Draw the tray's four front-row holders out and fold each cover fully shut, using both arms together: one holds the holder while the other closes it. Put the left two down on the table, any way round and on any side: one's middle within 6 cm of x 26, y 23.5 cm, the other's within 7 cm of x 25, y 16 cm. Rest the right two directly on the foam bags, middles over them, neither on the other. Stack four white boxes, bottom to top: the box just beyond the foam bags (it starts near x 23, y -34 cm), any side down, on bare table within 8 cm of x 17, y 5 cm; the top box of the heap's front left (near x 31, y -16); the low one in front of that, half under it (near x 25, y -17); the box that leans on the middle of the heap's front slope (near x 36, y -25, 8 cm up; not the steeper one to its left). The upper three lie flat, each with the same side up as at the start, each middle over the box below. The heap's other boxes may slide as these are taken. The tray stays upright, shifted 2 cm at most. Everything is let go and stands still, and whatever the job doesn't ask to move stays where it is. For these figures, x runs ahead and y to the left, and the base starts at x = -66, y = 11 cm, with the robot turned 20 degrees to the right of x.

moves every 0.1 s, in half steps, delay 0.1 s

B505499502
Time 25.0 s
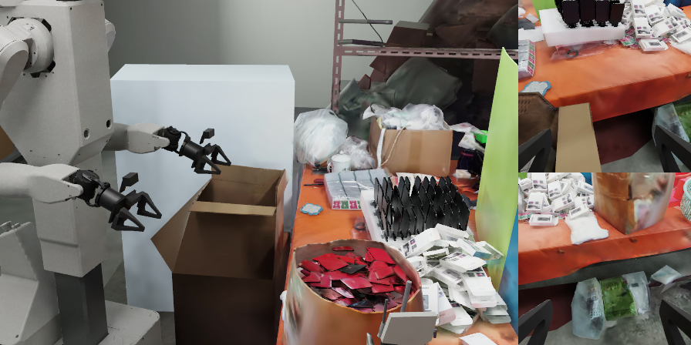C520 R427677626587537468465501406089e280665686 L471679741587538468465502406090e320665791 E500549

R501492502 L496506495 B510498505
R501494502 L496508495 B514497507
R500494500 L497506497 B518496507
R500494500 L497506497 B519495508
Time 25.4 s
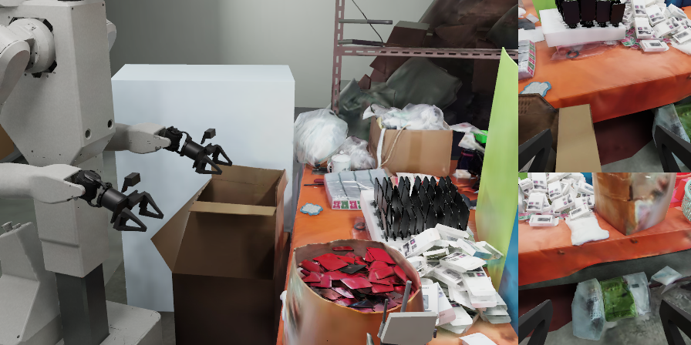C520 R430677626588537469466501406089e282665685 L473679741587538469465502406090e322665790 E500549

R500496500 L497506497 B519495509
L499504498 B520495508
B520495509
B520495509
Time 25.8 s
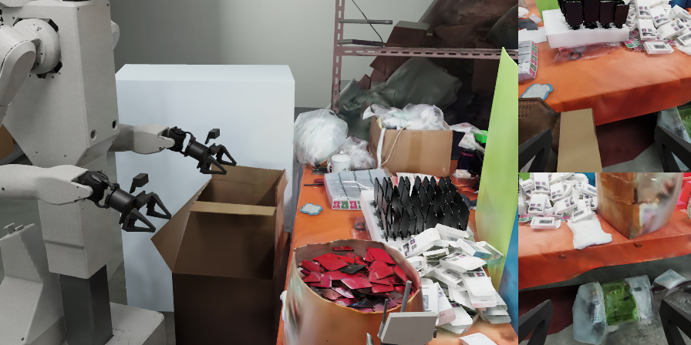C520 R435677625588537470467501406089e287665681 L476679740588538470467502406090e324665788 E500549

B520495508
B519495508
B519495508
B519495508
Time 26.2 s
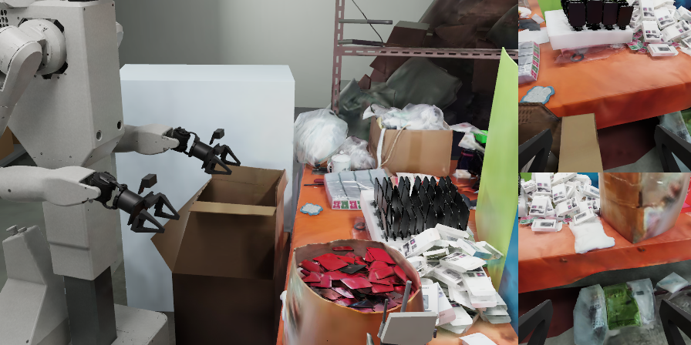C520 R441677624589537472469501405089e292665678 L480679740588538472469502405090e327665785 E500549

B519495508
B520495509
B520495509
B520495509
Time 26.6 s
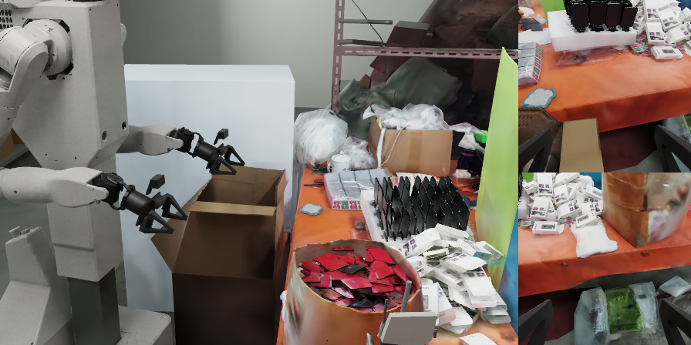C520 R448677623589537473471501404089e297665674 L484679740589538473470502404090e331665781 E500549

B520495508
B519495508
B519495508
B519495508
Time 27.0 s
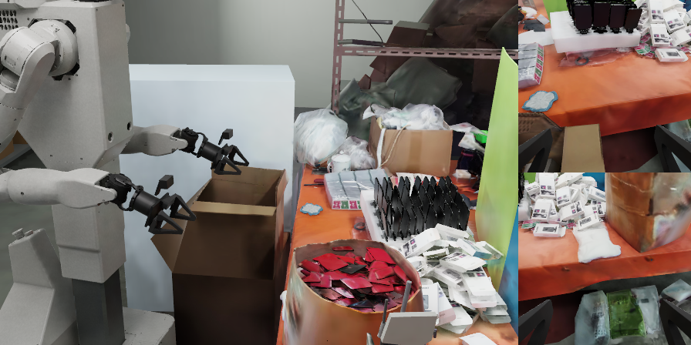C520 R453677622590537475472501404089e301665671 L488679740589538475472502404090e334665779 E500549

B519495509
B520495509
B520495509
B520495508
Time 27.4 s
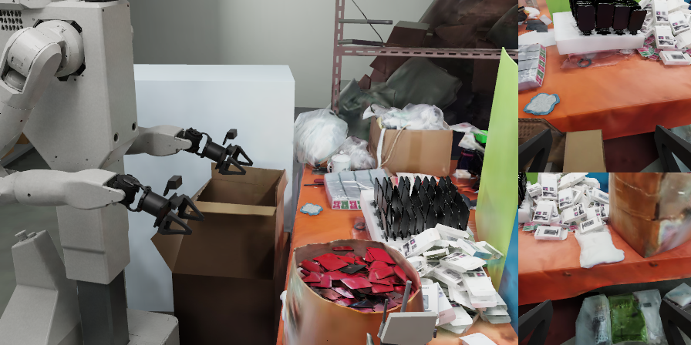C520 R459677622590537476474501403089e307665668 L491679740589538476474502404090e337665776 E500549

B520495508
B519495508
B519495508
B519495509
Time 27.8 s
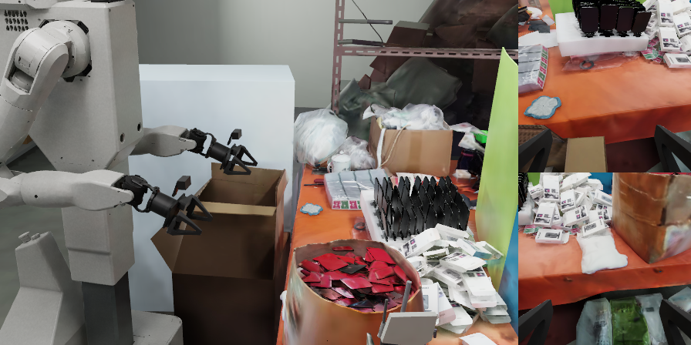C520 R466677621590537478476501403089e312665664 L496679740590538478476502403090e340665773 E500549

B519495509
B520495509
B520495509
B520495508
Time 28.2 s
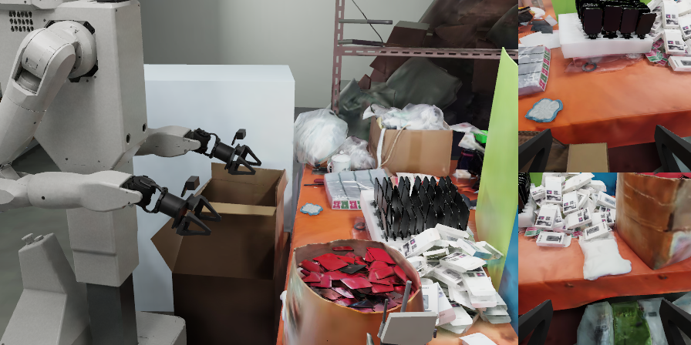C520 R472677621591537480478501402089e318665661 L500679740590538480477502403090e343665771 E500549

B520495508
B519495508
B519495508
B519495508
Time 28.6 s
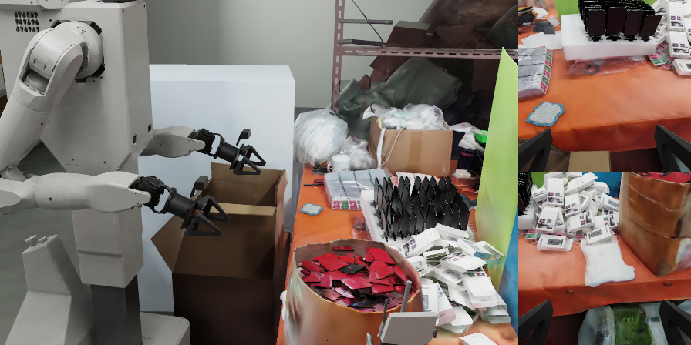C520 R478677621591537481480501402089e323665658 L503679741591538481479502402090e347665768 E500549

B519495509
B520495509
B520495509
B520494508
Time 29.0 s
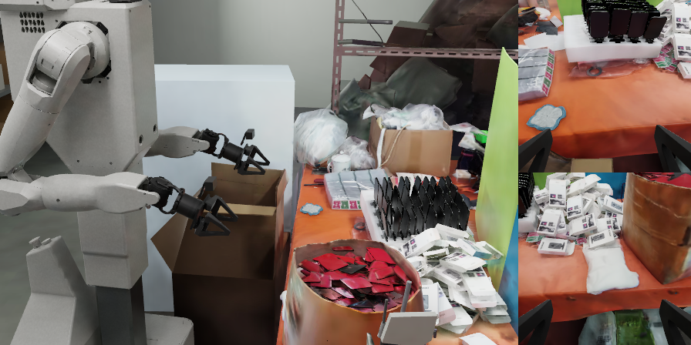C520 R483677621591537483481501402089e328665655 L507679741591538483481502402090e350665766 E500549

B519494508
B519494508
B519495508
B519495509
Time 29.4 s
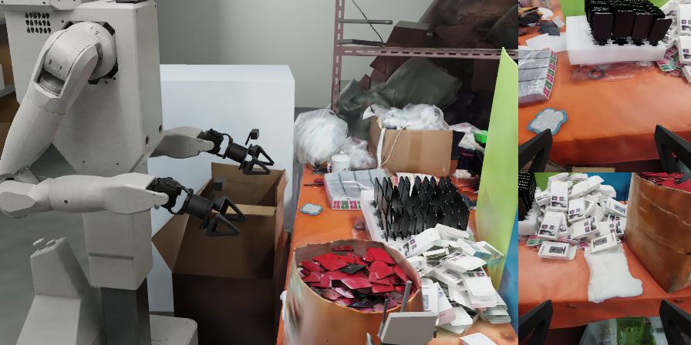C520 R489677621592537485483501401089e334665652 L511679741591538485483502402090e354665763 E500549

B519495509
B520495509
B520495508
B520495508
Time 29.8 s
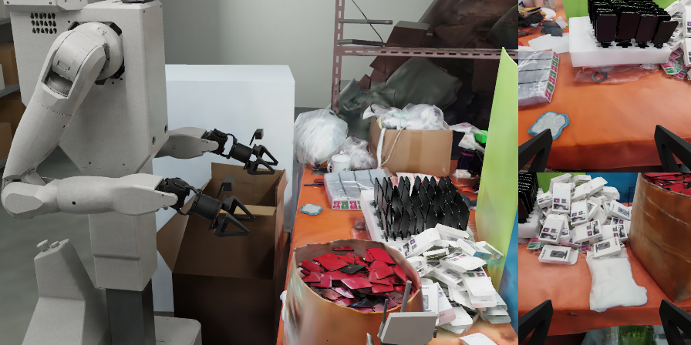C520 R495677621592537486485501401089e338665650 L514679742592538486484502401090e356665761 E500549

B519495508
B519495508
B519495509
B519495509
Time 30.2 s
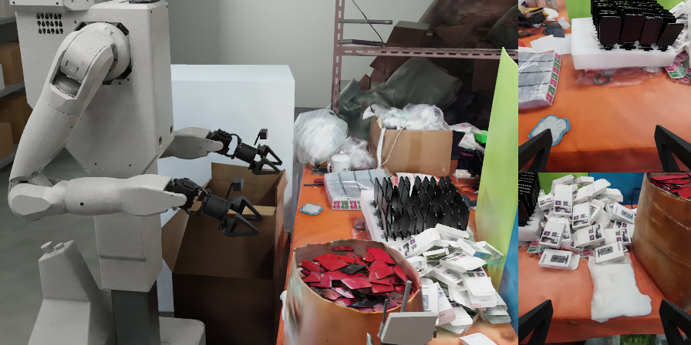C520 R501677621592537488487501401089e345665647 L519679742592538488486502401090e360665758 E500549

B520495508
B520495508
B520496508
B519496508
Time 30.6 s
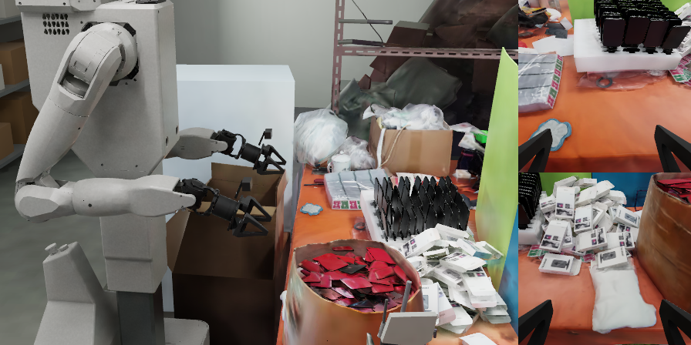C520 R507677621592537489488501401089e349665644 L522679742592538489488502401090e363665756 E500549

B519496509
B519496509
B520496509
B520496508
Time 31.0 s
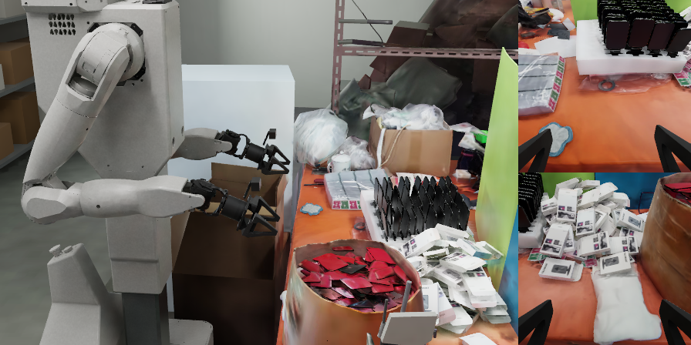C520 R512677621593537491490501401089e355665642 L526679743592538491490502401090e367665754 E500549

B520497508
B520497508
B520497509
B520497509
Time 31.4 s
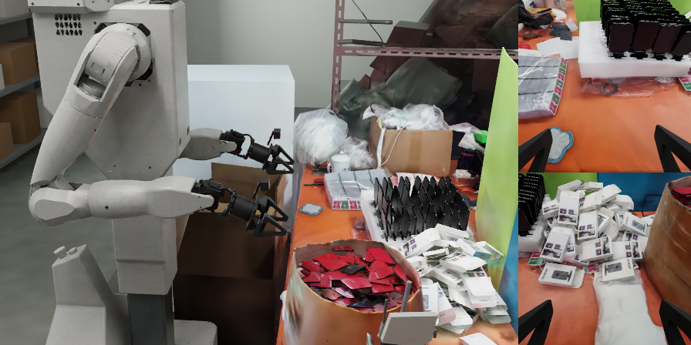C520 R519677622593537493492501400089e361665639 L530679744592538493492502400090e371665751 E500549

B520497508
B520497508
B520497508
B520497508
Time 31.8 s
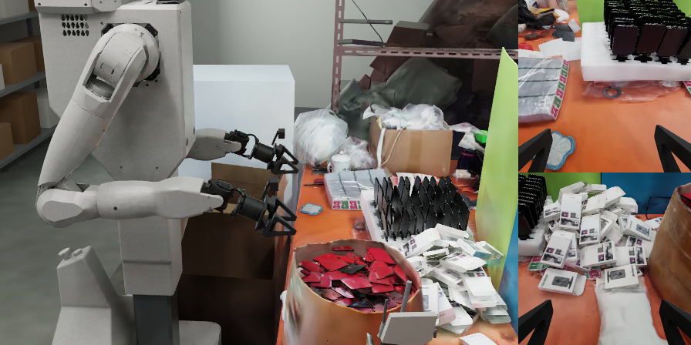C520 R525677622593537495494501400089e367665637 L534679744592538495493502400090e375665749 E500549

B520497509
B520497508
B515498506
B510499503
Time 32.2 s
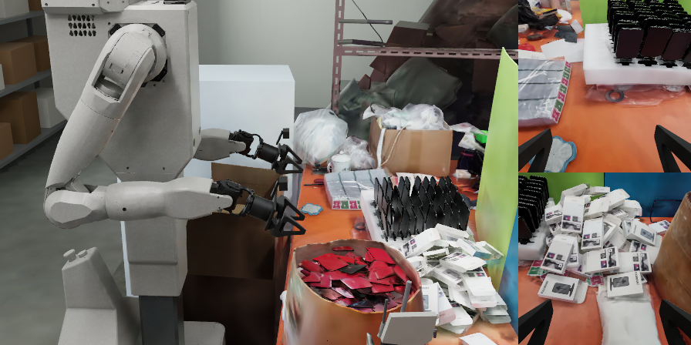C520 R531677623593537496496501400089e372665635 L537679745592538496495502400090e378665747 E500549

B505500501
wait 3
R502502500496498502500
R504506500494494506500
R510512498489488513500
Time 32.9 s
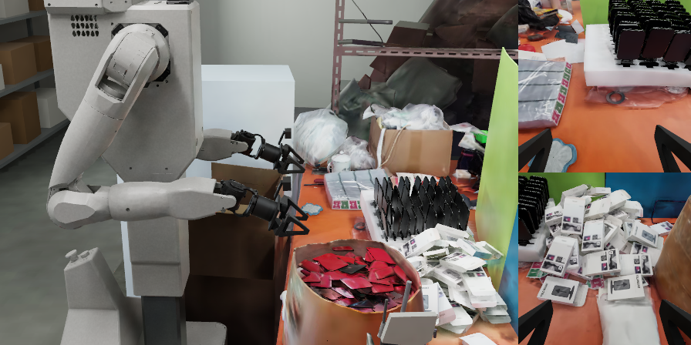C520 R532678623592538497496500400089e374665632 L538679745592538496495502400090e379665747 E500549

R514516497483484517500
R520516493477480519494
R522522495475478523494
R522524491473478523494
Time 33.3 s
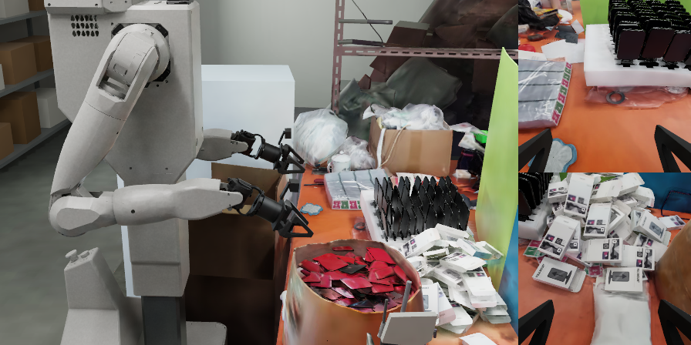C520 R534682622586551503510488401083e380666620 L538679745592538496495502400090e379665747 E500549

R524522491473478523500
R522522491475478523500
R521522489475478523500
R523520485473478521500
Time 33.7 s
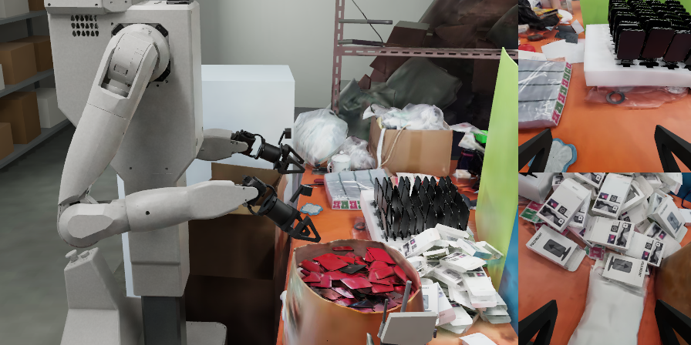C520 R537687622577564506526478406081e389666604 L538679745592538496495502400090e379665747 E500549

R523520485473478521500
R523518483473478523494
R525518481473478523494
R525514483475482523500
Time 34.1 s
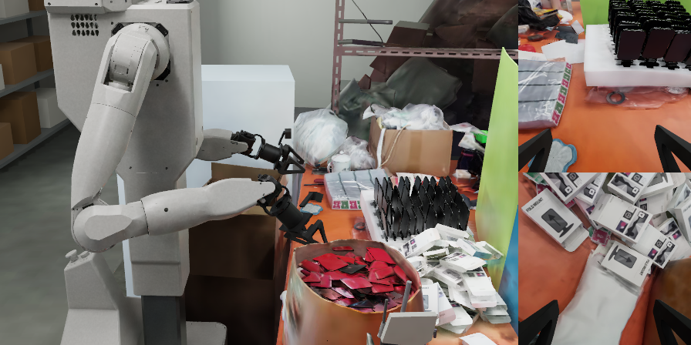C520 R540692620564576505545468417077e401663590 L538679745592538497495502400090e379665747 E500549

R524520497477480527500e558532575 L500496498
R524526505475476531500e576516530
R537520486469474530500e591498482
R545506476471476523500
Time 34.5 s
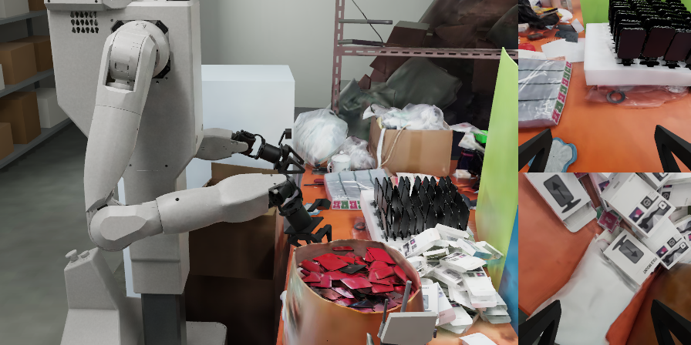C520 R543698621547588501565467432075e412665595 L538679745592538496495502400090e379663747 E500549

R548498466471478519500
R542500462471478519500
R540502462473478519500e577478474
R541500468473478519500e570488501
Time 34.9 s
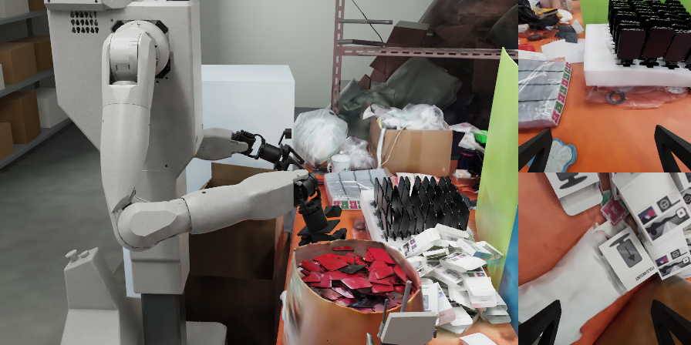C520 R549700616533594491581467451075e429660586 L538679745592538496495502400090e379663747 E500549

R539506482477480519500
R528514501479476523500
R537502478475478519500e568482501
R542496462473480517500e566482505
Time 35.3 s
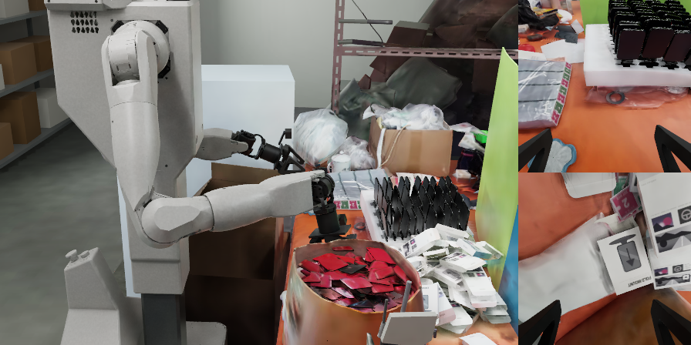C520 R554704614520596481592474470075e442658586 L538679745592538496495502400090e379663747 E500549

R541502474477480519500
R534512490479478521500
R533514484479480517500
R527516481485488511500
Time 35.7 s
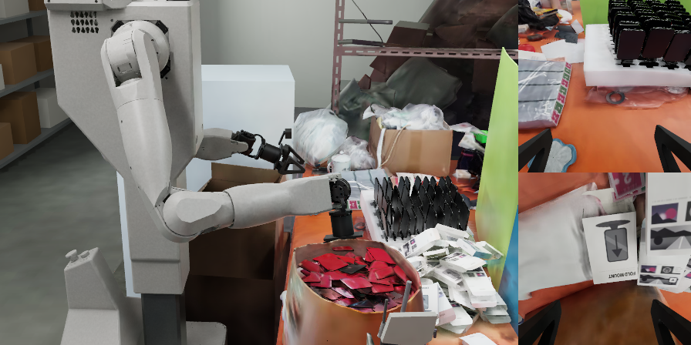C520 R560707609512594468598484488075e453655586 L538679745592538496495502400090e379663747 E500549

R519518485492494508500
R512518489494496506500
R508514492494496504500e516486493
R506512496e513486489
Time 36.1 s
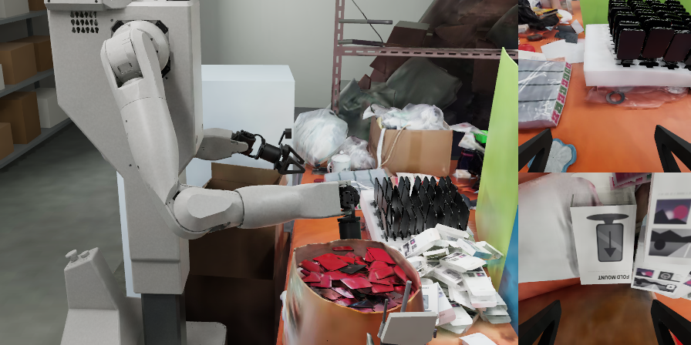C520 R562710607508593464599488491075e457653587 L538679745592538496495502400090e379663747 E500549

R508506494
R511502481496500500500
R509506482
R507508488
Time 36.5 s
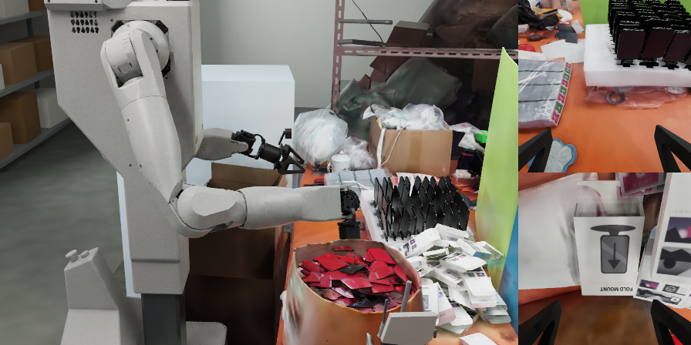C520 R563713606507593463599490493075e459652587 L538679745592538496495502400090e379663747 E500549

R504504496
Re506490492
Re504490492
R502494498
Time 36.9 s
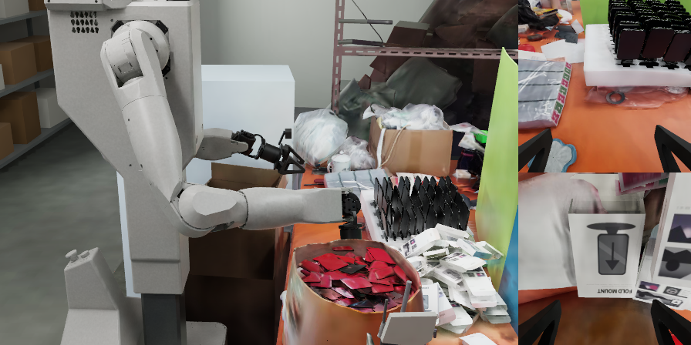C520 R563715607507593463599490494075e459652587 L538679745592538496495502400090e379663747 E500549

R504492492
R504494492
hold
hold
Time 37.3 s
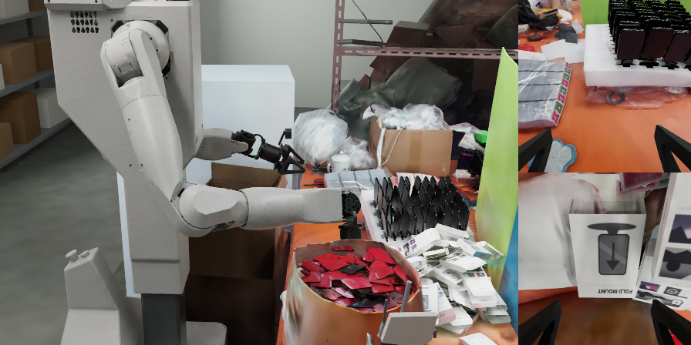C520 R563715606507593463599490494075e459652586 L538679745592538496495502400090e379663747 E500549

R502496500
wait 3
R500502498
R500508494498498500500
R500518490496498500500
R499526486494500500500
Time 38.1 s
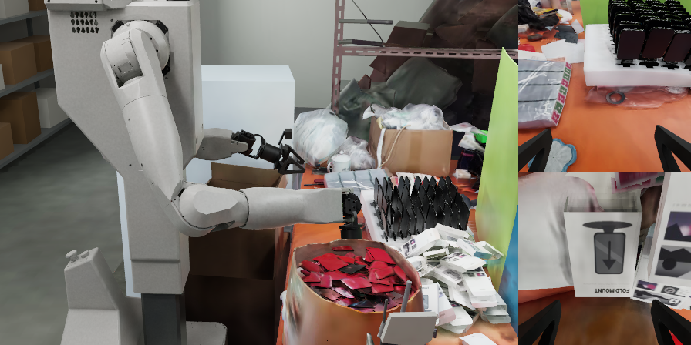C520 R564715605508592462599489494075e460652586 L538679745592538496495502400090e379663747 E500549

R499530486
R499530488e502496500
R500528496e502496500
R500524496
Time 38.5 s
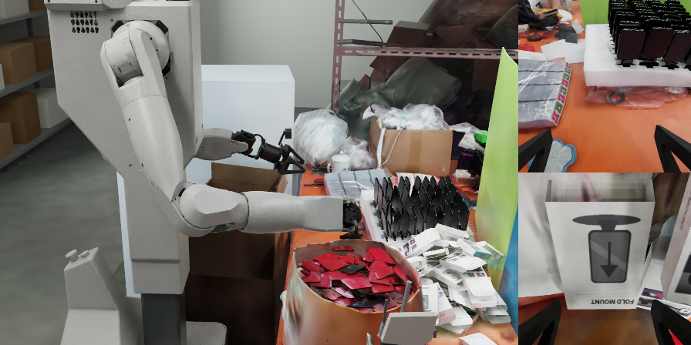C520 R564721602508591459599489494075e460652586 L538679745592538496495502400090e379663747 E500549

R502510496500500500477
R500502500500500500476
R500498504502498500486
R500500504
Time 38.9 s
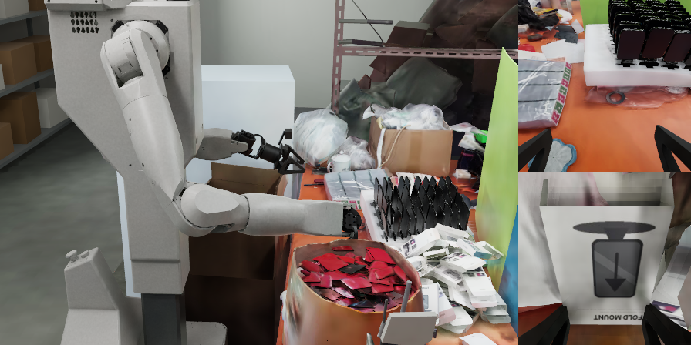C520 R564723600508591459599489494057e460652586 L538679745592538496495502400090e379663747 E500549

R498500504
R498500504
R496494504500500500506
R496488504
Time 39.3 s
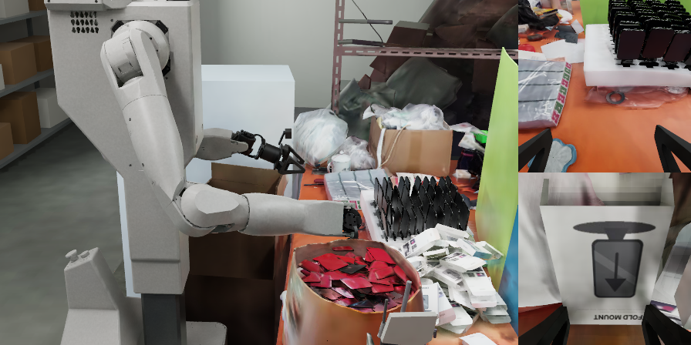C520 R564723600508591459599489494057e460652586 L538679745592538496495502400090e379663747 E500549

R494476508500498500500
R493470512502496502500
R491456520504490504500
R490448533506486506500
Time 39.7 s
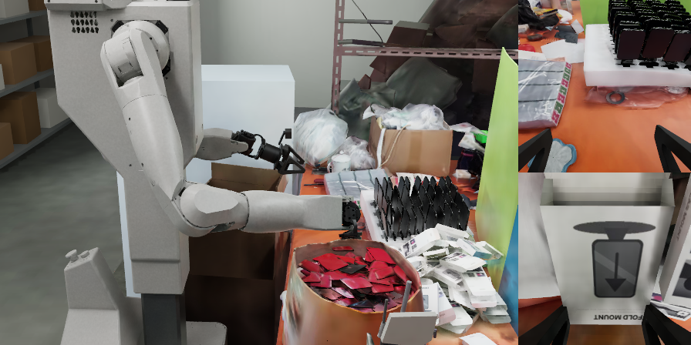C520 R563718604509592461599490497057e460650584 L538679745592538496495502400090e379663747 E500549

R492446544510482506500e509476472
R495450552510480506500e513474473
R500450544508480504500
R504452536508482504500
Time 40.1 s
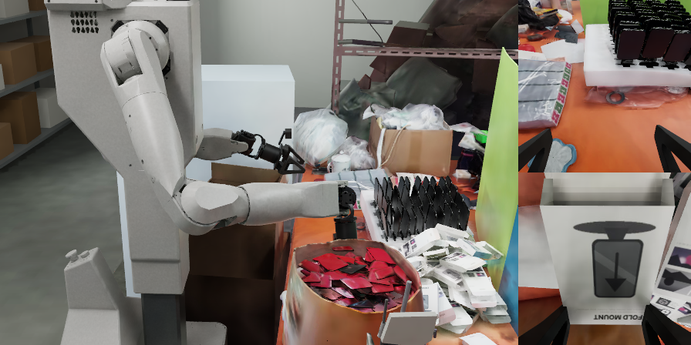C520 R561711613509594468599494509057e460648581 L538679745592538496495502400090e379663747 E500549

R501474522506490504500
R500490506
hold
hold
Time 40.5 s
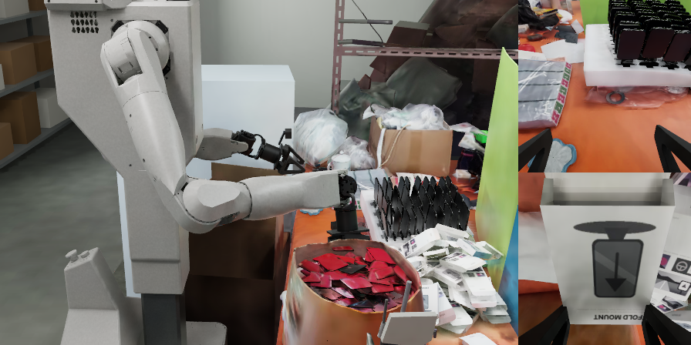C520 R561706618510596472599494515057e462647581 L538679745592538496495502400090e379663747 E500549

hold
R498500506
R497502512500498500500
R497506530502496502500
R496510544504494502500
R495514562506490502500e519496513
R495514568506490502500e523494515 Le499496514
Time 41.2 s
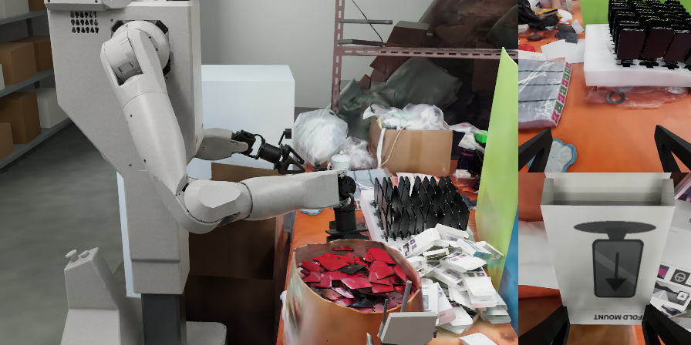C520 R560708622509596473598496517057e462648582 L538679745592538496495502400090e379663747 E500549

R501508558504492502500 L504496500502504502500e507500522
R509502554504494500500 L508494500504508504500
R505508560504492502500 L520492499508512508490
R497512566504490502500 L530488495510516508490
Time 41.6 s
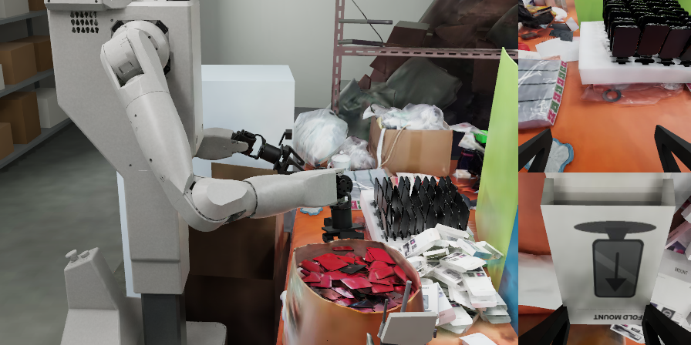C520 R559710633508597477597497522057e466648585 L539680744591540493491503400087e381663751 E500549

R497514566504490502500e521498521 L544482494512524509489
R497512564506490502500e523494519 L550482494517530513495
R503506556504492502500 L556480495519530515492
R509502556504492500500 L558476499519530513495
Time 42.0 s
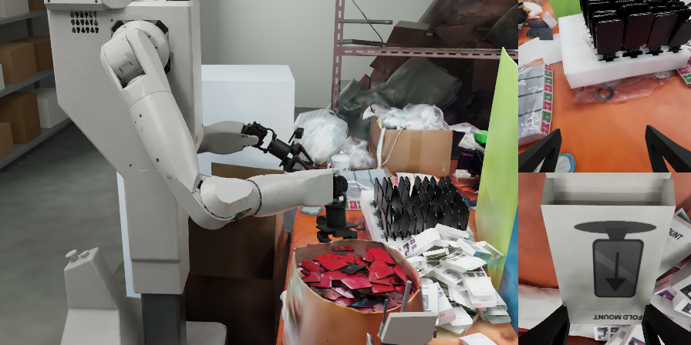C520 R557714646507598480596499530057e469649591 L547678741584551480471510405071e395665766 E500549

R503508562504492500500 L558476497519532513492
R497514566506490502500 L556478497519532513495
R495514566506490504500e521498529 L558478499521532513491
R495514562504490504500e523494527 L560476501521530513494
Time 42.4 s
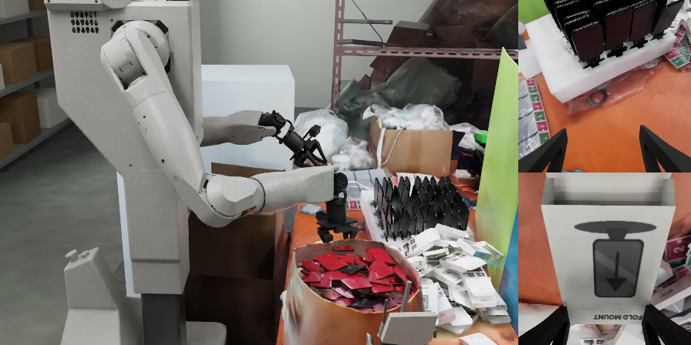C520 R558716656507598483594499535056e471650596 L555676738573561469451515414062e412664782 E500549

R501508558504492502500 L560476503521530513491
R509502560506492500500 L560476503521530513495e626440590
R503506564506492500500 L562474503521532515492e632430586
R497510564504492502500 L564474505521534517495e638422576
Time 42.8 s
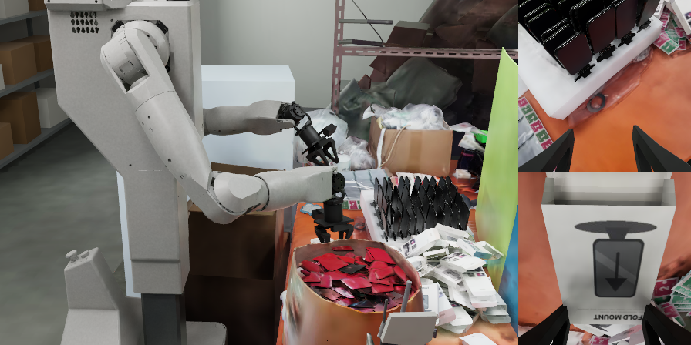C520 R557719668506599487592500540057e474651602 L564675735558572463431519430049e435656798 E500549

R493514564504490504500 L570472505523536517491e645414567
R495514564506490502500e520496537 L574470504525538519495e655406557
R499514562506490502500e520496535 L580468504527542521492e662396546
R503516556504492502500 L586466506529546523495e672390536
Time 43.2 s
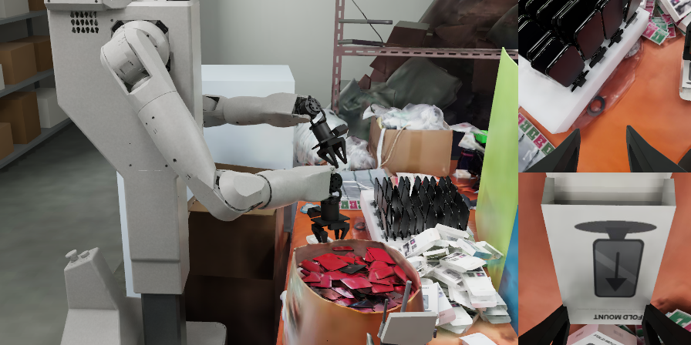C520 R554724679504599490589501546057e476652609 L570674733545580460420517443038e451647805 E500549

R504520548504494500500 L592462506529550525491e681384521
R500526542504494500500 L598460505533554526495e690378505
R497526526 L604460507535558528493e696374489
R497524514 L613458509537562530500e703372470
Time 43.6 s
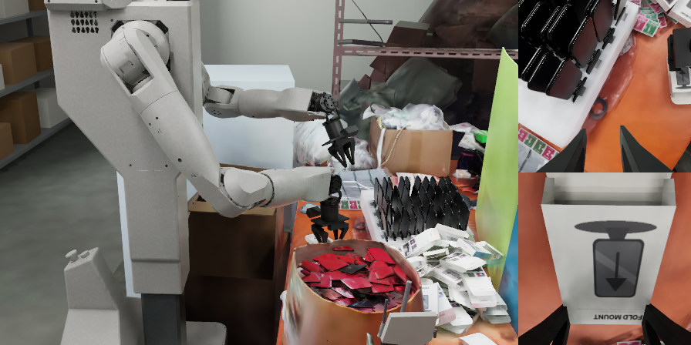C520 R556728686505600492587500549057e478652615 L576673730533585460411515457028e465640807 E500549

R498512508500500502518 L617464510540564532495e702374452
R496506506500498502518 L621468512542564532500e703376434
R498490504500498500512 L619480512539560530500e691386423
R498480504 L612492507537558530500e678396411
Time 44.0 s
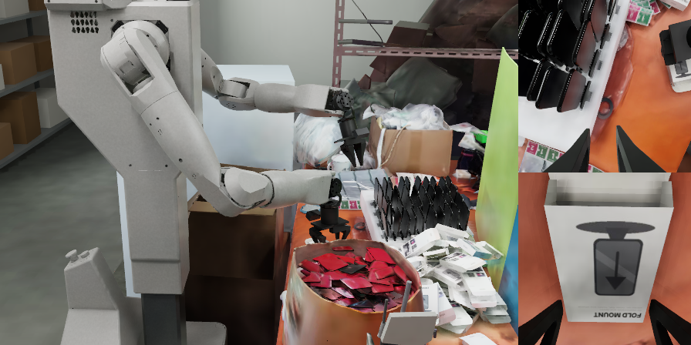C520 R556730687504600492587500550073e478653617 L584674730520590462404510474023e479633804 E500549

R500486502 L597490509533548524500e648410423
R500478502 L585498510529538521500e625424428
R502470498 L572502509525530515500e599440437
R504466498 L558504505518520509500e572456449
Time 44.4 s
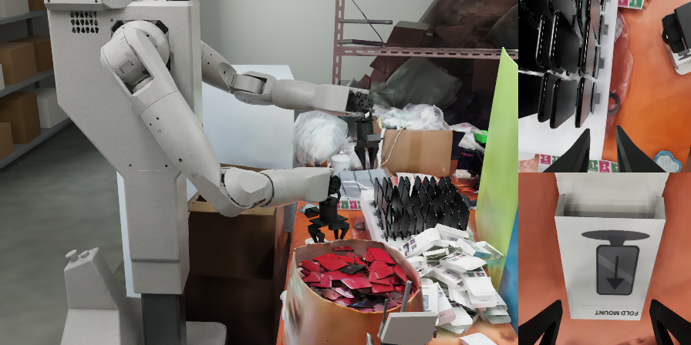C520 R555727688504600493586500550073e478652616 L591676729507595469401504490023e491627797 E500549

R506476500 L540498498510510504500e544472466
R502482500 L520494493
R500482498e511486487 L502504492
R500480498e513484485 L500508498
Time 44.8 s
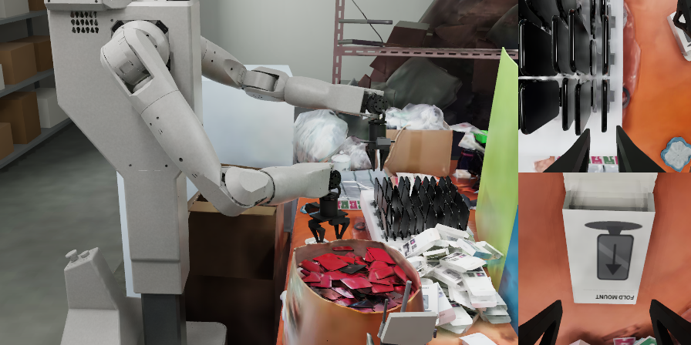C520 R555724688504600493586500550073e479651615 L598677728502597475400501497023e500622791 E500549

R508478496 L498512496
R508478498 L498512496
R502480498 L500510496
R500488500 L500506496
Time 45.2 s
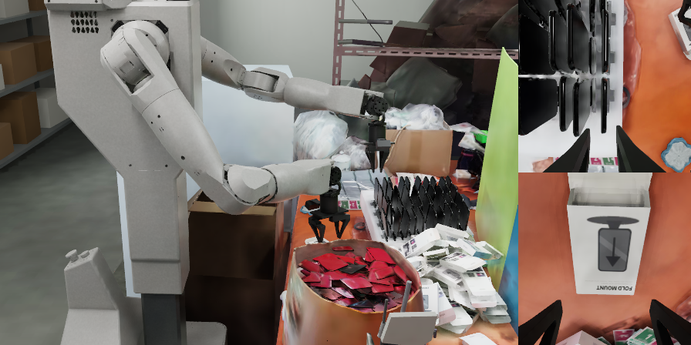C520 R555720688504600492586500551073e481650613 L598679729502597475400501497023e500623791 E500549

R502492498
R502496498
R502496498
R502496498
R502496500
R502496500
R502496500
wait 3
L500506500498502500500
L500512500
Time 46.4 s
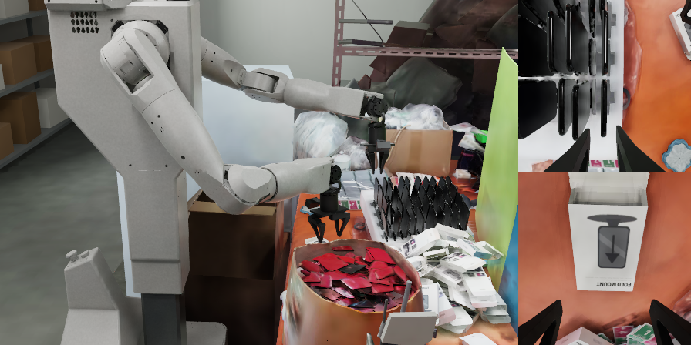C520 R555720688504600492586500550073e481650612 L598680728502597474400501498023e500623790 E500549

L500526498500502502500
L500532496500504502500
L502532492
Re510488494 L498532490
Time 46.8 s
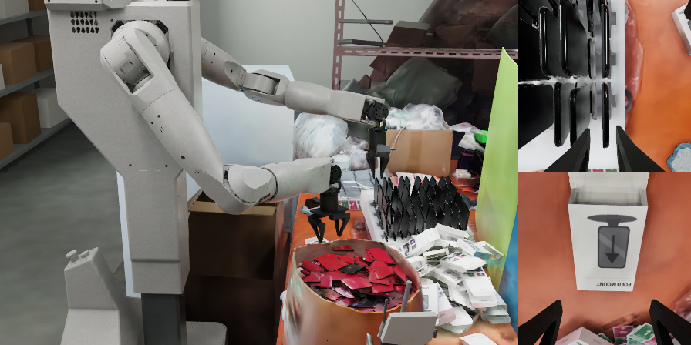C520 R555720688504600492586500550073e481649612 L598684728501596474400501499023e500624788 E500549

Re510488492 L498528492
R504496496 L498522492
R504482498 L500512496500500500478
R498474500 L500502500500500500478
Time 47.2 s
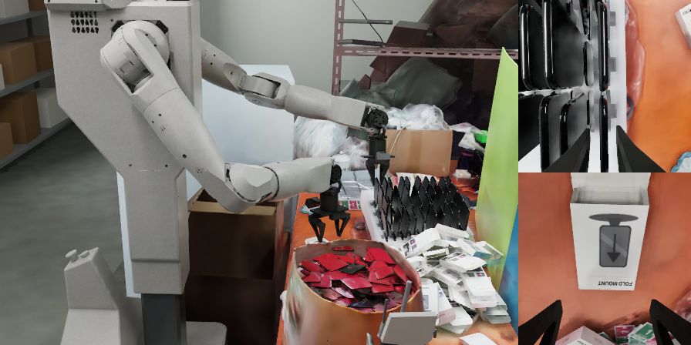C520 R555719687504600492587501550073e482648611 L598689726501596473400501499017e500626786 E500549

R500460506506500500500 L500498502500500500490
R506452508512502497500 L500498504
R511466511522502497495e498488468 L500498504502498500495
R511484513530502495495e486498469 L500498504502500500495
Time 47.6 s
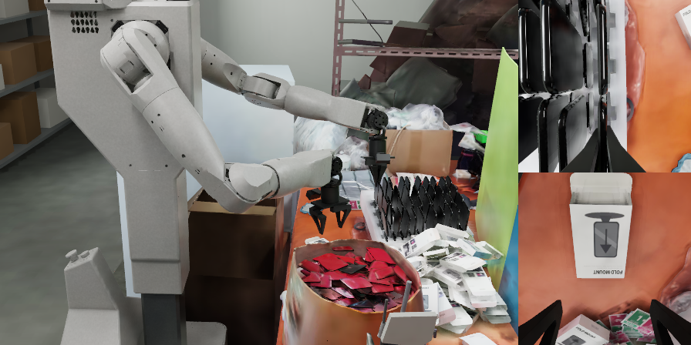C520 R557710690506600501587494549072e481648608 L598690726501596473400501500006e500626786 E500549

R513500513534502494494 L500494502
R507514514536504496500 L500488502
R497520516538504498500 L502476502
R495518520538502498500 L502466500
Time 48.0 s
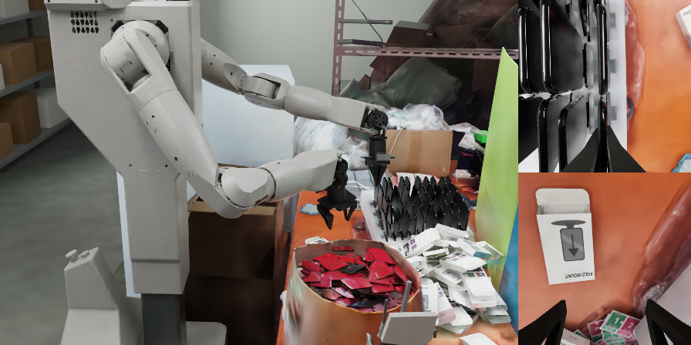C520 R562709693512596526587477543066e477650604 L598690726501596473400501500006e500626786 E500549

R499508516538502496500 L500454500
R505496514538502496500 L498446500
R506492510538502496500 L500432500
R506490510538502496500 L502432500
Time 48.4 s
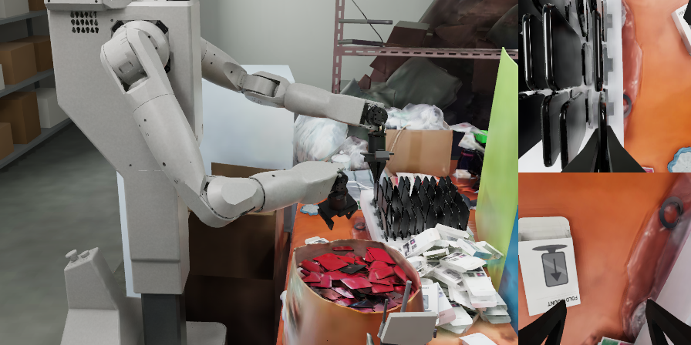C520 R564708696516585551586463534066e469654602 L597683726500597475400500500006e500624788 E500549

R506484510538504496500 L500434498
R502484506538504496500 L496432496498500496495
R502480500538502496500 L482438497496502492495
R504476494540502496500 L470448499496504490495
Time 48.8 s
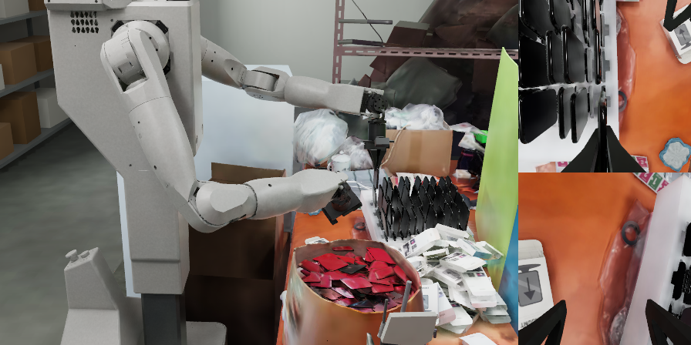C520 R567702697522566572585451520066e464656601 L595672725502596474400502501006e499622793 E500549

R508470490540504496500 L456468502497506488495
R507468488538504496500 L444486501497508486495
R505466486538502496500 L440492493493510482495
R507462484540504496500 L439494487493512480495
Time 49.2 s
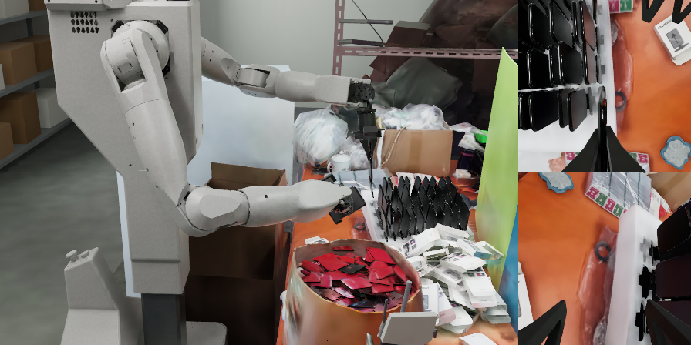C520 R570695695525546585583444506066e459658600 L589667724510595471401512505006e493622800 E500549

R507458474538504496500 L439494483493514478495
R505458470538504496500 L443490481493516476495
R506456468538502496500 L445488479493516476495
R508456468538504496500 L443490479493514476495
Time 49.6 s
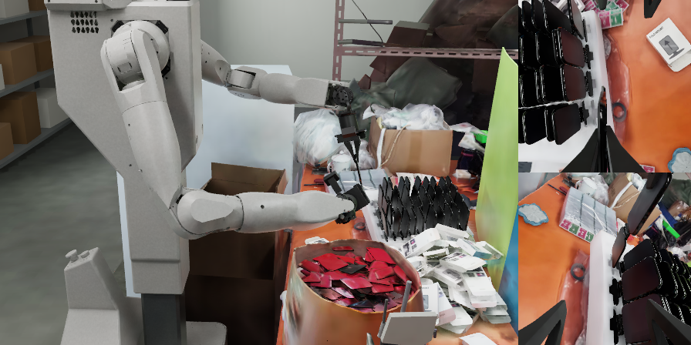C520 R573683688529517594580441486066e456659599 L576666720523590463406530515006e481625810 E500549

R515466483530502497500 L443490481493514476495
R520474499524502499500 L441492481493514476495
R531486523514502499500 L443494481493514476495
R538484544508500500500 L443490481493516476495
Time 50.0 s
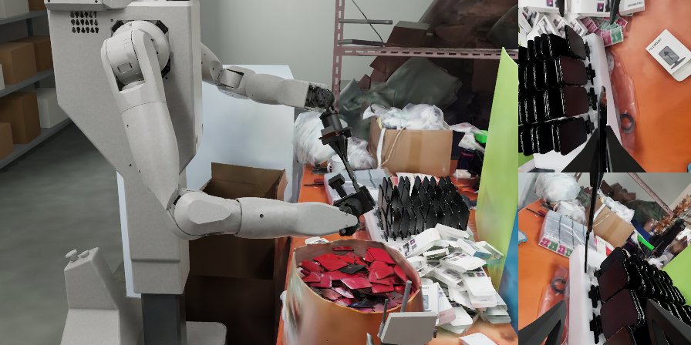C520 R577680683532502595578443475066e457660601 L566664715535583456414547521006e472625816 E500549

R543484556 L451492484495514480495
R541482554 L461492488495510484495
R528488539 L480494493498504490495
R518494533 L490492496
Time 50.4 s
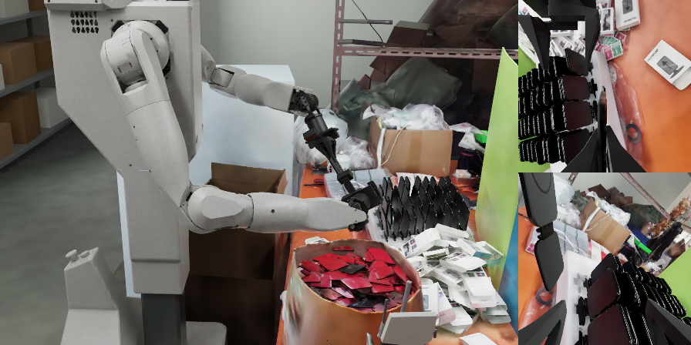C520 R583678691532500595578443474066e463659608 L559664712539578451421556525006e465625820 E500549

R514496531 L500490500
R512500531 L502490500
R511496529 L502492500
R507490526 L502490500
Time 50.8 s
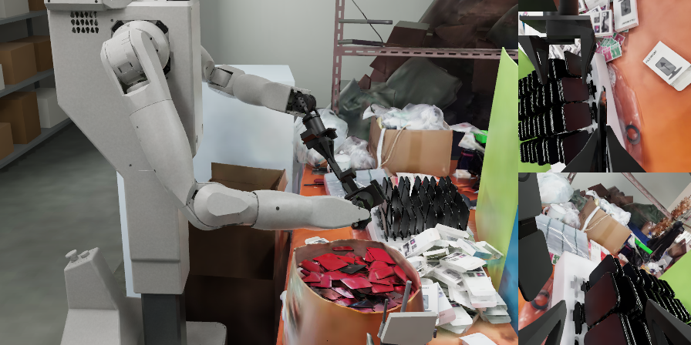C520 R585679695531501595578443475066e466659611 L558664712540577450422557526006e464625821 E500549

R507490522 L502492500
R505494520 L502494500
R505498522 L502496500
R505496526 L502496500
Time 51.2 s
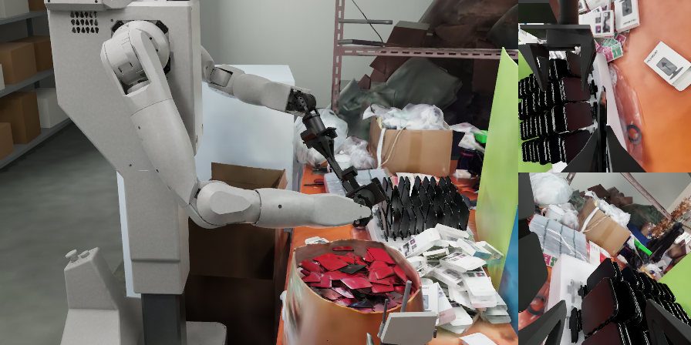C520 R587678697531500595578443474066e467658613 L558664712540577450422557526006e464625821 E500549

R505494524
R503492518
R503494512
R500496508
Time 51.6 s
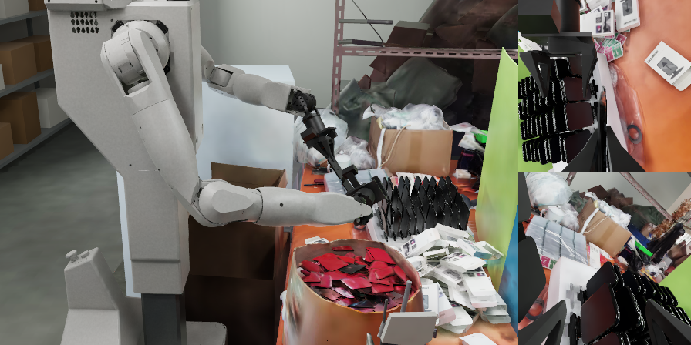C520 R587678700531500595578443474066e468658615 L558663712540577450422557526006e464625821 E500549

R500498508
R500496508
R500496508
R500494506
R500496504
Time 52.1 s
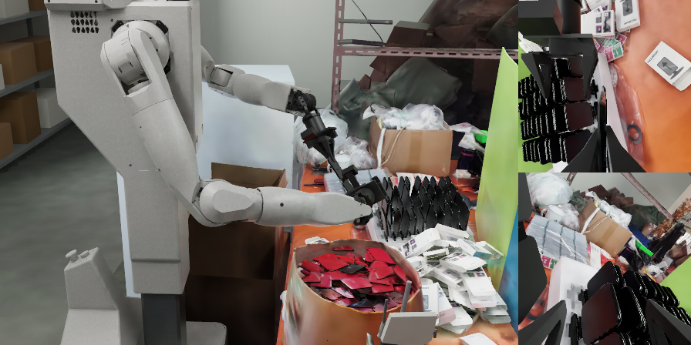C520 R587678700531500595578443475066e468658615 L558663712540577450422557526006e464625821 E500549

R500496502
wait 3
R492502504
R482504507
R465514512
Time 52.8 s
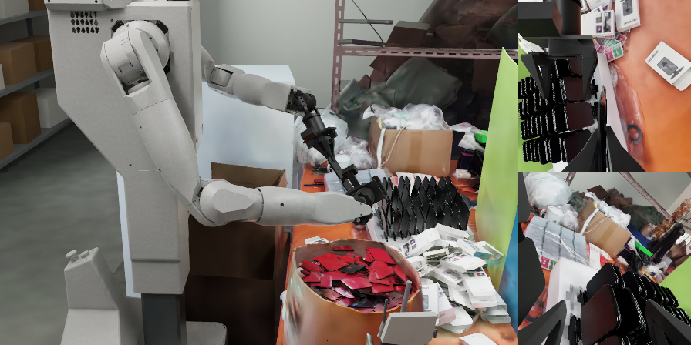C520 R587678701532499595578443474066e467659615 L558663712540577450422557526006e464625821 E500549

R449522514
R441528517
R440526511
R442514511
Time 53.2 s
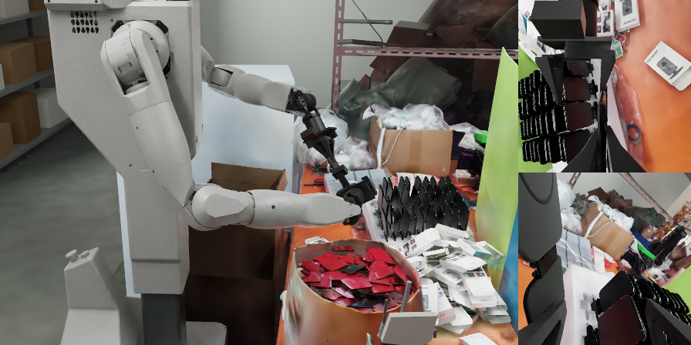C520 R580680705533499595578443473066e462661615 L558664712540577451422557526006e464625821 E500549

R437506515 L502496500
R431484519500496500495 L502496500
R427466521500496500495 L502496500
R437444521500496500478
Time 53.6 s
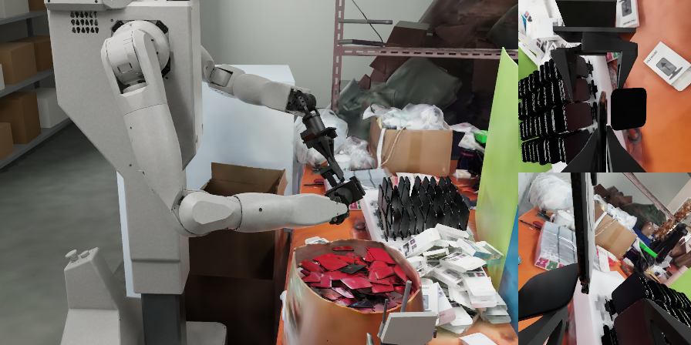C520 R571679706534500594578443473062e454664611 L558664712540577450422557526006e464625821 E500549

R451432516502496498481
R470454509502498498460
R490474502502498498460 L494504500
R498494498500500500471 L496502500
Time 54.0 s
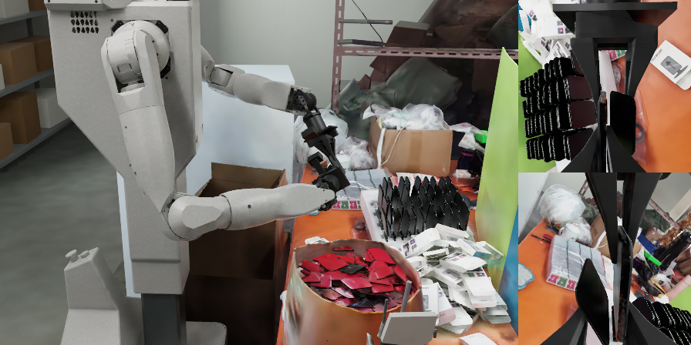C520 R563670709532500595578443473011e448665608 L558663713541577451422558525006e464625821 E500549

R498498498500500500489
R498498498500500500489
R496498498500498500489
hold
R498496500
hold
R500496500
R500496500
R500496500
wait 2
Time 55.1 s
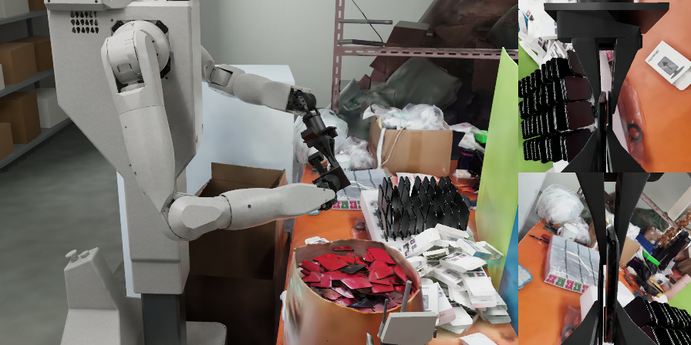C520 R562671709532500595578443474011e448665608 L558663712540577451422557525006e464625821 E500549

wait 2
L500498500500500500521
L500498500500500500521
L498498500500500500518
L496500500
hold
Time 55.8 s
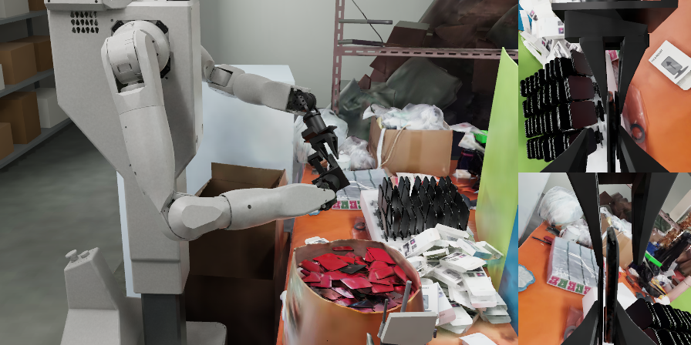C520 R562671710530500595579444475011e448665608 L559662712542576450423559525026e464625821 E500549

hold
hold
hold
hold
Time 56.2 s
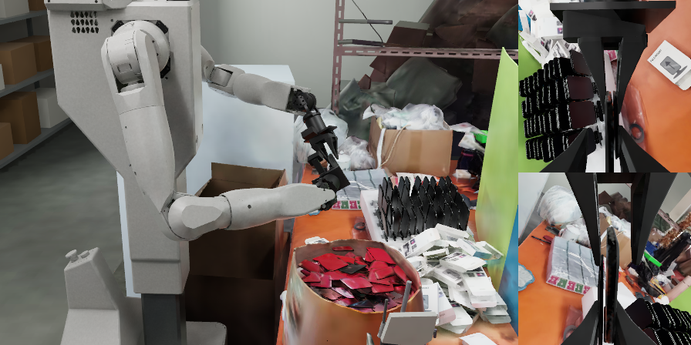C520 R562671710531500595579443475011e448665608 L559663712541576450423558525026e464625821 E500549

R504504494 L496494502
R506510490 L492488502
R509524486498502498490 L486478503
R513534483 L482470507
R512540497490502496490 L484468509
R509538516486502493490 L486470511502498504500
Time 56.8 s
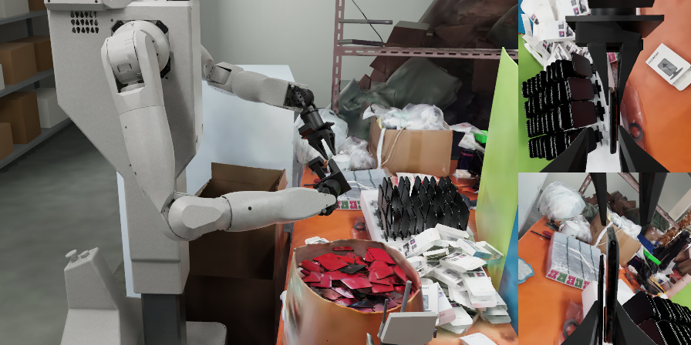C520 R564677707532502595577442475011e449665608 L556658713541576450423558525026e464623823 E500549

R506536534481502489490 L502484508502496508500
R500530548483502489490 L518490503502494510500
R499530554481502489490 L538498500505490514500
R498532550482504491490 L550508500507486518500
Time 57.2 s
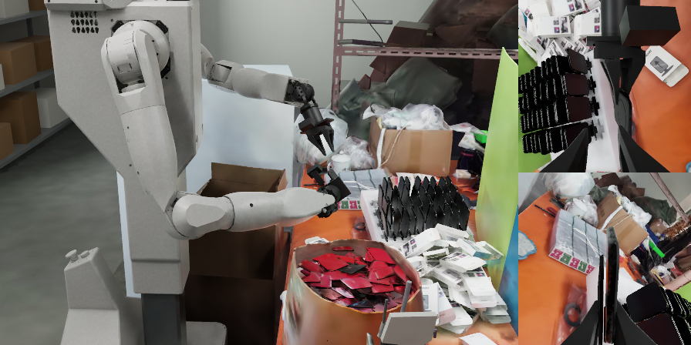C520 R564685714534512593572432483011e450665611 L557657715537581454417551524026e467622821 E500549

R502532548481504489490 L560506497505486518500
R504534546481504489490 L560510495505486518500
R504534546479504489490 L560512497505486518500
R504532548479504487490 L560512497507486520500
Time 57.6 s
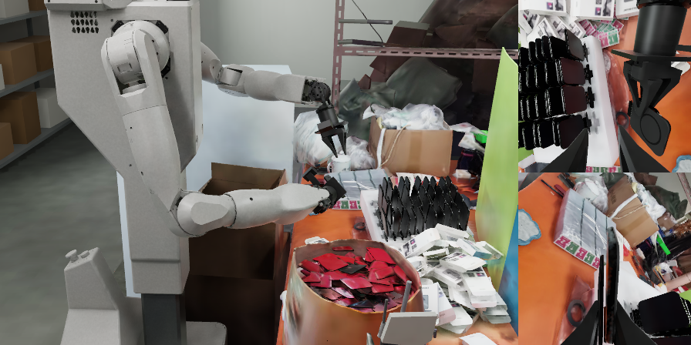C520 R564693723538523590566425491011e452666616 L568661716529588461409538517026e477624814 E500549

R506532548479502487490 L560510495507486520500
R506530550477502487490 L562508495507486518500
R510530548477504487490 L562508495507486518500
R510530546477506487490 L560512497507486520500
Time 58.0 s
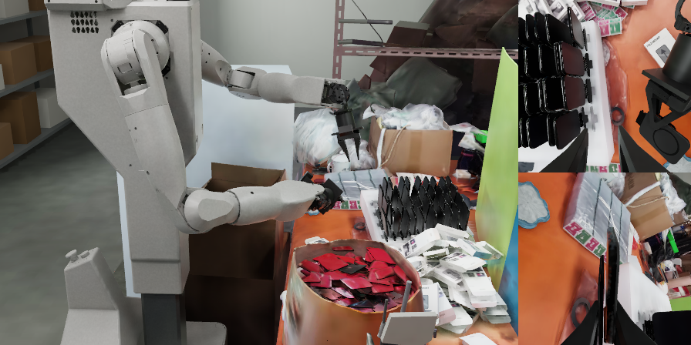C520 R564700731542533585559419502011e454666621 L577664716520592468404525511026e486625806 E500549

R508530548477504485490 L562510497507486518500
R508532548475504485490 L560508495505486518500
R508532548473504485490 L558512495505488516500e547496440
R512530547473506485490 L556516493505490514500
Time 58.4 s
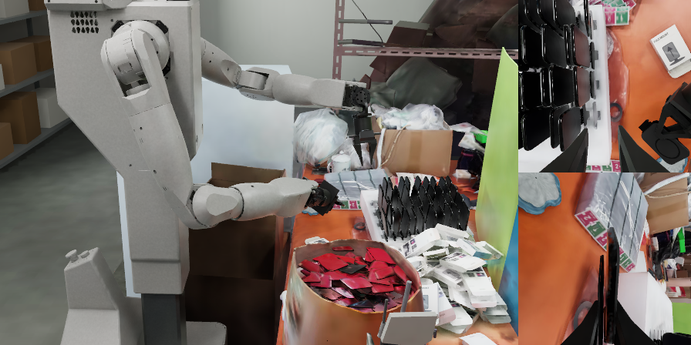C520 R565708739548543577551415515011e457665628 L588668716510596474401511503026e495623796 E500549

R512526551473506483490 L545528488504492510500
R513526553471506481490 L537530484502494508500
R512528547475504485490 L525536485
R512532539479504487490 L519538485
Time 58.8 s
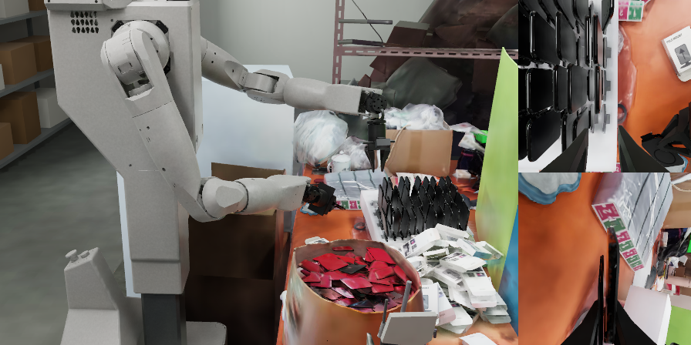C520 R566715748556551565542415531011e461664636 L596674715504597476400504497026e502624786 E500549

R509536524488502493490 L507536486
R508542510494502496490 L504534490
R504536504 L498522494
R502530500 L498512498
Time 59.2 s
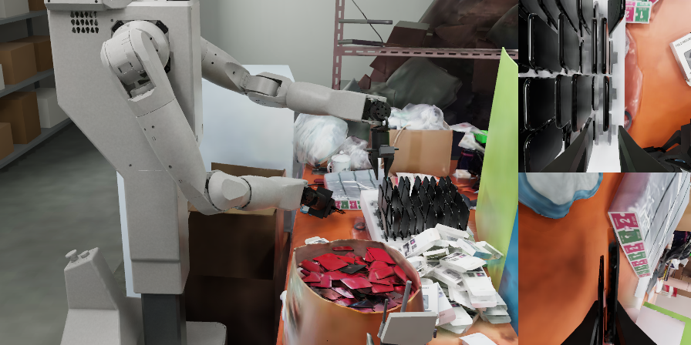C520 R567723752560553561538415537011e463662644 L598679713504597476400504497026e503625782 E500549

R502514500498500500514
R502500504500500500511
R500496506500500500510
R500498504
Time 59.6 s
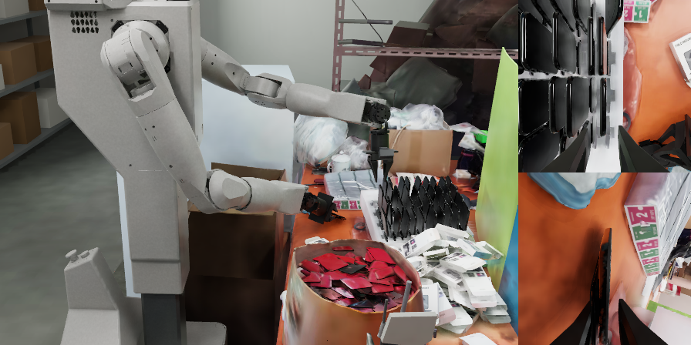C520 R568726752560553560538415537021e463662645 L597680713504597476400503497026e502626781 E500549

hold
hold
R500496502
hold
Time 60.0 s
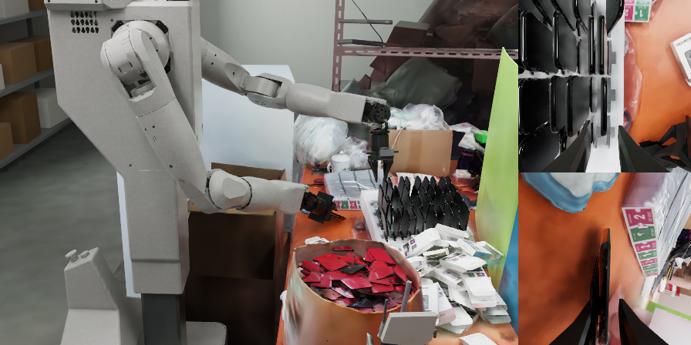C520 R568726752560553560538415537021e463662645 L598681713504597476400503497026e502626781 E500549

R496496496
R492494492
R485492485
R485492481
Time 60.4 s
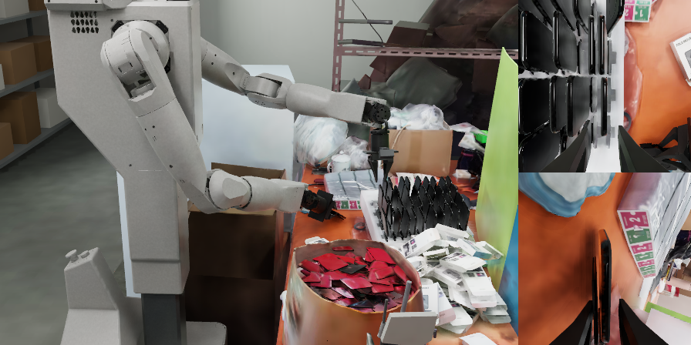C520 R567724753560552561538415536021e463662645 L598681713504597477400503497026e502626781 E500549

R485502475
R485506479
R487502483
R487498485e499500474
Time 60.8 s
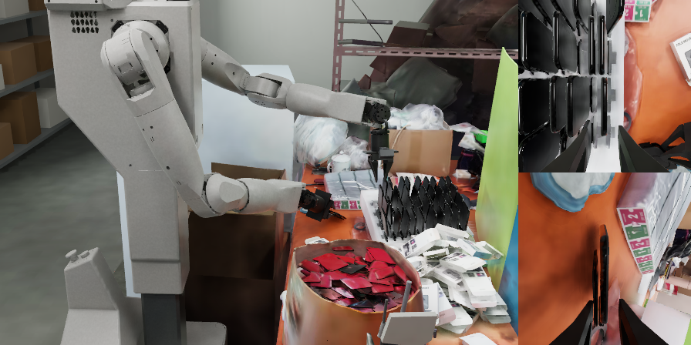C520 R565723750560552560538415536021e461663641 L598681713504597477400503497026e502626781 E500549

R487496485e499500472
R491498484
R499498486
R502500490
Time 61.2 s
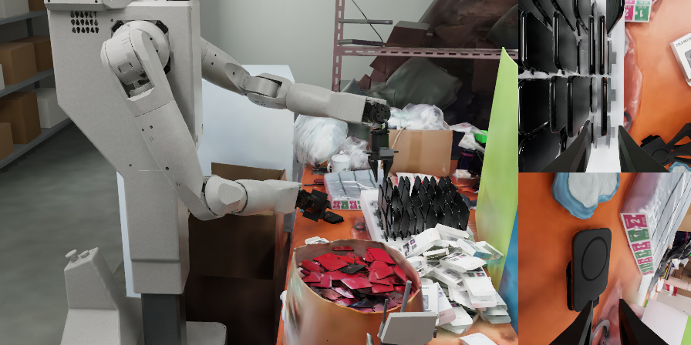C520 R563722749560552561537415537021e461664637 L598681713504597477400503497026e502626781 E500549

R500502494
R500504492
R500502494
R500500496
hold
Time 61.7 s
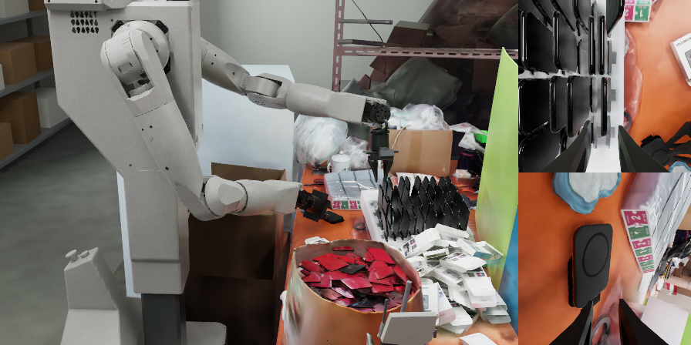C520 R563723748560553560537415537021e461664637 L598681713504597477400503497026e503626781 E500549

hold
hold
L500508494500498502500
L499516488
R500486500500500500519 L501526484
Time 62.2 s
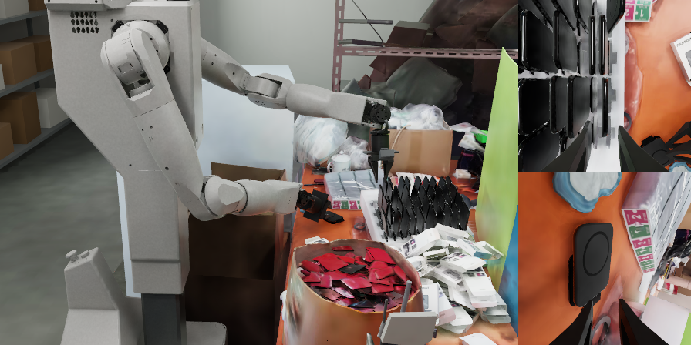C520 R563723748560553560538415537021e461664636 L598682712504597477400503496026e503626780 E500549

R500472500500500500519 L499534484
R502454492504498502521 L495538488
R503446484506498504511 L494536490
R504450466512498505516 L496522494502500502474
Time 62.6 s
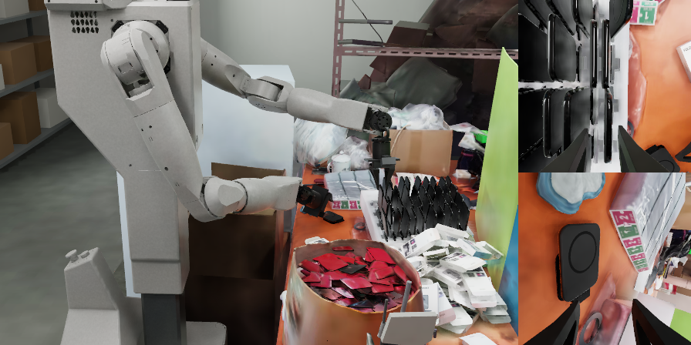C520 R563715747559552562539415535048e460664633 L598688710504597476400503496026e503628777 E500549

R504460456516498507511 L498508496502500502474
R503474446521496511513 L498498498500500500487
R499486444521494513508 L498498498498500500495
R499488444521496513500 L498498500500500500495
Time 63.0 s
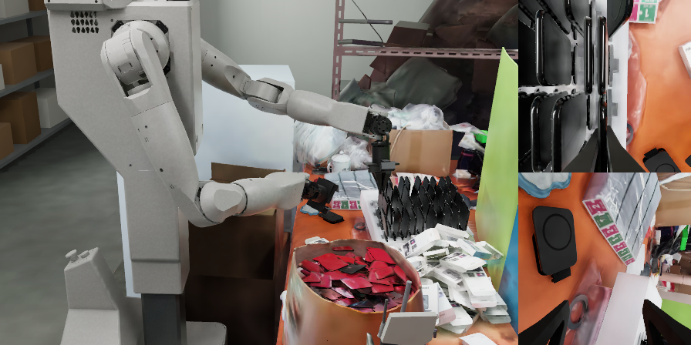C520 R565708739553547570545414524065e459664625 L598690710503597477400502496006e503629776 E500549

R503486442521496513500 L498498498500500500495
R503478446521496513500 L500492500
R504476448521496511500 L500488500
R504476448521496511500 L500476498
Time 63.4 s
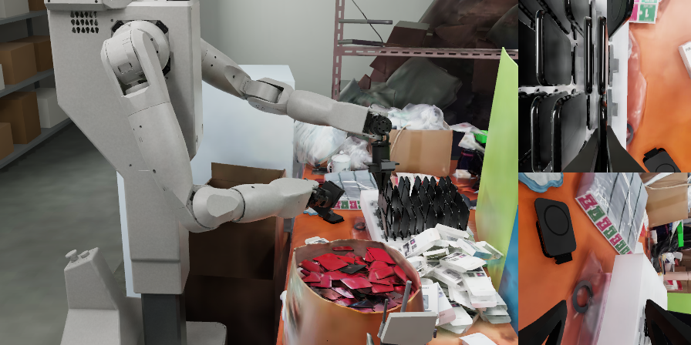C520 R566704729548542577551415514065e457664618 L598690710503597477400502496006e503629776 E500549

R502480448519496511500 L498466496
R501480446519496511500 L498458494
R502478448519496511500 L498448494
R504478448519496511500 L502438492
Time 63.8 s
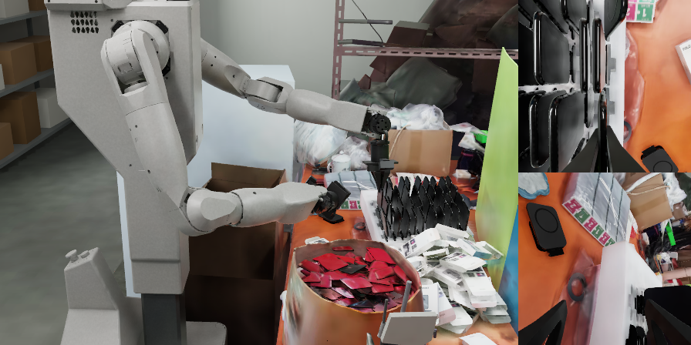C520 R567699719544533584558418502065e456663611 L597687710503598478400502497006e503628777 E500549

R504478448516496509500 L502442494
R506476448516496509500 L500440496
R506476448516496509500 L496436496
R506476448517496511500 L488438497498502494495
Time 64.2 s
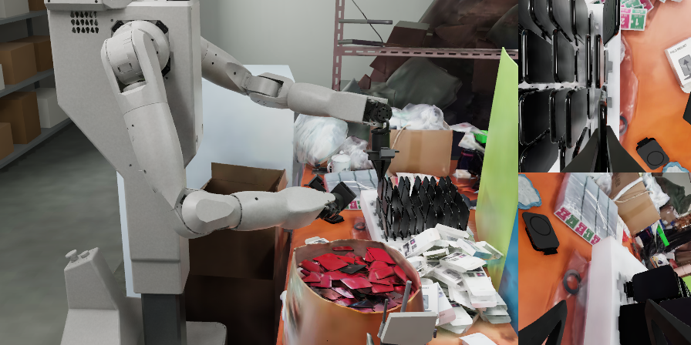C520 R569692708539524589564423492065e455662605 L596676708502598478400502497006e504624780 E500549

R506478448517496511500 L478446499496504492495
R506480448516498509500 L460464502496508490495
R508480448516498509500 L450478504495508488495
R507482446514498509500 L440492505495510484495
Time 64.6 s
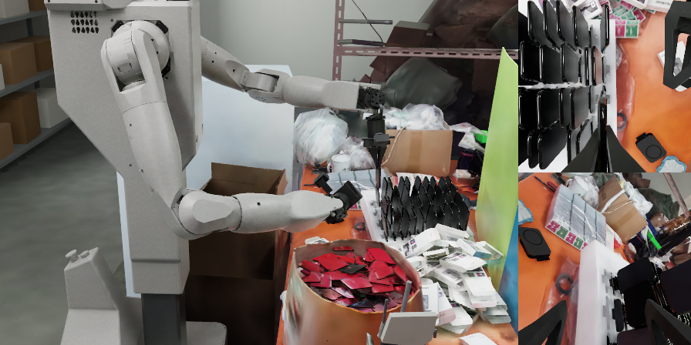C520 R570687700536515592569429485065e455661601 L592667707508596475400509501006e502623786 E500549

R507480446514498509500 L438496505493512482495
R509478445514498509500 L438496505493516478495
R511478445514496509500 L440494507493516476495
R512478449514496509500 L440494507493516476495
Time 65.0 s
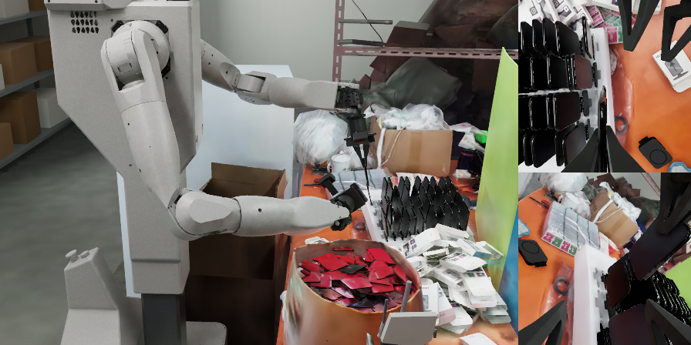C520 R571682689532506594575437479065e455659597 L580665707521593468404525510006e490627798 E500549

R516476451514498507500 L438496507491518476495
R525478469510500504500 L438496505491518476495
R527484487506500504500 L436496507493516476495
R535488512 L438496505493516476495
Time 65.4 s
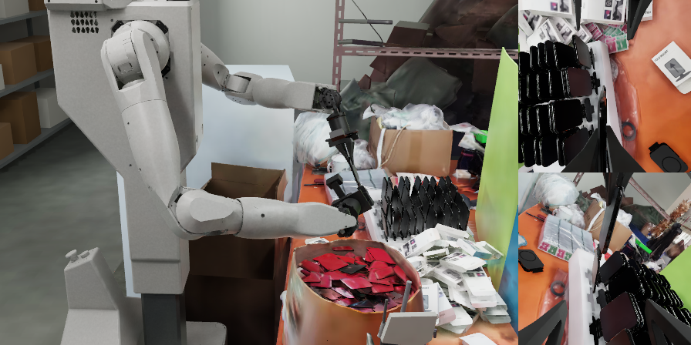C520 R575679682531501595577442475065e457658595 L571664707531586461410541518006e480629807 E500549

R542490532e536500548 L440494505493518476495
R542492548e541502560 L448496506493514480495
R535492556 L458496508495510486495e451500528
R522494539 L474496505498506492495e471502515
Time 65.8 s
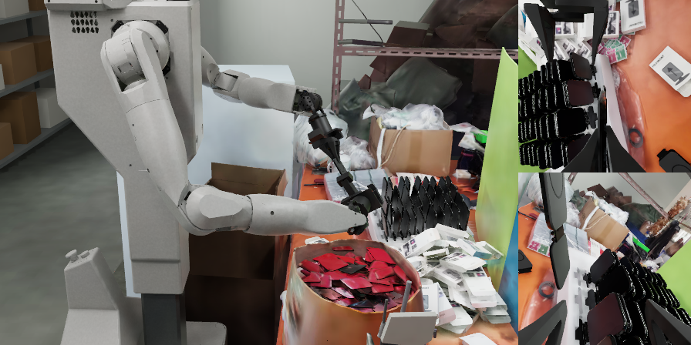C520 R582678686532500595578443474065e462657601 L561663708539579453420555524006e469629815 E500549

R517496529 L488498501
R515498527 L496496496
R513500525 L498494496
R511496526 L498494498
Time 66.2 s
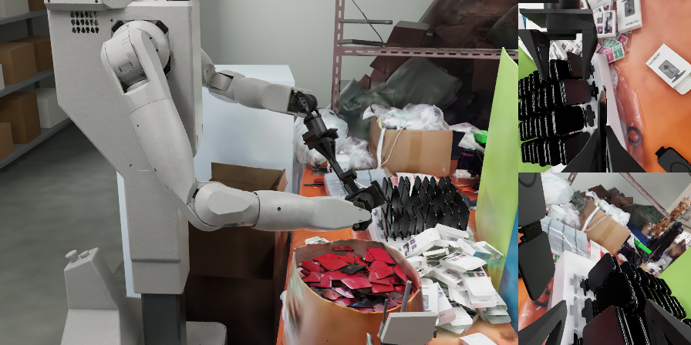C520 R586678692531501595578443475065e467657607 L559664710540578452421556525006e465629817 E500549

R505494520 L500494498
R505496516 L500496500
R507498516
R507500518
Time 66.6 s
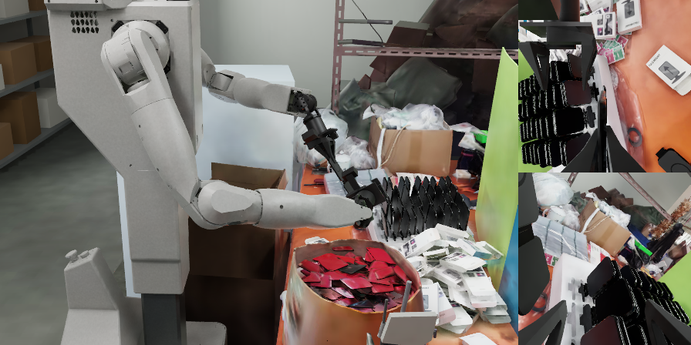C520 R587678694531500595578443475065e468657609 L559664709541578452421557525006e465629817 E500549

R505498522
R505496520
R503496512
R502496506
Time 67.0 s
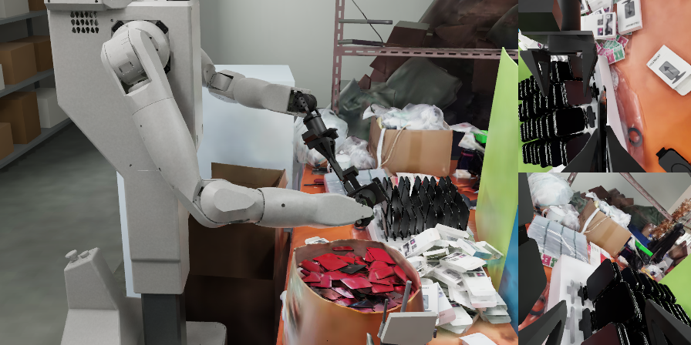C520 R587678697530500595578443475065e469657611 L559663709541577452421557525006e465629817 E500549

hold
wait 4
R490502506
R482506509
R464516512
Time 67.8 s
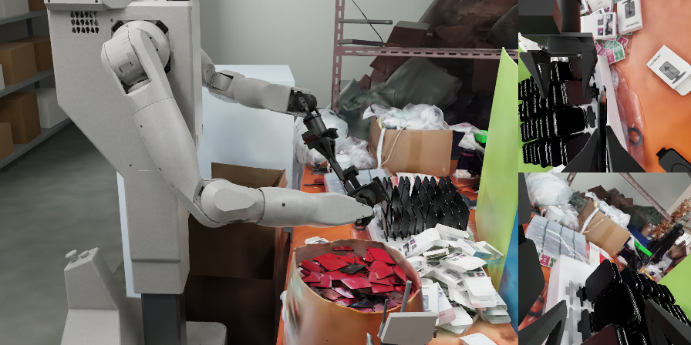C520 R587678698531500595578442475065e469657611 L559663709541577452421557525006e465629817 E500549

R451524514
R441526519
R442526513
R442512511
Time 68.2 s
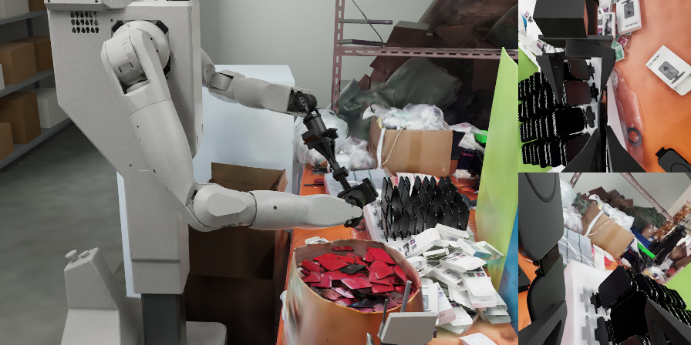C520 R579681701533499594577443473065e462660610 L558664709540578451421556525006e465629817 E500549

R437502517 L504496500
R431482521500496500495 L506496502
R429464523502496500495 L504496502
R439446519502496500478 L502496502
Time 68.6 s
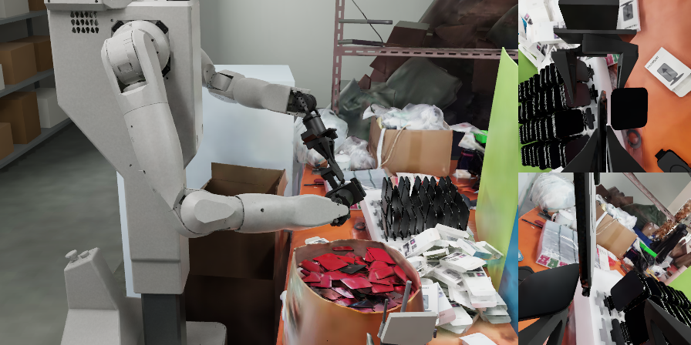C520 R569679703533501594578443474060e455662606 L558663709540577451421557525006e465629817 E500549

R451432516502496500482
R472450509502498500460
R490472502502498498460 L496504498
R498492498502500498471 L496504500
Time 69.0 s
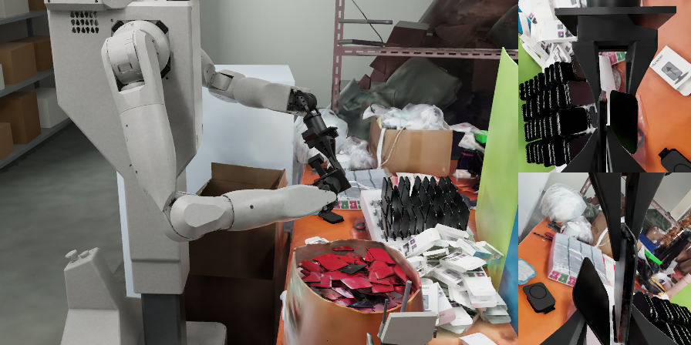C520 R562671706531501595578443475020e450663603 L559662709541577451422557525006e465629817 E500549

R496498498500500500489
R496498498500500500489
R498496498500498500489
R498496500
R498494500
R498496500
R498496500
R498496502
R498496502
R500496500
hold
hold
R498496502
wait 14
L500498500500500500521
L500498500500500500521
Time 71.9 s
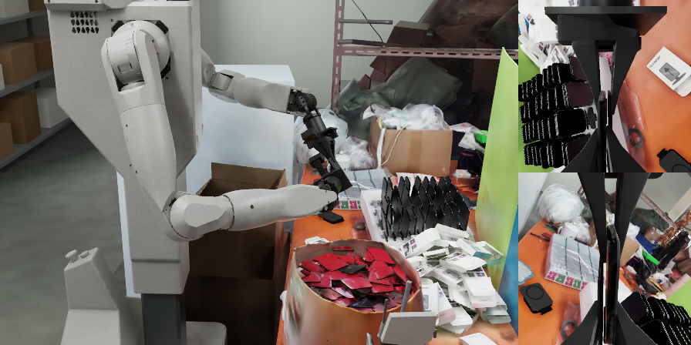C520 R563671706531500595578443475011e450663603 L558663709541577451422557525007e465629817 E500549

L500498500500500500518
R504502496
R504502498
R504502498
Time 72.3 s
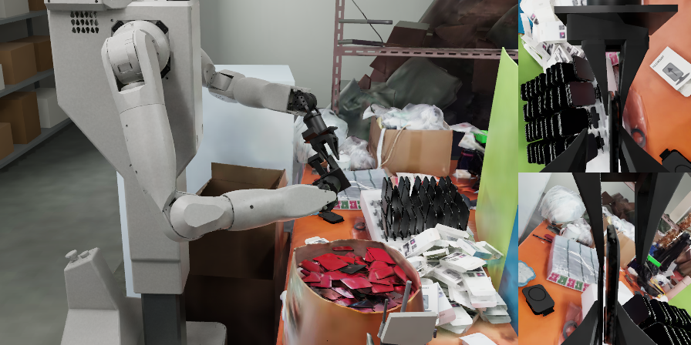C520 R562671706530500595578443476011e450663602 L559662709541576451422558524026e465629817 E500549

R504502498
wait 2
R504506494 L496492500
R506510490 L492486502
R509520486 L484476503
R513532481496502498490 L478468503
R512538493490502494490 L482464503500500502500
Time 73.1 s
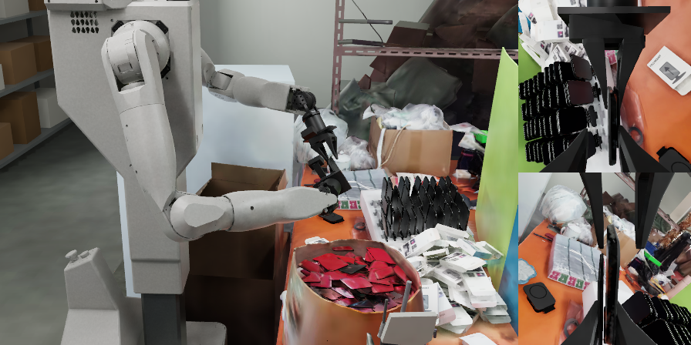C520 R563674704530500595578443475011e450663603 L557660709541577451422557525026e465628818 E500549

R506540508484502493490 L488468503
R501536524482502491490 L504482498502496508500
R496536538477502489490 L520490493503494512500
R494534544477502489490 L541498486505490514500
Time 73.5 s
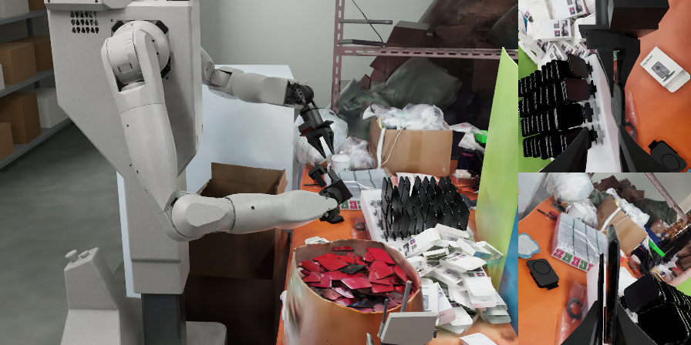C520 R563684706532512594574435483012e451663604 L556657711537581455418551524026e467627817 E500549

R496532544477502489490 L553508480505488516500
R500532540475502487490 L553514476505488520500
R500532538473502487490 L555512476503488520500
R502532536473502487490 L559508477505488518500
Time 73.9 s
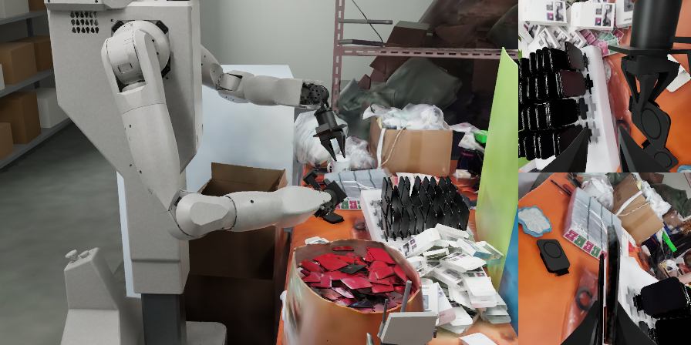C520 R562692713534525591570428494012e452663606 L565661709531586460410540518026e476629810 E500549

R502534536473502487490 L559510479505488518500
R502536538471502485490 L559510477505490520500
R504534538471504485490 L559510477505488520500
R505536534469504485490 L559510479505488518500
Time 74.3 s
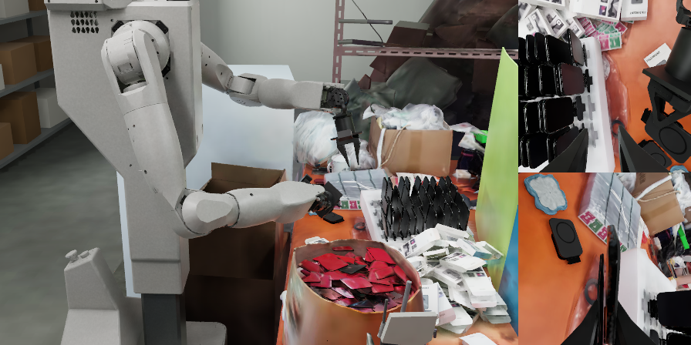C520 R561700720538540583563422508012e454664610 L576665707521592467404526512026e487629799 E500549

R505536532469504483490 L557510477505488518500
R505534530467502483490 L555512480505488520500
R507530530467502483490 L557512477505488520500
R509526528467502483490 L557512477505490518500e549488426
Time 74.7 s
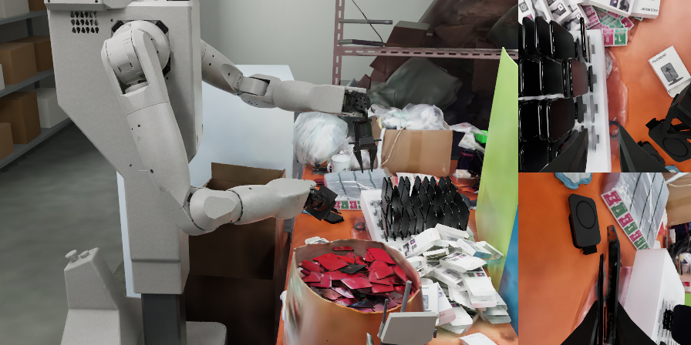C520 R561710726545553572554420526012e457664614 L586670704510596472401511504026e497628788 E500549

R511524526467504483490 L555514478505490516500
R509526522471504485490 L547524476503492512500
R509530520477502489490 L539528478502496508500
R507536512488502493490 L527534481500498506500
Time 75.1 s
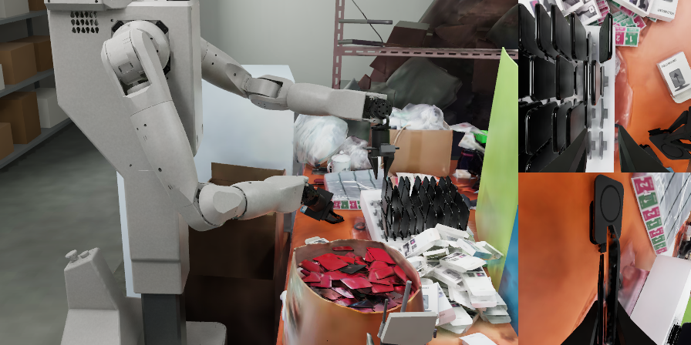C520 R561718730552564557547423543012e460663620 L597675701501597476400500496026e505626774 E500549

R506538506494502496490 L517540481
R504532502 L507538482
R502526500 L499534484
R502512502500500500514 L495522488
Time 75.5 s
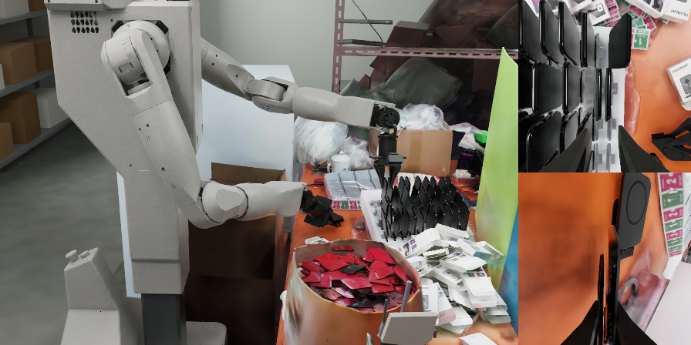C520 R562724730553565554546424545012e461663623 L600681699500597476400499495026e507627768 E500549

R500502504500500500511 L496510494
R500496506500498498510 L498500496
R498496506 L500496496
R500496504 L500496496
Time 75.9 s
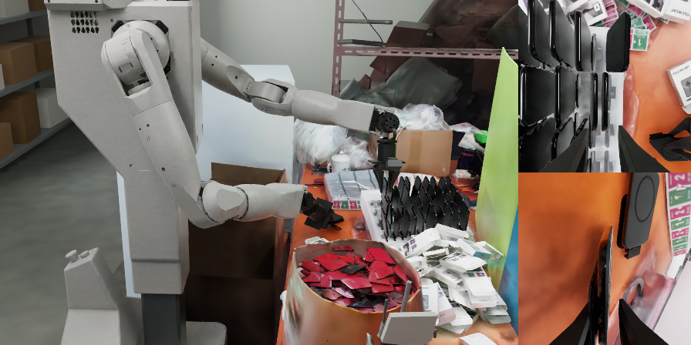C520 R562726730553565554546424545021e461663623 L599684699499597476400498495026e506628767 E500549

R502496502 L500496496
L500496498
R500496502
R496494498
R492492492
R487490487
R485494479
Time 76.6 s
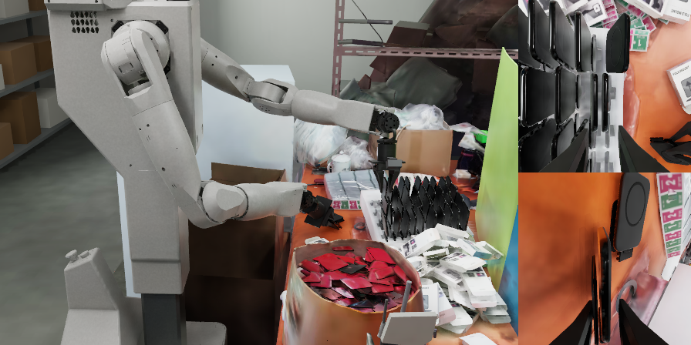C520 R562722732554563556544422545021e460663623 L599684699499597476400498496026e506628767 E500549

R485500475e479504481
R487504477e479504485
R485502483
R485498485
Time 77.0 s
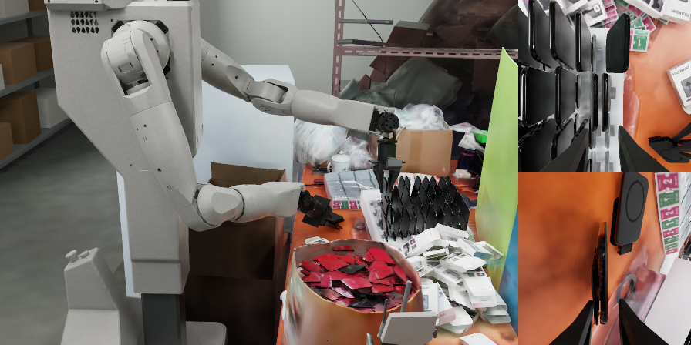C520 R559722728554563555545423545021e458664620 L599684699499597476400498496026e506628767 E500549

R487496483
R491498484
R493504488
R496506490
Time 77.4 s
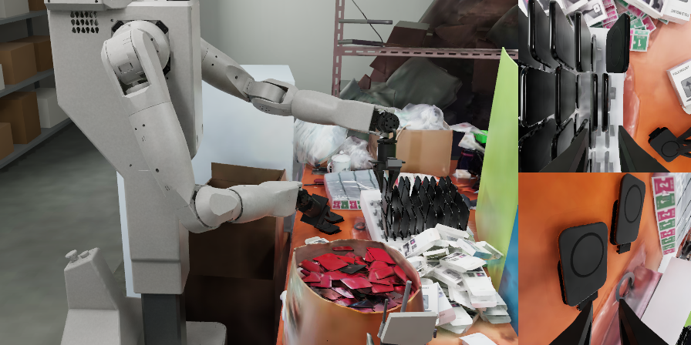C520 R558721727554563556544422545021e457664618 L599684699499597476400498496026e506628767 E500549

R496504492
R498504492
R498504492
R498504492
R498502496
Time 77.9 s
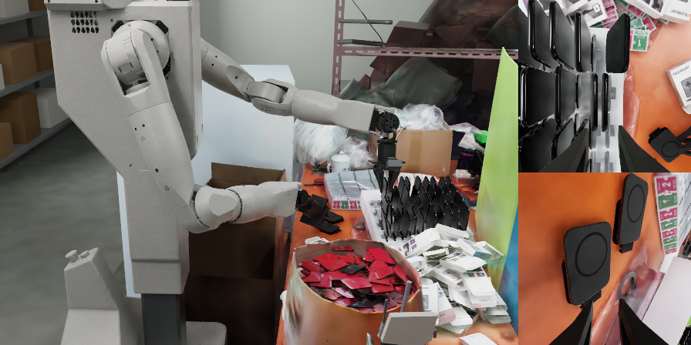C520 R558721727554563556545423545021e457664618 L599684699499597476400498496026e506628767 E500549

hold
hold
hold
hold
L499502486502500500485
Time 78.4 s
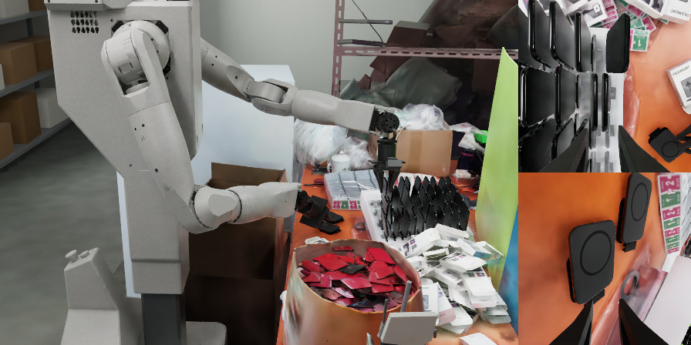C520 R558722726554564555545423545021e457664617 L599684699499597476400498496026e506628766 E500549

L499508474502500500485
L496510462500500500481
L498508460500500500491
L499512478
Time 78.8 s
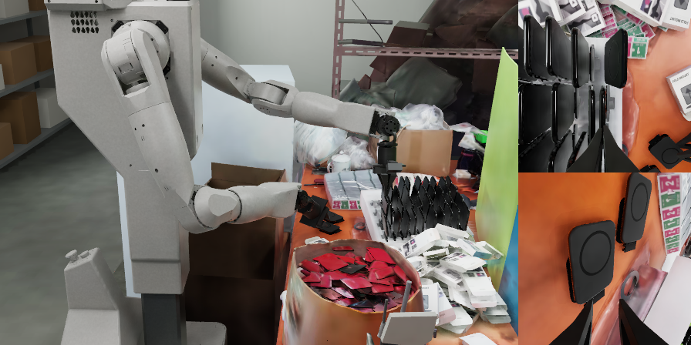C520 R558722726554564555545423545021e457664618 L598686693499597476400498496000e507628764 E500549

L500518496
L498520504
L496522508
L480518505
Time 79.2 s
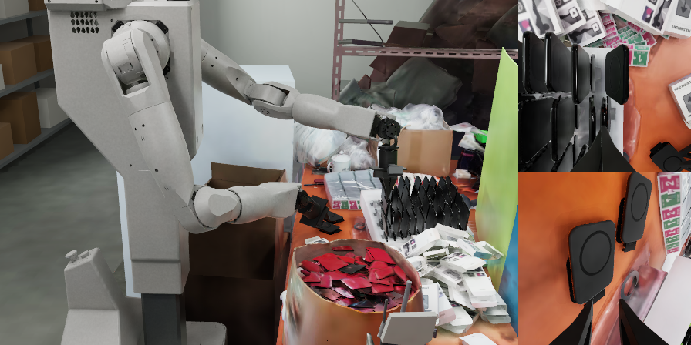C520 R558722726554564555545423545021e457664618 L599687691500597475400499496000e507629762 E500549

L466512501
L456514506
L454514506
L470496503
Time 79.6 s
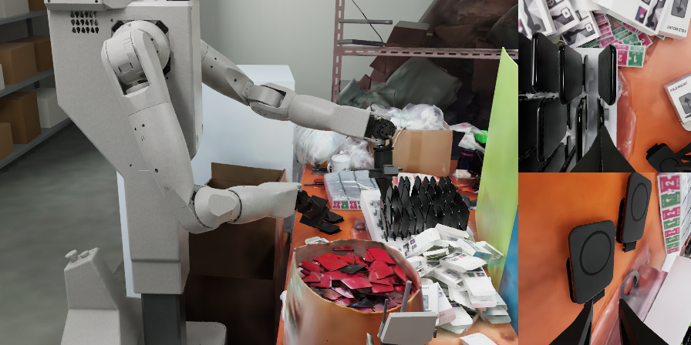C520 R558722726554564555545423545022e457664617 L595688691501597475400500496000e505631765 E500549

L486476501
L505462516500498500521
L515454529500500498521
L515468529500498498517
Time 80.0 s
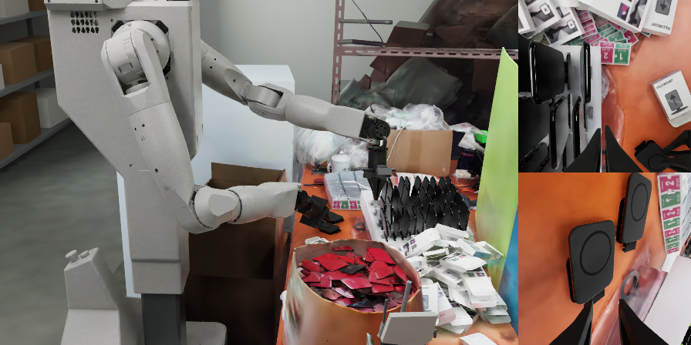C520 R558722726554564555545423545022e457664617 L590686692498597476400498497011e503631768 E500549

L511486520
L500496502
L498498496
L496500496
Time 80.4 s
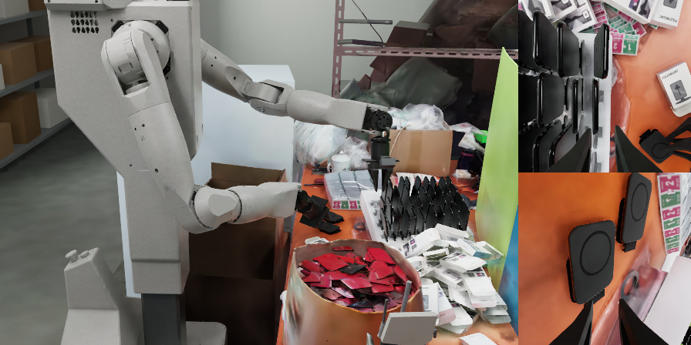C520 R558722726554564555545423545022e457664617 L594682696500597476400499495020e504629770 E500549

L498498496
hold
hold
hold
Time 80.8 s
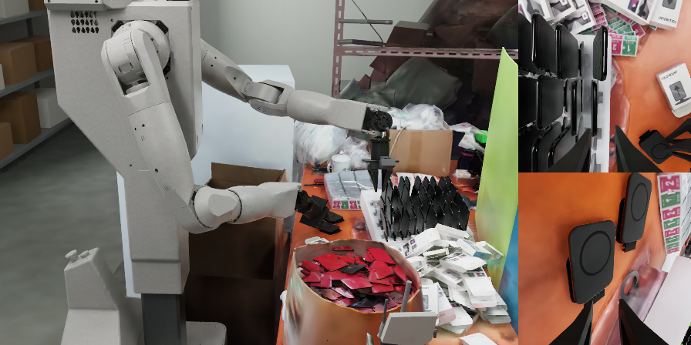C520 R558722726554564555545423545022e457664617 L593682696500597476400499495020e504629770 E500549

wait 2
L504506500502502496500
L508512500502502492500
L508526498501502488500
L508536498499502486500
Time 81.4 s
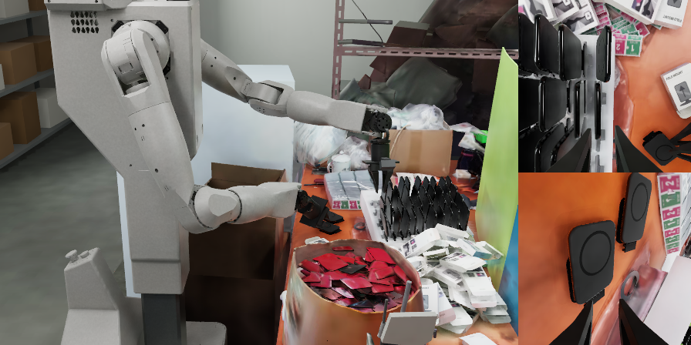C520 R558722726554564555545423545022e457664617 L595684696504597477400503496020e504630770 E500549

L504538496500502492500
L500536494
L504526492
L508520494
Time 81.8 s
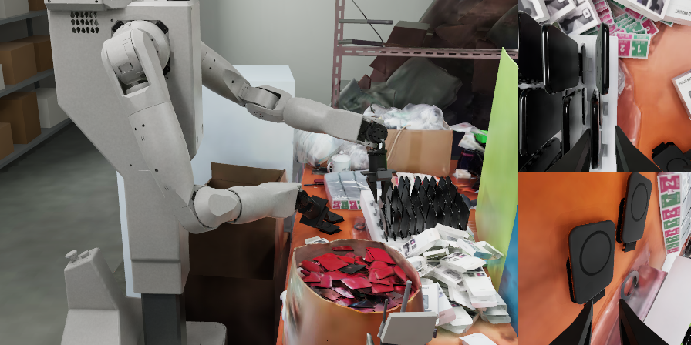C520 R558722726554564555545423545022e457664617 L594692694507597477400507497020e501634768 E500549

R500486500500500500519 L508510498500500498480
R500474500500500500519 L508502502500500498480
R502454494506500502524 L504498504502500500492
R505446484510500504514 L500500504500498502495
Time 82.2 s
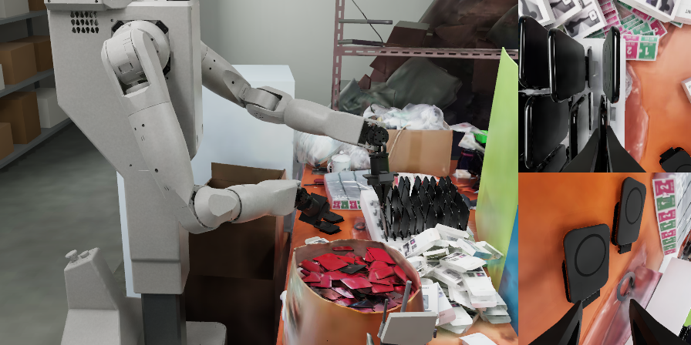C520 R557718727553564556545423545045e456664616 L596693693510597477400509498006e502634767 E500549

R511448466518500507521 L500498504500498502495
R510458458524498511514 L498500504500498502495
R510470448529498515508 L500494504
R506480446529498515500 L500488502
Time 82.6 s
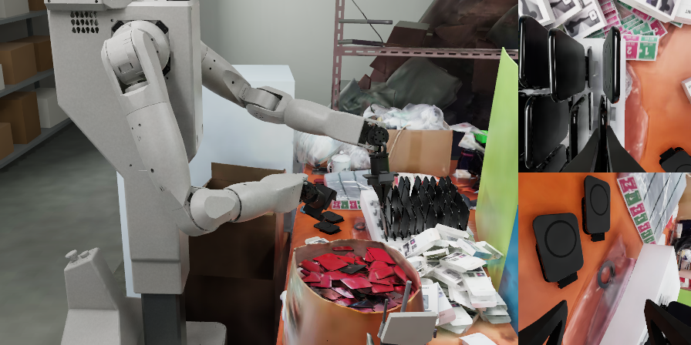C520 R560707721548557567551420532065e455663610 L596693693510597477400509498006e502634767 E500549

R506482446529498515500 L500476502
R506478450529498513500 L498466500
R510474450529498513500 L498456498
R510476450527498513500 L498448498
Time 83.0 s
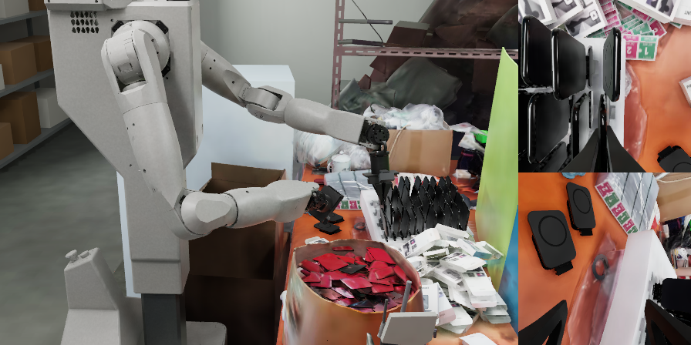C520 R562702711542546578558420516065e453662604 L596690693509597478400509497006e502633767 E500549

R512476449525498513500 L500444496e506488504
R512478447525498511500 L500442494e508488502
R512476447525498511500 L498436494
R510478448523498511500 L498432492498502496495
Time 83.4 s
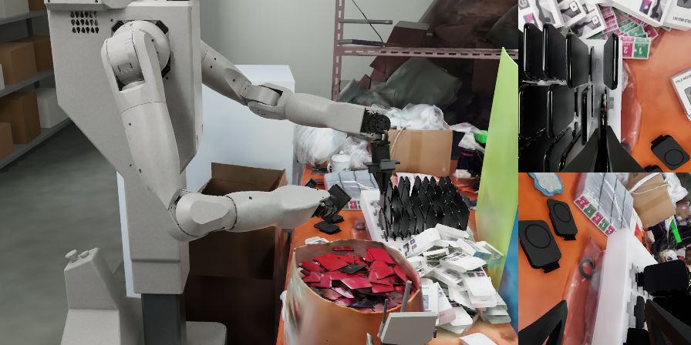C520 R564696704538534586563422503065e452661600 L596682693508597478400507497006e503631769 E500549

R512478447521498511500 L484438495498506492495
R512476447521498511500 L474450499498506490495
R514474447521498511500 L460468506497508486495
R514474447520500509500 L450480508495510484495
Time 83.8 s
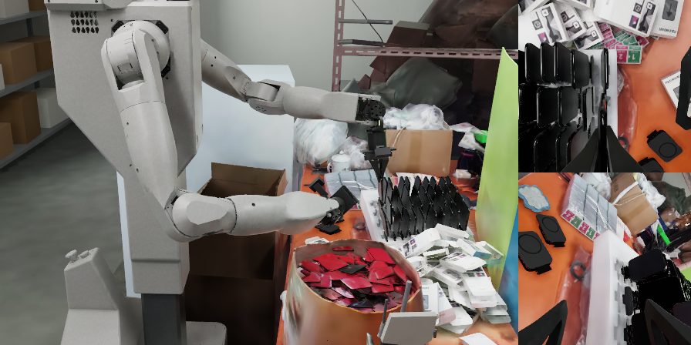C520 R566690694534523591569428492065e452660596 L592671691511596475401512500006e502630774 E500549

R516474447520500509500 L443490515493512482495
R514474447520498509500 L443492519493514482495e440532555
R516476447518498509500 L447488524493516478495e436530555
R518474447518500507500 L447490524493516476495
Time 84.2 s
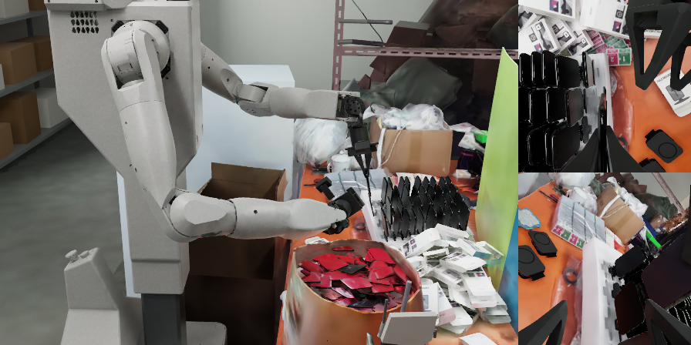C520 R568685684532510594575436482065e452658593 L581668694522592469404526509006e492635785 E500549

R522470451516500507500 L443494523493516478495
R522472457516500507500 L443492525493516478495
R527480477512500505500 L447488524493516478495
R532484495508500502500 L445486524493516478495
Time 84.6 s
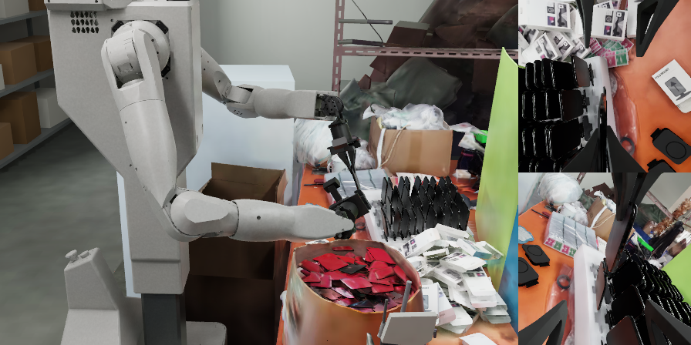C520 R572680677531502595578442475065e454657592 L571667697530588462409538517006e481638795 E500549

R539490516 L445488524493516476495
R542488534e536504548 L445488524493516478495
R542488546e539504556 L451492520495514482495
R534492551 L463492518495510484495
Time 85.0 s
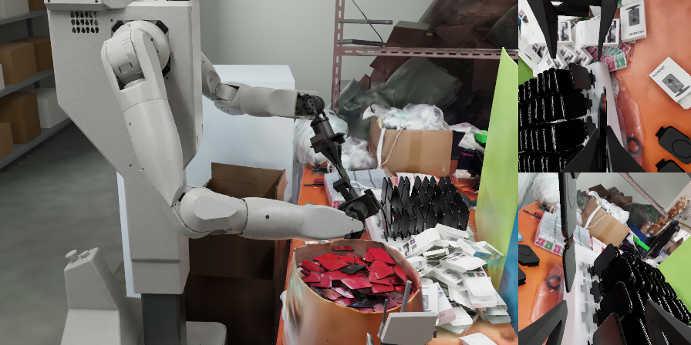C520 R579679678532500595578443474065e459657596 L561665701538580454418552524006e470638806 E500549

R523496533 L478492509496506490495
R517494525 L492492504
R515496523 L502490500
R513498521 L504488498
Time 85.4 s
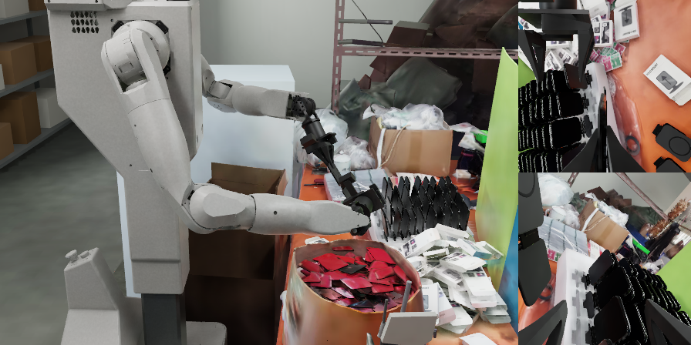C520 R583679685531499595578443474065e464657603 L557666703540578452421556525006e464637810 E500549

R511496522 L502488498
R507494518 L502492498
R507496514 L500494498
R507498512
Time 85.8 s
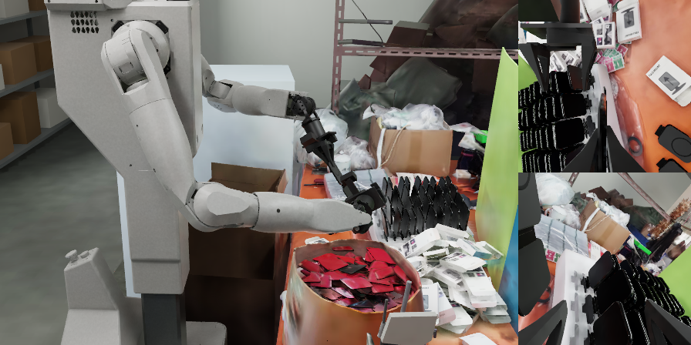C520 R585679689530500595578443475065e466657605 L557665703540577451422557525006e464637811 E500549

R507498516
R507496518
R507496516
R506496508
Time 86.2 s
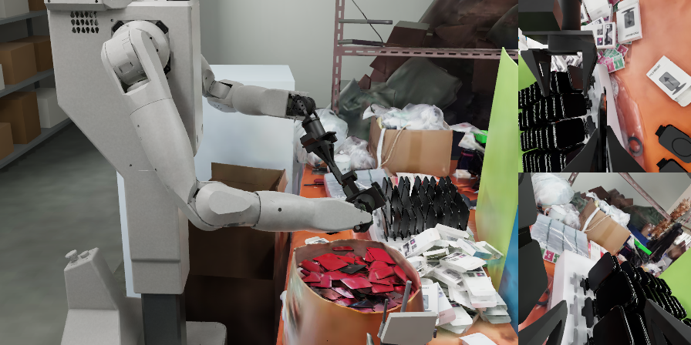C520 R585679691530500595578443475065e467657607 L557664703541577451422557525006e464637811 E500549

R504498504
hold
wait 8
R490502502
R484506505
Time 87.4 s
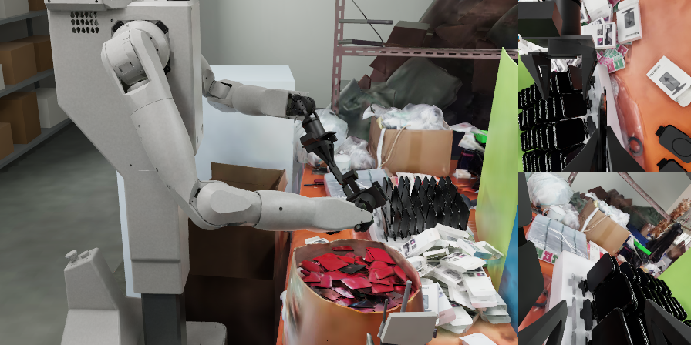C520 R586679692531499595578443474065e467657608 L557664703541577451422557525006e464637811 E500549

R468516509
R453526514
R443528516
R442528512
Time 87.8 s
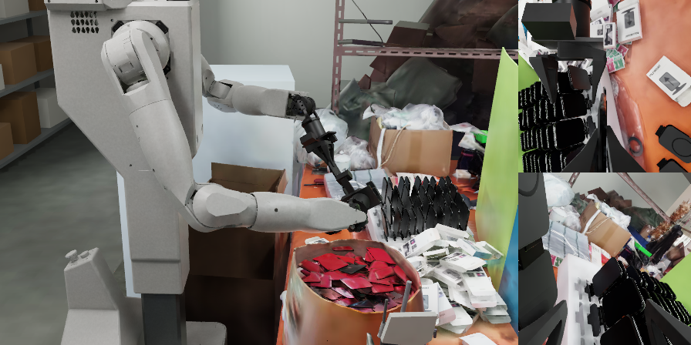C520 R580681695531499595577442474065e463659607 L557664703540577451422557525006e464637811 E500549

R444514508
R439502515 L504496502
R435480519500498502496 L504498502
R433462521 L504498502
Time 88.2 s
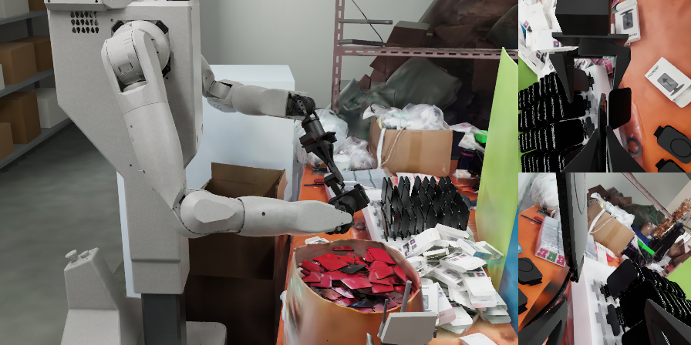C520 R573682696533500594578443473064e456661605 L556664703540578451421556525006e464637811 E500549

R443444516502496500478
R455432514502496498481
R472452507502498498460
R488472503502498498460 L496502498
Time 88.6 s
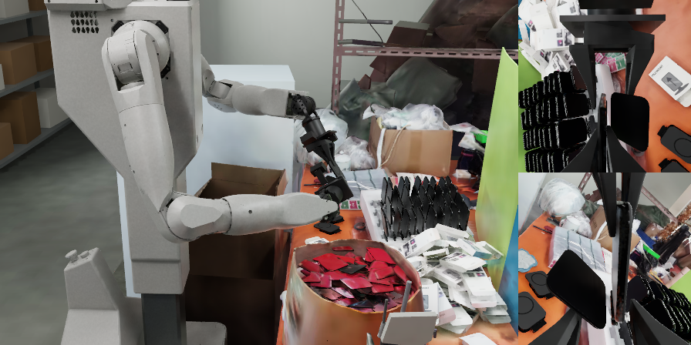C520 R562674700531501595579443475029e448662600 L558663703542577451422558525006e464637811 E500549

R498490498502500500471 L496500498
R498494500500500500489
R498494500502500500489
R496494500502498500489
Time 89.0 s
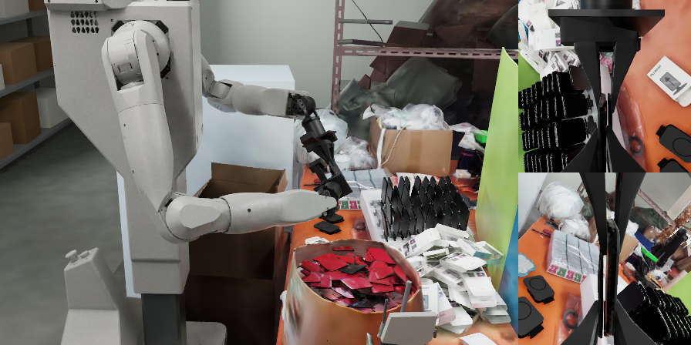C520 R562673700532500595578443474011e448662599 L557664703541577451422557525006e464637811 E500549

R498494500
R498494500
R498494500
R498494500
R498494500
R498496500
R500496502
R500496500
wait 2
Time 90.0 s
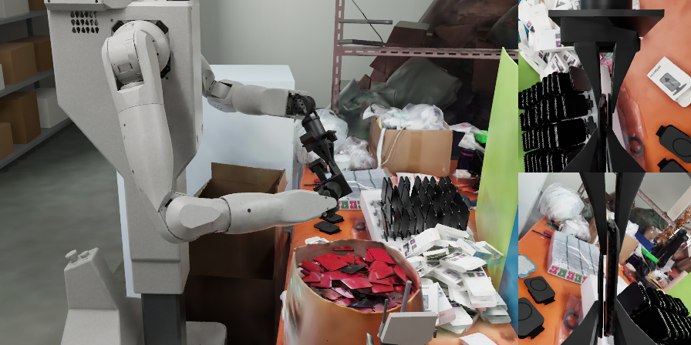C520 R562673700531500595578443474011e448662599 L557663703540577451422557525006e464637811 E500549

hold
L500498502502500500521
L500498502502500500521
L500498502500500500518
R502504500 L496502500
R502504500 L494504498
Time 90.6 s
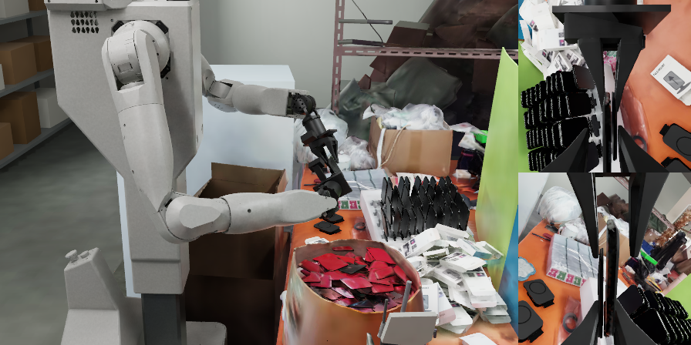C520 R562672700531499595578443474011e448662599 L558663703542576451423558525026e465637811 E500549

hold
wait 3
R504504496 L496494502
R506510490 L492488502
R509522480498502500490 L484478505
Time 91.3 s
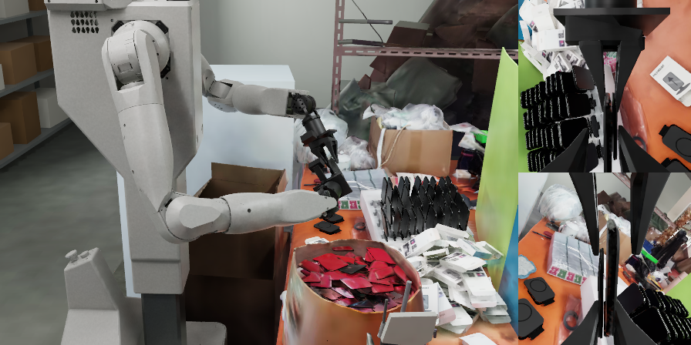C520 R562673699531499595578443474011e448662599 L557663703541577451422558525026e464637811 E500549

R511534470496504500490 L480470505
R506540462488512501490 L482468507
R500544456482518501490 L488470505502498502500
R490546452478524501490 L502486496502496506500
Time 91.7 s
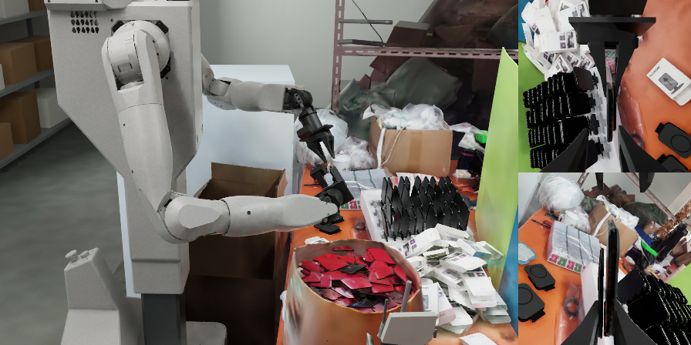C520 R564680693538506592576441473011e445662597 L554659704541578452421557525026e465635812 E500549

R480548457476524501490 L515494487502494508500
R478544459476524503490 L535502478504490508500
R480542457476524501490 L545512472505488512500
R482536453476524501490 L549518468505488512500
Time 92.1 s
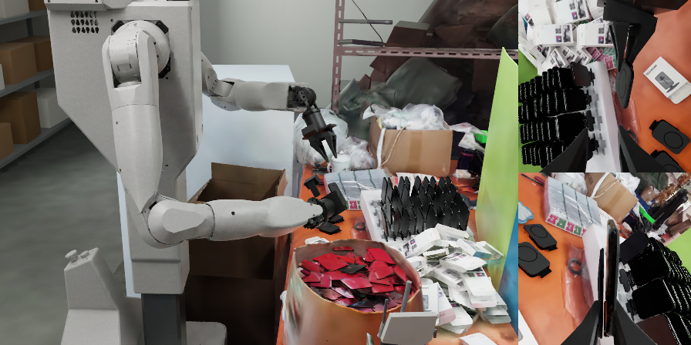C520 R561690685552522582572437471011e436662592 L558660702538582457416550521026e470636807 E500549

R478532451478522501490 L551516470503488512500
R478526449480522501490 L551516472505488512500
R476526447480520501490 L551518472505486514500
R474526447480520501490 L551516470505486512500
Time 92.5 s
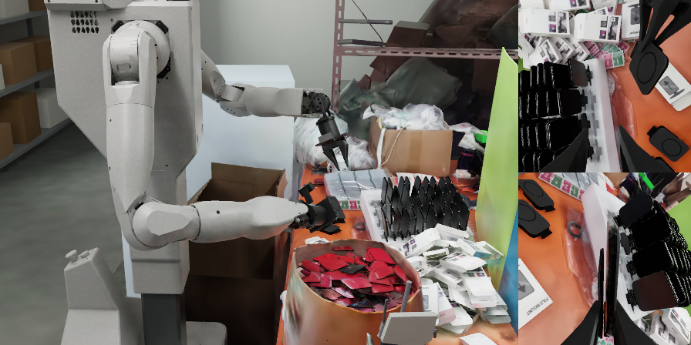C520 R557696676564534569568433470012e428661587 L567666697533587463410540515026e478639797 E500549

R476526447478520501490 L551516468505488512500
R476524447480520501490 L551518470505488512500
R476522449480520501490 L551516470505488512500e541504432
R474518447480520499490 L551516470505488512500e539504430
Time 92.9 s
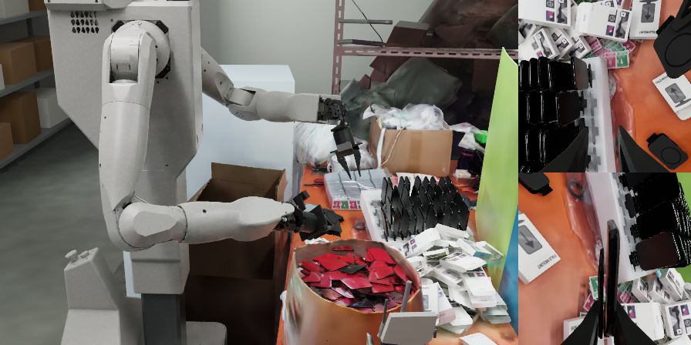C520 R554700667571543555565430470012e421660584 L575670693528590468406533509026e486639788 E500549

R472516445482518501490 L547520466505488514500
R468512447484516501490 L549520470505488512500
R470510443482518501490 L555514476504490510500
R470508445482518499490 L547522480502492508500
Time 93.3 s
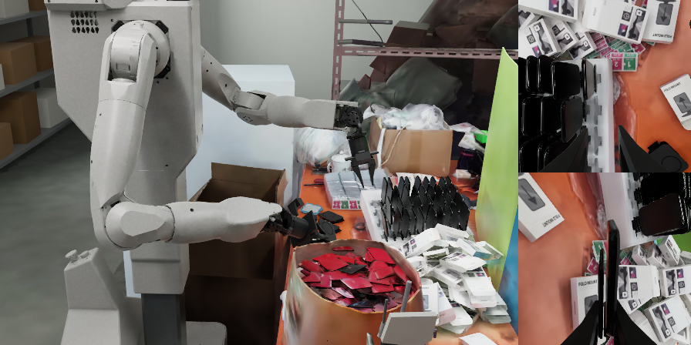C520 R549704657577549540562427471012e414658580 L584676688522594473403524502026e493640775 E500549

R468508447482516499490 L543528482502494506500e518502443
R468510447482516501490 L531534483e508508450
R468510445482518501490e464488492 L521542479
R470506445482518501490e464488494 L509538482
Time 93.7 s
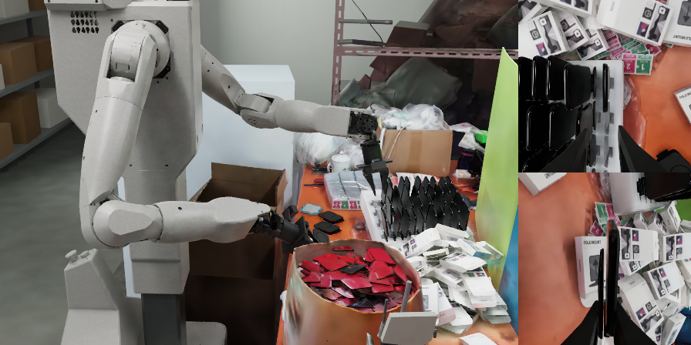C520 R542706645581554522558423474012e407655577 L593682684520595475402521499026e496640765 E500549

R466506449484516501490 L507536488
R462504452484514501490 L502520492
R462498448484516499490 L500506496
R462496448484516499490
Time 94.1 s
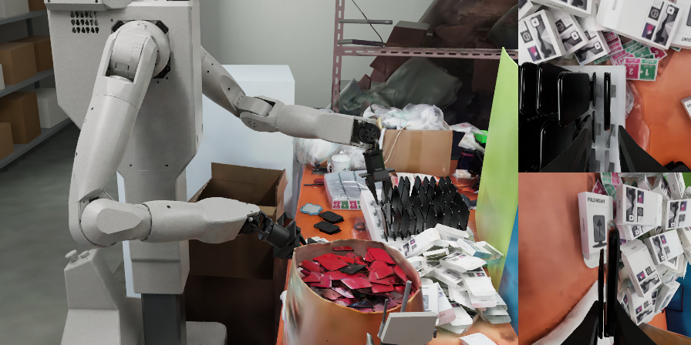C520 R536708636582556508556421476012e401654576 L594688684520595475402520498026e496641762 E500549

R462496452484514501490 L502494498
R460498452484514501490 L502496498
R464494447484516499490e454490508 L500496498e496506490
R464494451484514499490e451494516 L500496498e494506490
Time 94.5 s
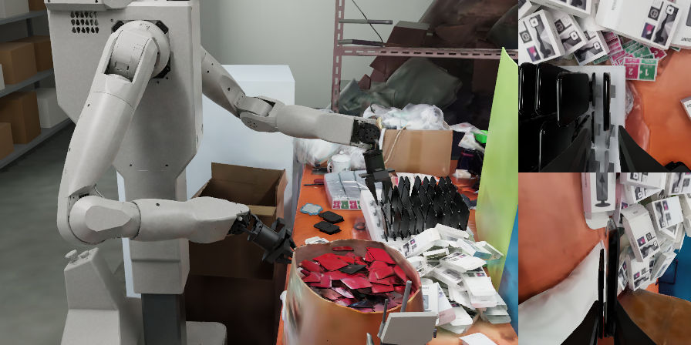C520 R529707626583556493554418479012e395651574 L594688684520595475402520499026e496641762 E500549

R462500464488514503490 L496500496
R467504483494508502490
R479502481494506500490e467502523 L502498504
R485502477492506500490e465508534
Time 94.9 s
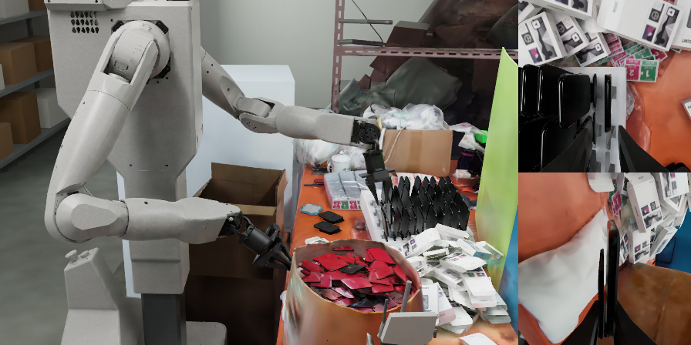C520 R523707618581556481553417482012e388650576 L594687683520595475402520499026e496642761 E500549

R487500483494508498490
R484508495498506500490
R486506493
R496506490496502500490e474512539
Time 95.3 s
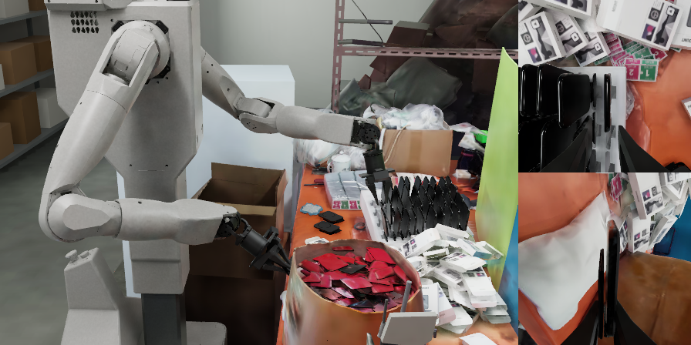C520 R521708616580555477552416482012e383651581 L594688683520595475402520499026e496642761 E500549

R499506488e472518551
R498512496500504500490
R490520506 Le494506490
R496510498e489506524 Le494506490
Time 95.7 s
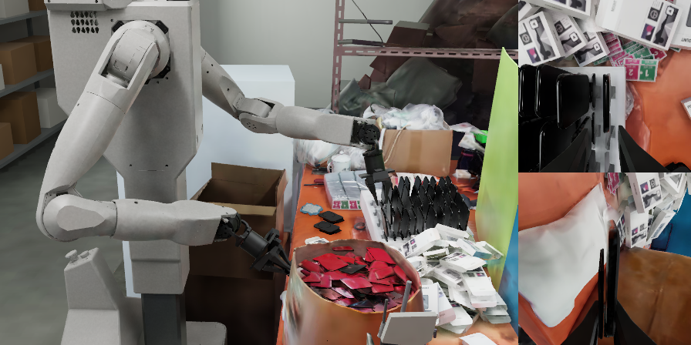C520 R521709615580554475551416482012e380653587 L594688684520595476402520499026e495642761 E500549

R502500494e491504518 L498500496
hold
R496502506 L500496502
L502494502
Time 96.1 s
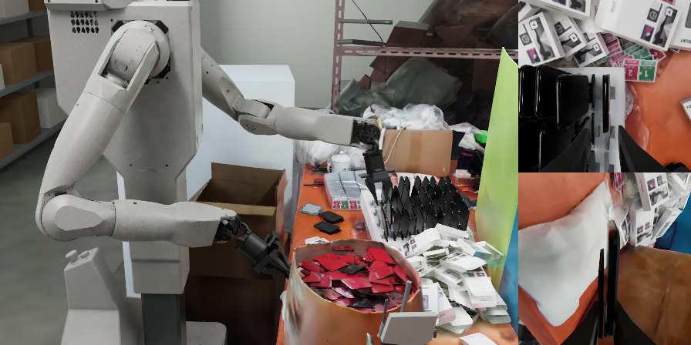C520 R521709613580554474551416483012e379654589 L593688683519595475402520499026e495643760 E500549

hold
hold
hold
R506500498 L498504496
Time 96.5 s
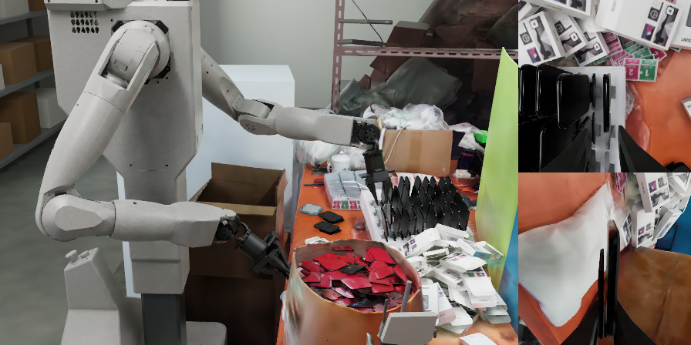C520 R521710613580554475552416483012e379654589 L594688683520595475402520499026e495643759 E500549

R512502495 L498510490
R526508491e509516528 L499518484
R537510486498500498490e518522535 L501526482498498500500
R547514484 L503530486
R549516486 L502532490
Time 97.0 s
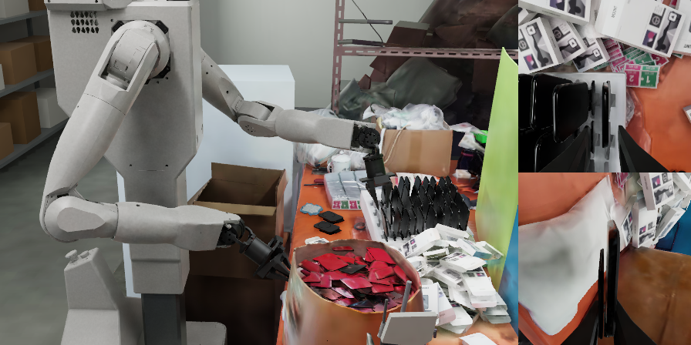C520 R525712611580554474551416484012e381657593 L594691680520595475402520499026e494644757 E500549

R551514480 L504526494
R549512478 L506518496
R543514482e529516521 L506508496500500500474
R536516488500500498490e525516523 L504502498500500500474
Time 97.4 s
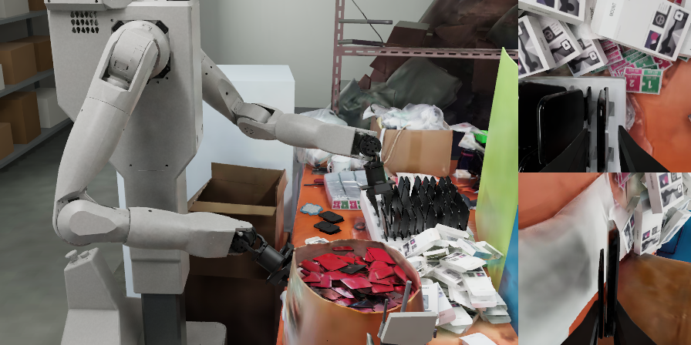C520 R533717608580554474552416484012e387660594 L594696679520595475402520498020e494645754 E500549

R522518497 L502496500500500500487
R516516499 L502496500500500500495
R510506498500500500514 L502498500500500500495
R506498500500500500511 L502498500500500500495
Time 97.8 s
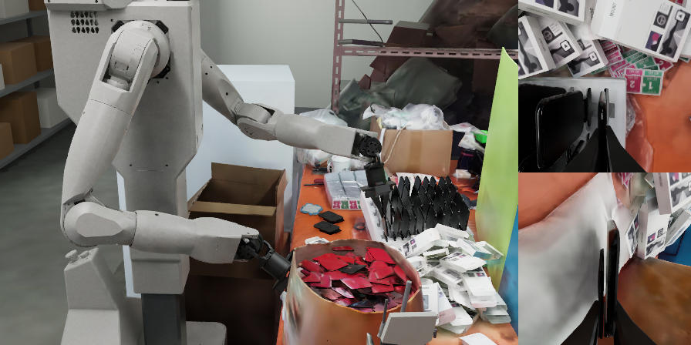C520 R537720606580553474551416484012e391662597 L594697679520595475402520498006e494645754 E500549

R504494500500500500510
hold
hold
hold
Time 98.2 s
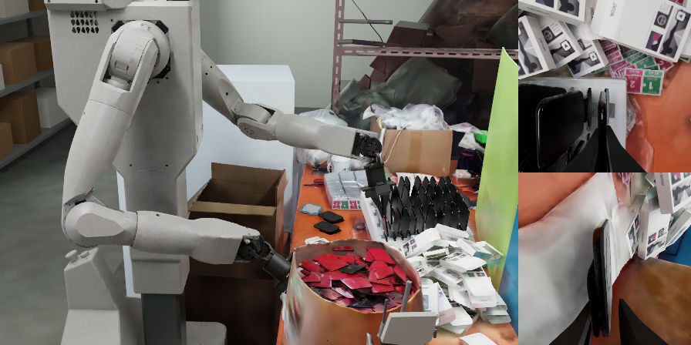C520 R537720606581553474551415485021e390662598 L595697679520595475402520498006e494645754 E500549

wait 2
R494498502
R484498505
R470500509
R460500512
R467510519
R479516527
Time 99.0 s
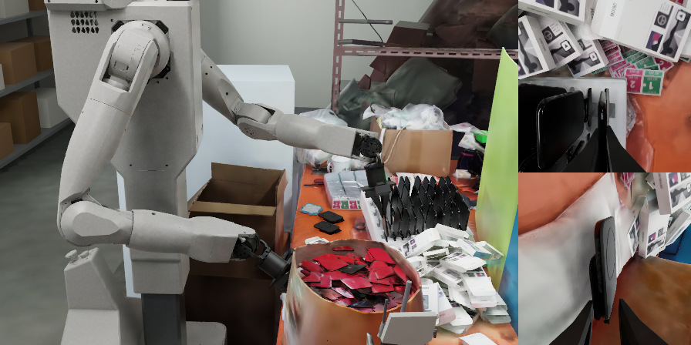C520 R532721608580554474551416484021e388662598 L595697679520595475402520498006e494645754 E500549

R499516526
R513510521
R524504503e517512523
R528500495e519510517
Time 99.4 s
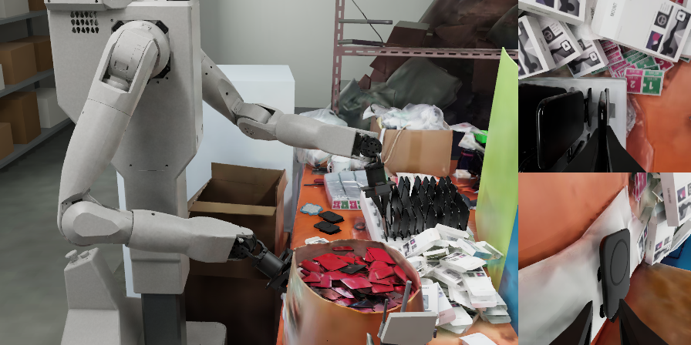C520 R534723613581553474551415485021e389663601 L595697679520595475402520498006e494645754 E500549

R528500493
R526500493
R526498493
R526498491
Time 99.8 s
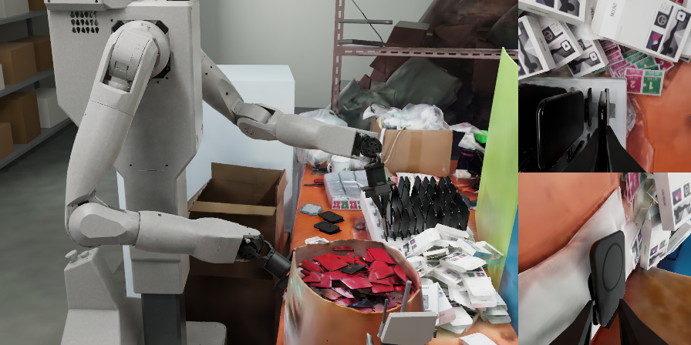C520 R539722612581553474550415485021e392664602 L595697679520595475402520498006e494645754 E500549

R524500491
R522498493
R508494496
R494490500
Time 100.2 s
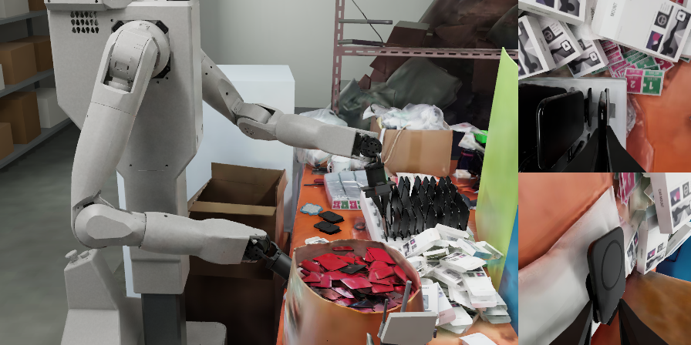C520 R542722610581553474550415485021e395665602 L595697679520595475402520498006e494645754 E500549

R486490503
R484492505
R482492503 Le496504492
R486492501 Le494504492
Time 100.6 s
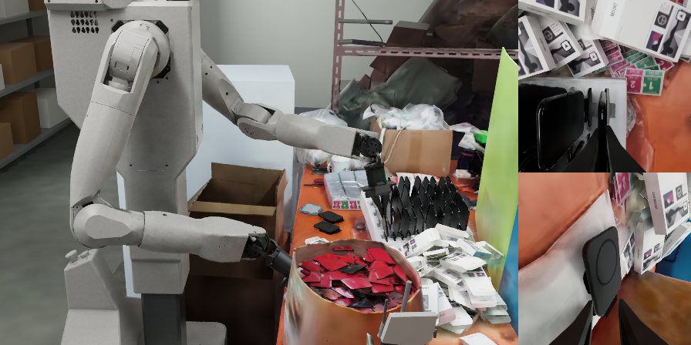C520 R541721612581553475550415484021e394665602 L595697679520595475402520498006e494645753 E500549

R490496498
R494500496
R496500496 L500496500
R496500496 L500496500
R496500498
R496500498
hold
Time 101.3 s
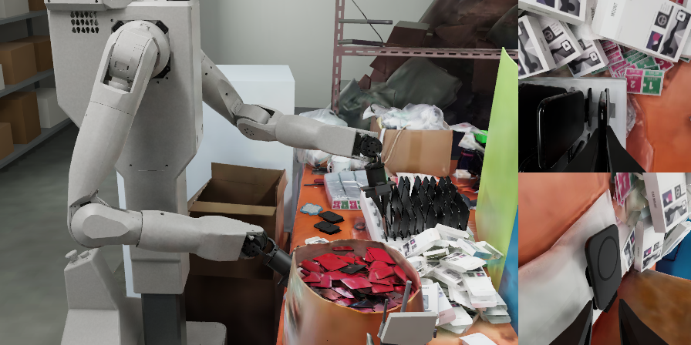C520 R540720612581553475551415484021e393664602 L595697679520595475402520498006e494645753 E500549

hold
hold
hold
R500484500500500500519 L500494500
R500472500500500500519 L498488500
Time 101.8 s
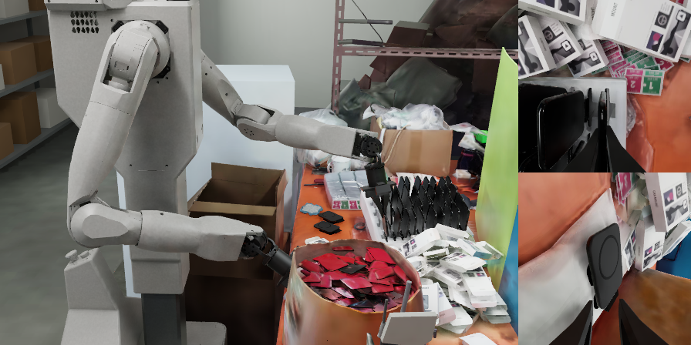C520 R540720612581553475551415484025e393664601 L595697679520595475402520498006e493645753 E500549

R506454506502496498517 L496476500
R513448511504494498507 L494462498
R523458525510490498510 L490452494
R530472537514486499508 L490446494
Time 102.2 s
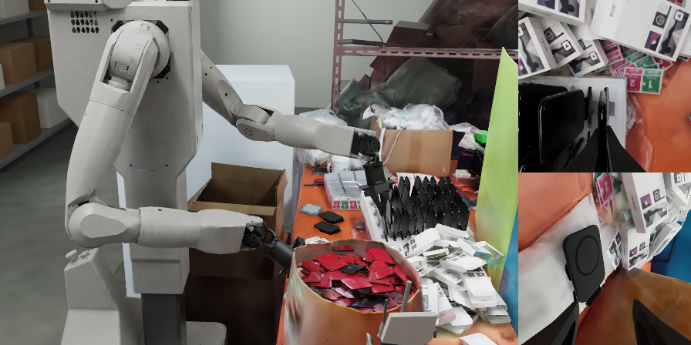C520 R541712614582553479551416484047e394664599 L594693679520595476402521499006e493645754 E500549

R538486546518482499511 L490444494
R544490546518480497507 L490442496
R544494546518480497510 L486434497
R542498546518482499507 L484430495498502498495
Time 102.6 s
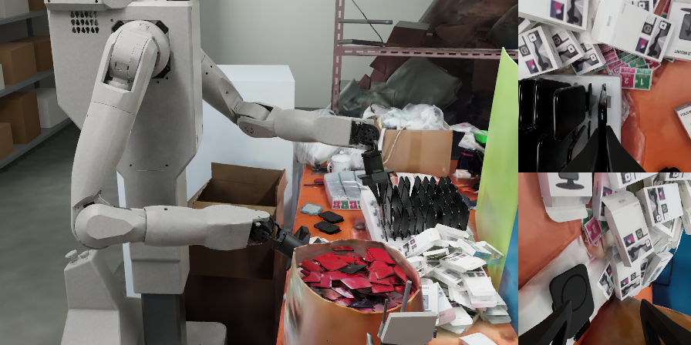C520 R547710621584555494553417480058e397664598 L591685679519595475402519498006e494644757 E500549

R540496548520482499506 L476440495498504494495e489504518
R542494550520480499500 L464456498496506492495e477514521
R540490550520480499500 L452474500496508492495
R536488552520480499500 L446486506496508492495
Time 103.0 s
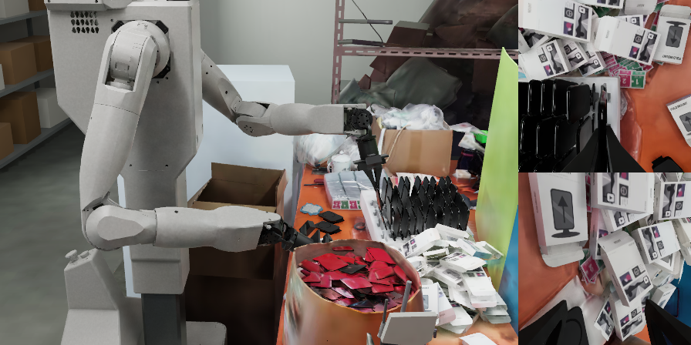C520 R554710630583554513555420477065e404665598 L587674678523593473403524501006e492645760 E500549

R534482555522480499500 L457490516498508492495
R532482557522478499500 L465488520498508492495
R532480557522478499500 L475488523498508490495e463518526
R532480555522478499500 L479484525496508490495e463518524
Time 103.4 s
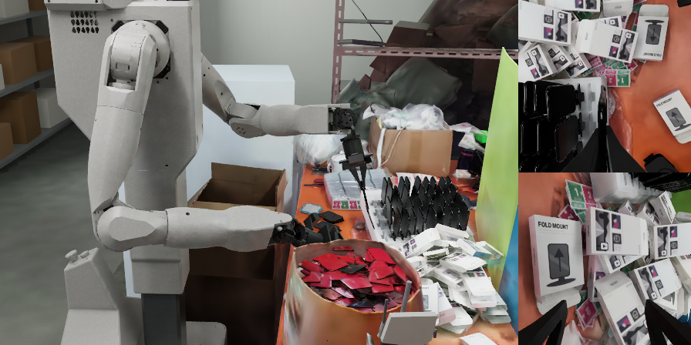C520 R560708640580551532559424474065e411666599 L577674680525592470404528506006e486648768 E500549

R532476555524478499500 L479486525496508490495
R530474555524478499500 L471492521496508492495
R528466555526476499500 L473492525496508490495
R526462557528474499500 L475490525496508490495
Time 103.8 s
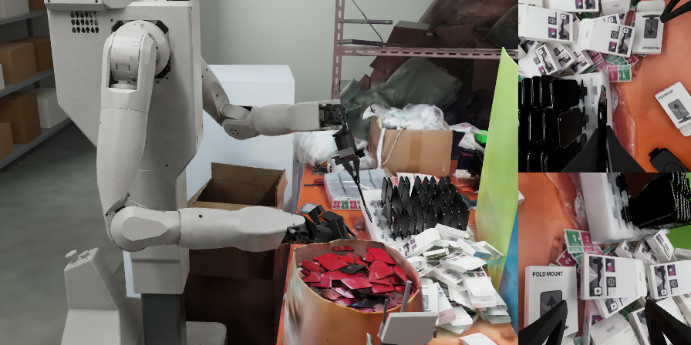C520 R565703652572543555564429471065e420667600 L573671685530589466407536511006e479651774 E500549

R526458555528472497500 L479486527498508490495
R526456555528472497500 L477486525498508490495
R522452551530472499500 L477484523496510490495
R520450547530472499500 L477484525496510490495
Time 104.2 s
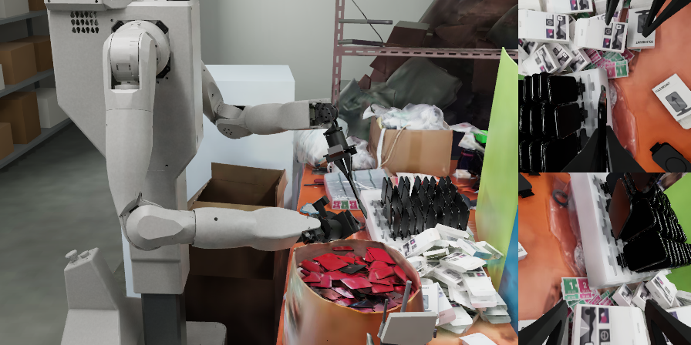C520 R568696662558529576570435471065e430667602 L569669690534586462411542515006e473652781 E500549

R518446539528472497500 L475490527498508492495
R515446533528474499500 L475490525498508492495
R515444531528474499500 L477486523496508490495
R515444531528474497500 L477486525496508490495
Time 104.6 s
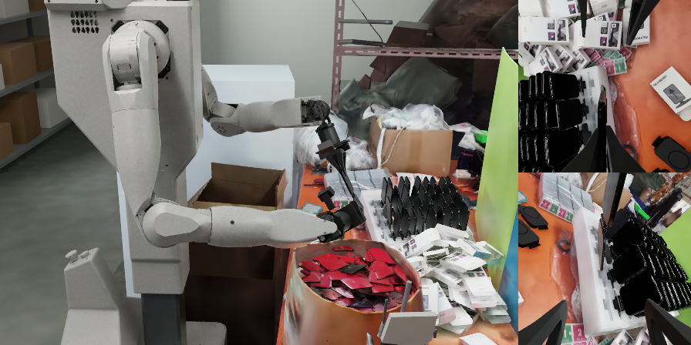C520 R570686669542512590575440473065e440666604 L564667694537583458414548519006e467652787 E500549

R522454535522480497500 L475488525496508490495
R530462537518484499500 L475488525498508492495
R536476543510490500500 L475488523498508492495
R544484544506496498500 L477486523496510490495
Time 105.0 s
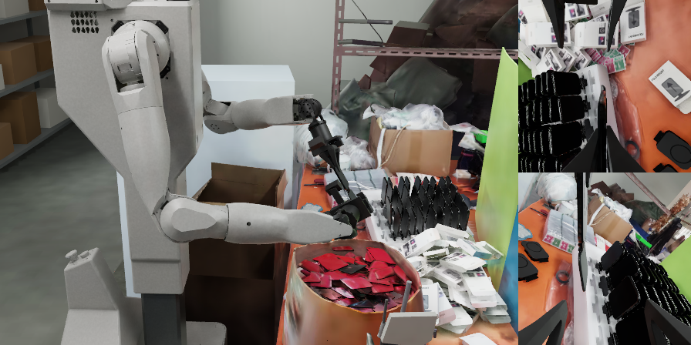C520 R573681674532502595578443475065e449664607 L560666699539580455418553522006e461652793 E500549

R544488548 L481486521496508490495
R540490548 L481492517498506494495
R528490535 L486494509
R521490531 L496492502
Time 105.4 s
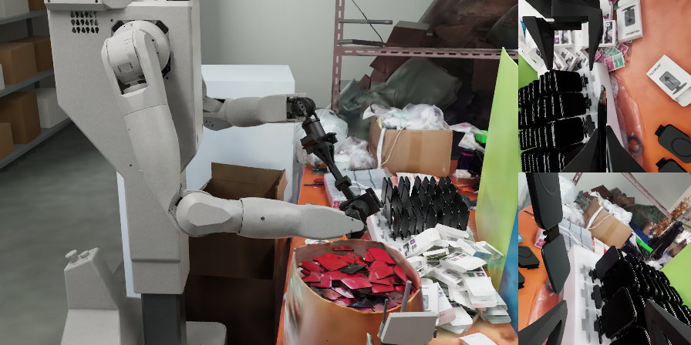C520 R580680682530501595578443476065e457663613 L557666703541578452421557525006e456650799 E500549

R517494529 L500492498
R515498529 L502490496
R513492527 L502490498
R509490520 L502490498
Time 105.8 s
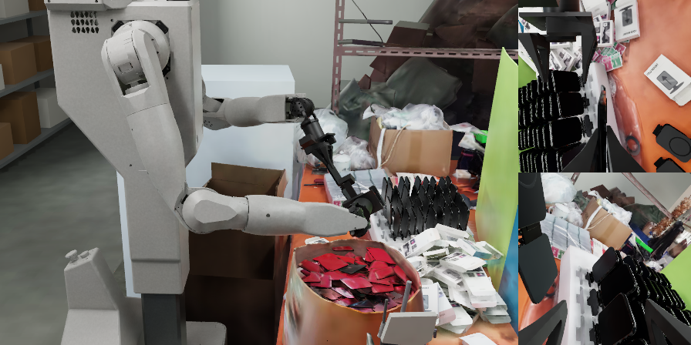C520 R583680686530501595578443476065e460662616 L556666703541578452421557525006e455650799 E500549

R507492516 L502490498
R507496516 L502492498
R507496520 L502494498
R507494524
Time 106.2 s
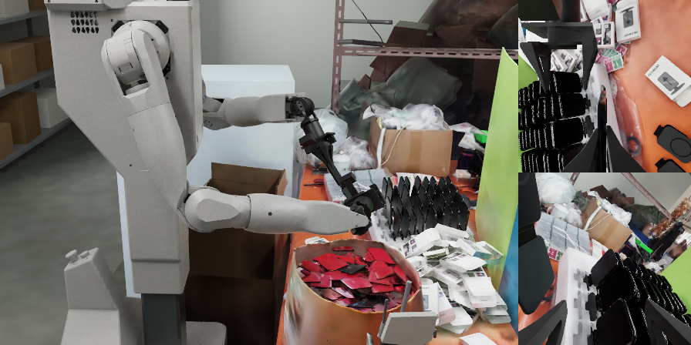C520 R584680689530501595578443476065e462662618 L556665703541577451422557525006e455650799 E500549

R507492522
R505492514
R502494508
R502496504
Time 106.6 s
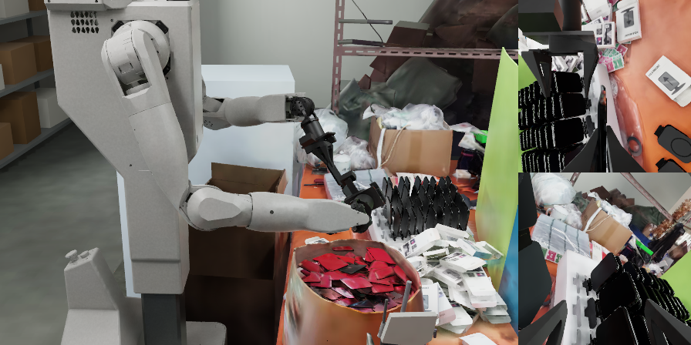C520 R584679691530500595578443476065e462662619 L556665703541577451422557525006e455650799 E500549

R502496504
R502496504
R502496504
R502496504
R502496502
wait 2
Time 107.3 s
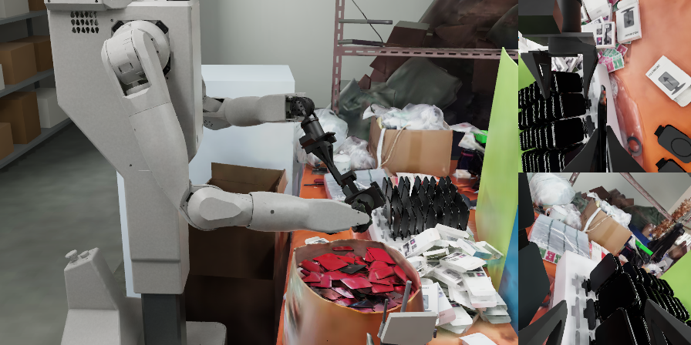C520 R585679692530500595578443475065e462662620 L556665703541577451422557525006e455650799 E500549

hold
R490502502
R482506505
R466514509
R453524514
R443528516
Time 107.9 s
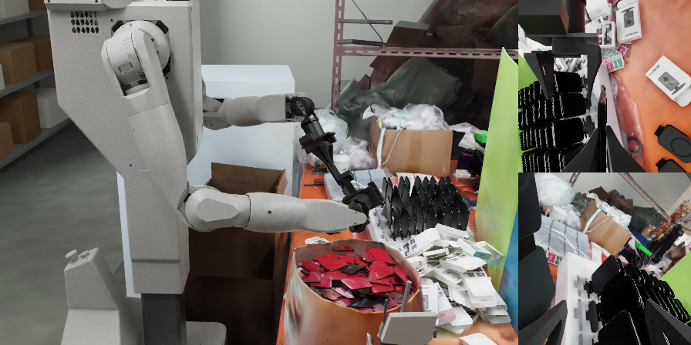C520 R581680694530499595578442475065e459664620 L556665703541577451422557525006e455650799 E500549

R443524516
R441512515
R437504517 L502496500
R435480521500498502496 L502496500
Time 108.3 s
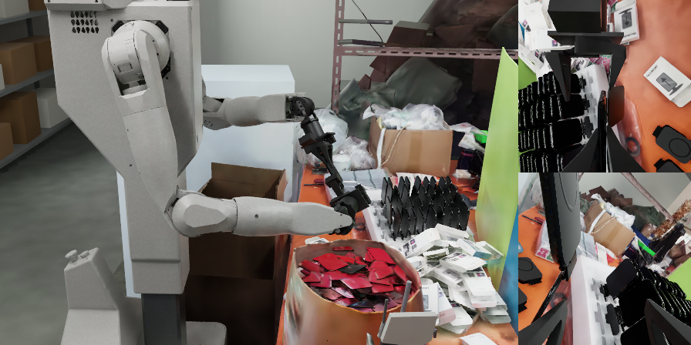C520 R572683696532499595577443473065e450667619 L556665703540577451421557525006e455650799 E500549

R433464521
R441446519500496500478
R453434516502496498481
R474456507502498498460
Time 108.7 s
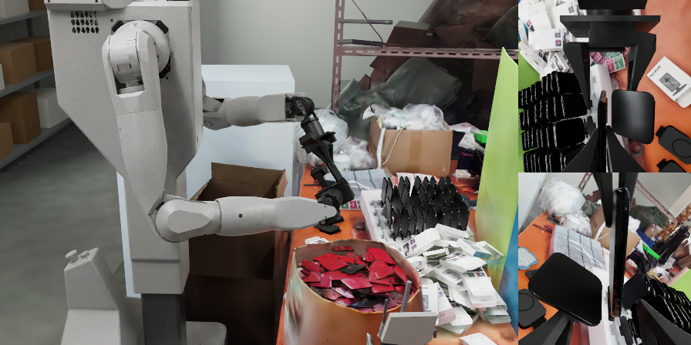C520 R561676699530501595579444476040e441669616 L557664703542577451422558524006e455650799 E500549

R492474502502500498460
R498492498500500500471
R496498498500500500489
R498496498500500500489
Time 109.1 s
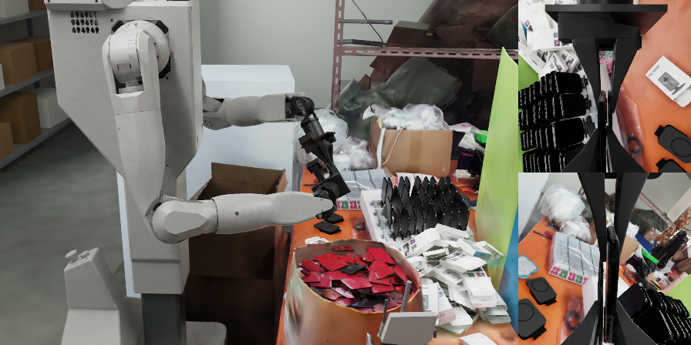C520 R561673700531500595578443474011e440669616 L556665703541577451422557525006e455650799 E500549

R498496500500500500489
R498494500
R500494500
R500496500
hold
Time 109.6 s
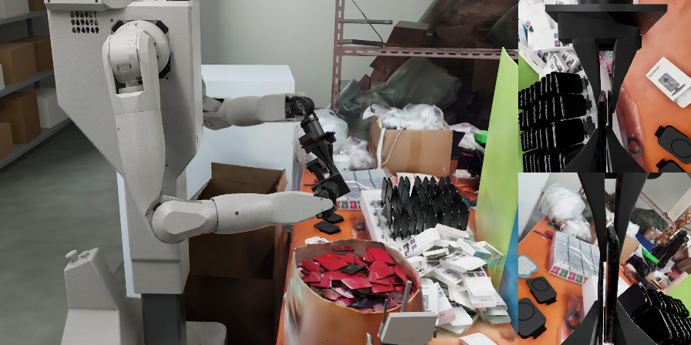C520 R561672700531500595578443475011e440669616 L556665703541577451422557525006e455650799 E500549

hold
R500496500
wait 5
L500498500500500500521
L502498502500500500521
L500498500500500500518
hold
hold
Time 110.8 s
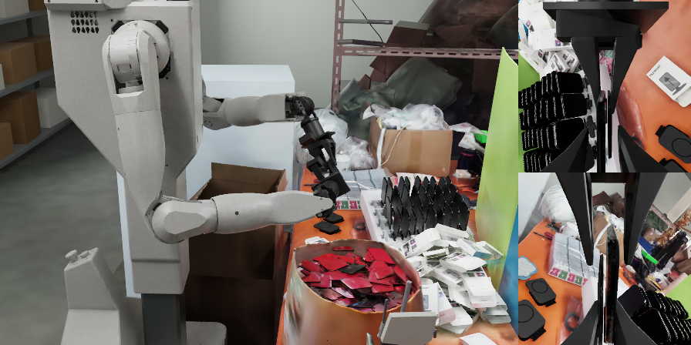C520 R560672700531499595578443474011e440669616 L556664703541577451422558525026e455650799 E500549

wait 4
R502504496 L496492502
R506510490 L494488502
R509522480498502500490 L488478505
R511532472496504500490 L482470505
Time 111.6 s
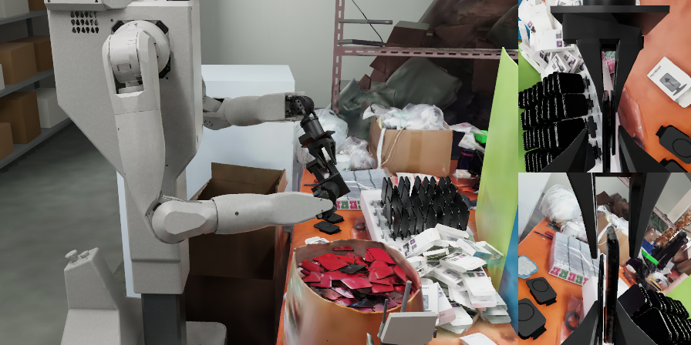C520 R560674699531500595578443475011e439669615 L556663703541577451422558525026e455650800 E500549

R504538462490510500490 L480468511500500500508
R500540456484516501490 L479470513500500502508
R490544454480522503490 L481482523498502506516
R480546459478522503490 L485488531496504506512
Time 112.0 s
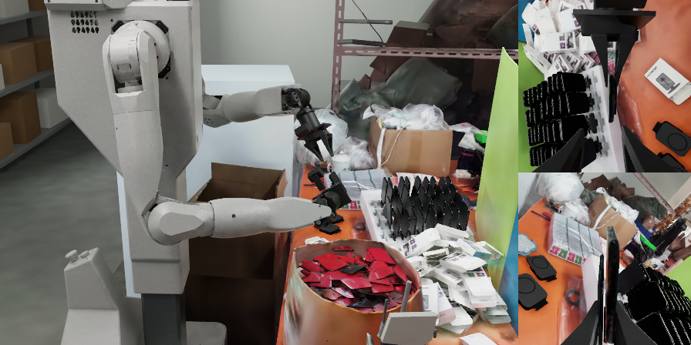C520 R562681692538507592576440473012e436669613 L552657704541577450422557524035e455648803 E500549

R478542461476522501490 L490500544494506510517
R480540461476522501490 L488508553493508514512
R482532457478524501490 L490512556493508516517
R480530453480524501490 L495518562495506516512
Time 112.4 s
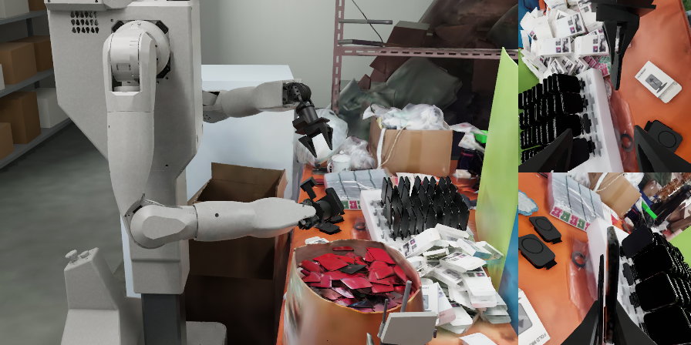C520 R559690685552523582572436473012e426670610 L550656712532576444419553525056e452645807 E500549

R478526451482522501490 L494516558495506516517
R474528451482520501490 L494514558493506516512
R476526449480520501490 L494514558493506514518
R478522449480520501490 L495514560493506514512
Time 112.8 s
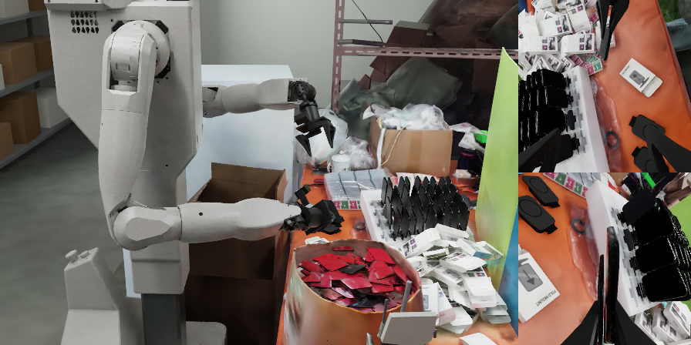C520 R555696675563534570568433471012e416669607 L549658723521576438415546527077e449642812 E500549

R478520449482518501490 L492514558495508516511
R478522449482518501490 L494514554495508516505
R476520447480520501490 L498510546495504512500
R474518449482520501490 L500506540494504508500
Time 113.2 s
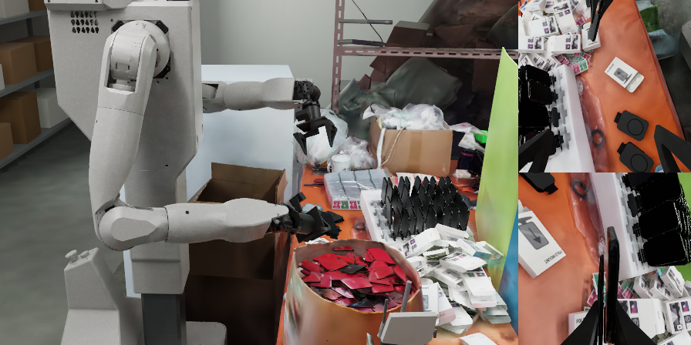C520 R551701665571543556565430471012e408668604 L548660733510574434412538530089e447639816 E500549

R470512451484518499490 L497506522498502506500
R470512449484516501490 L498504510
R470510447484516501490
R472508445482516501490
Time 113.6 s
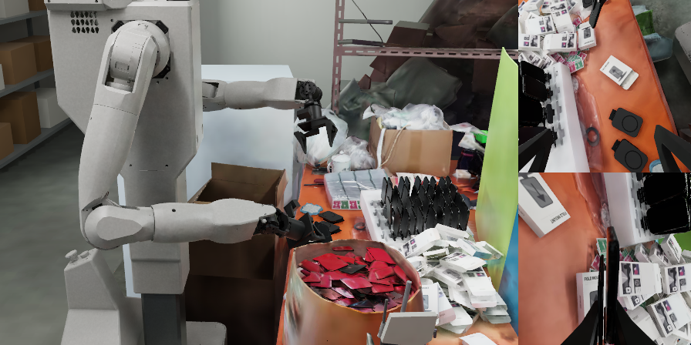C520 R546705655577549541562427472012e400666603 L548661737507573433412536530089e447638817 E500549

R470506447482518499490
R470508447484518499490
R468510449484516501490
R468510447484516501490
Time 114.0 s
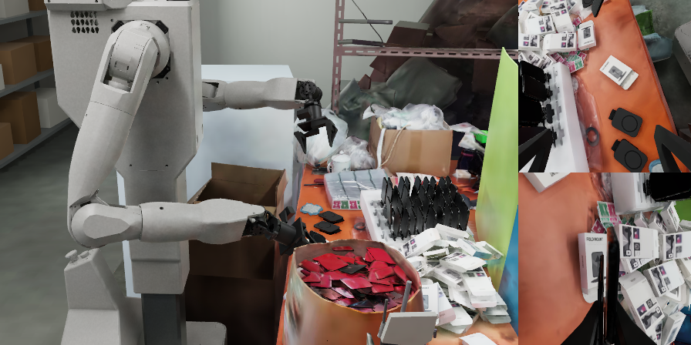C520 R540707645581553526559423474012e393664601 L548661737507574433412536530089e447638817 E500549

R470502447484516499490
R468500447484516501490
R464498451484516501490
R464496451484516499490
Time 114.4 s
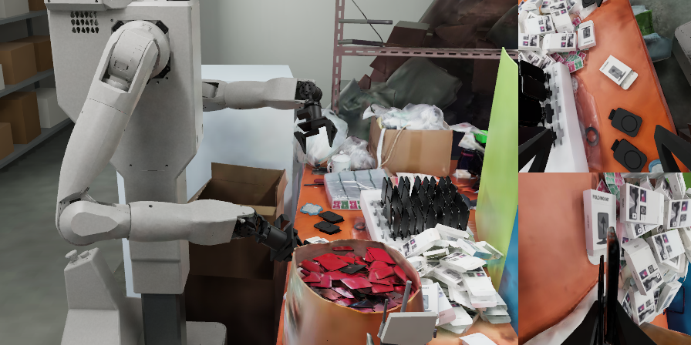C520 R534708635582556511557421476012e386662599 L548661737507574433411536530089e447638817 E500549

R462496452486514499490
R460498452486514501490
R462496450484516501490
R464494451484516501490
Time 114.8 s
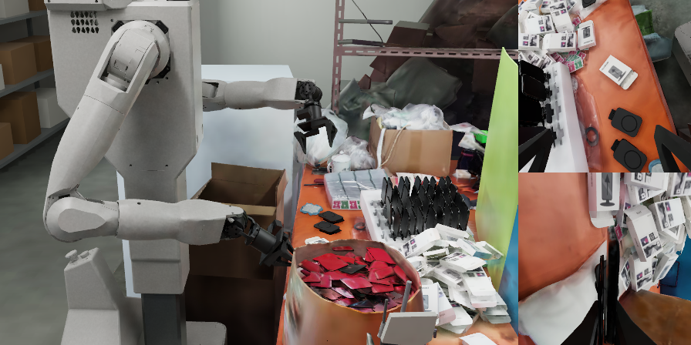C520 R527709625583556496555419479012e379658598 L548661737507574433411536530089e447638817 E500549

R466492455486514499490e471480487
R468494459488512499490e475480485
R477496467490508500490
R483498473492506500490
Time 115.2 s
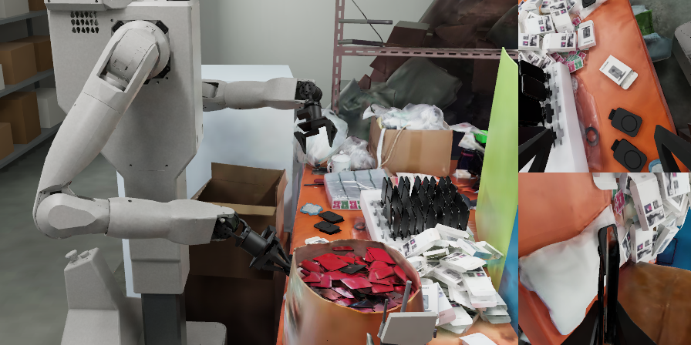C520 R521709617581556484553417481011e374656597 L548661737507574433411536530089e447638817 E500549

R487496477492506498490
R489496476492506498490
R491498480494506498490
R493498486e489498516
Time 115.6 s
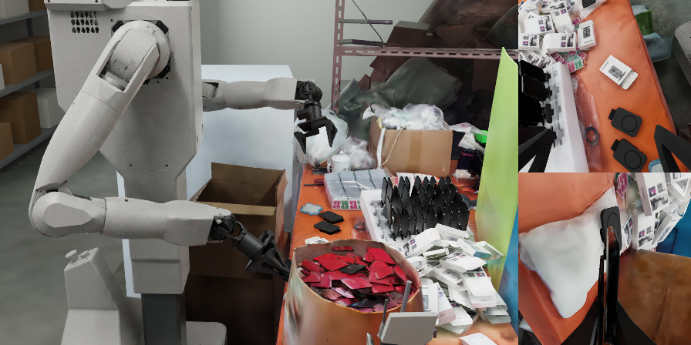C520 R518709613581555478552417483012e372655597 L548661737507574433411536530089e447638817 E500549

R495502488e491502520
R498508492498504500490
R498512496
R500510496
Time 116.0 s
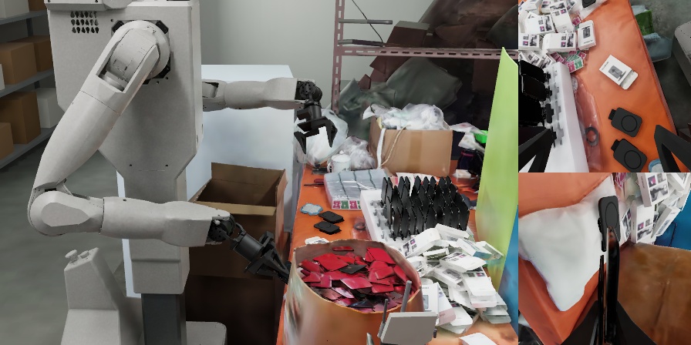C520 R517710611580555476552416484012e371655599 L548661737507574433411536530089e447638817 E500549

R502502494
R502498496
R502494498
R502494498
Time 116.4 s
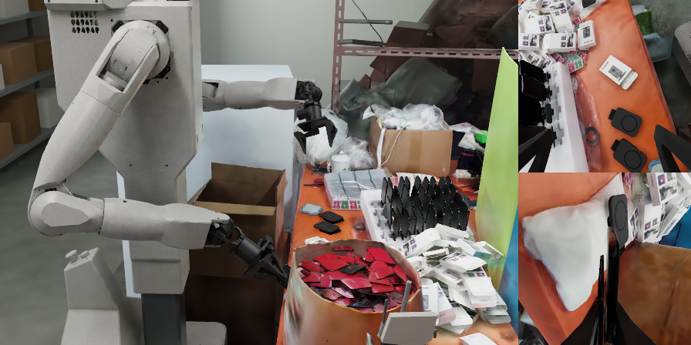C520 R517711611580555476552416484012e371655599 L548661737507574433411536530089e447638817 E500549

R502496498
R502496498
R502496498
R502496498
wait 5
R506500500
R512504497
R526508495500502498490
R534514493
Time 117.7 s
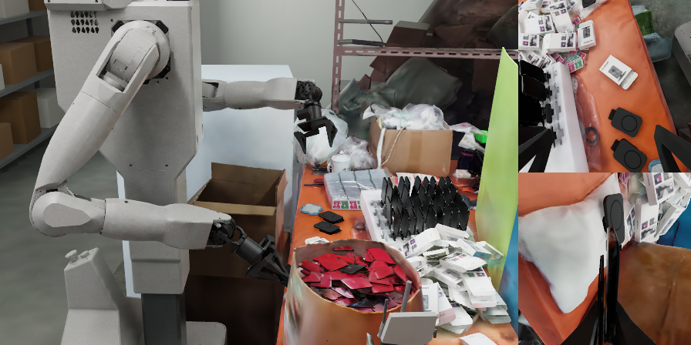C520 R519712610580554475551416484012e373656600 L548661737507574433411536530089e447638817 E500549

R542518492
R544518492498500500490
R538518492
R530520497
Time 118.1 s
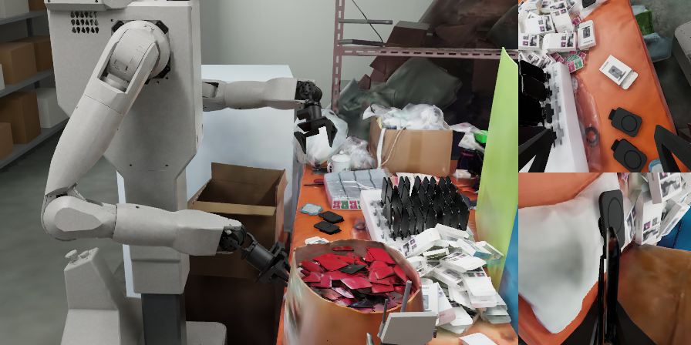C520 R526715607580553474551415484012e379659601 L548661737507574433411536530089e447638817 E500549

R518520497
R512518499
R506510502500500500514
R502502504502500500511
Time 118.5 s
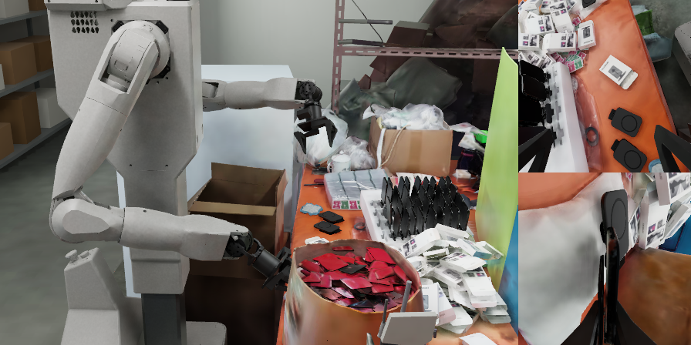C520 R530719606580553473551415484012e383661602 L548661737507574433411536530089e447638817 E500549

R498500504502500500510
hold
hold
hold
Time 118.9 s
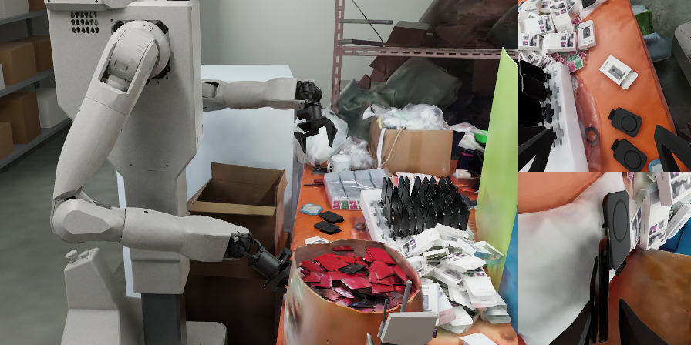C520 R530719607580553473551415484021e383661602 L548661737507574433411536530089e447638817 E500549

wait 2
R494498502
R490498502
R482498505
R478498507
R478498507
R482498505
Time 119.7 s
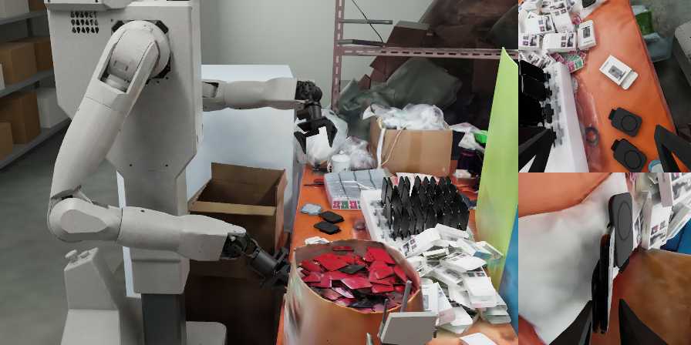C520 R527719608580553474551415484021e381661602 L548661737507574433411536530089e447638817 E500549

R486496505
R486496505
R484496505
R486498503
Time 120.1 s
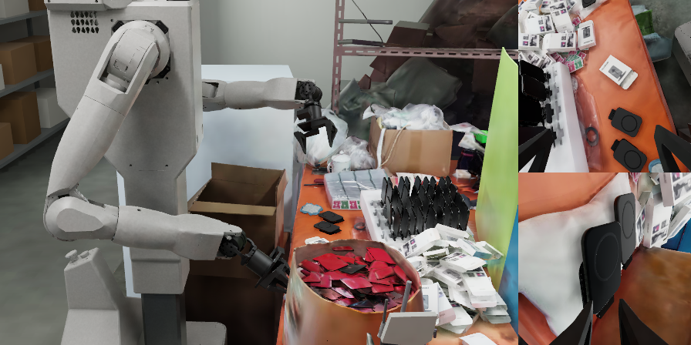C520 R524719609581553474551415484021e378660603 L548661737507574433411536530089e447638817 E500549

R492500500
hold
R500496500
hold
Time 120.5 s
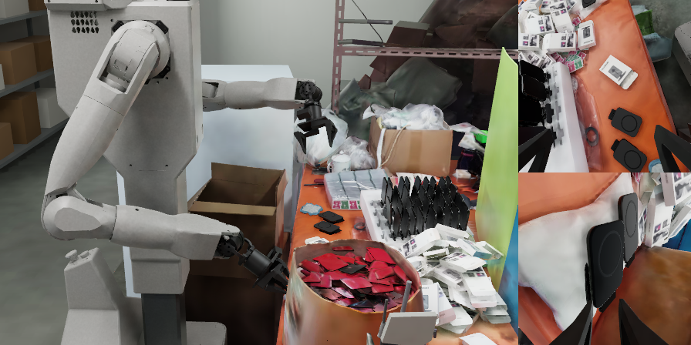C520 R523719609580553474551415484021e377659602 L548661737507574433411536530089e447638817 E500549

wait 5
R502486502498500500509
R504476504498498502509
R517456513496490504524
R527444519492486508519
R547432526486478511529
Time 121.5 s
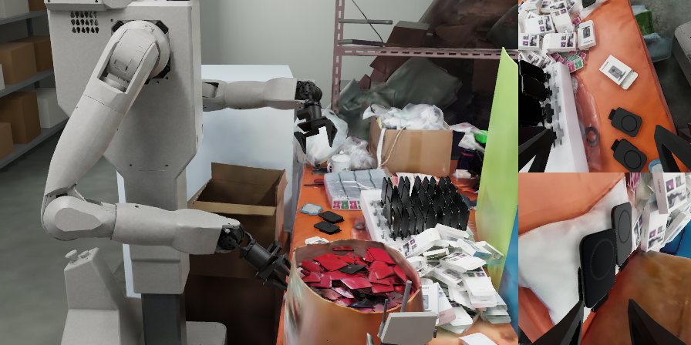C520 R524714613579557477556418488047e381659598 L548661737507574433411536530089e447638817 E500549

R564426535482472511520
R572426537480468511521
R574428537483468513511
R567444533483468515506
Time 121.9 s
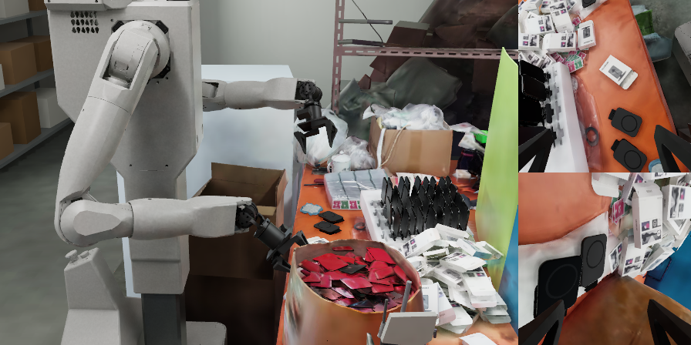C520 R535703622576564486565424508074e394658587 L548661737507574433411536530089e447638817 E500549

R565452533483468513500
R557470530481470513500
R553482526481470515500
R549492524483470517500
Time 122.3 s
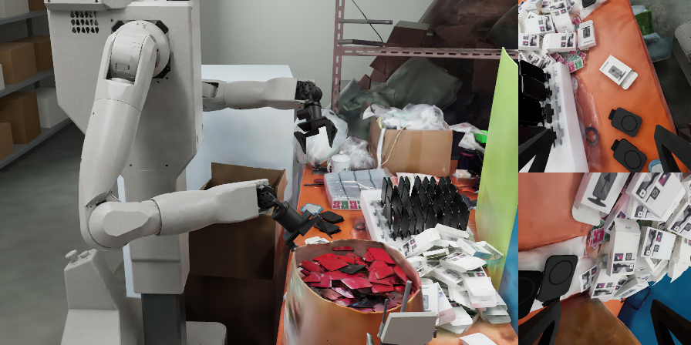C520 R545697631571571495568434531075e411658581 L548661737507574433411536530089e447638817 E500549

R551492520483470517500
R551492520483470515500
R549492524483470515500
R549492522483470517500
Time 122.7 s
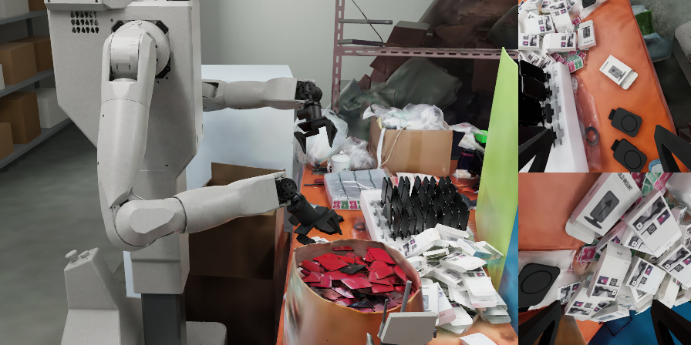C520 R553698637562579501566447553075e426657579 L548661737507574433411536530089e447638817 E500549

R549492524483470517500
R553490524483472515500
R551490528483472515500
R547492532485470517500
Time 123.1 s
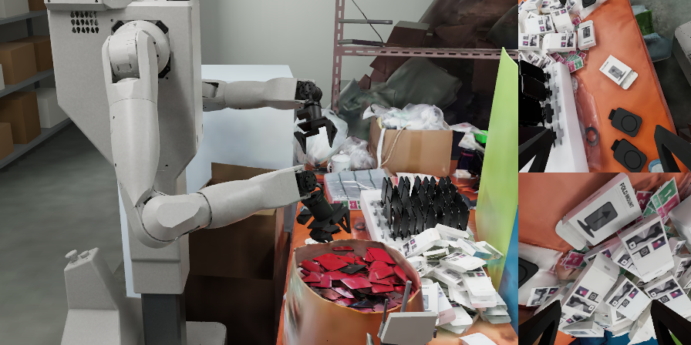C520 R560699642551586503558463573075e442655581 L548661737507574433411536530089e447638817 E500549

R549490530485470517500
R551490528485470517500
R551490530485472517500
R549492532485472515500
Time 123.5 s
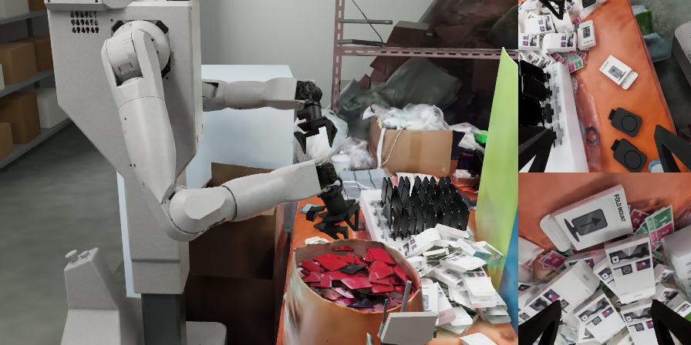C520 R568699648538592503545479587075e456653586 L548661737507574433411536530089e447638817 E500549

R547492532485472515500
R545500528487476513500
R545506524490482510500
R529506513494492506500
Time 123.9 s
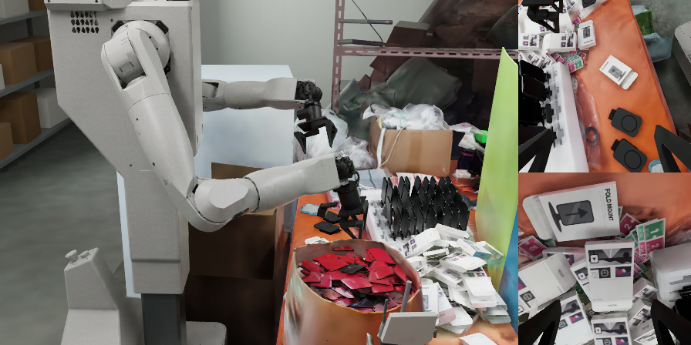C520 R575700654530595500531490594075e467651592 L548661737507574433411536530089e447638817 E500549

R518512507
R512520501
R512524499498498502500
R512518499e514488501
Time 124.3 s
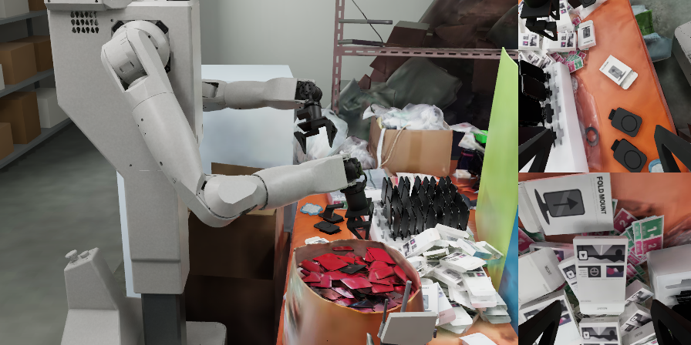C520 R578703655528596499530493595075e472650596 L548661737507574433411536530089e447638817 E500549

R508508502e514488495
R510500498
R510504494
R508512494
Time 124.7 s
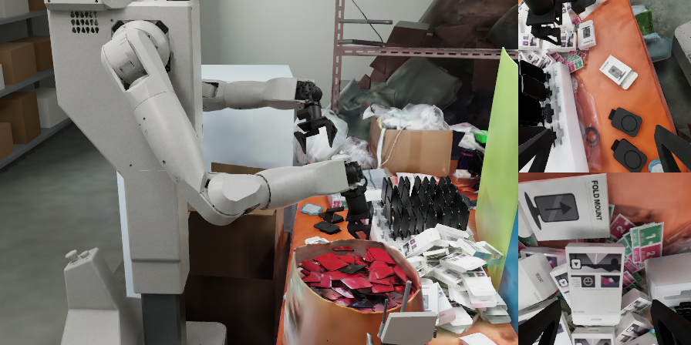C520 R579706657528596499528493596075e474649597 L548661737507574433411536530089e447638817 E500549

R508514494
R506510496
R504504500
hold
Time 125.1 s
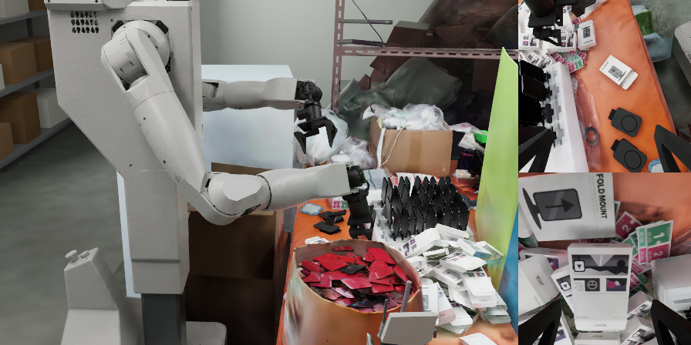C520 R580708656528596499529493596075e474649597 L548661737507574433411536530089e447638817 E500549

R502498498
R502498498
R502498496
R502498496
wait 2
R500504498
R500510496
R500520494500502502500
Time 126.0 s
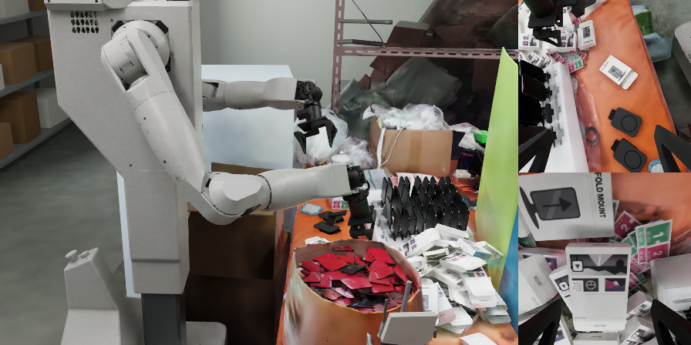C520 R580709655528596499529493596075e474649597 L548661737507574433411536530089e447638817 E500549

R500528492500502504500
R502534494
R504534500
R504528504
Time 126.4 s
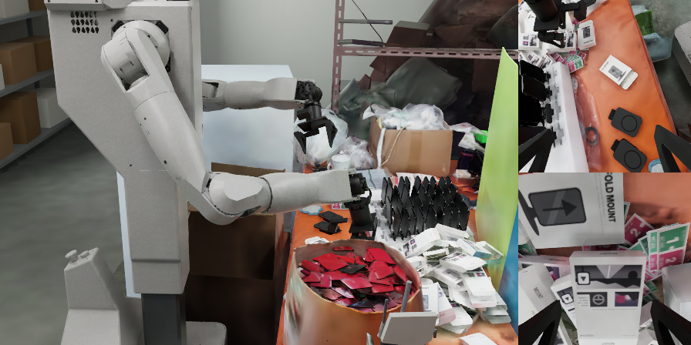C520 R581715654526596498530493595075e474649598 L548661737507574433411536530089e447638817 E500549

R506522506
R504510504500500502477
R502502502500500502477e508492498
R500496502500500500487e506492494
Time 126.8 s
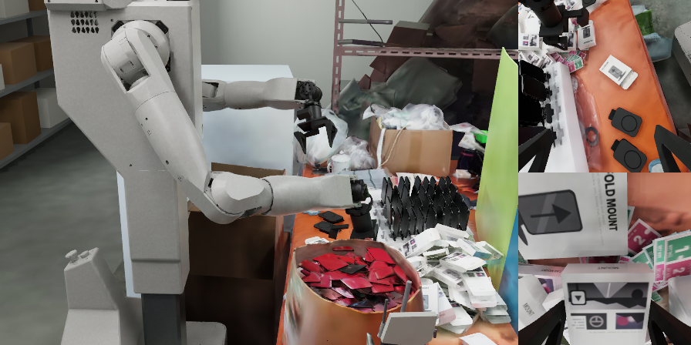C520 R582718654526597498530494595061e475650600 L548661737507574433411536530089e447638817 E500549

R500496500
hold
R498498496500500500495
R496494498500500500505
R494490498
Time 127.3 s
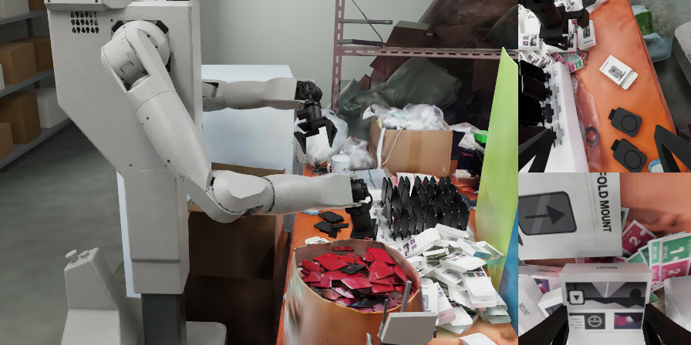C520 R582718655526597498529494595057e476649600 L548661737507574433411536530089e447638817 E500549

R488478507500502500500
R481472513500504502500
R473462525504508504500
R467458533504514508500
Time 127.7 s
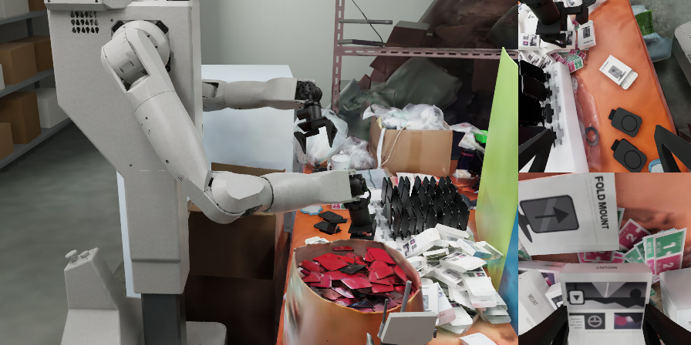C520 R579713656525597498533494594057e475649599 L548661737507574433411536530089e447638817 E500549

R466456542506518508500
R466458547506520510500
R466464557508518510500
R472468553506516508500
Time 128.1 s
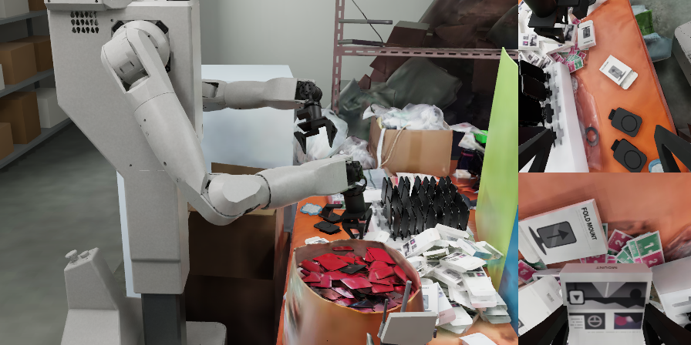C520 R574706660519598497545494589057e474651601 L548661737507574433411536530089e447638817 E500549

R483482533504508504500
R493492516
R494500506
R496500502
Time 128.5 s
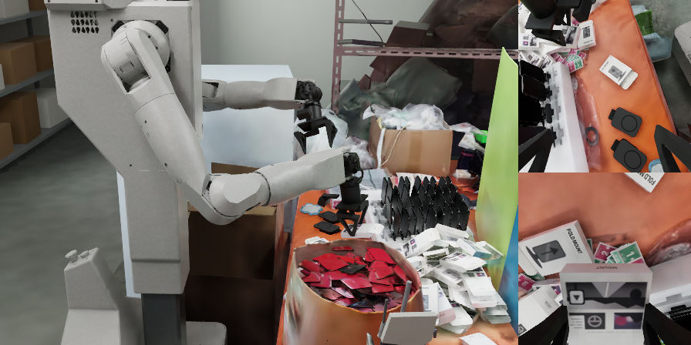C520 R572702666517599498550493586057e474652604 L548661737507574433411536530089e447638817 E500549

R496500502
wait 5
R496502506500502502500
R493504512500506502500
R485512525502510504500
R476520537504514508500
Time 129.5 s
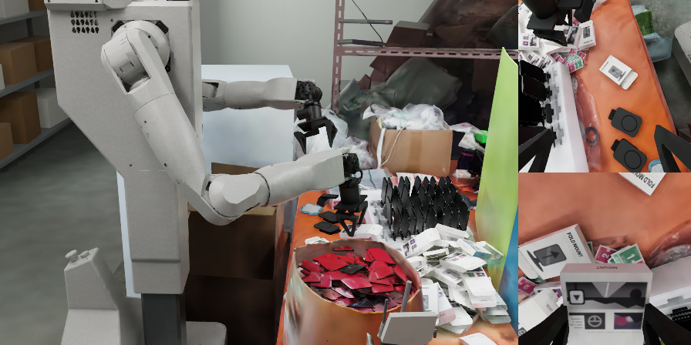C520 R570703667516599499553493584057e473653606 L548661737507574433411536530089e447638817 E500549

R470522547506516508500
R468526549506518510500e499506524
R468526547504518510500e501502522
R474524541502518508500
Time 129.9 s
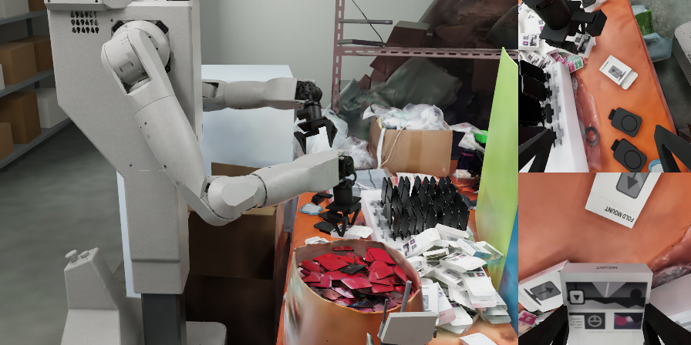C520 R564708675510600501562493578057e472655610 L548661737507574433411536530089e447638817 E500549

R480518543504518508500
R474520549506518508500
R468524549504518510500
R466528547504518510500e497504524
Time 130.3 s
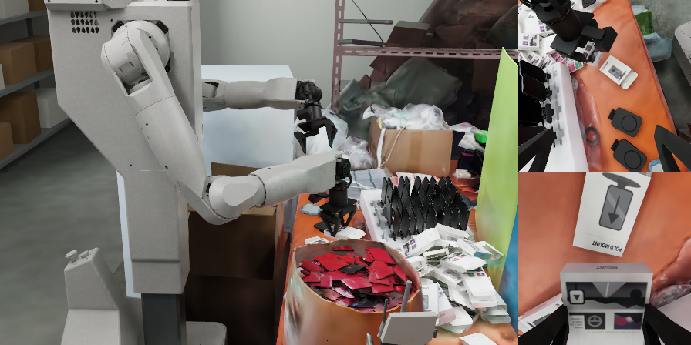C520 R560712684505600503573494568057e471657616 L548661737507574433411536530089e447638817 E500549

R468528547504518510500e499502522
R472524543504518510500
R482520539504518508500
R476524545504518508500
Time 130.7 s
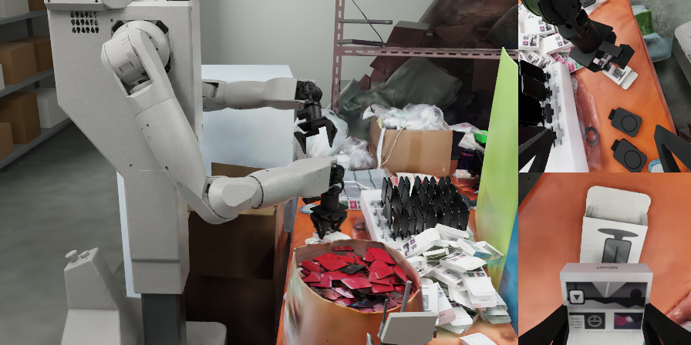C520 R554718690498600505581498559057e469659620 L548661737507574433411536530089e447638817 E500549

R476530541504514506500
R477536533504510506500e497502518
R485530519502506504500e502498506
R494522506
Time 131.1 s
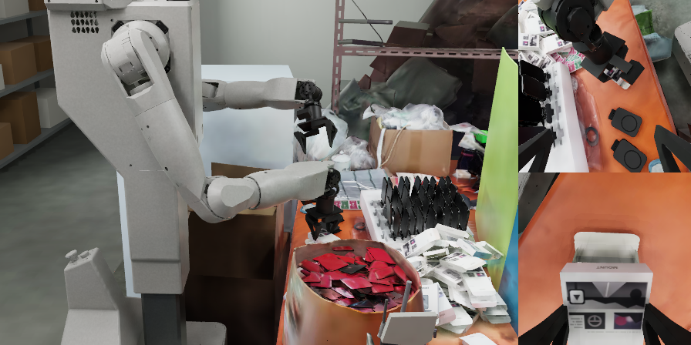C520 R548725699494599509585501552056e468660625 L548661737507574433411536530089e447638817 E500549

R508504500500502498518
R508498500500502500518
R506498500498502500513
R506496500
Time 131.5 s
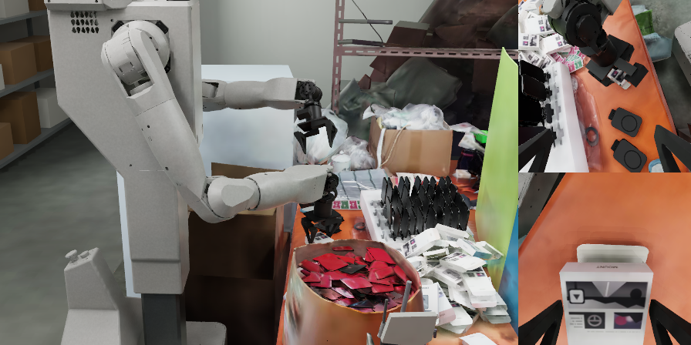C520 R548726698494599509586501551073e468660625 L548661737507574433411536530089e447638817 E500549

R504494502
R504494504
R504496502
R502486500
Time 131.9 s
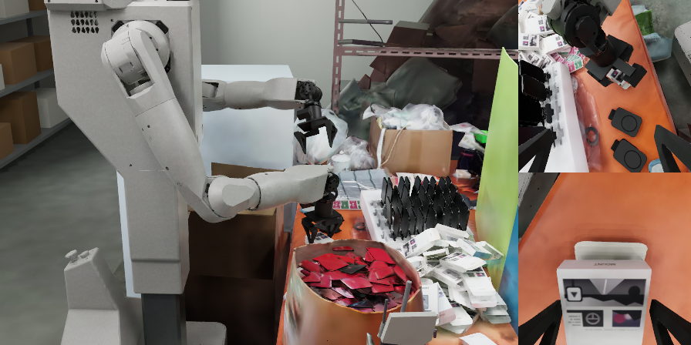C520 R549726698494600508586501551073e468660626 L548661737507574433411536530089e447638817 E500549

R502474496
R507456478502506500500
R512440463504510498500
R519440433506518498500e505484430
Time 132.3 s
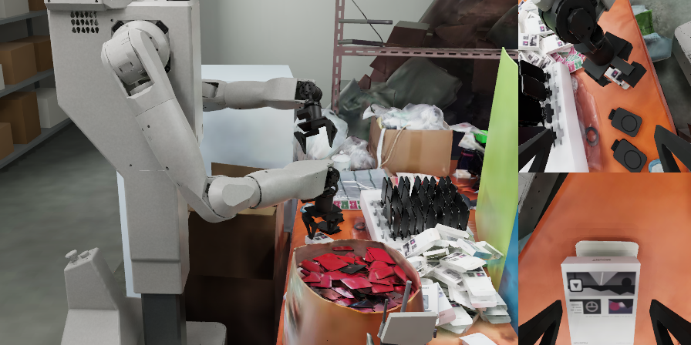C520 R550720698495599510587500549073e468660624 L548661737507574433411536530089e447638817 E500549

R516448417506522500500e502482418
R520462409504524500500
R522472415506524500500
R513490431508522500500
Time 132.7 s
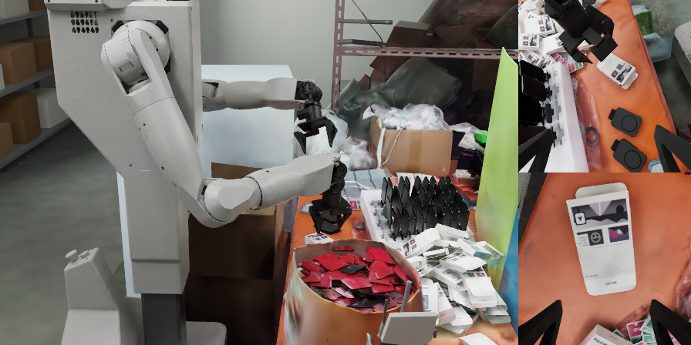C520 R556709681499599516595496532073e468658611 L548661737507574433411536530089e447638817 E500549

R503506440506522502500
R498514444506522502500e478494455
R502510444508524502500e480492453
R509504434506524502500
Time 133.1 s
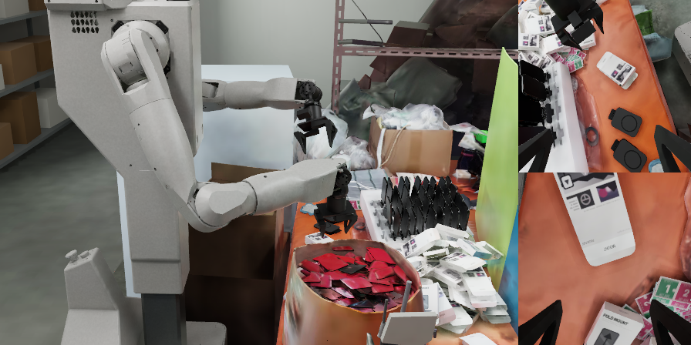C520 R556710674500598522598496519073e465658605 L548661737507574433411536530089e447638817 E500549

R519500429506526500500
R511504437508524500500
R504510442508522502500
R500514442506522502500
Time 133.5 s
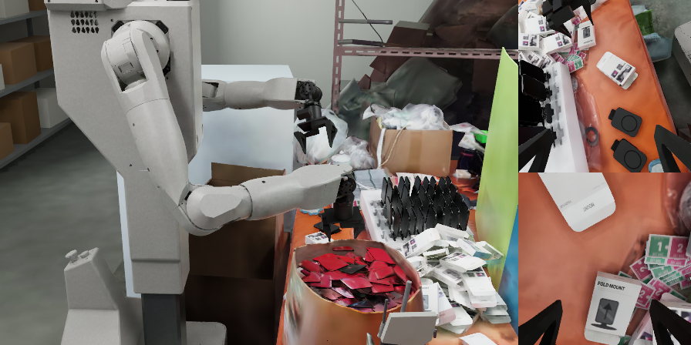C520 R561709660506596527600494500073e461657599 L548661737507574433411536530089e447638817 E500549

R504512442506524502500
R506516448506520502500
R506520456504514502500
R501518474502508502500
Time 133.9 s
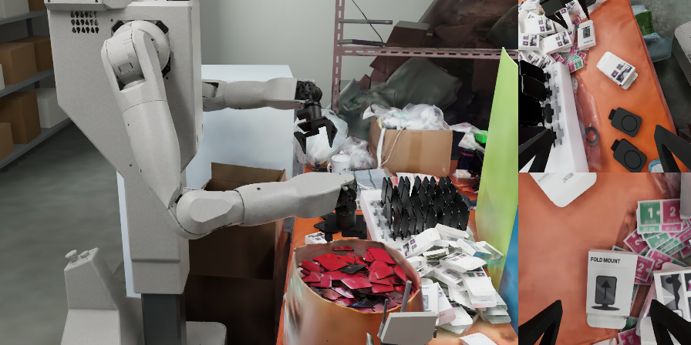C520 R563710652509595530599494487073e457658597 L548661737507574433411536530089e447638817 E500549

R499522486
R500526494502502500500
R502528494
R496522500
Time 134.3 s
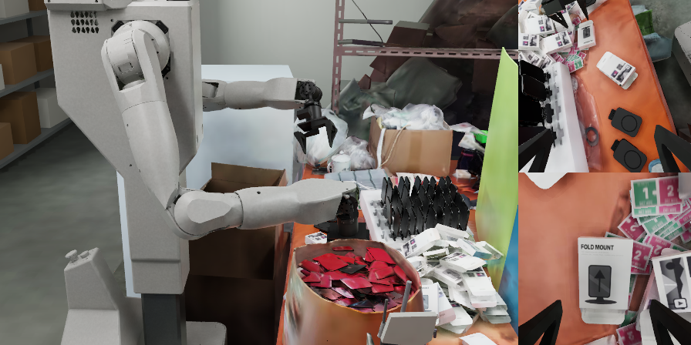C520 R564715648511595530599494484073e456658597 L548661737507574433411536530089e447638817 E500549

R496518504
R498514504
R498516506
R498516506
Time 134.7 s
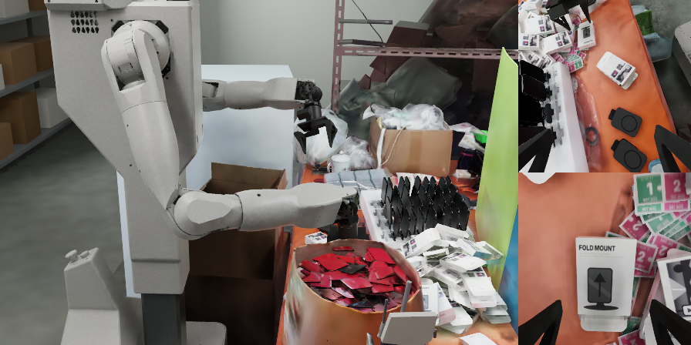C520 R565717649510595530598494484073e456659598 L548661737507574433411536530089e447638817 E500549

R498512506
R498508504
hold
hold
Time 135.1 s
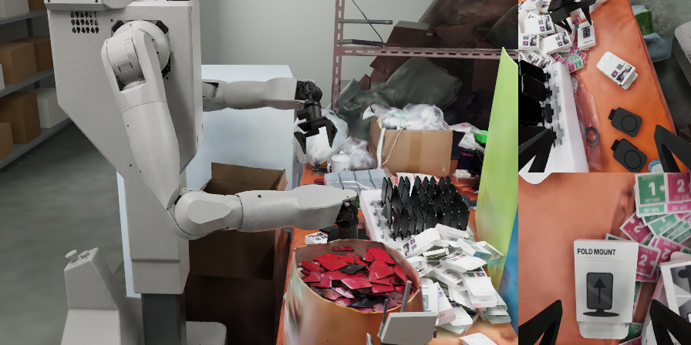C520 R565719649510595531598495483073e456659599 L548661737507574433411536530089e447638817 E500549

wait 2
R498504500500502500500
R498508502
R496520504498504498500
R496528506498504496500
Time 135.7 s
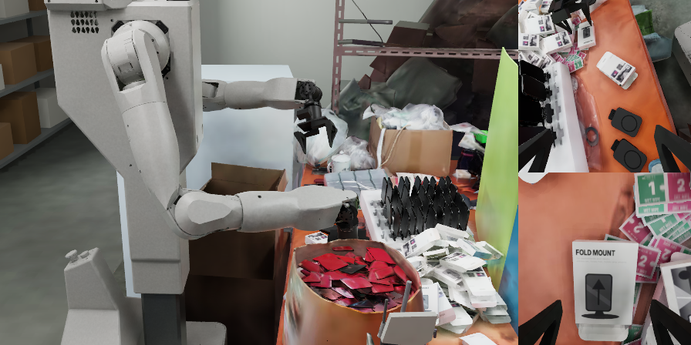C520 R565720649511595531598494483073e456660600 L548661737507574433411536530089e447638817 E500549

R494532508
R496534510
R500528508
R502520508
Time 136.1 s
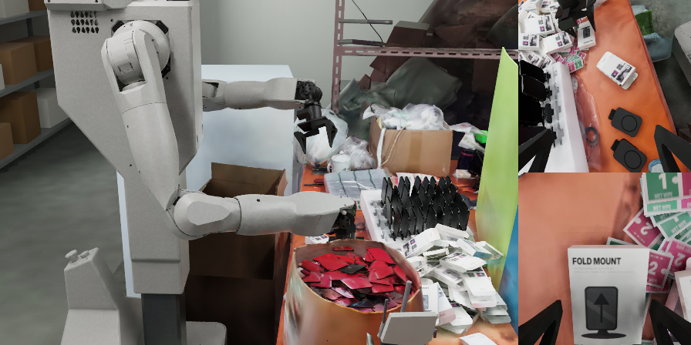C520 R564727651513595530598493481073e455661602 L548661737507574433411536530089e447638817 E500549

R500508506500500500478
R500502502500500500478
R502498500500500500487
R502498500498500500491
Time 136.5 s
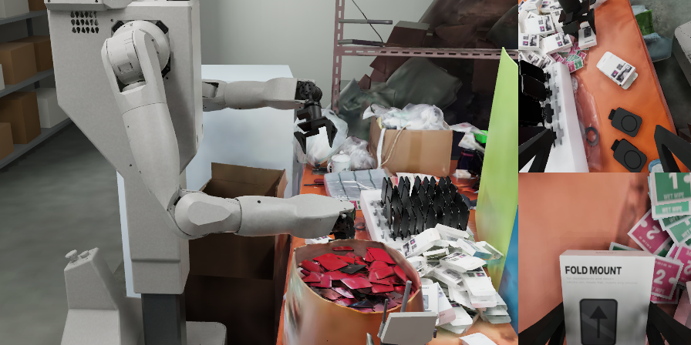C520 R564729652512595530598493481061e455661604 L548661737507574433411536530089e447638817 E500549

R502498500500500500491
R502496500500500500492
R500492498
R496488498
R494476500500498500490
R490468506498496500490
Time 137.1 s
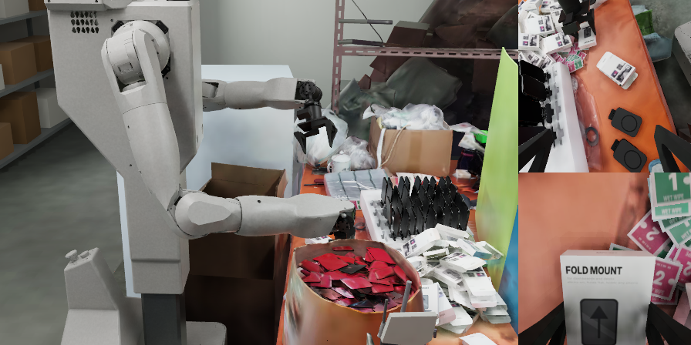C520 R565728652513595530598493481061e455661603 L548661737507574433411536530089e447638817 E500549

R487458515496488500490
R485452521496484500490
R487448533496480500490
R492446538494476500490
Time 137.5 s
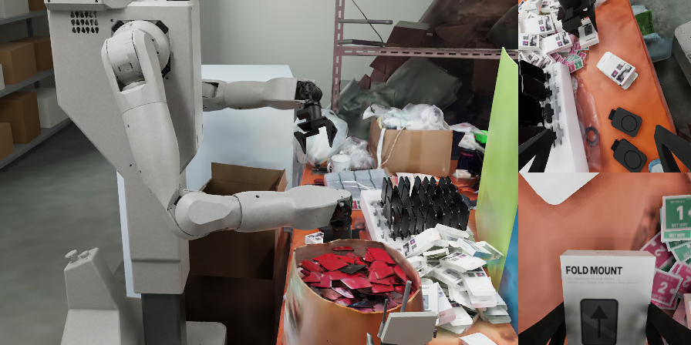C520 R560720658508595529599494491060e456660601 L548661737507574433411536530089e447638817 E500549

R496452536494478500490
R497456534496480500490
R501474516498488498490
R504486504
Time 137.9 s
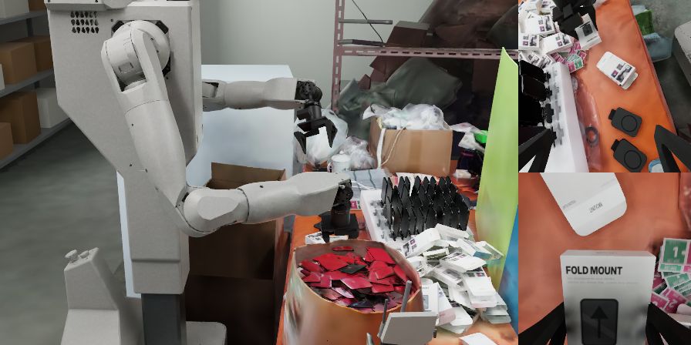C520 R559713665504596527600494505060e460658601 L548661737507574433411536530089e447638817 E500549

R500496498
hold
R498500496
R496500504498498502490
R495500514498494502490
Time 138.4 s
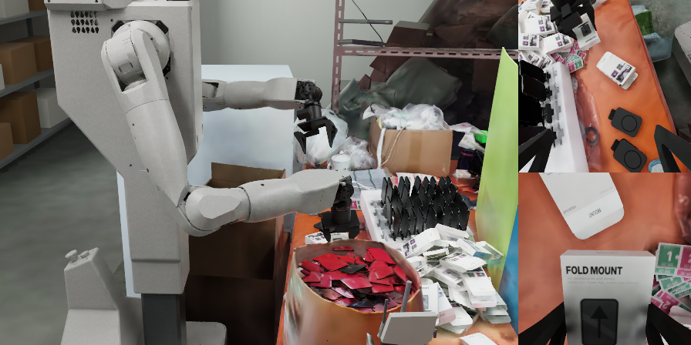C520 R560712665505596527600494505060e461658601 L548661737507574433411536530089e447638817 E500549

R491500532496486500490
R490498544496482500490
R490494558496478502490
R493494562498478502490
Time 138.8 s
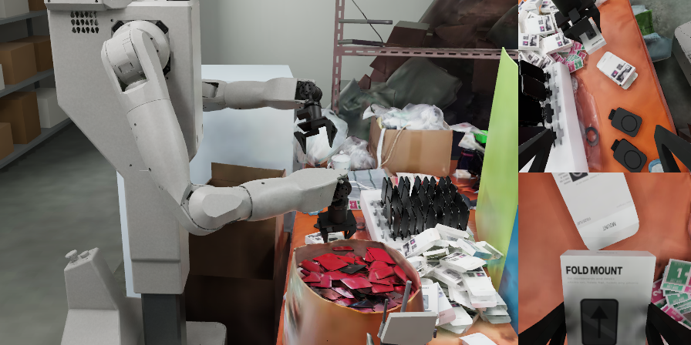C520 R557714670501597524599495515060e462658603 L548661737507574433411536530089e447638817 E500549

R493494562496478500490
R491494560496478500490
R489496561496476502490e535486523
R491498560496476502490e537484522
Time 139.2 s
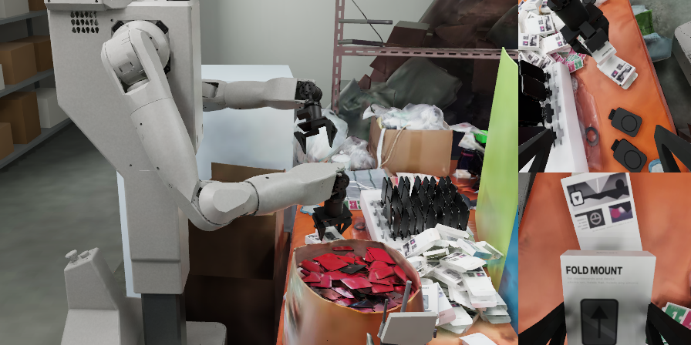C520 R553715683496598520594497533060e468657609 L548661737507574433411536530089e447638817 E500549

R496500554496478500490
R498504552496480500490
R496516544496482502490
R492526538498484502490
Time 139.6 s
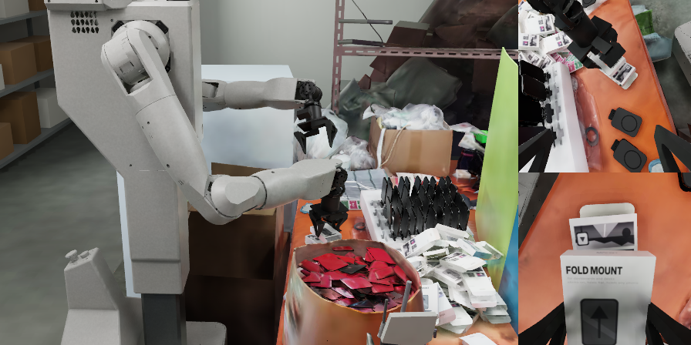C520 R552717692492598516588500547060e472656613 L548661737507574433411536530089e447638817 E500549

R497524524498492500490
R499520512e512492507
R502510506500500500514e510492500
R506498502500500500514
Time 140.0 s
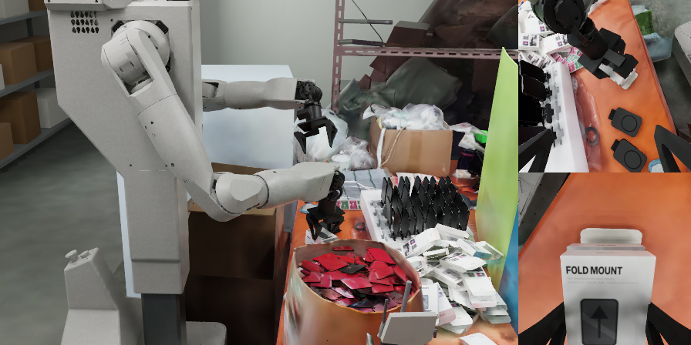C520 R549722696490598515586501551062e474655617 L548661737507574433411536530089e447638817 E500549

R506496496500500500512
R502496500
R502496500
R502496500
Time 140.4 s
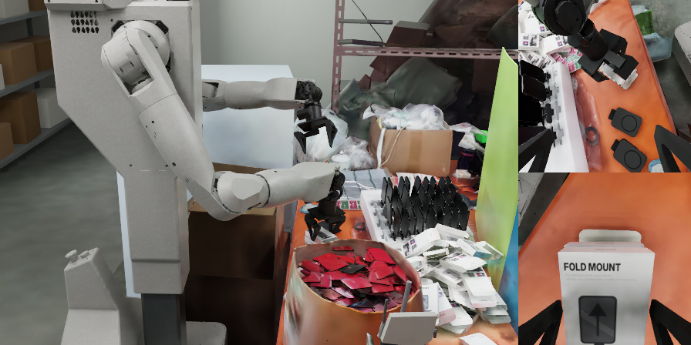C520 R550722696490598515586501551073e475655616 L548661737507574433411536530089e447638817 E500549

hold
R504484498
R504474496
R517454479496494496500
R525436465494488496500
R542426444490482492500
R553424430488480491500e550444442
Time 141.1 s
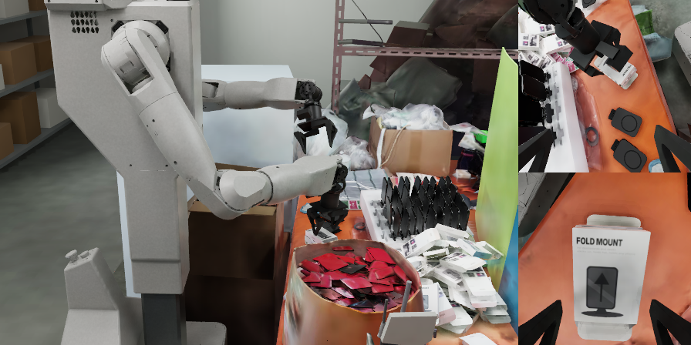C520 R553712691490599511582502557073e479651611 L548661737507574433411536530089e447638817 E500549

R555426422486478491500e553436438
R558426415484476491500
R557436424486476489500
R547452434486478491500
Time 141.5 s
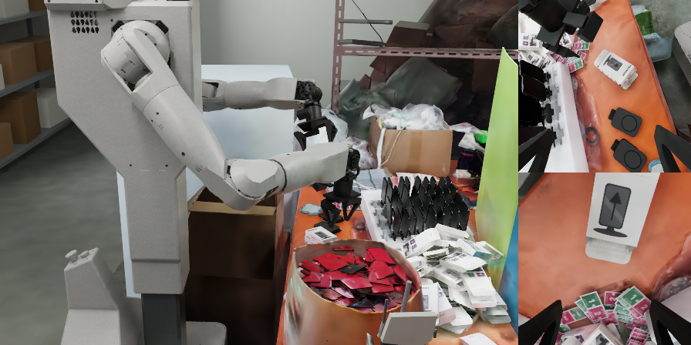C520 R562700678495600501573503568073e486642603 L548661737507574433411536530089e447638817 E500549

R526472459490486494500e527454467
R520490461490484494500e525456467
R530490453488478493500
R544486442486476491500
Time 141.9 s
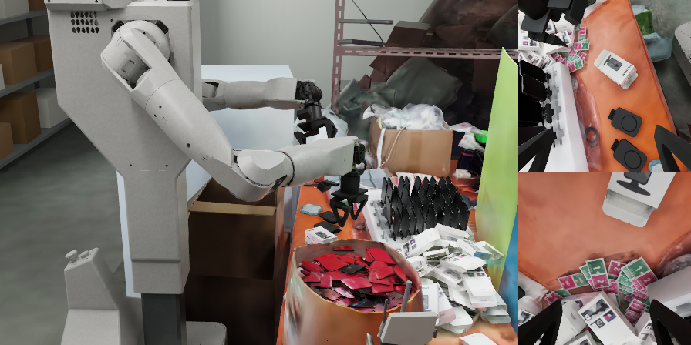C520 R567697667499600491561507579073e491634596 L548661737507574433411536530089e447638817 E500549

R544488444486478491500
R538494446486476491500e517460473
R532500447486476491500e515460471
R535496440484476491500
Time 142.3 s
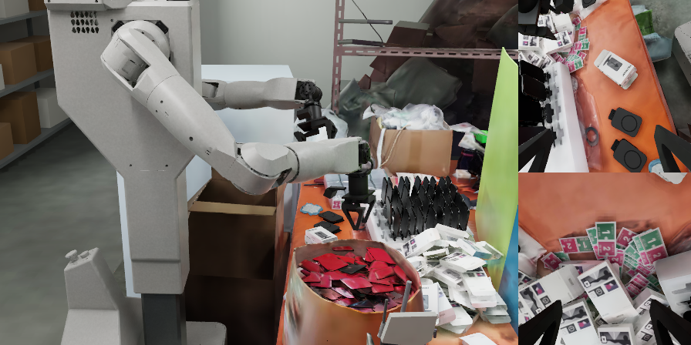C520 R574696659507598484548511587073e493629592 L548661737507574433411536530089e447638817 E500549

R542490442486478491500
R540492444486476491500
R536496446486476493500
R532500445486478493500
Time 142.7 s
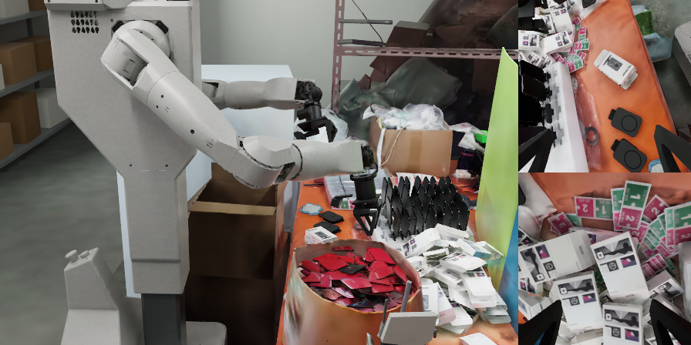C520 R582695648518595475532518593073e495624587 L548661737507574433411536530089e447638817 E500549

R534500447486478493500
R532506449488482495500
R530508455490488494500
R521506471494494496500
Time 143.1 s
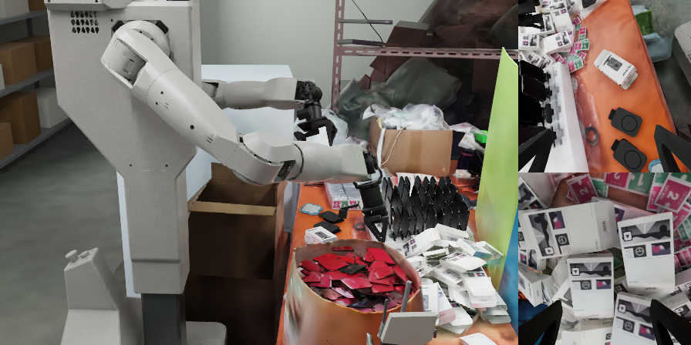C520 R588697638526592470521525595073e495621585 L548661737507574433411536530089e447638817 E500549

R513514481
R511518486
R509520486
R508518490
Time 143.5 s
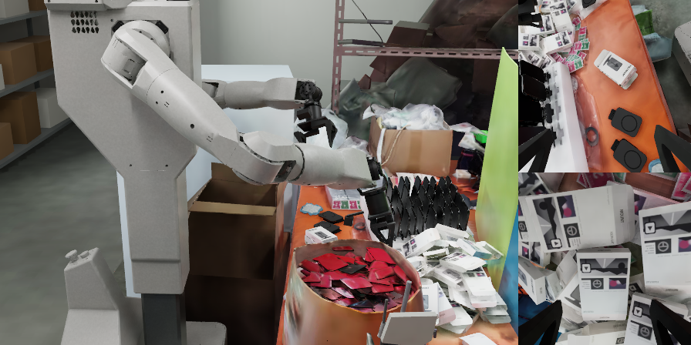C520 R591700633526591469521526594073e495621584 L548661737507574433411536530089e447638817 E500549

R504510500
R502510504
R502512504
R502516500
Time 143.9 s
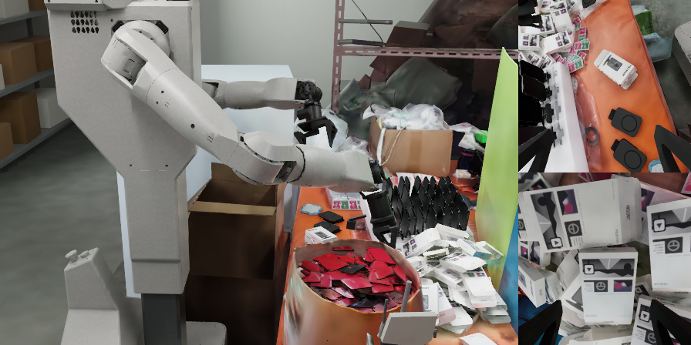C520 R592702632527591469521526594073e495621585 L548661737507574433411536530089e447638817 E500549

R500516498
R500516500
R498510504
R496506508
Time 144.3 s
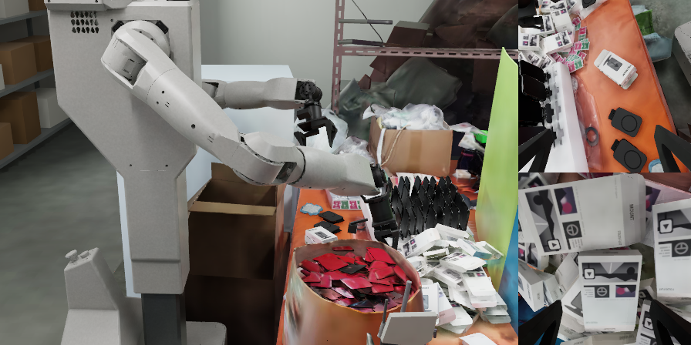C520 R593704631527591469521526594073e495622586 L548661737507574433411536530089e447638817 E500549

R496502508
R498502506
R498502506
R498502506
R498502504
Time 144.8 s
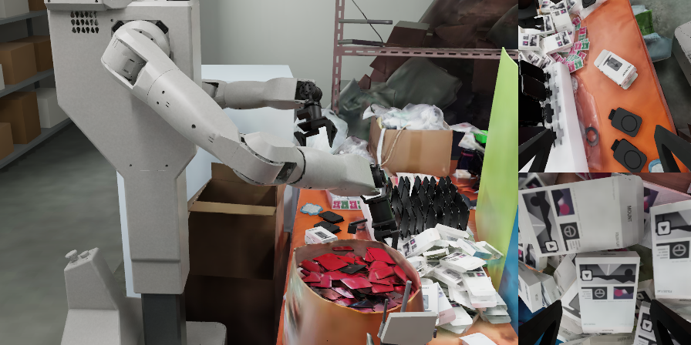C520 R592704632527591469520526594073e495622586 L548661737507574433411536530089e447638817 E500549

hold
hold
hold
R500496498
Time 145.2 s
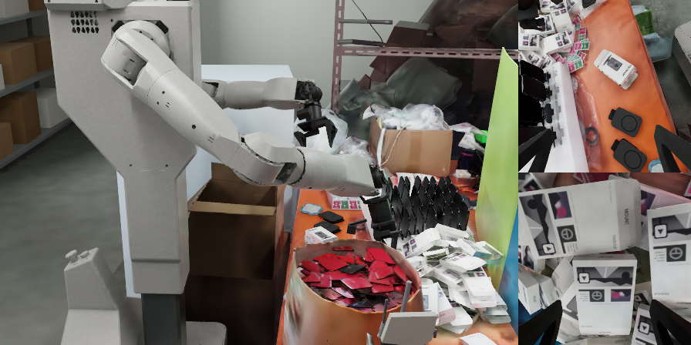C520 R592705632527591469520526594073e495622586 L548661737507574433411536530089e447638817 E500549

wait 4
R502502498
R502506498
R502516496498498502500
R502526492
R502530494
R504530496
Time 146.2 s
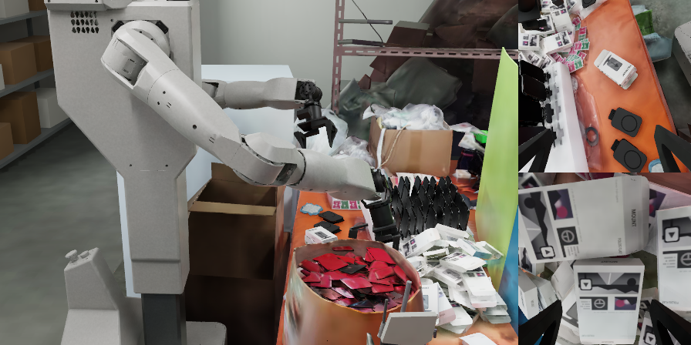C520 R593708630526591469519527594073e495623587 L548661737507574433411536530089e447638817 E500549

R504526496
R504522496
R502512500500500502478
R500504502500500502478
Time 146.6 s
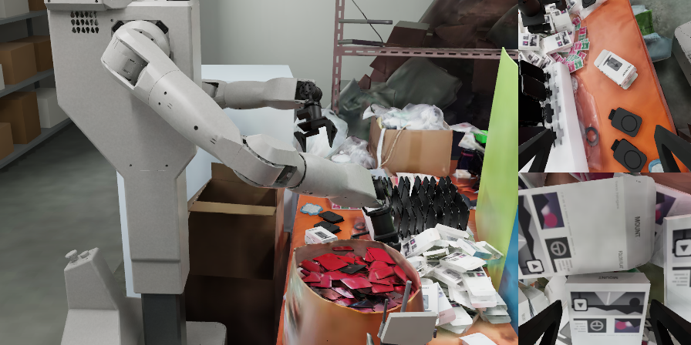C520 R594713629526591468519527594065e495624589 L548661737507574433411536530089e447638817 E500549

R500498502500500500488
R500498502500500500493
R500498502500502500493
R500498502500500500493
R494494500
R488490499
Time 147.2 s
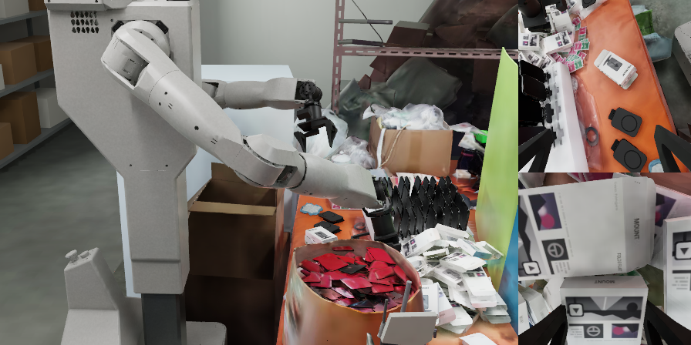C520 R594713629526591469519527594059e495624589 L548661737507574433411536530089e447638817 E500549

R476478503502504500490
R468468505502508500490
R459454520506512502490
R455444536508514504490
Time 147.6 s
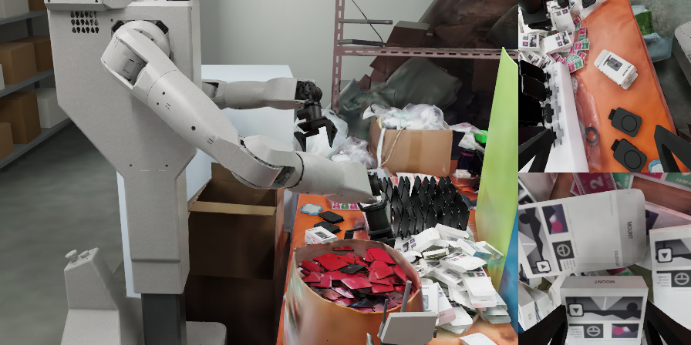C520 R588708632523592469523526594059e494624586 L548661737507574433411536530089e447638817 E500549

R456440556512518503490
R459438564512520503490
R465448560510518504490
R470458551508514502490
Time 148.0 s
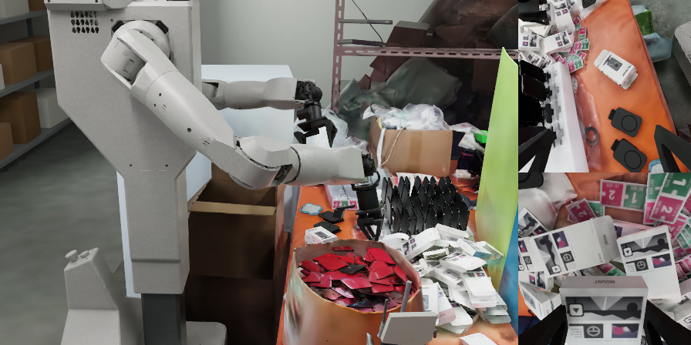C520 R580696643517595473535519592059e493624584 L548661737507574433411536530089e447638817 E500549

R481478531504508502490
R491494512
hold
hold
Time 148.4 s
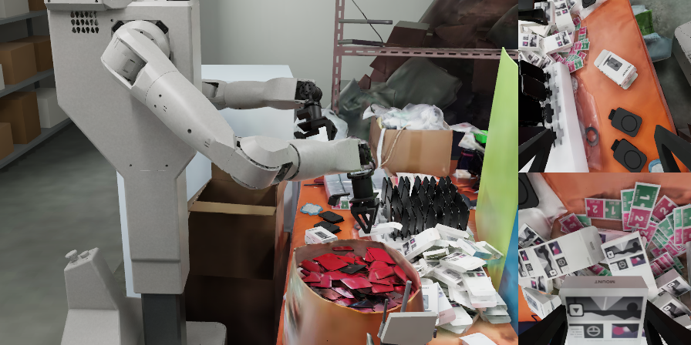C520 R578693648516596475538517591059e493624585 L548661737507574433411536530089e447638817 E500549

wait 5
R496500506502502500490
R493502514504504500490
R483508531506510502490
R476510543508514502490
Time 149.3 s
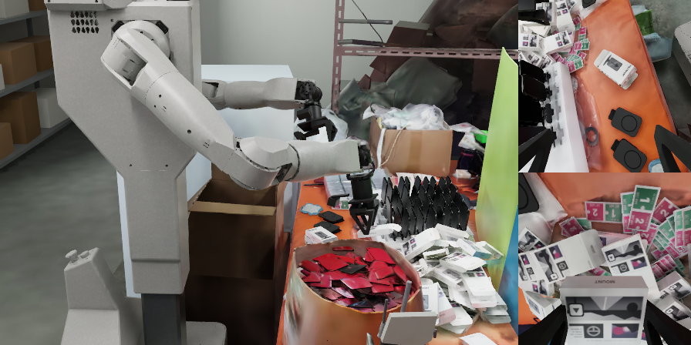C520 R577694648514596476541516590059e493625586 L548661737507574433411536530089e447638817 E500549

R472514555510514504490e507506522
R470516557510516504490e509504522
R474512555508516502490
R478506557508516502490
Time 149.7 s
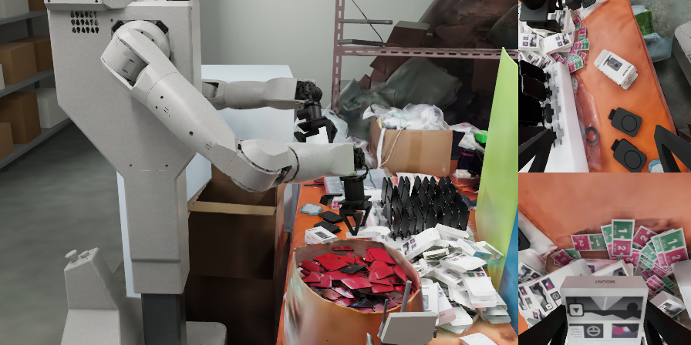C520 R571699658509598480552512585059e493627590 L548661737507574433411536530089e447638817 E500549

R474508557510516502490
R468514557510516504490
R466518555510516504490
R466518557510516504490e503508520
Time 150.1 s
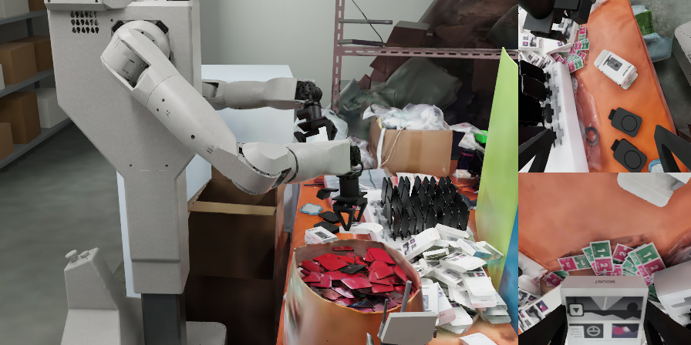C520 R567700666507599485560508579059e493630594 L548661737507574433411536530089e447638817 E500549

R469514559510516504490e505504520
R476508553510516502490
R482504555510516500490
R476510555510516502490
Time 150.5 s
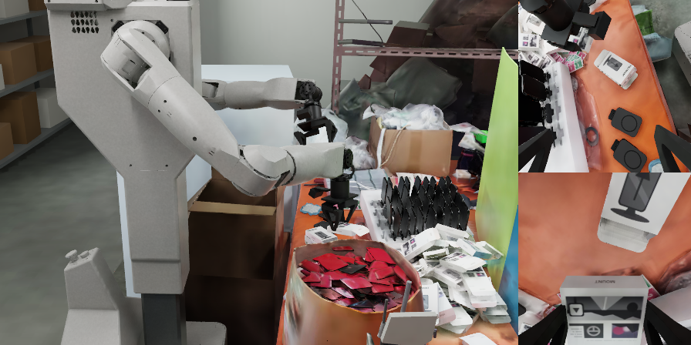C520 R561703677503600491571505571059e493634598 L548661737507574433411536530089e447638817 E500549

R468516557510516504490
R465518560510516504490
R468516557510516504490e497512522
R470514557510516502490e497510522
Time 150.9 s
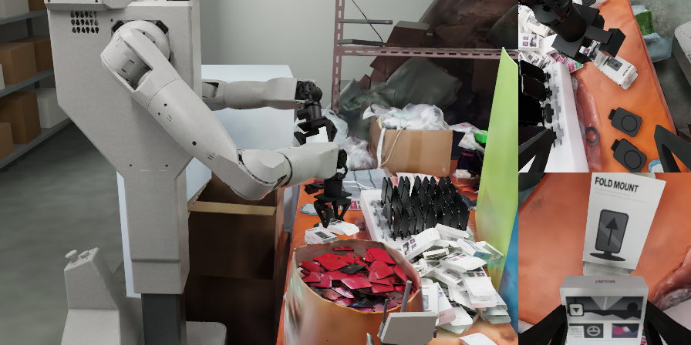C520 R554707688499600498578503562059e491637603 L548661737507574433411536530089e447638817 E500549

R478514551510516502490
R480518551510516502490
R480528543508514502490
R477536535506510502490
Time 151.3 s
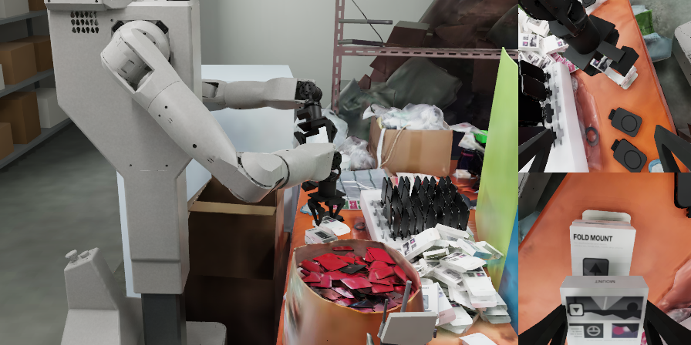C520 R551710697498600503585499553059e489641607 L548661737507574433411536530089e447638817 E500549

R483532523504506502504
R491524512
R500510506502502500515
R504498504502502500515
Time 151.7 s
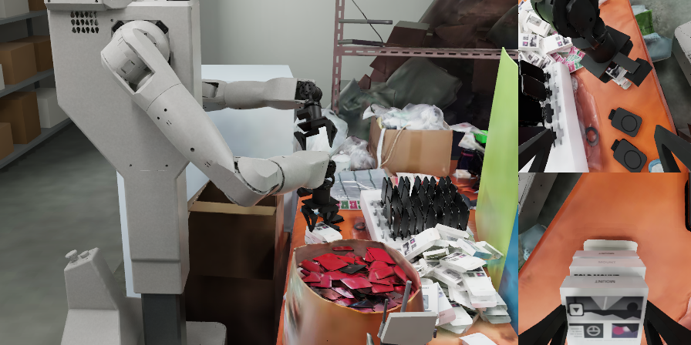C520 R548717700497600505586500551062e487644610 L548661737507574433411536530089e447638817 E500549

R504496502500500498512
R502496502
R504494502
R502496502
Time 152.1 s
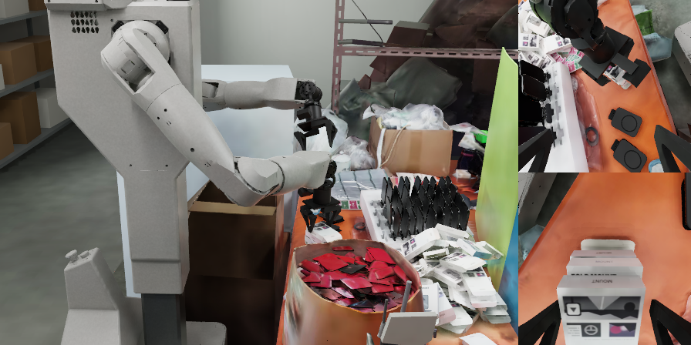C520 R548716700497600505586500551073e487644610 L548661737507574433411536530089e447638817 E500549

R502496502
R502486502
R502476500
R504454492500500500509
R505436486500500500509
R511418472500500498511
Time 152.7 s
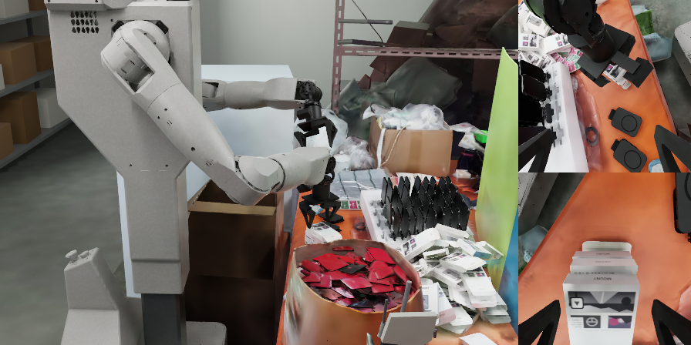C520 R547710701497600506586500551081e488642608 L548661737507574433411536530089e447638817 E500549

R518406461500502498507
R516402459500502498506
R516406461
R511422468e526446455
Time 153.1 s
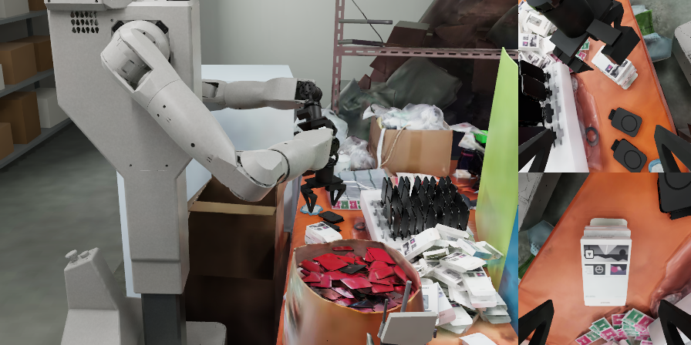C520 R549695695497600506586499550088e491637602 L548661737507574433411536530089e447638817 E500549

R509436472e528444459
R511460478
R511478486
R502496494
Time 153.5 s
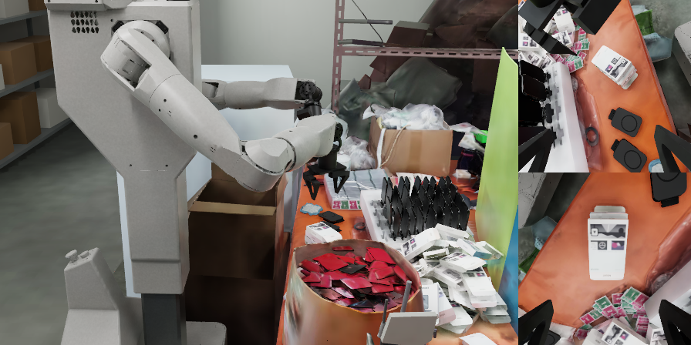C520 R551684691498600506586499550089e495629596 L548661737507574433411536530089e447638817 E500549

R494504496
R496502496
hold
hold
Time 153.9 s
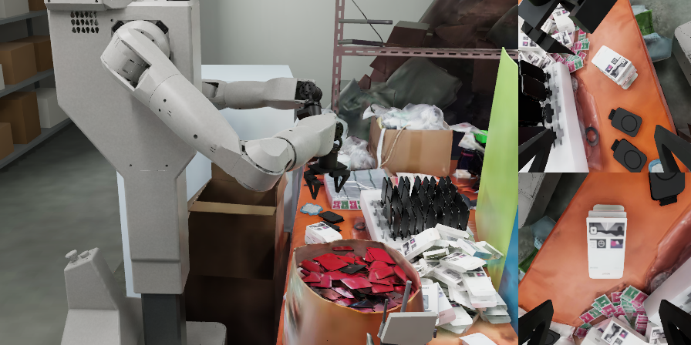C520 R551684691498600506586499550089e495629596 L548661737507574433411536530089e447638817 E500549

hold
hold
hold
hold
hold
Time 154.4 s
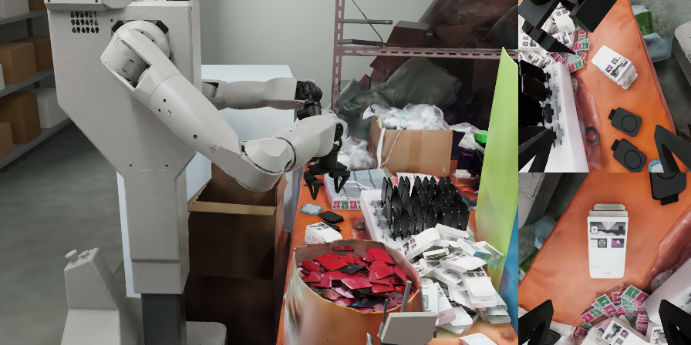C520 R551684691498600506586499550089e495629595 L548661737507574433411536530089e447638817 E500549

hold
hold
hold
hold
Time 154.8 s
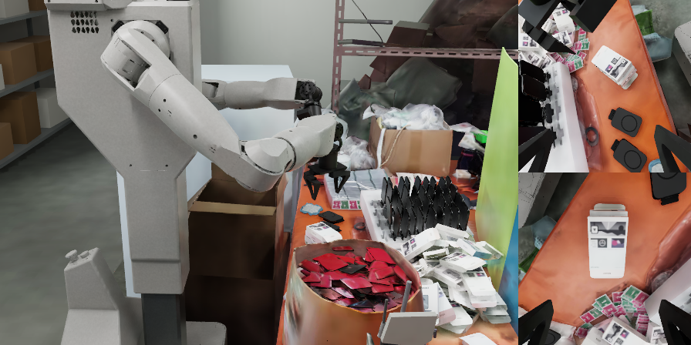C520 R551684691498600506586499550089e495629595 L548661737507574433411536530089e447638817 E500549

hold
hold
hold
hold
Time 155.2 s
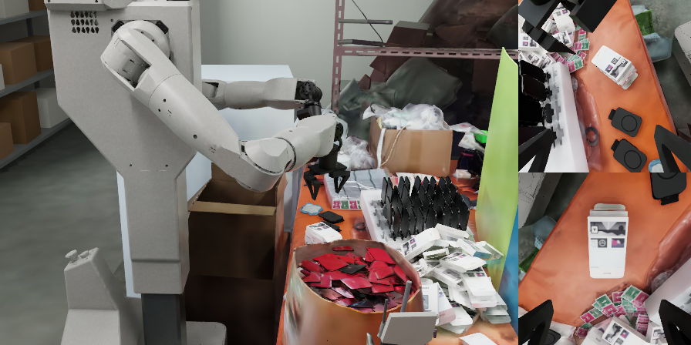C520 R551684691498600506586499550089e495629595 L548661737507574433411536530089e447638817 E500549

done
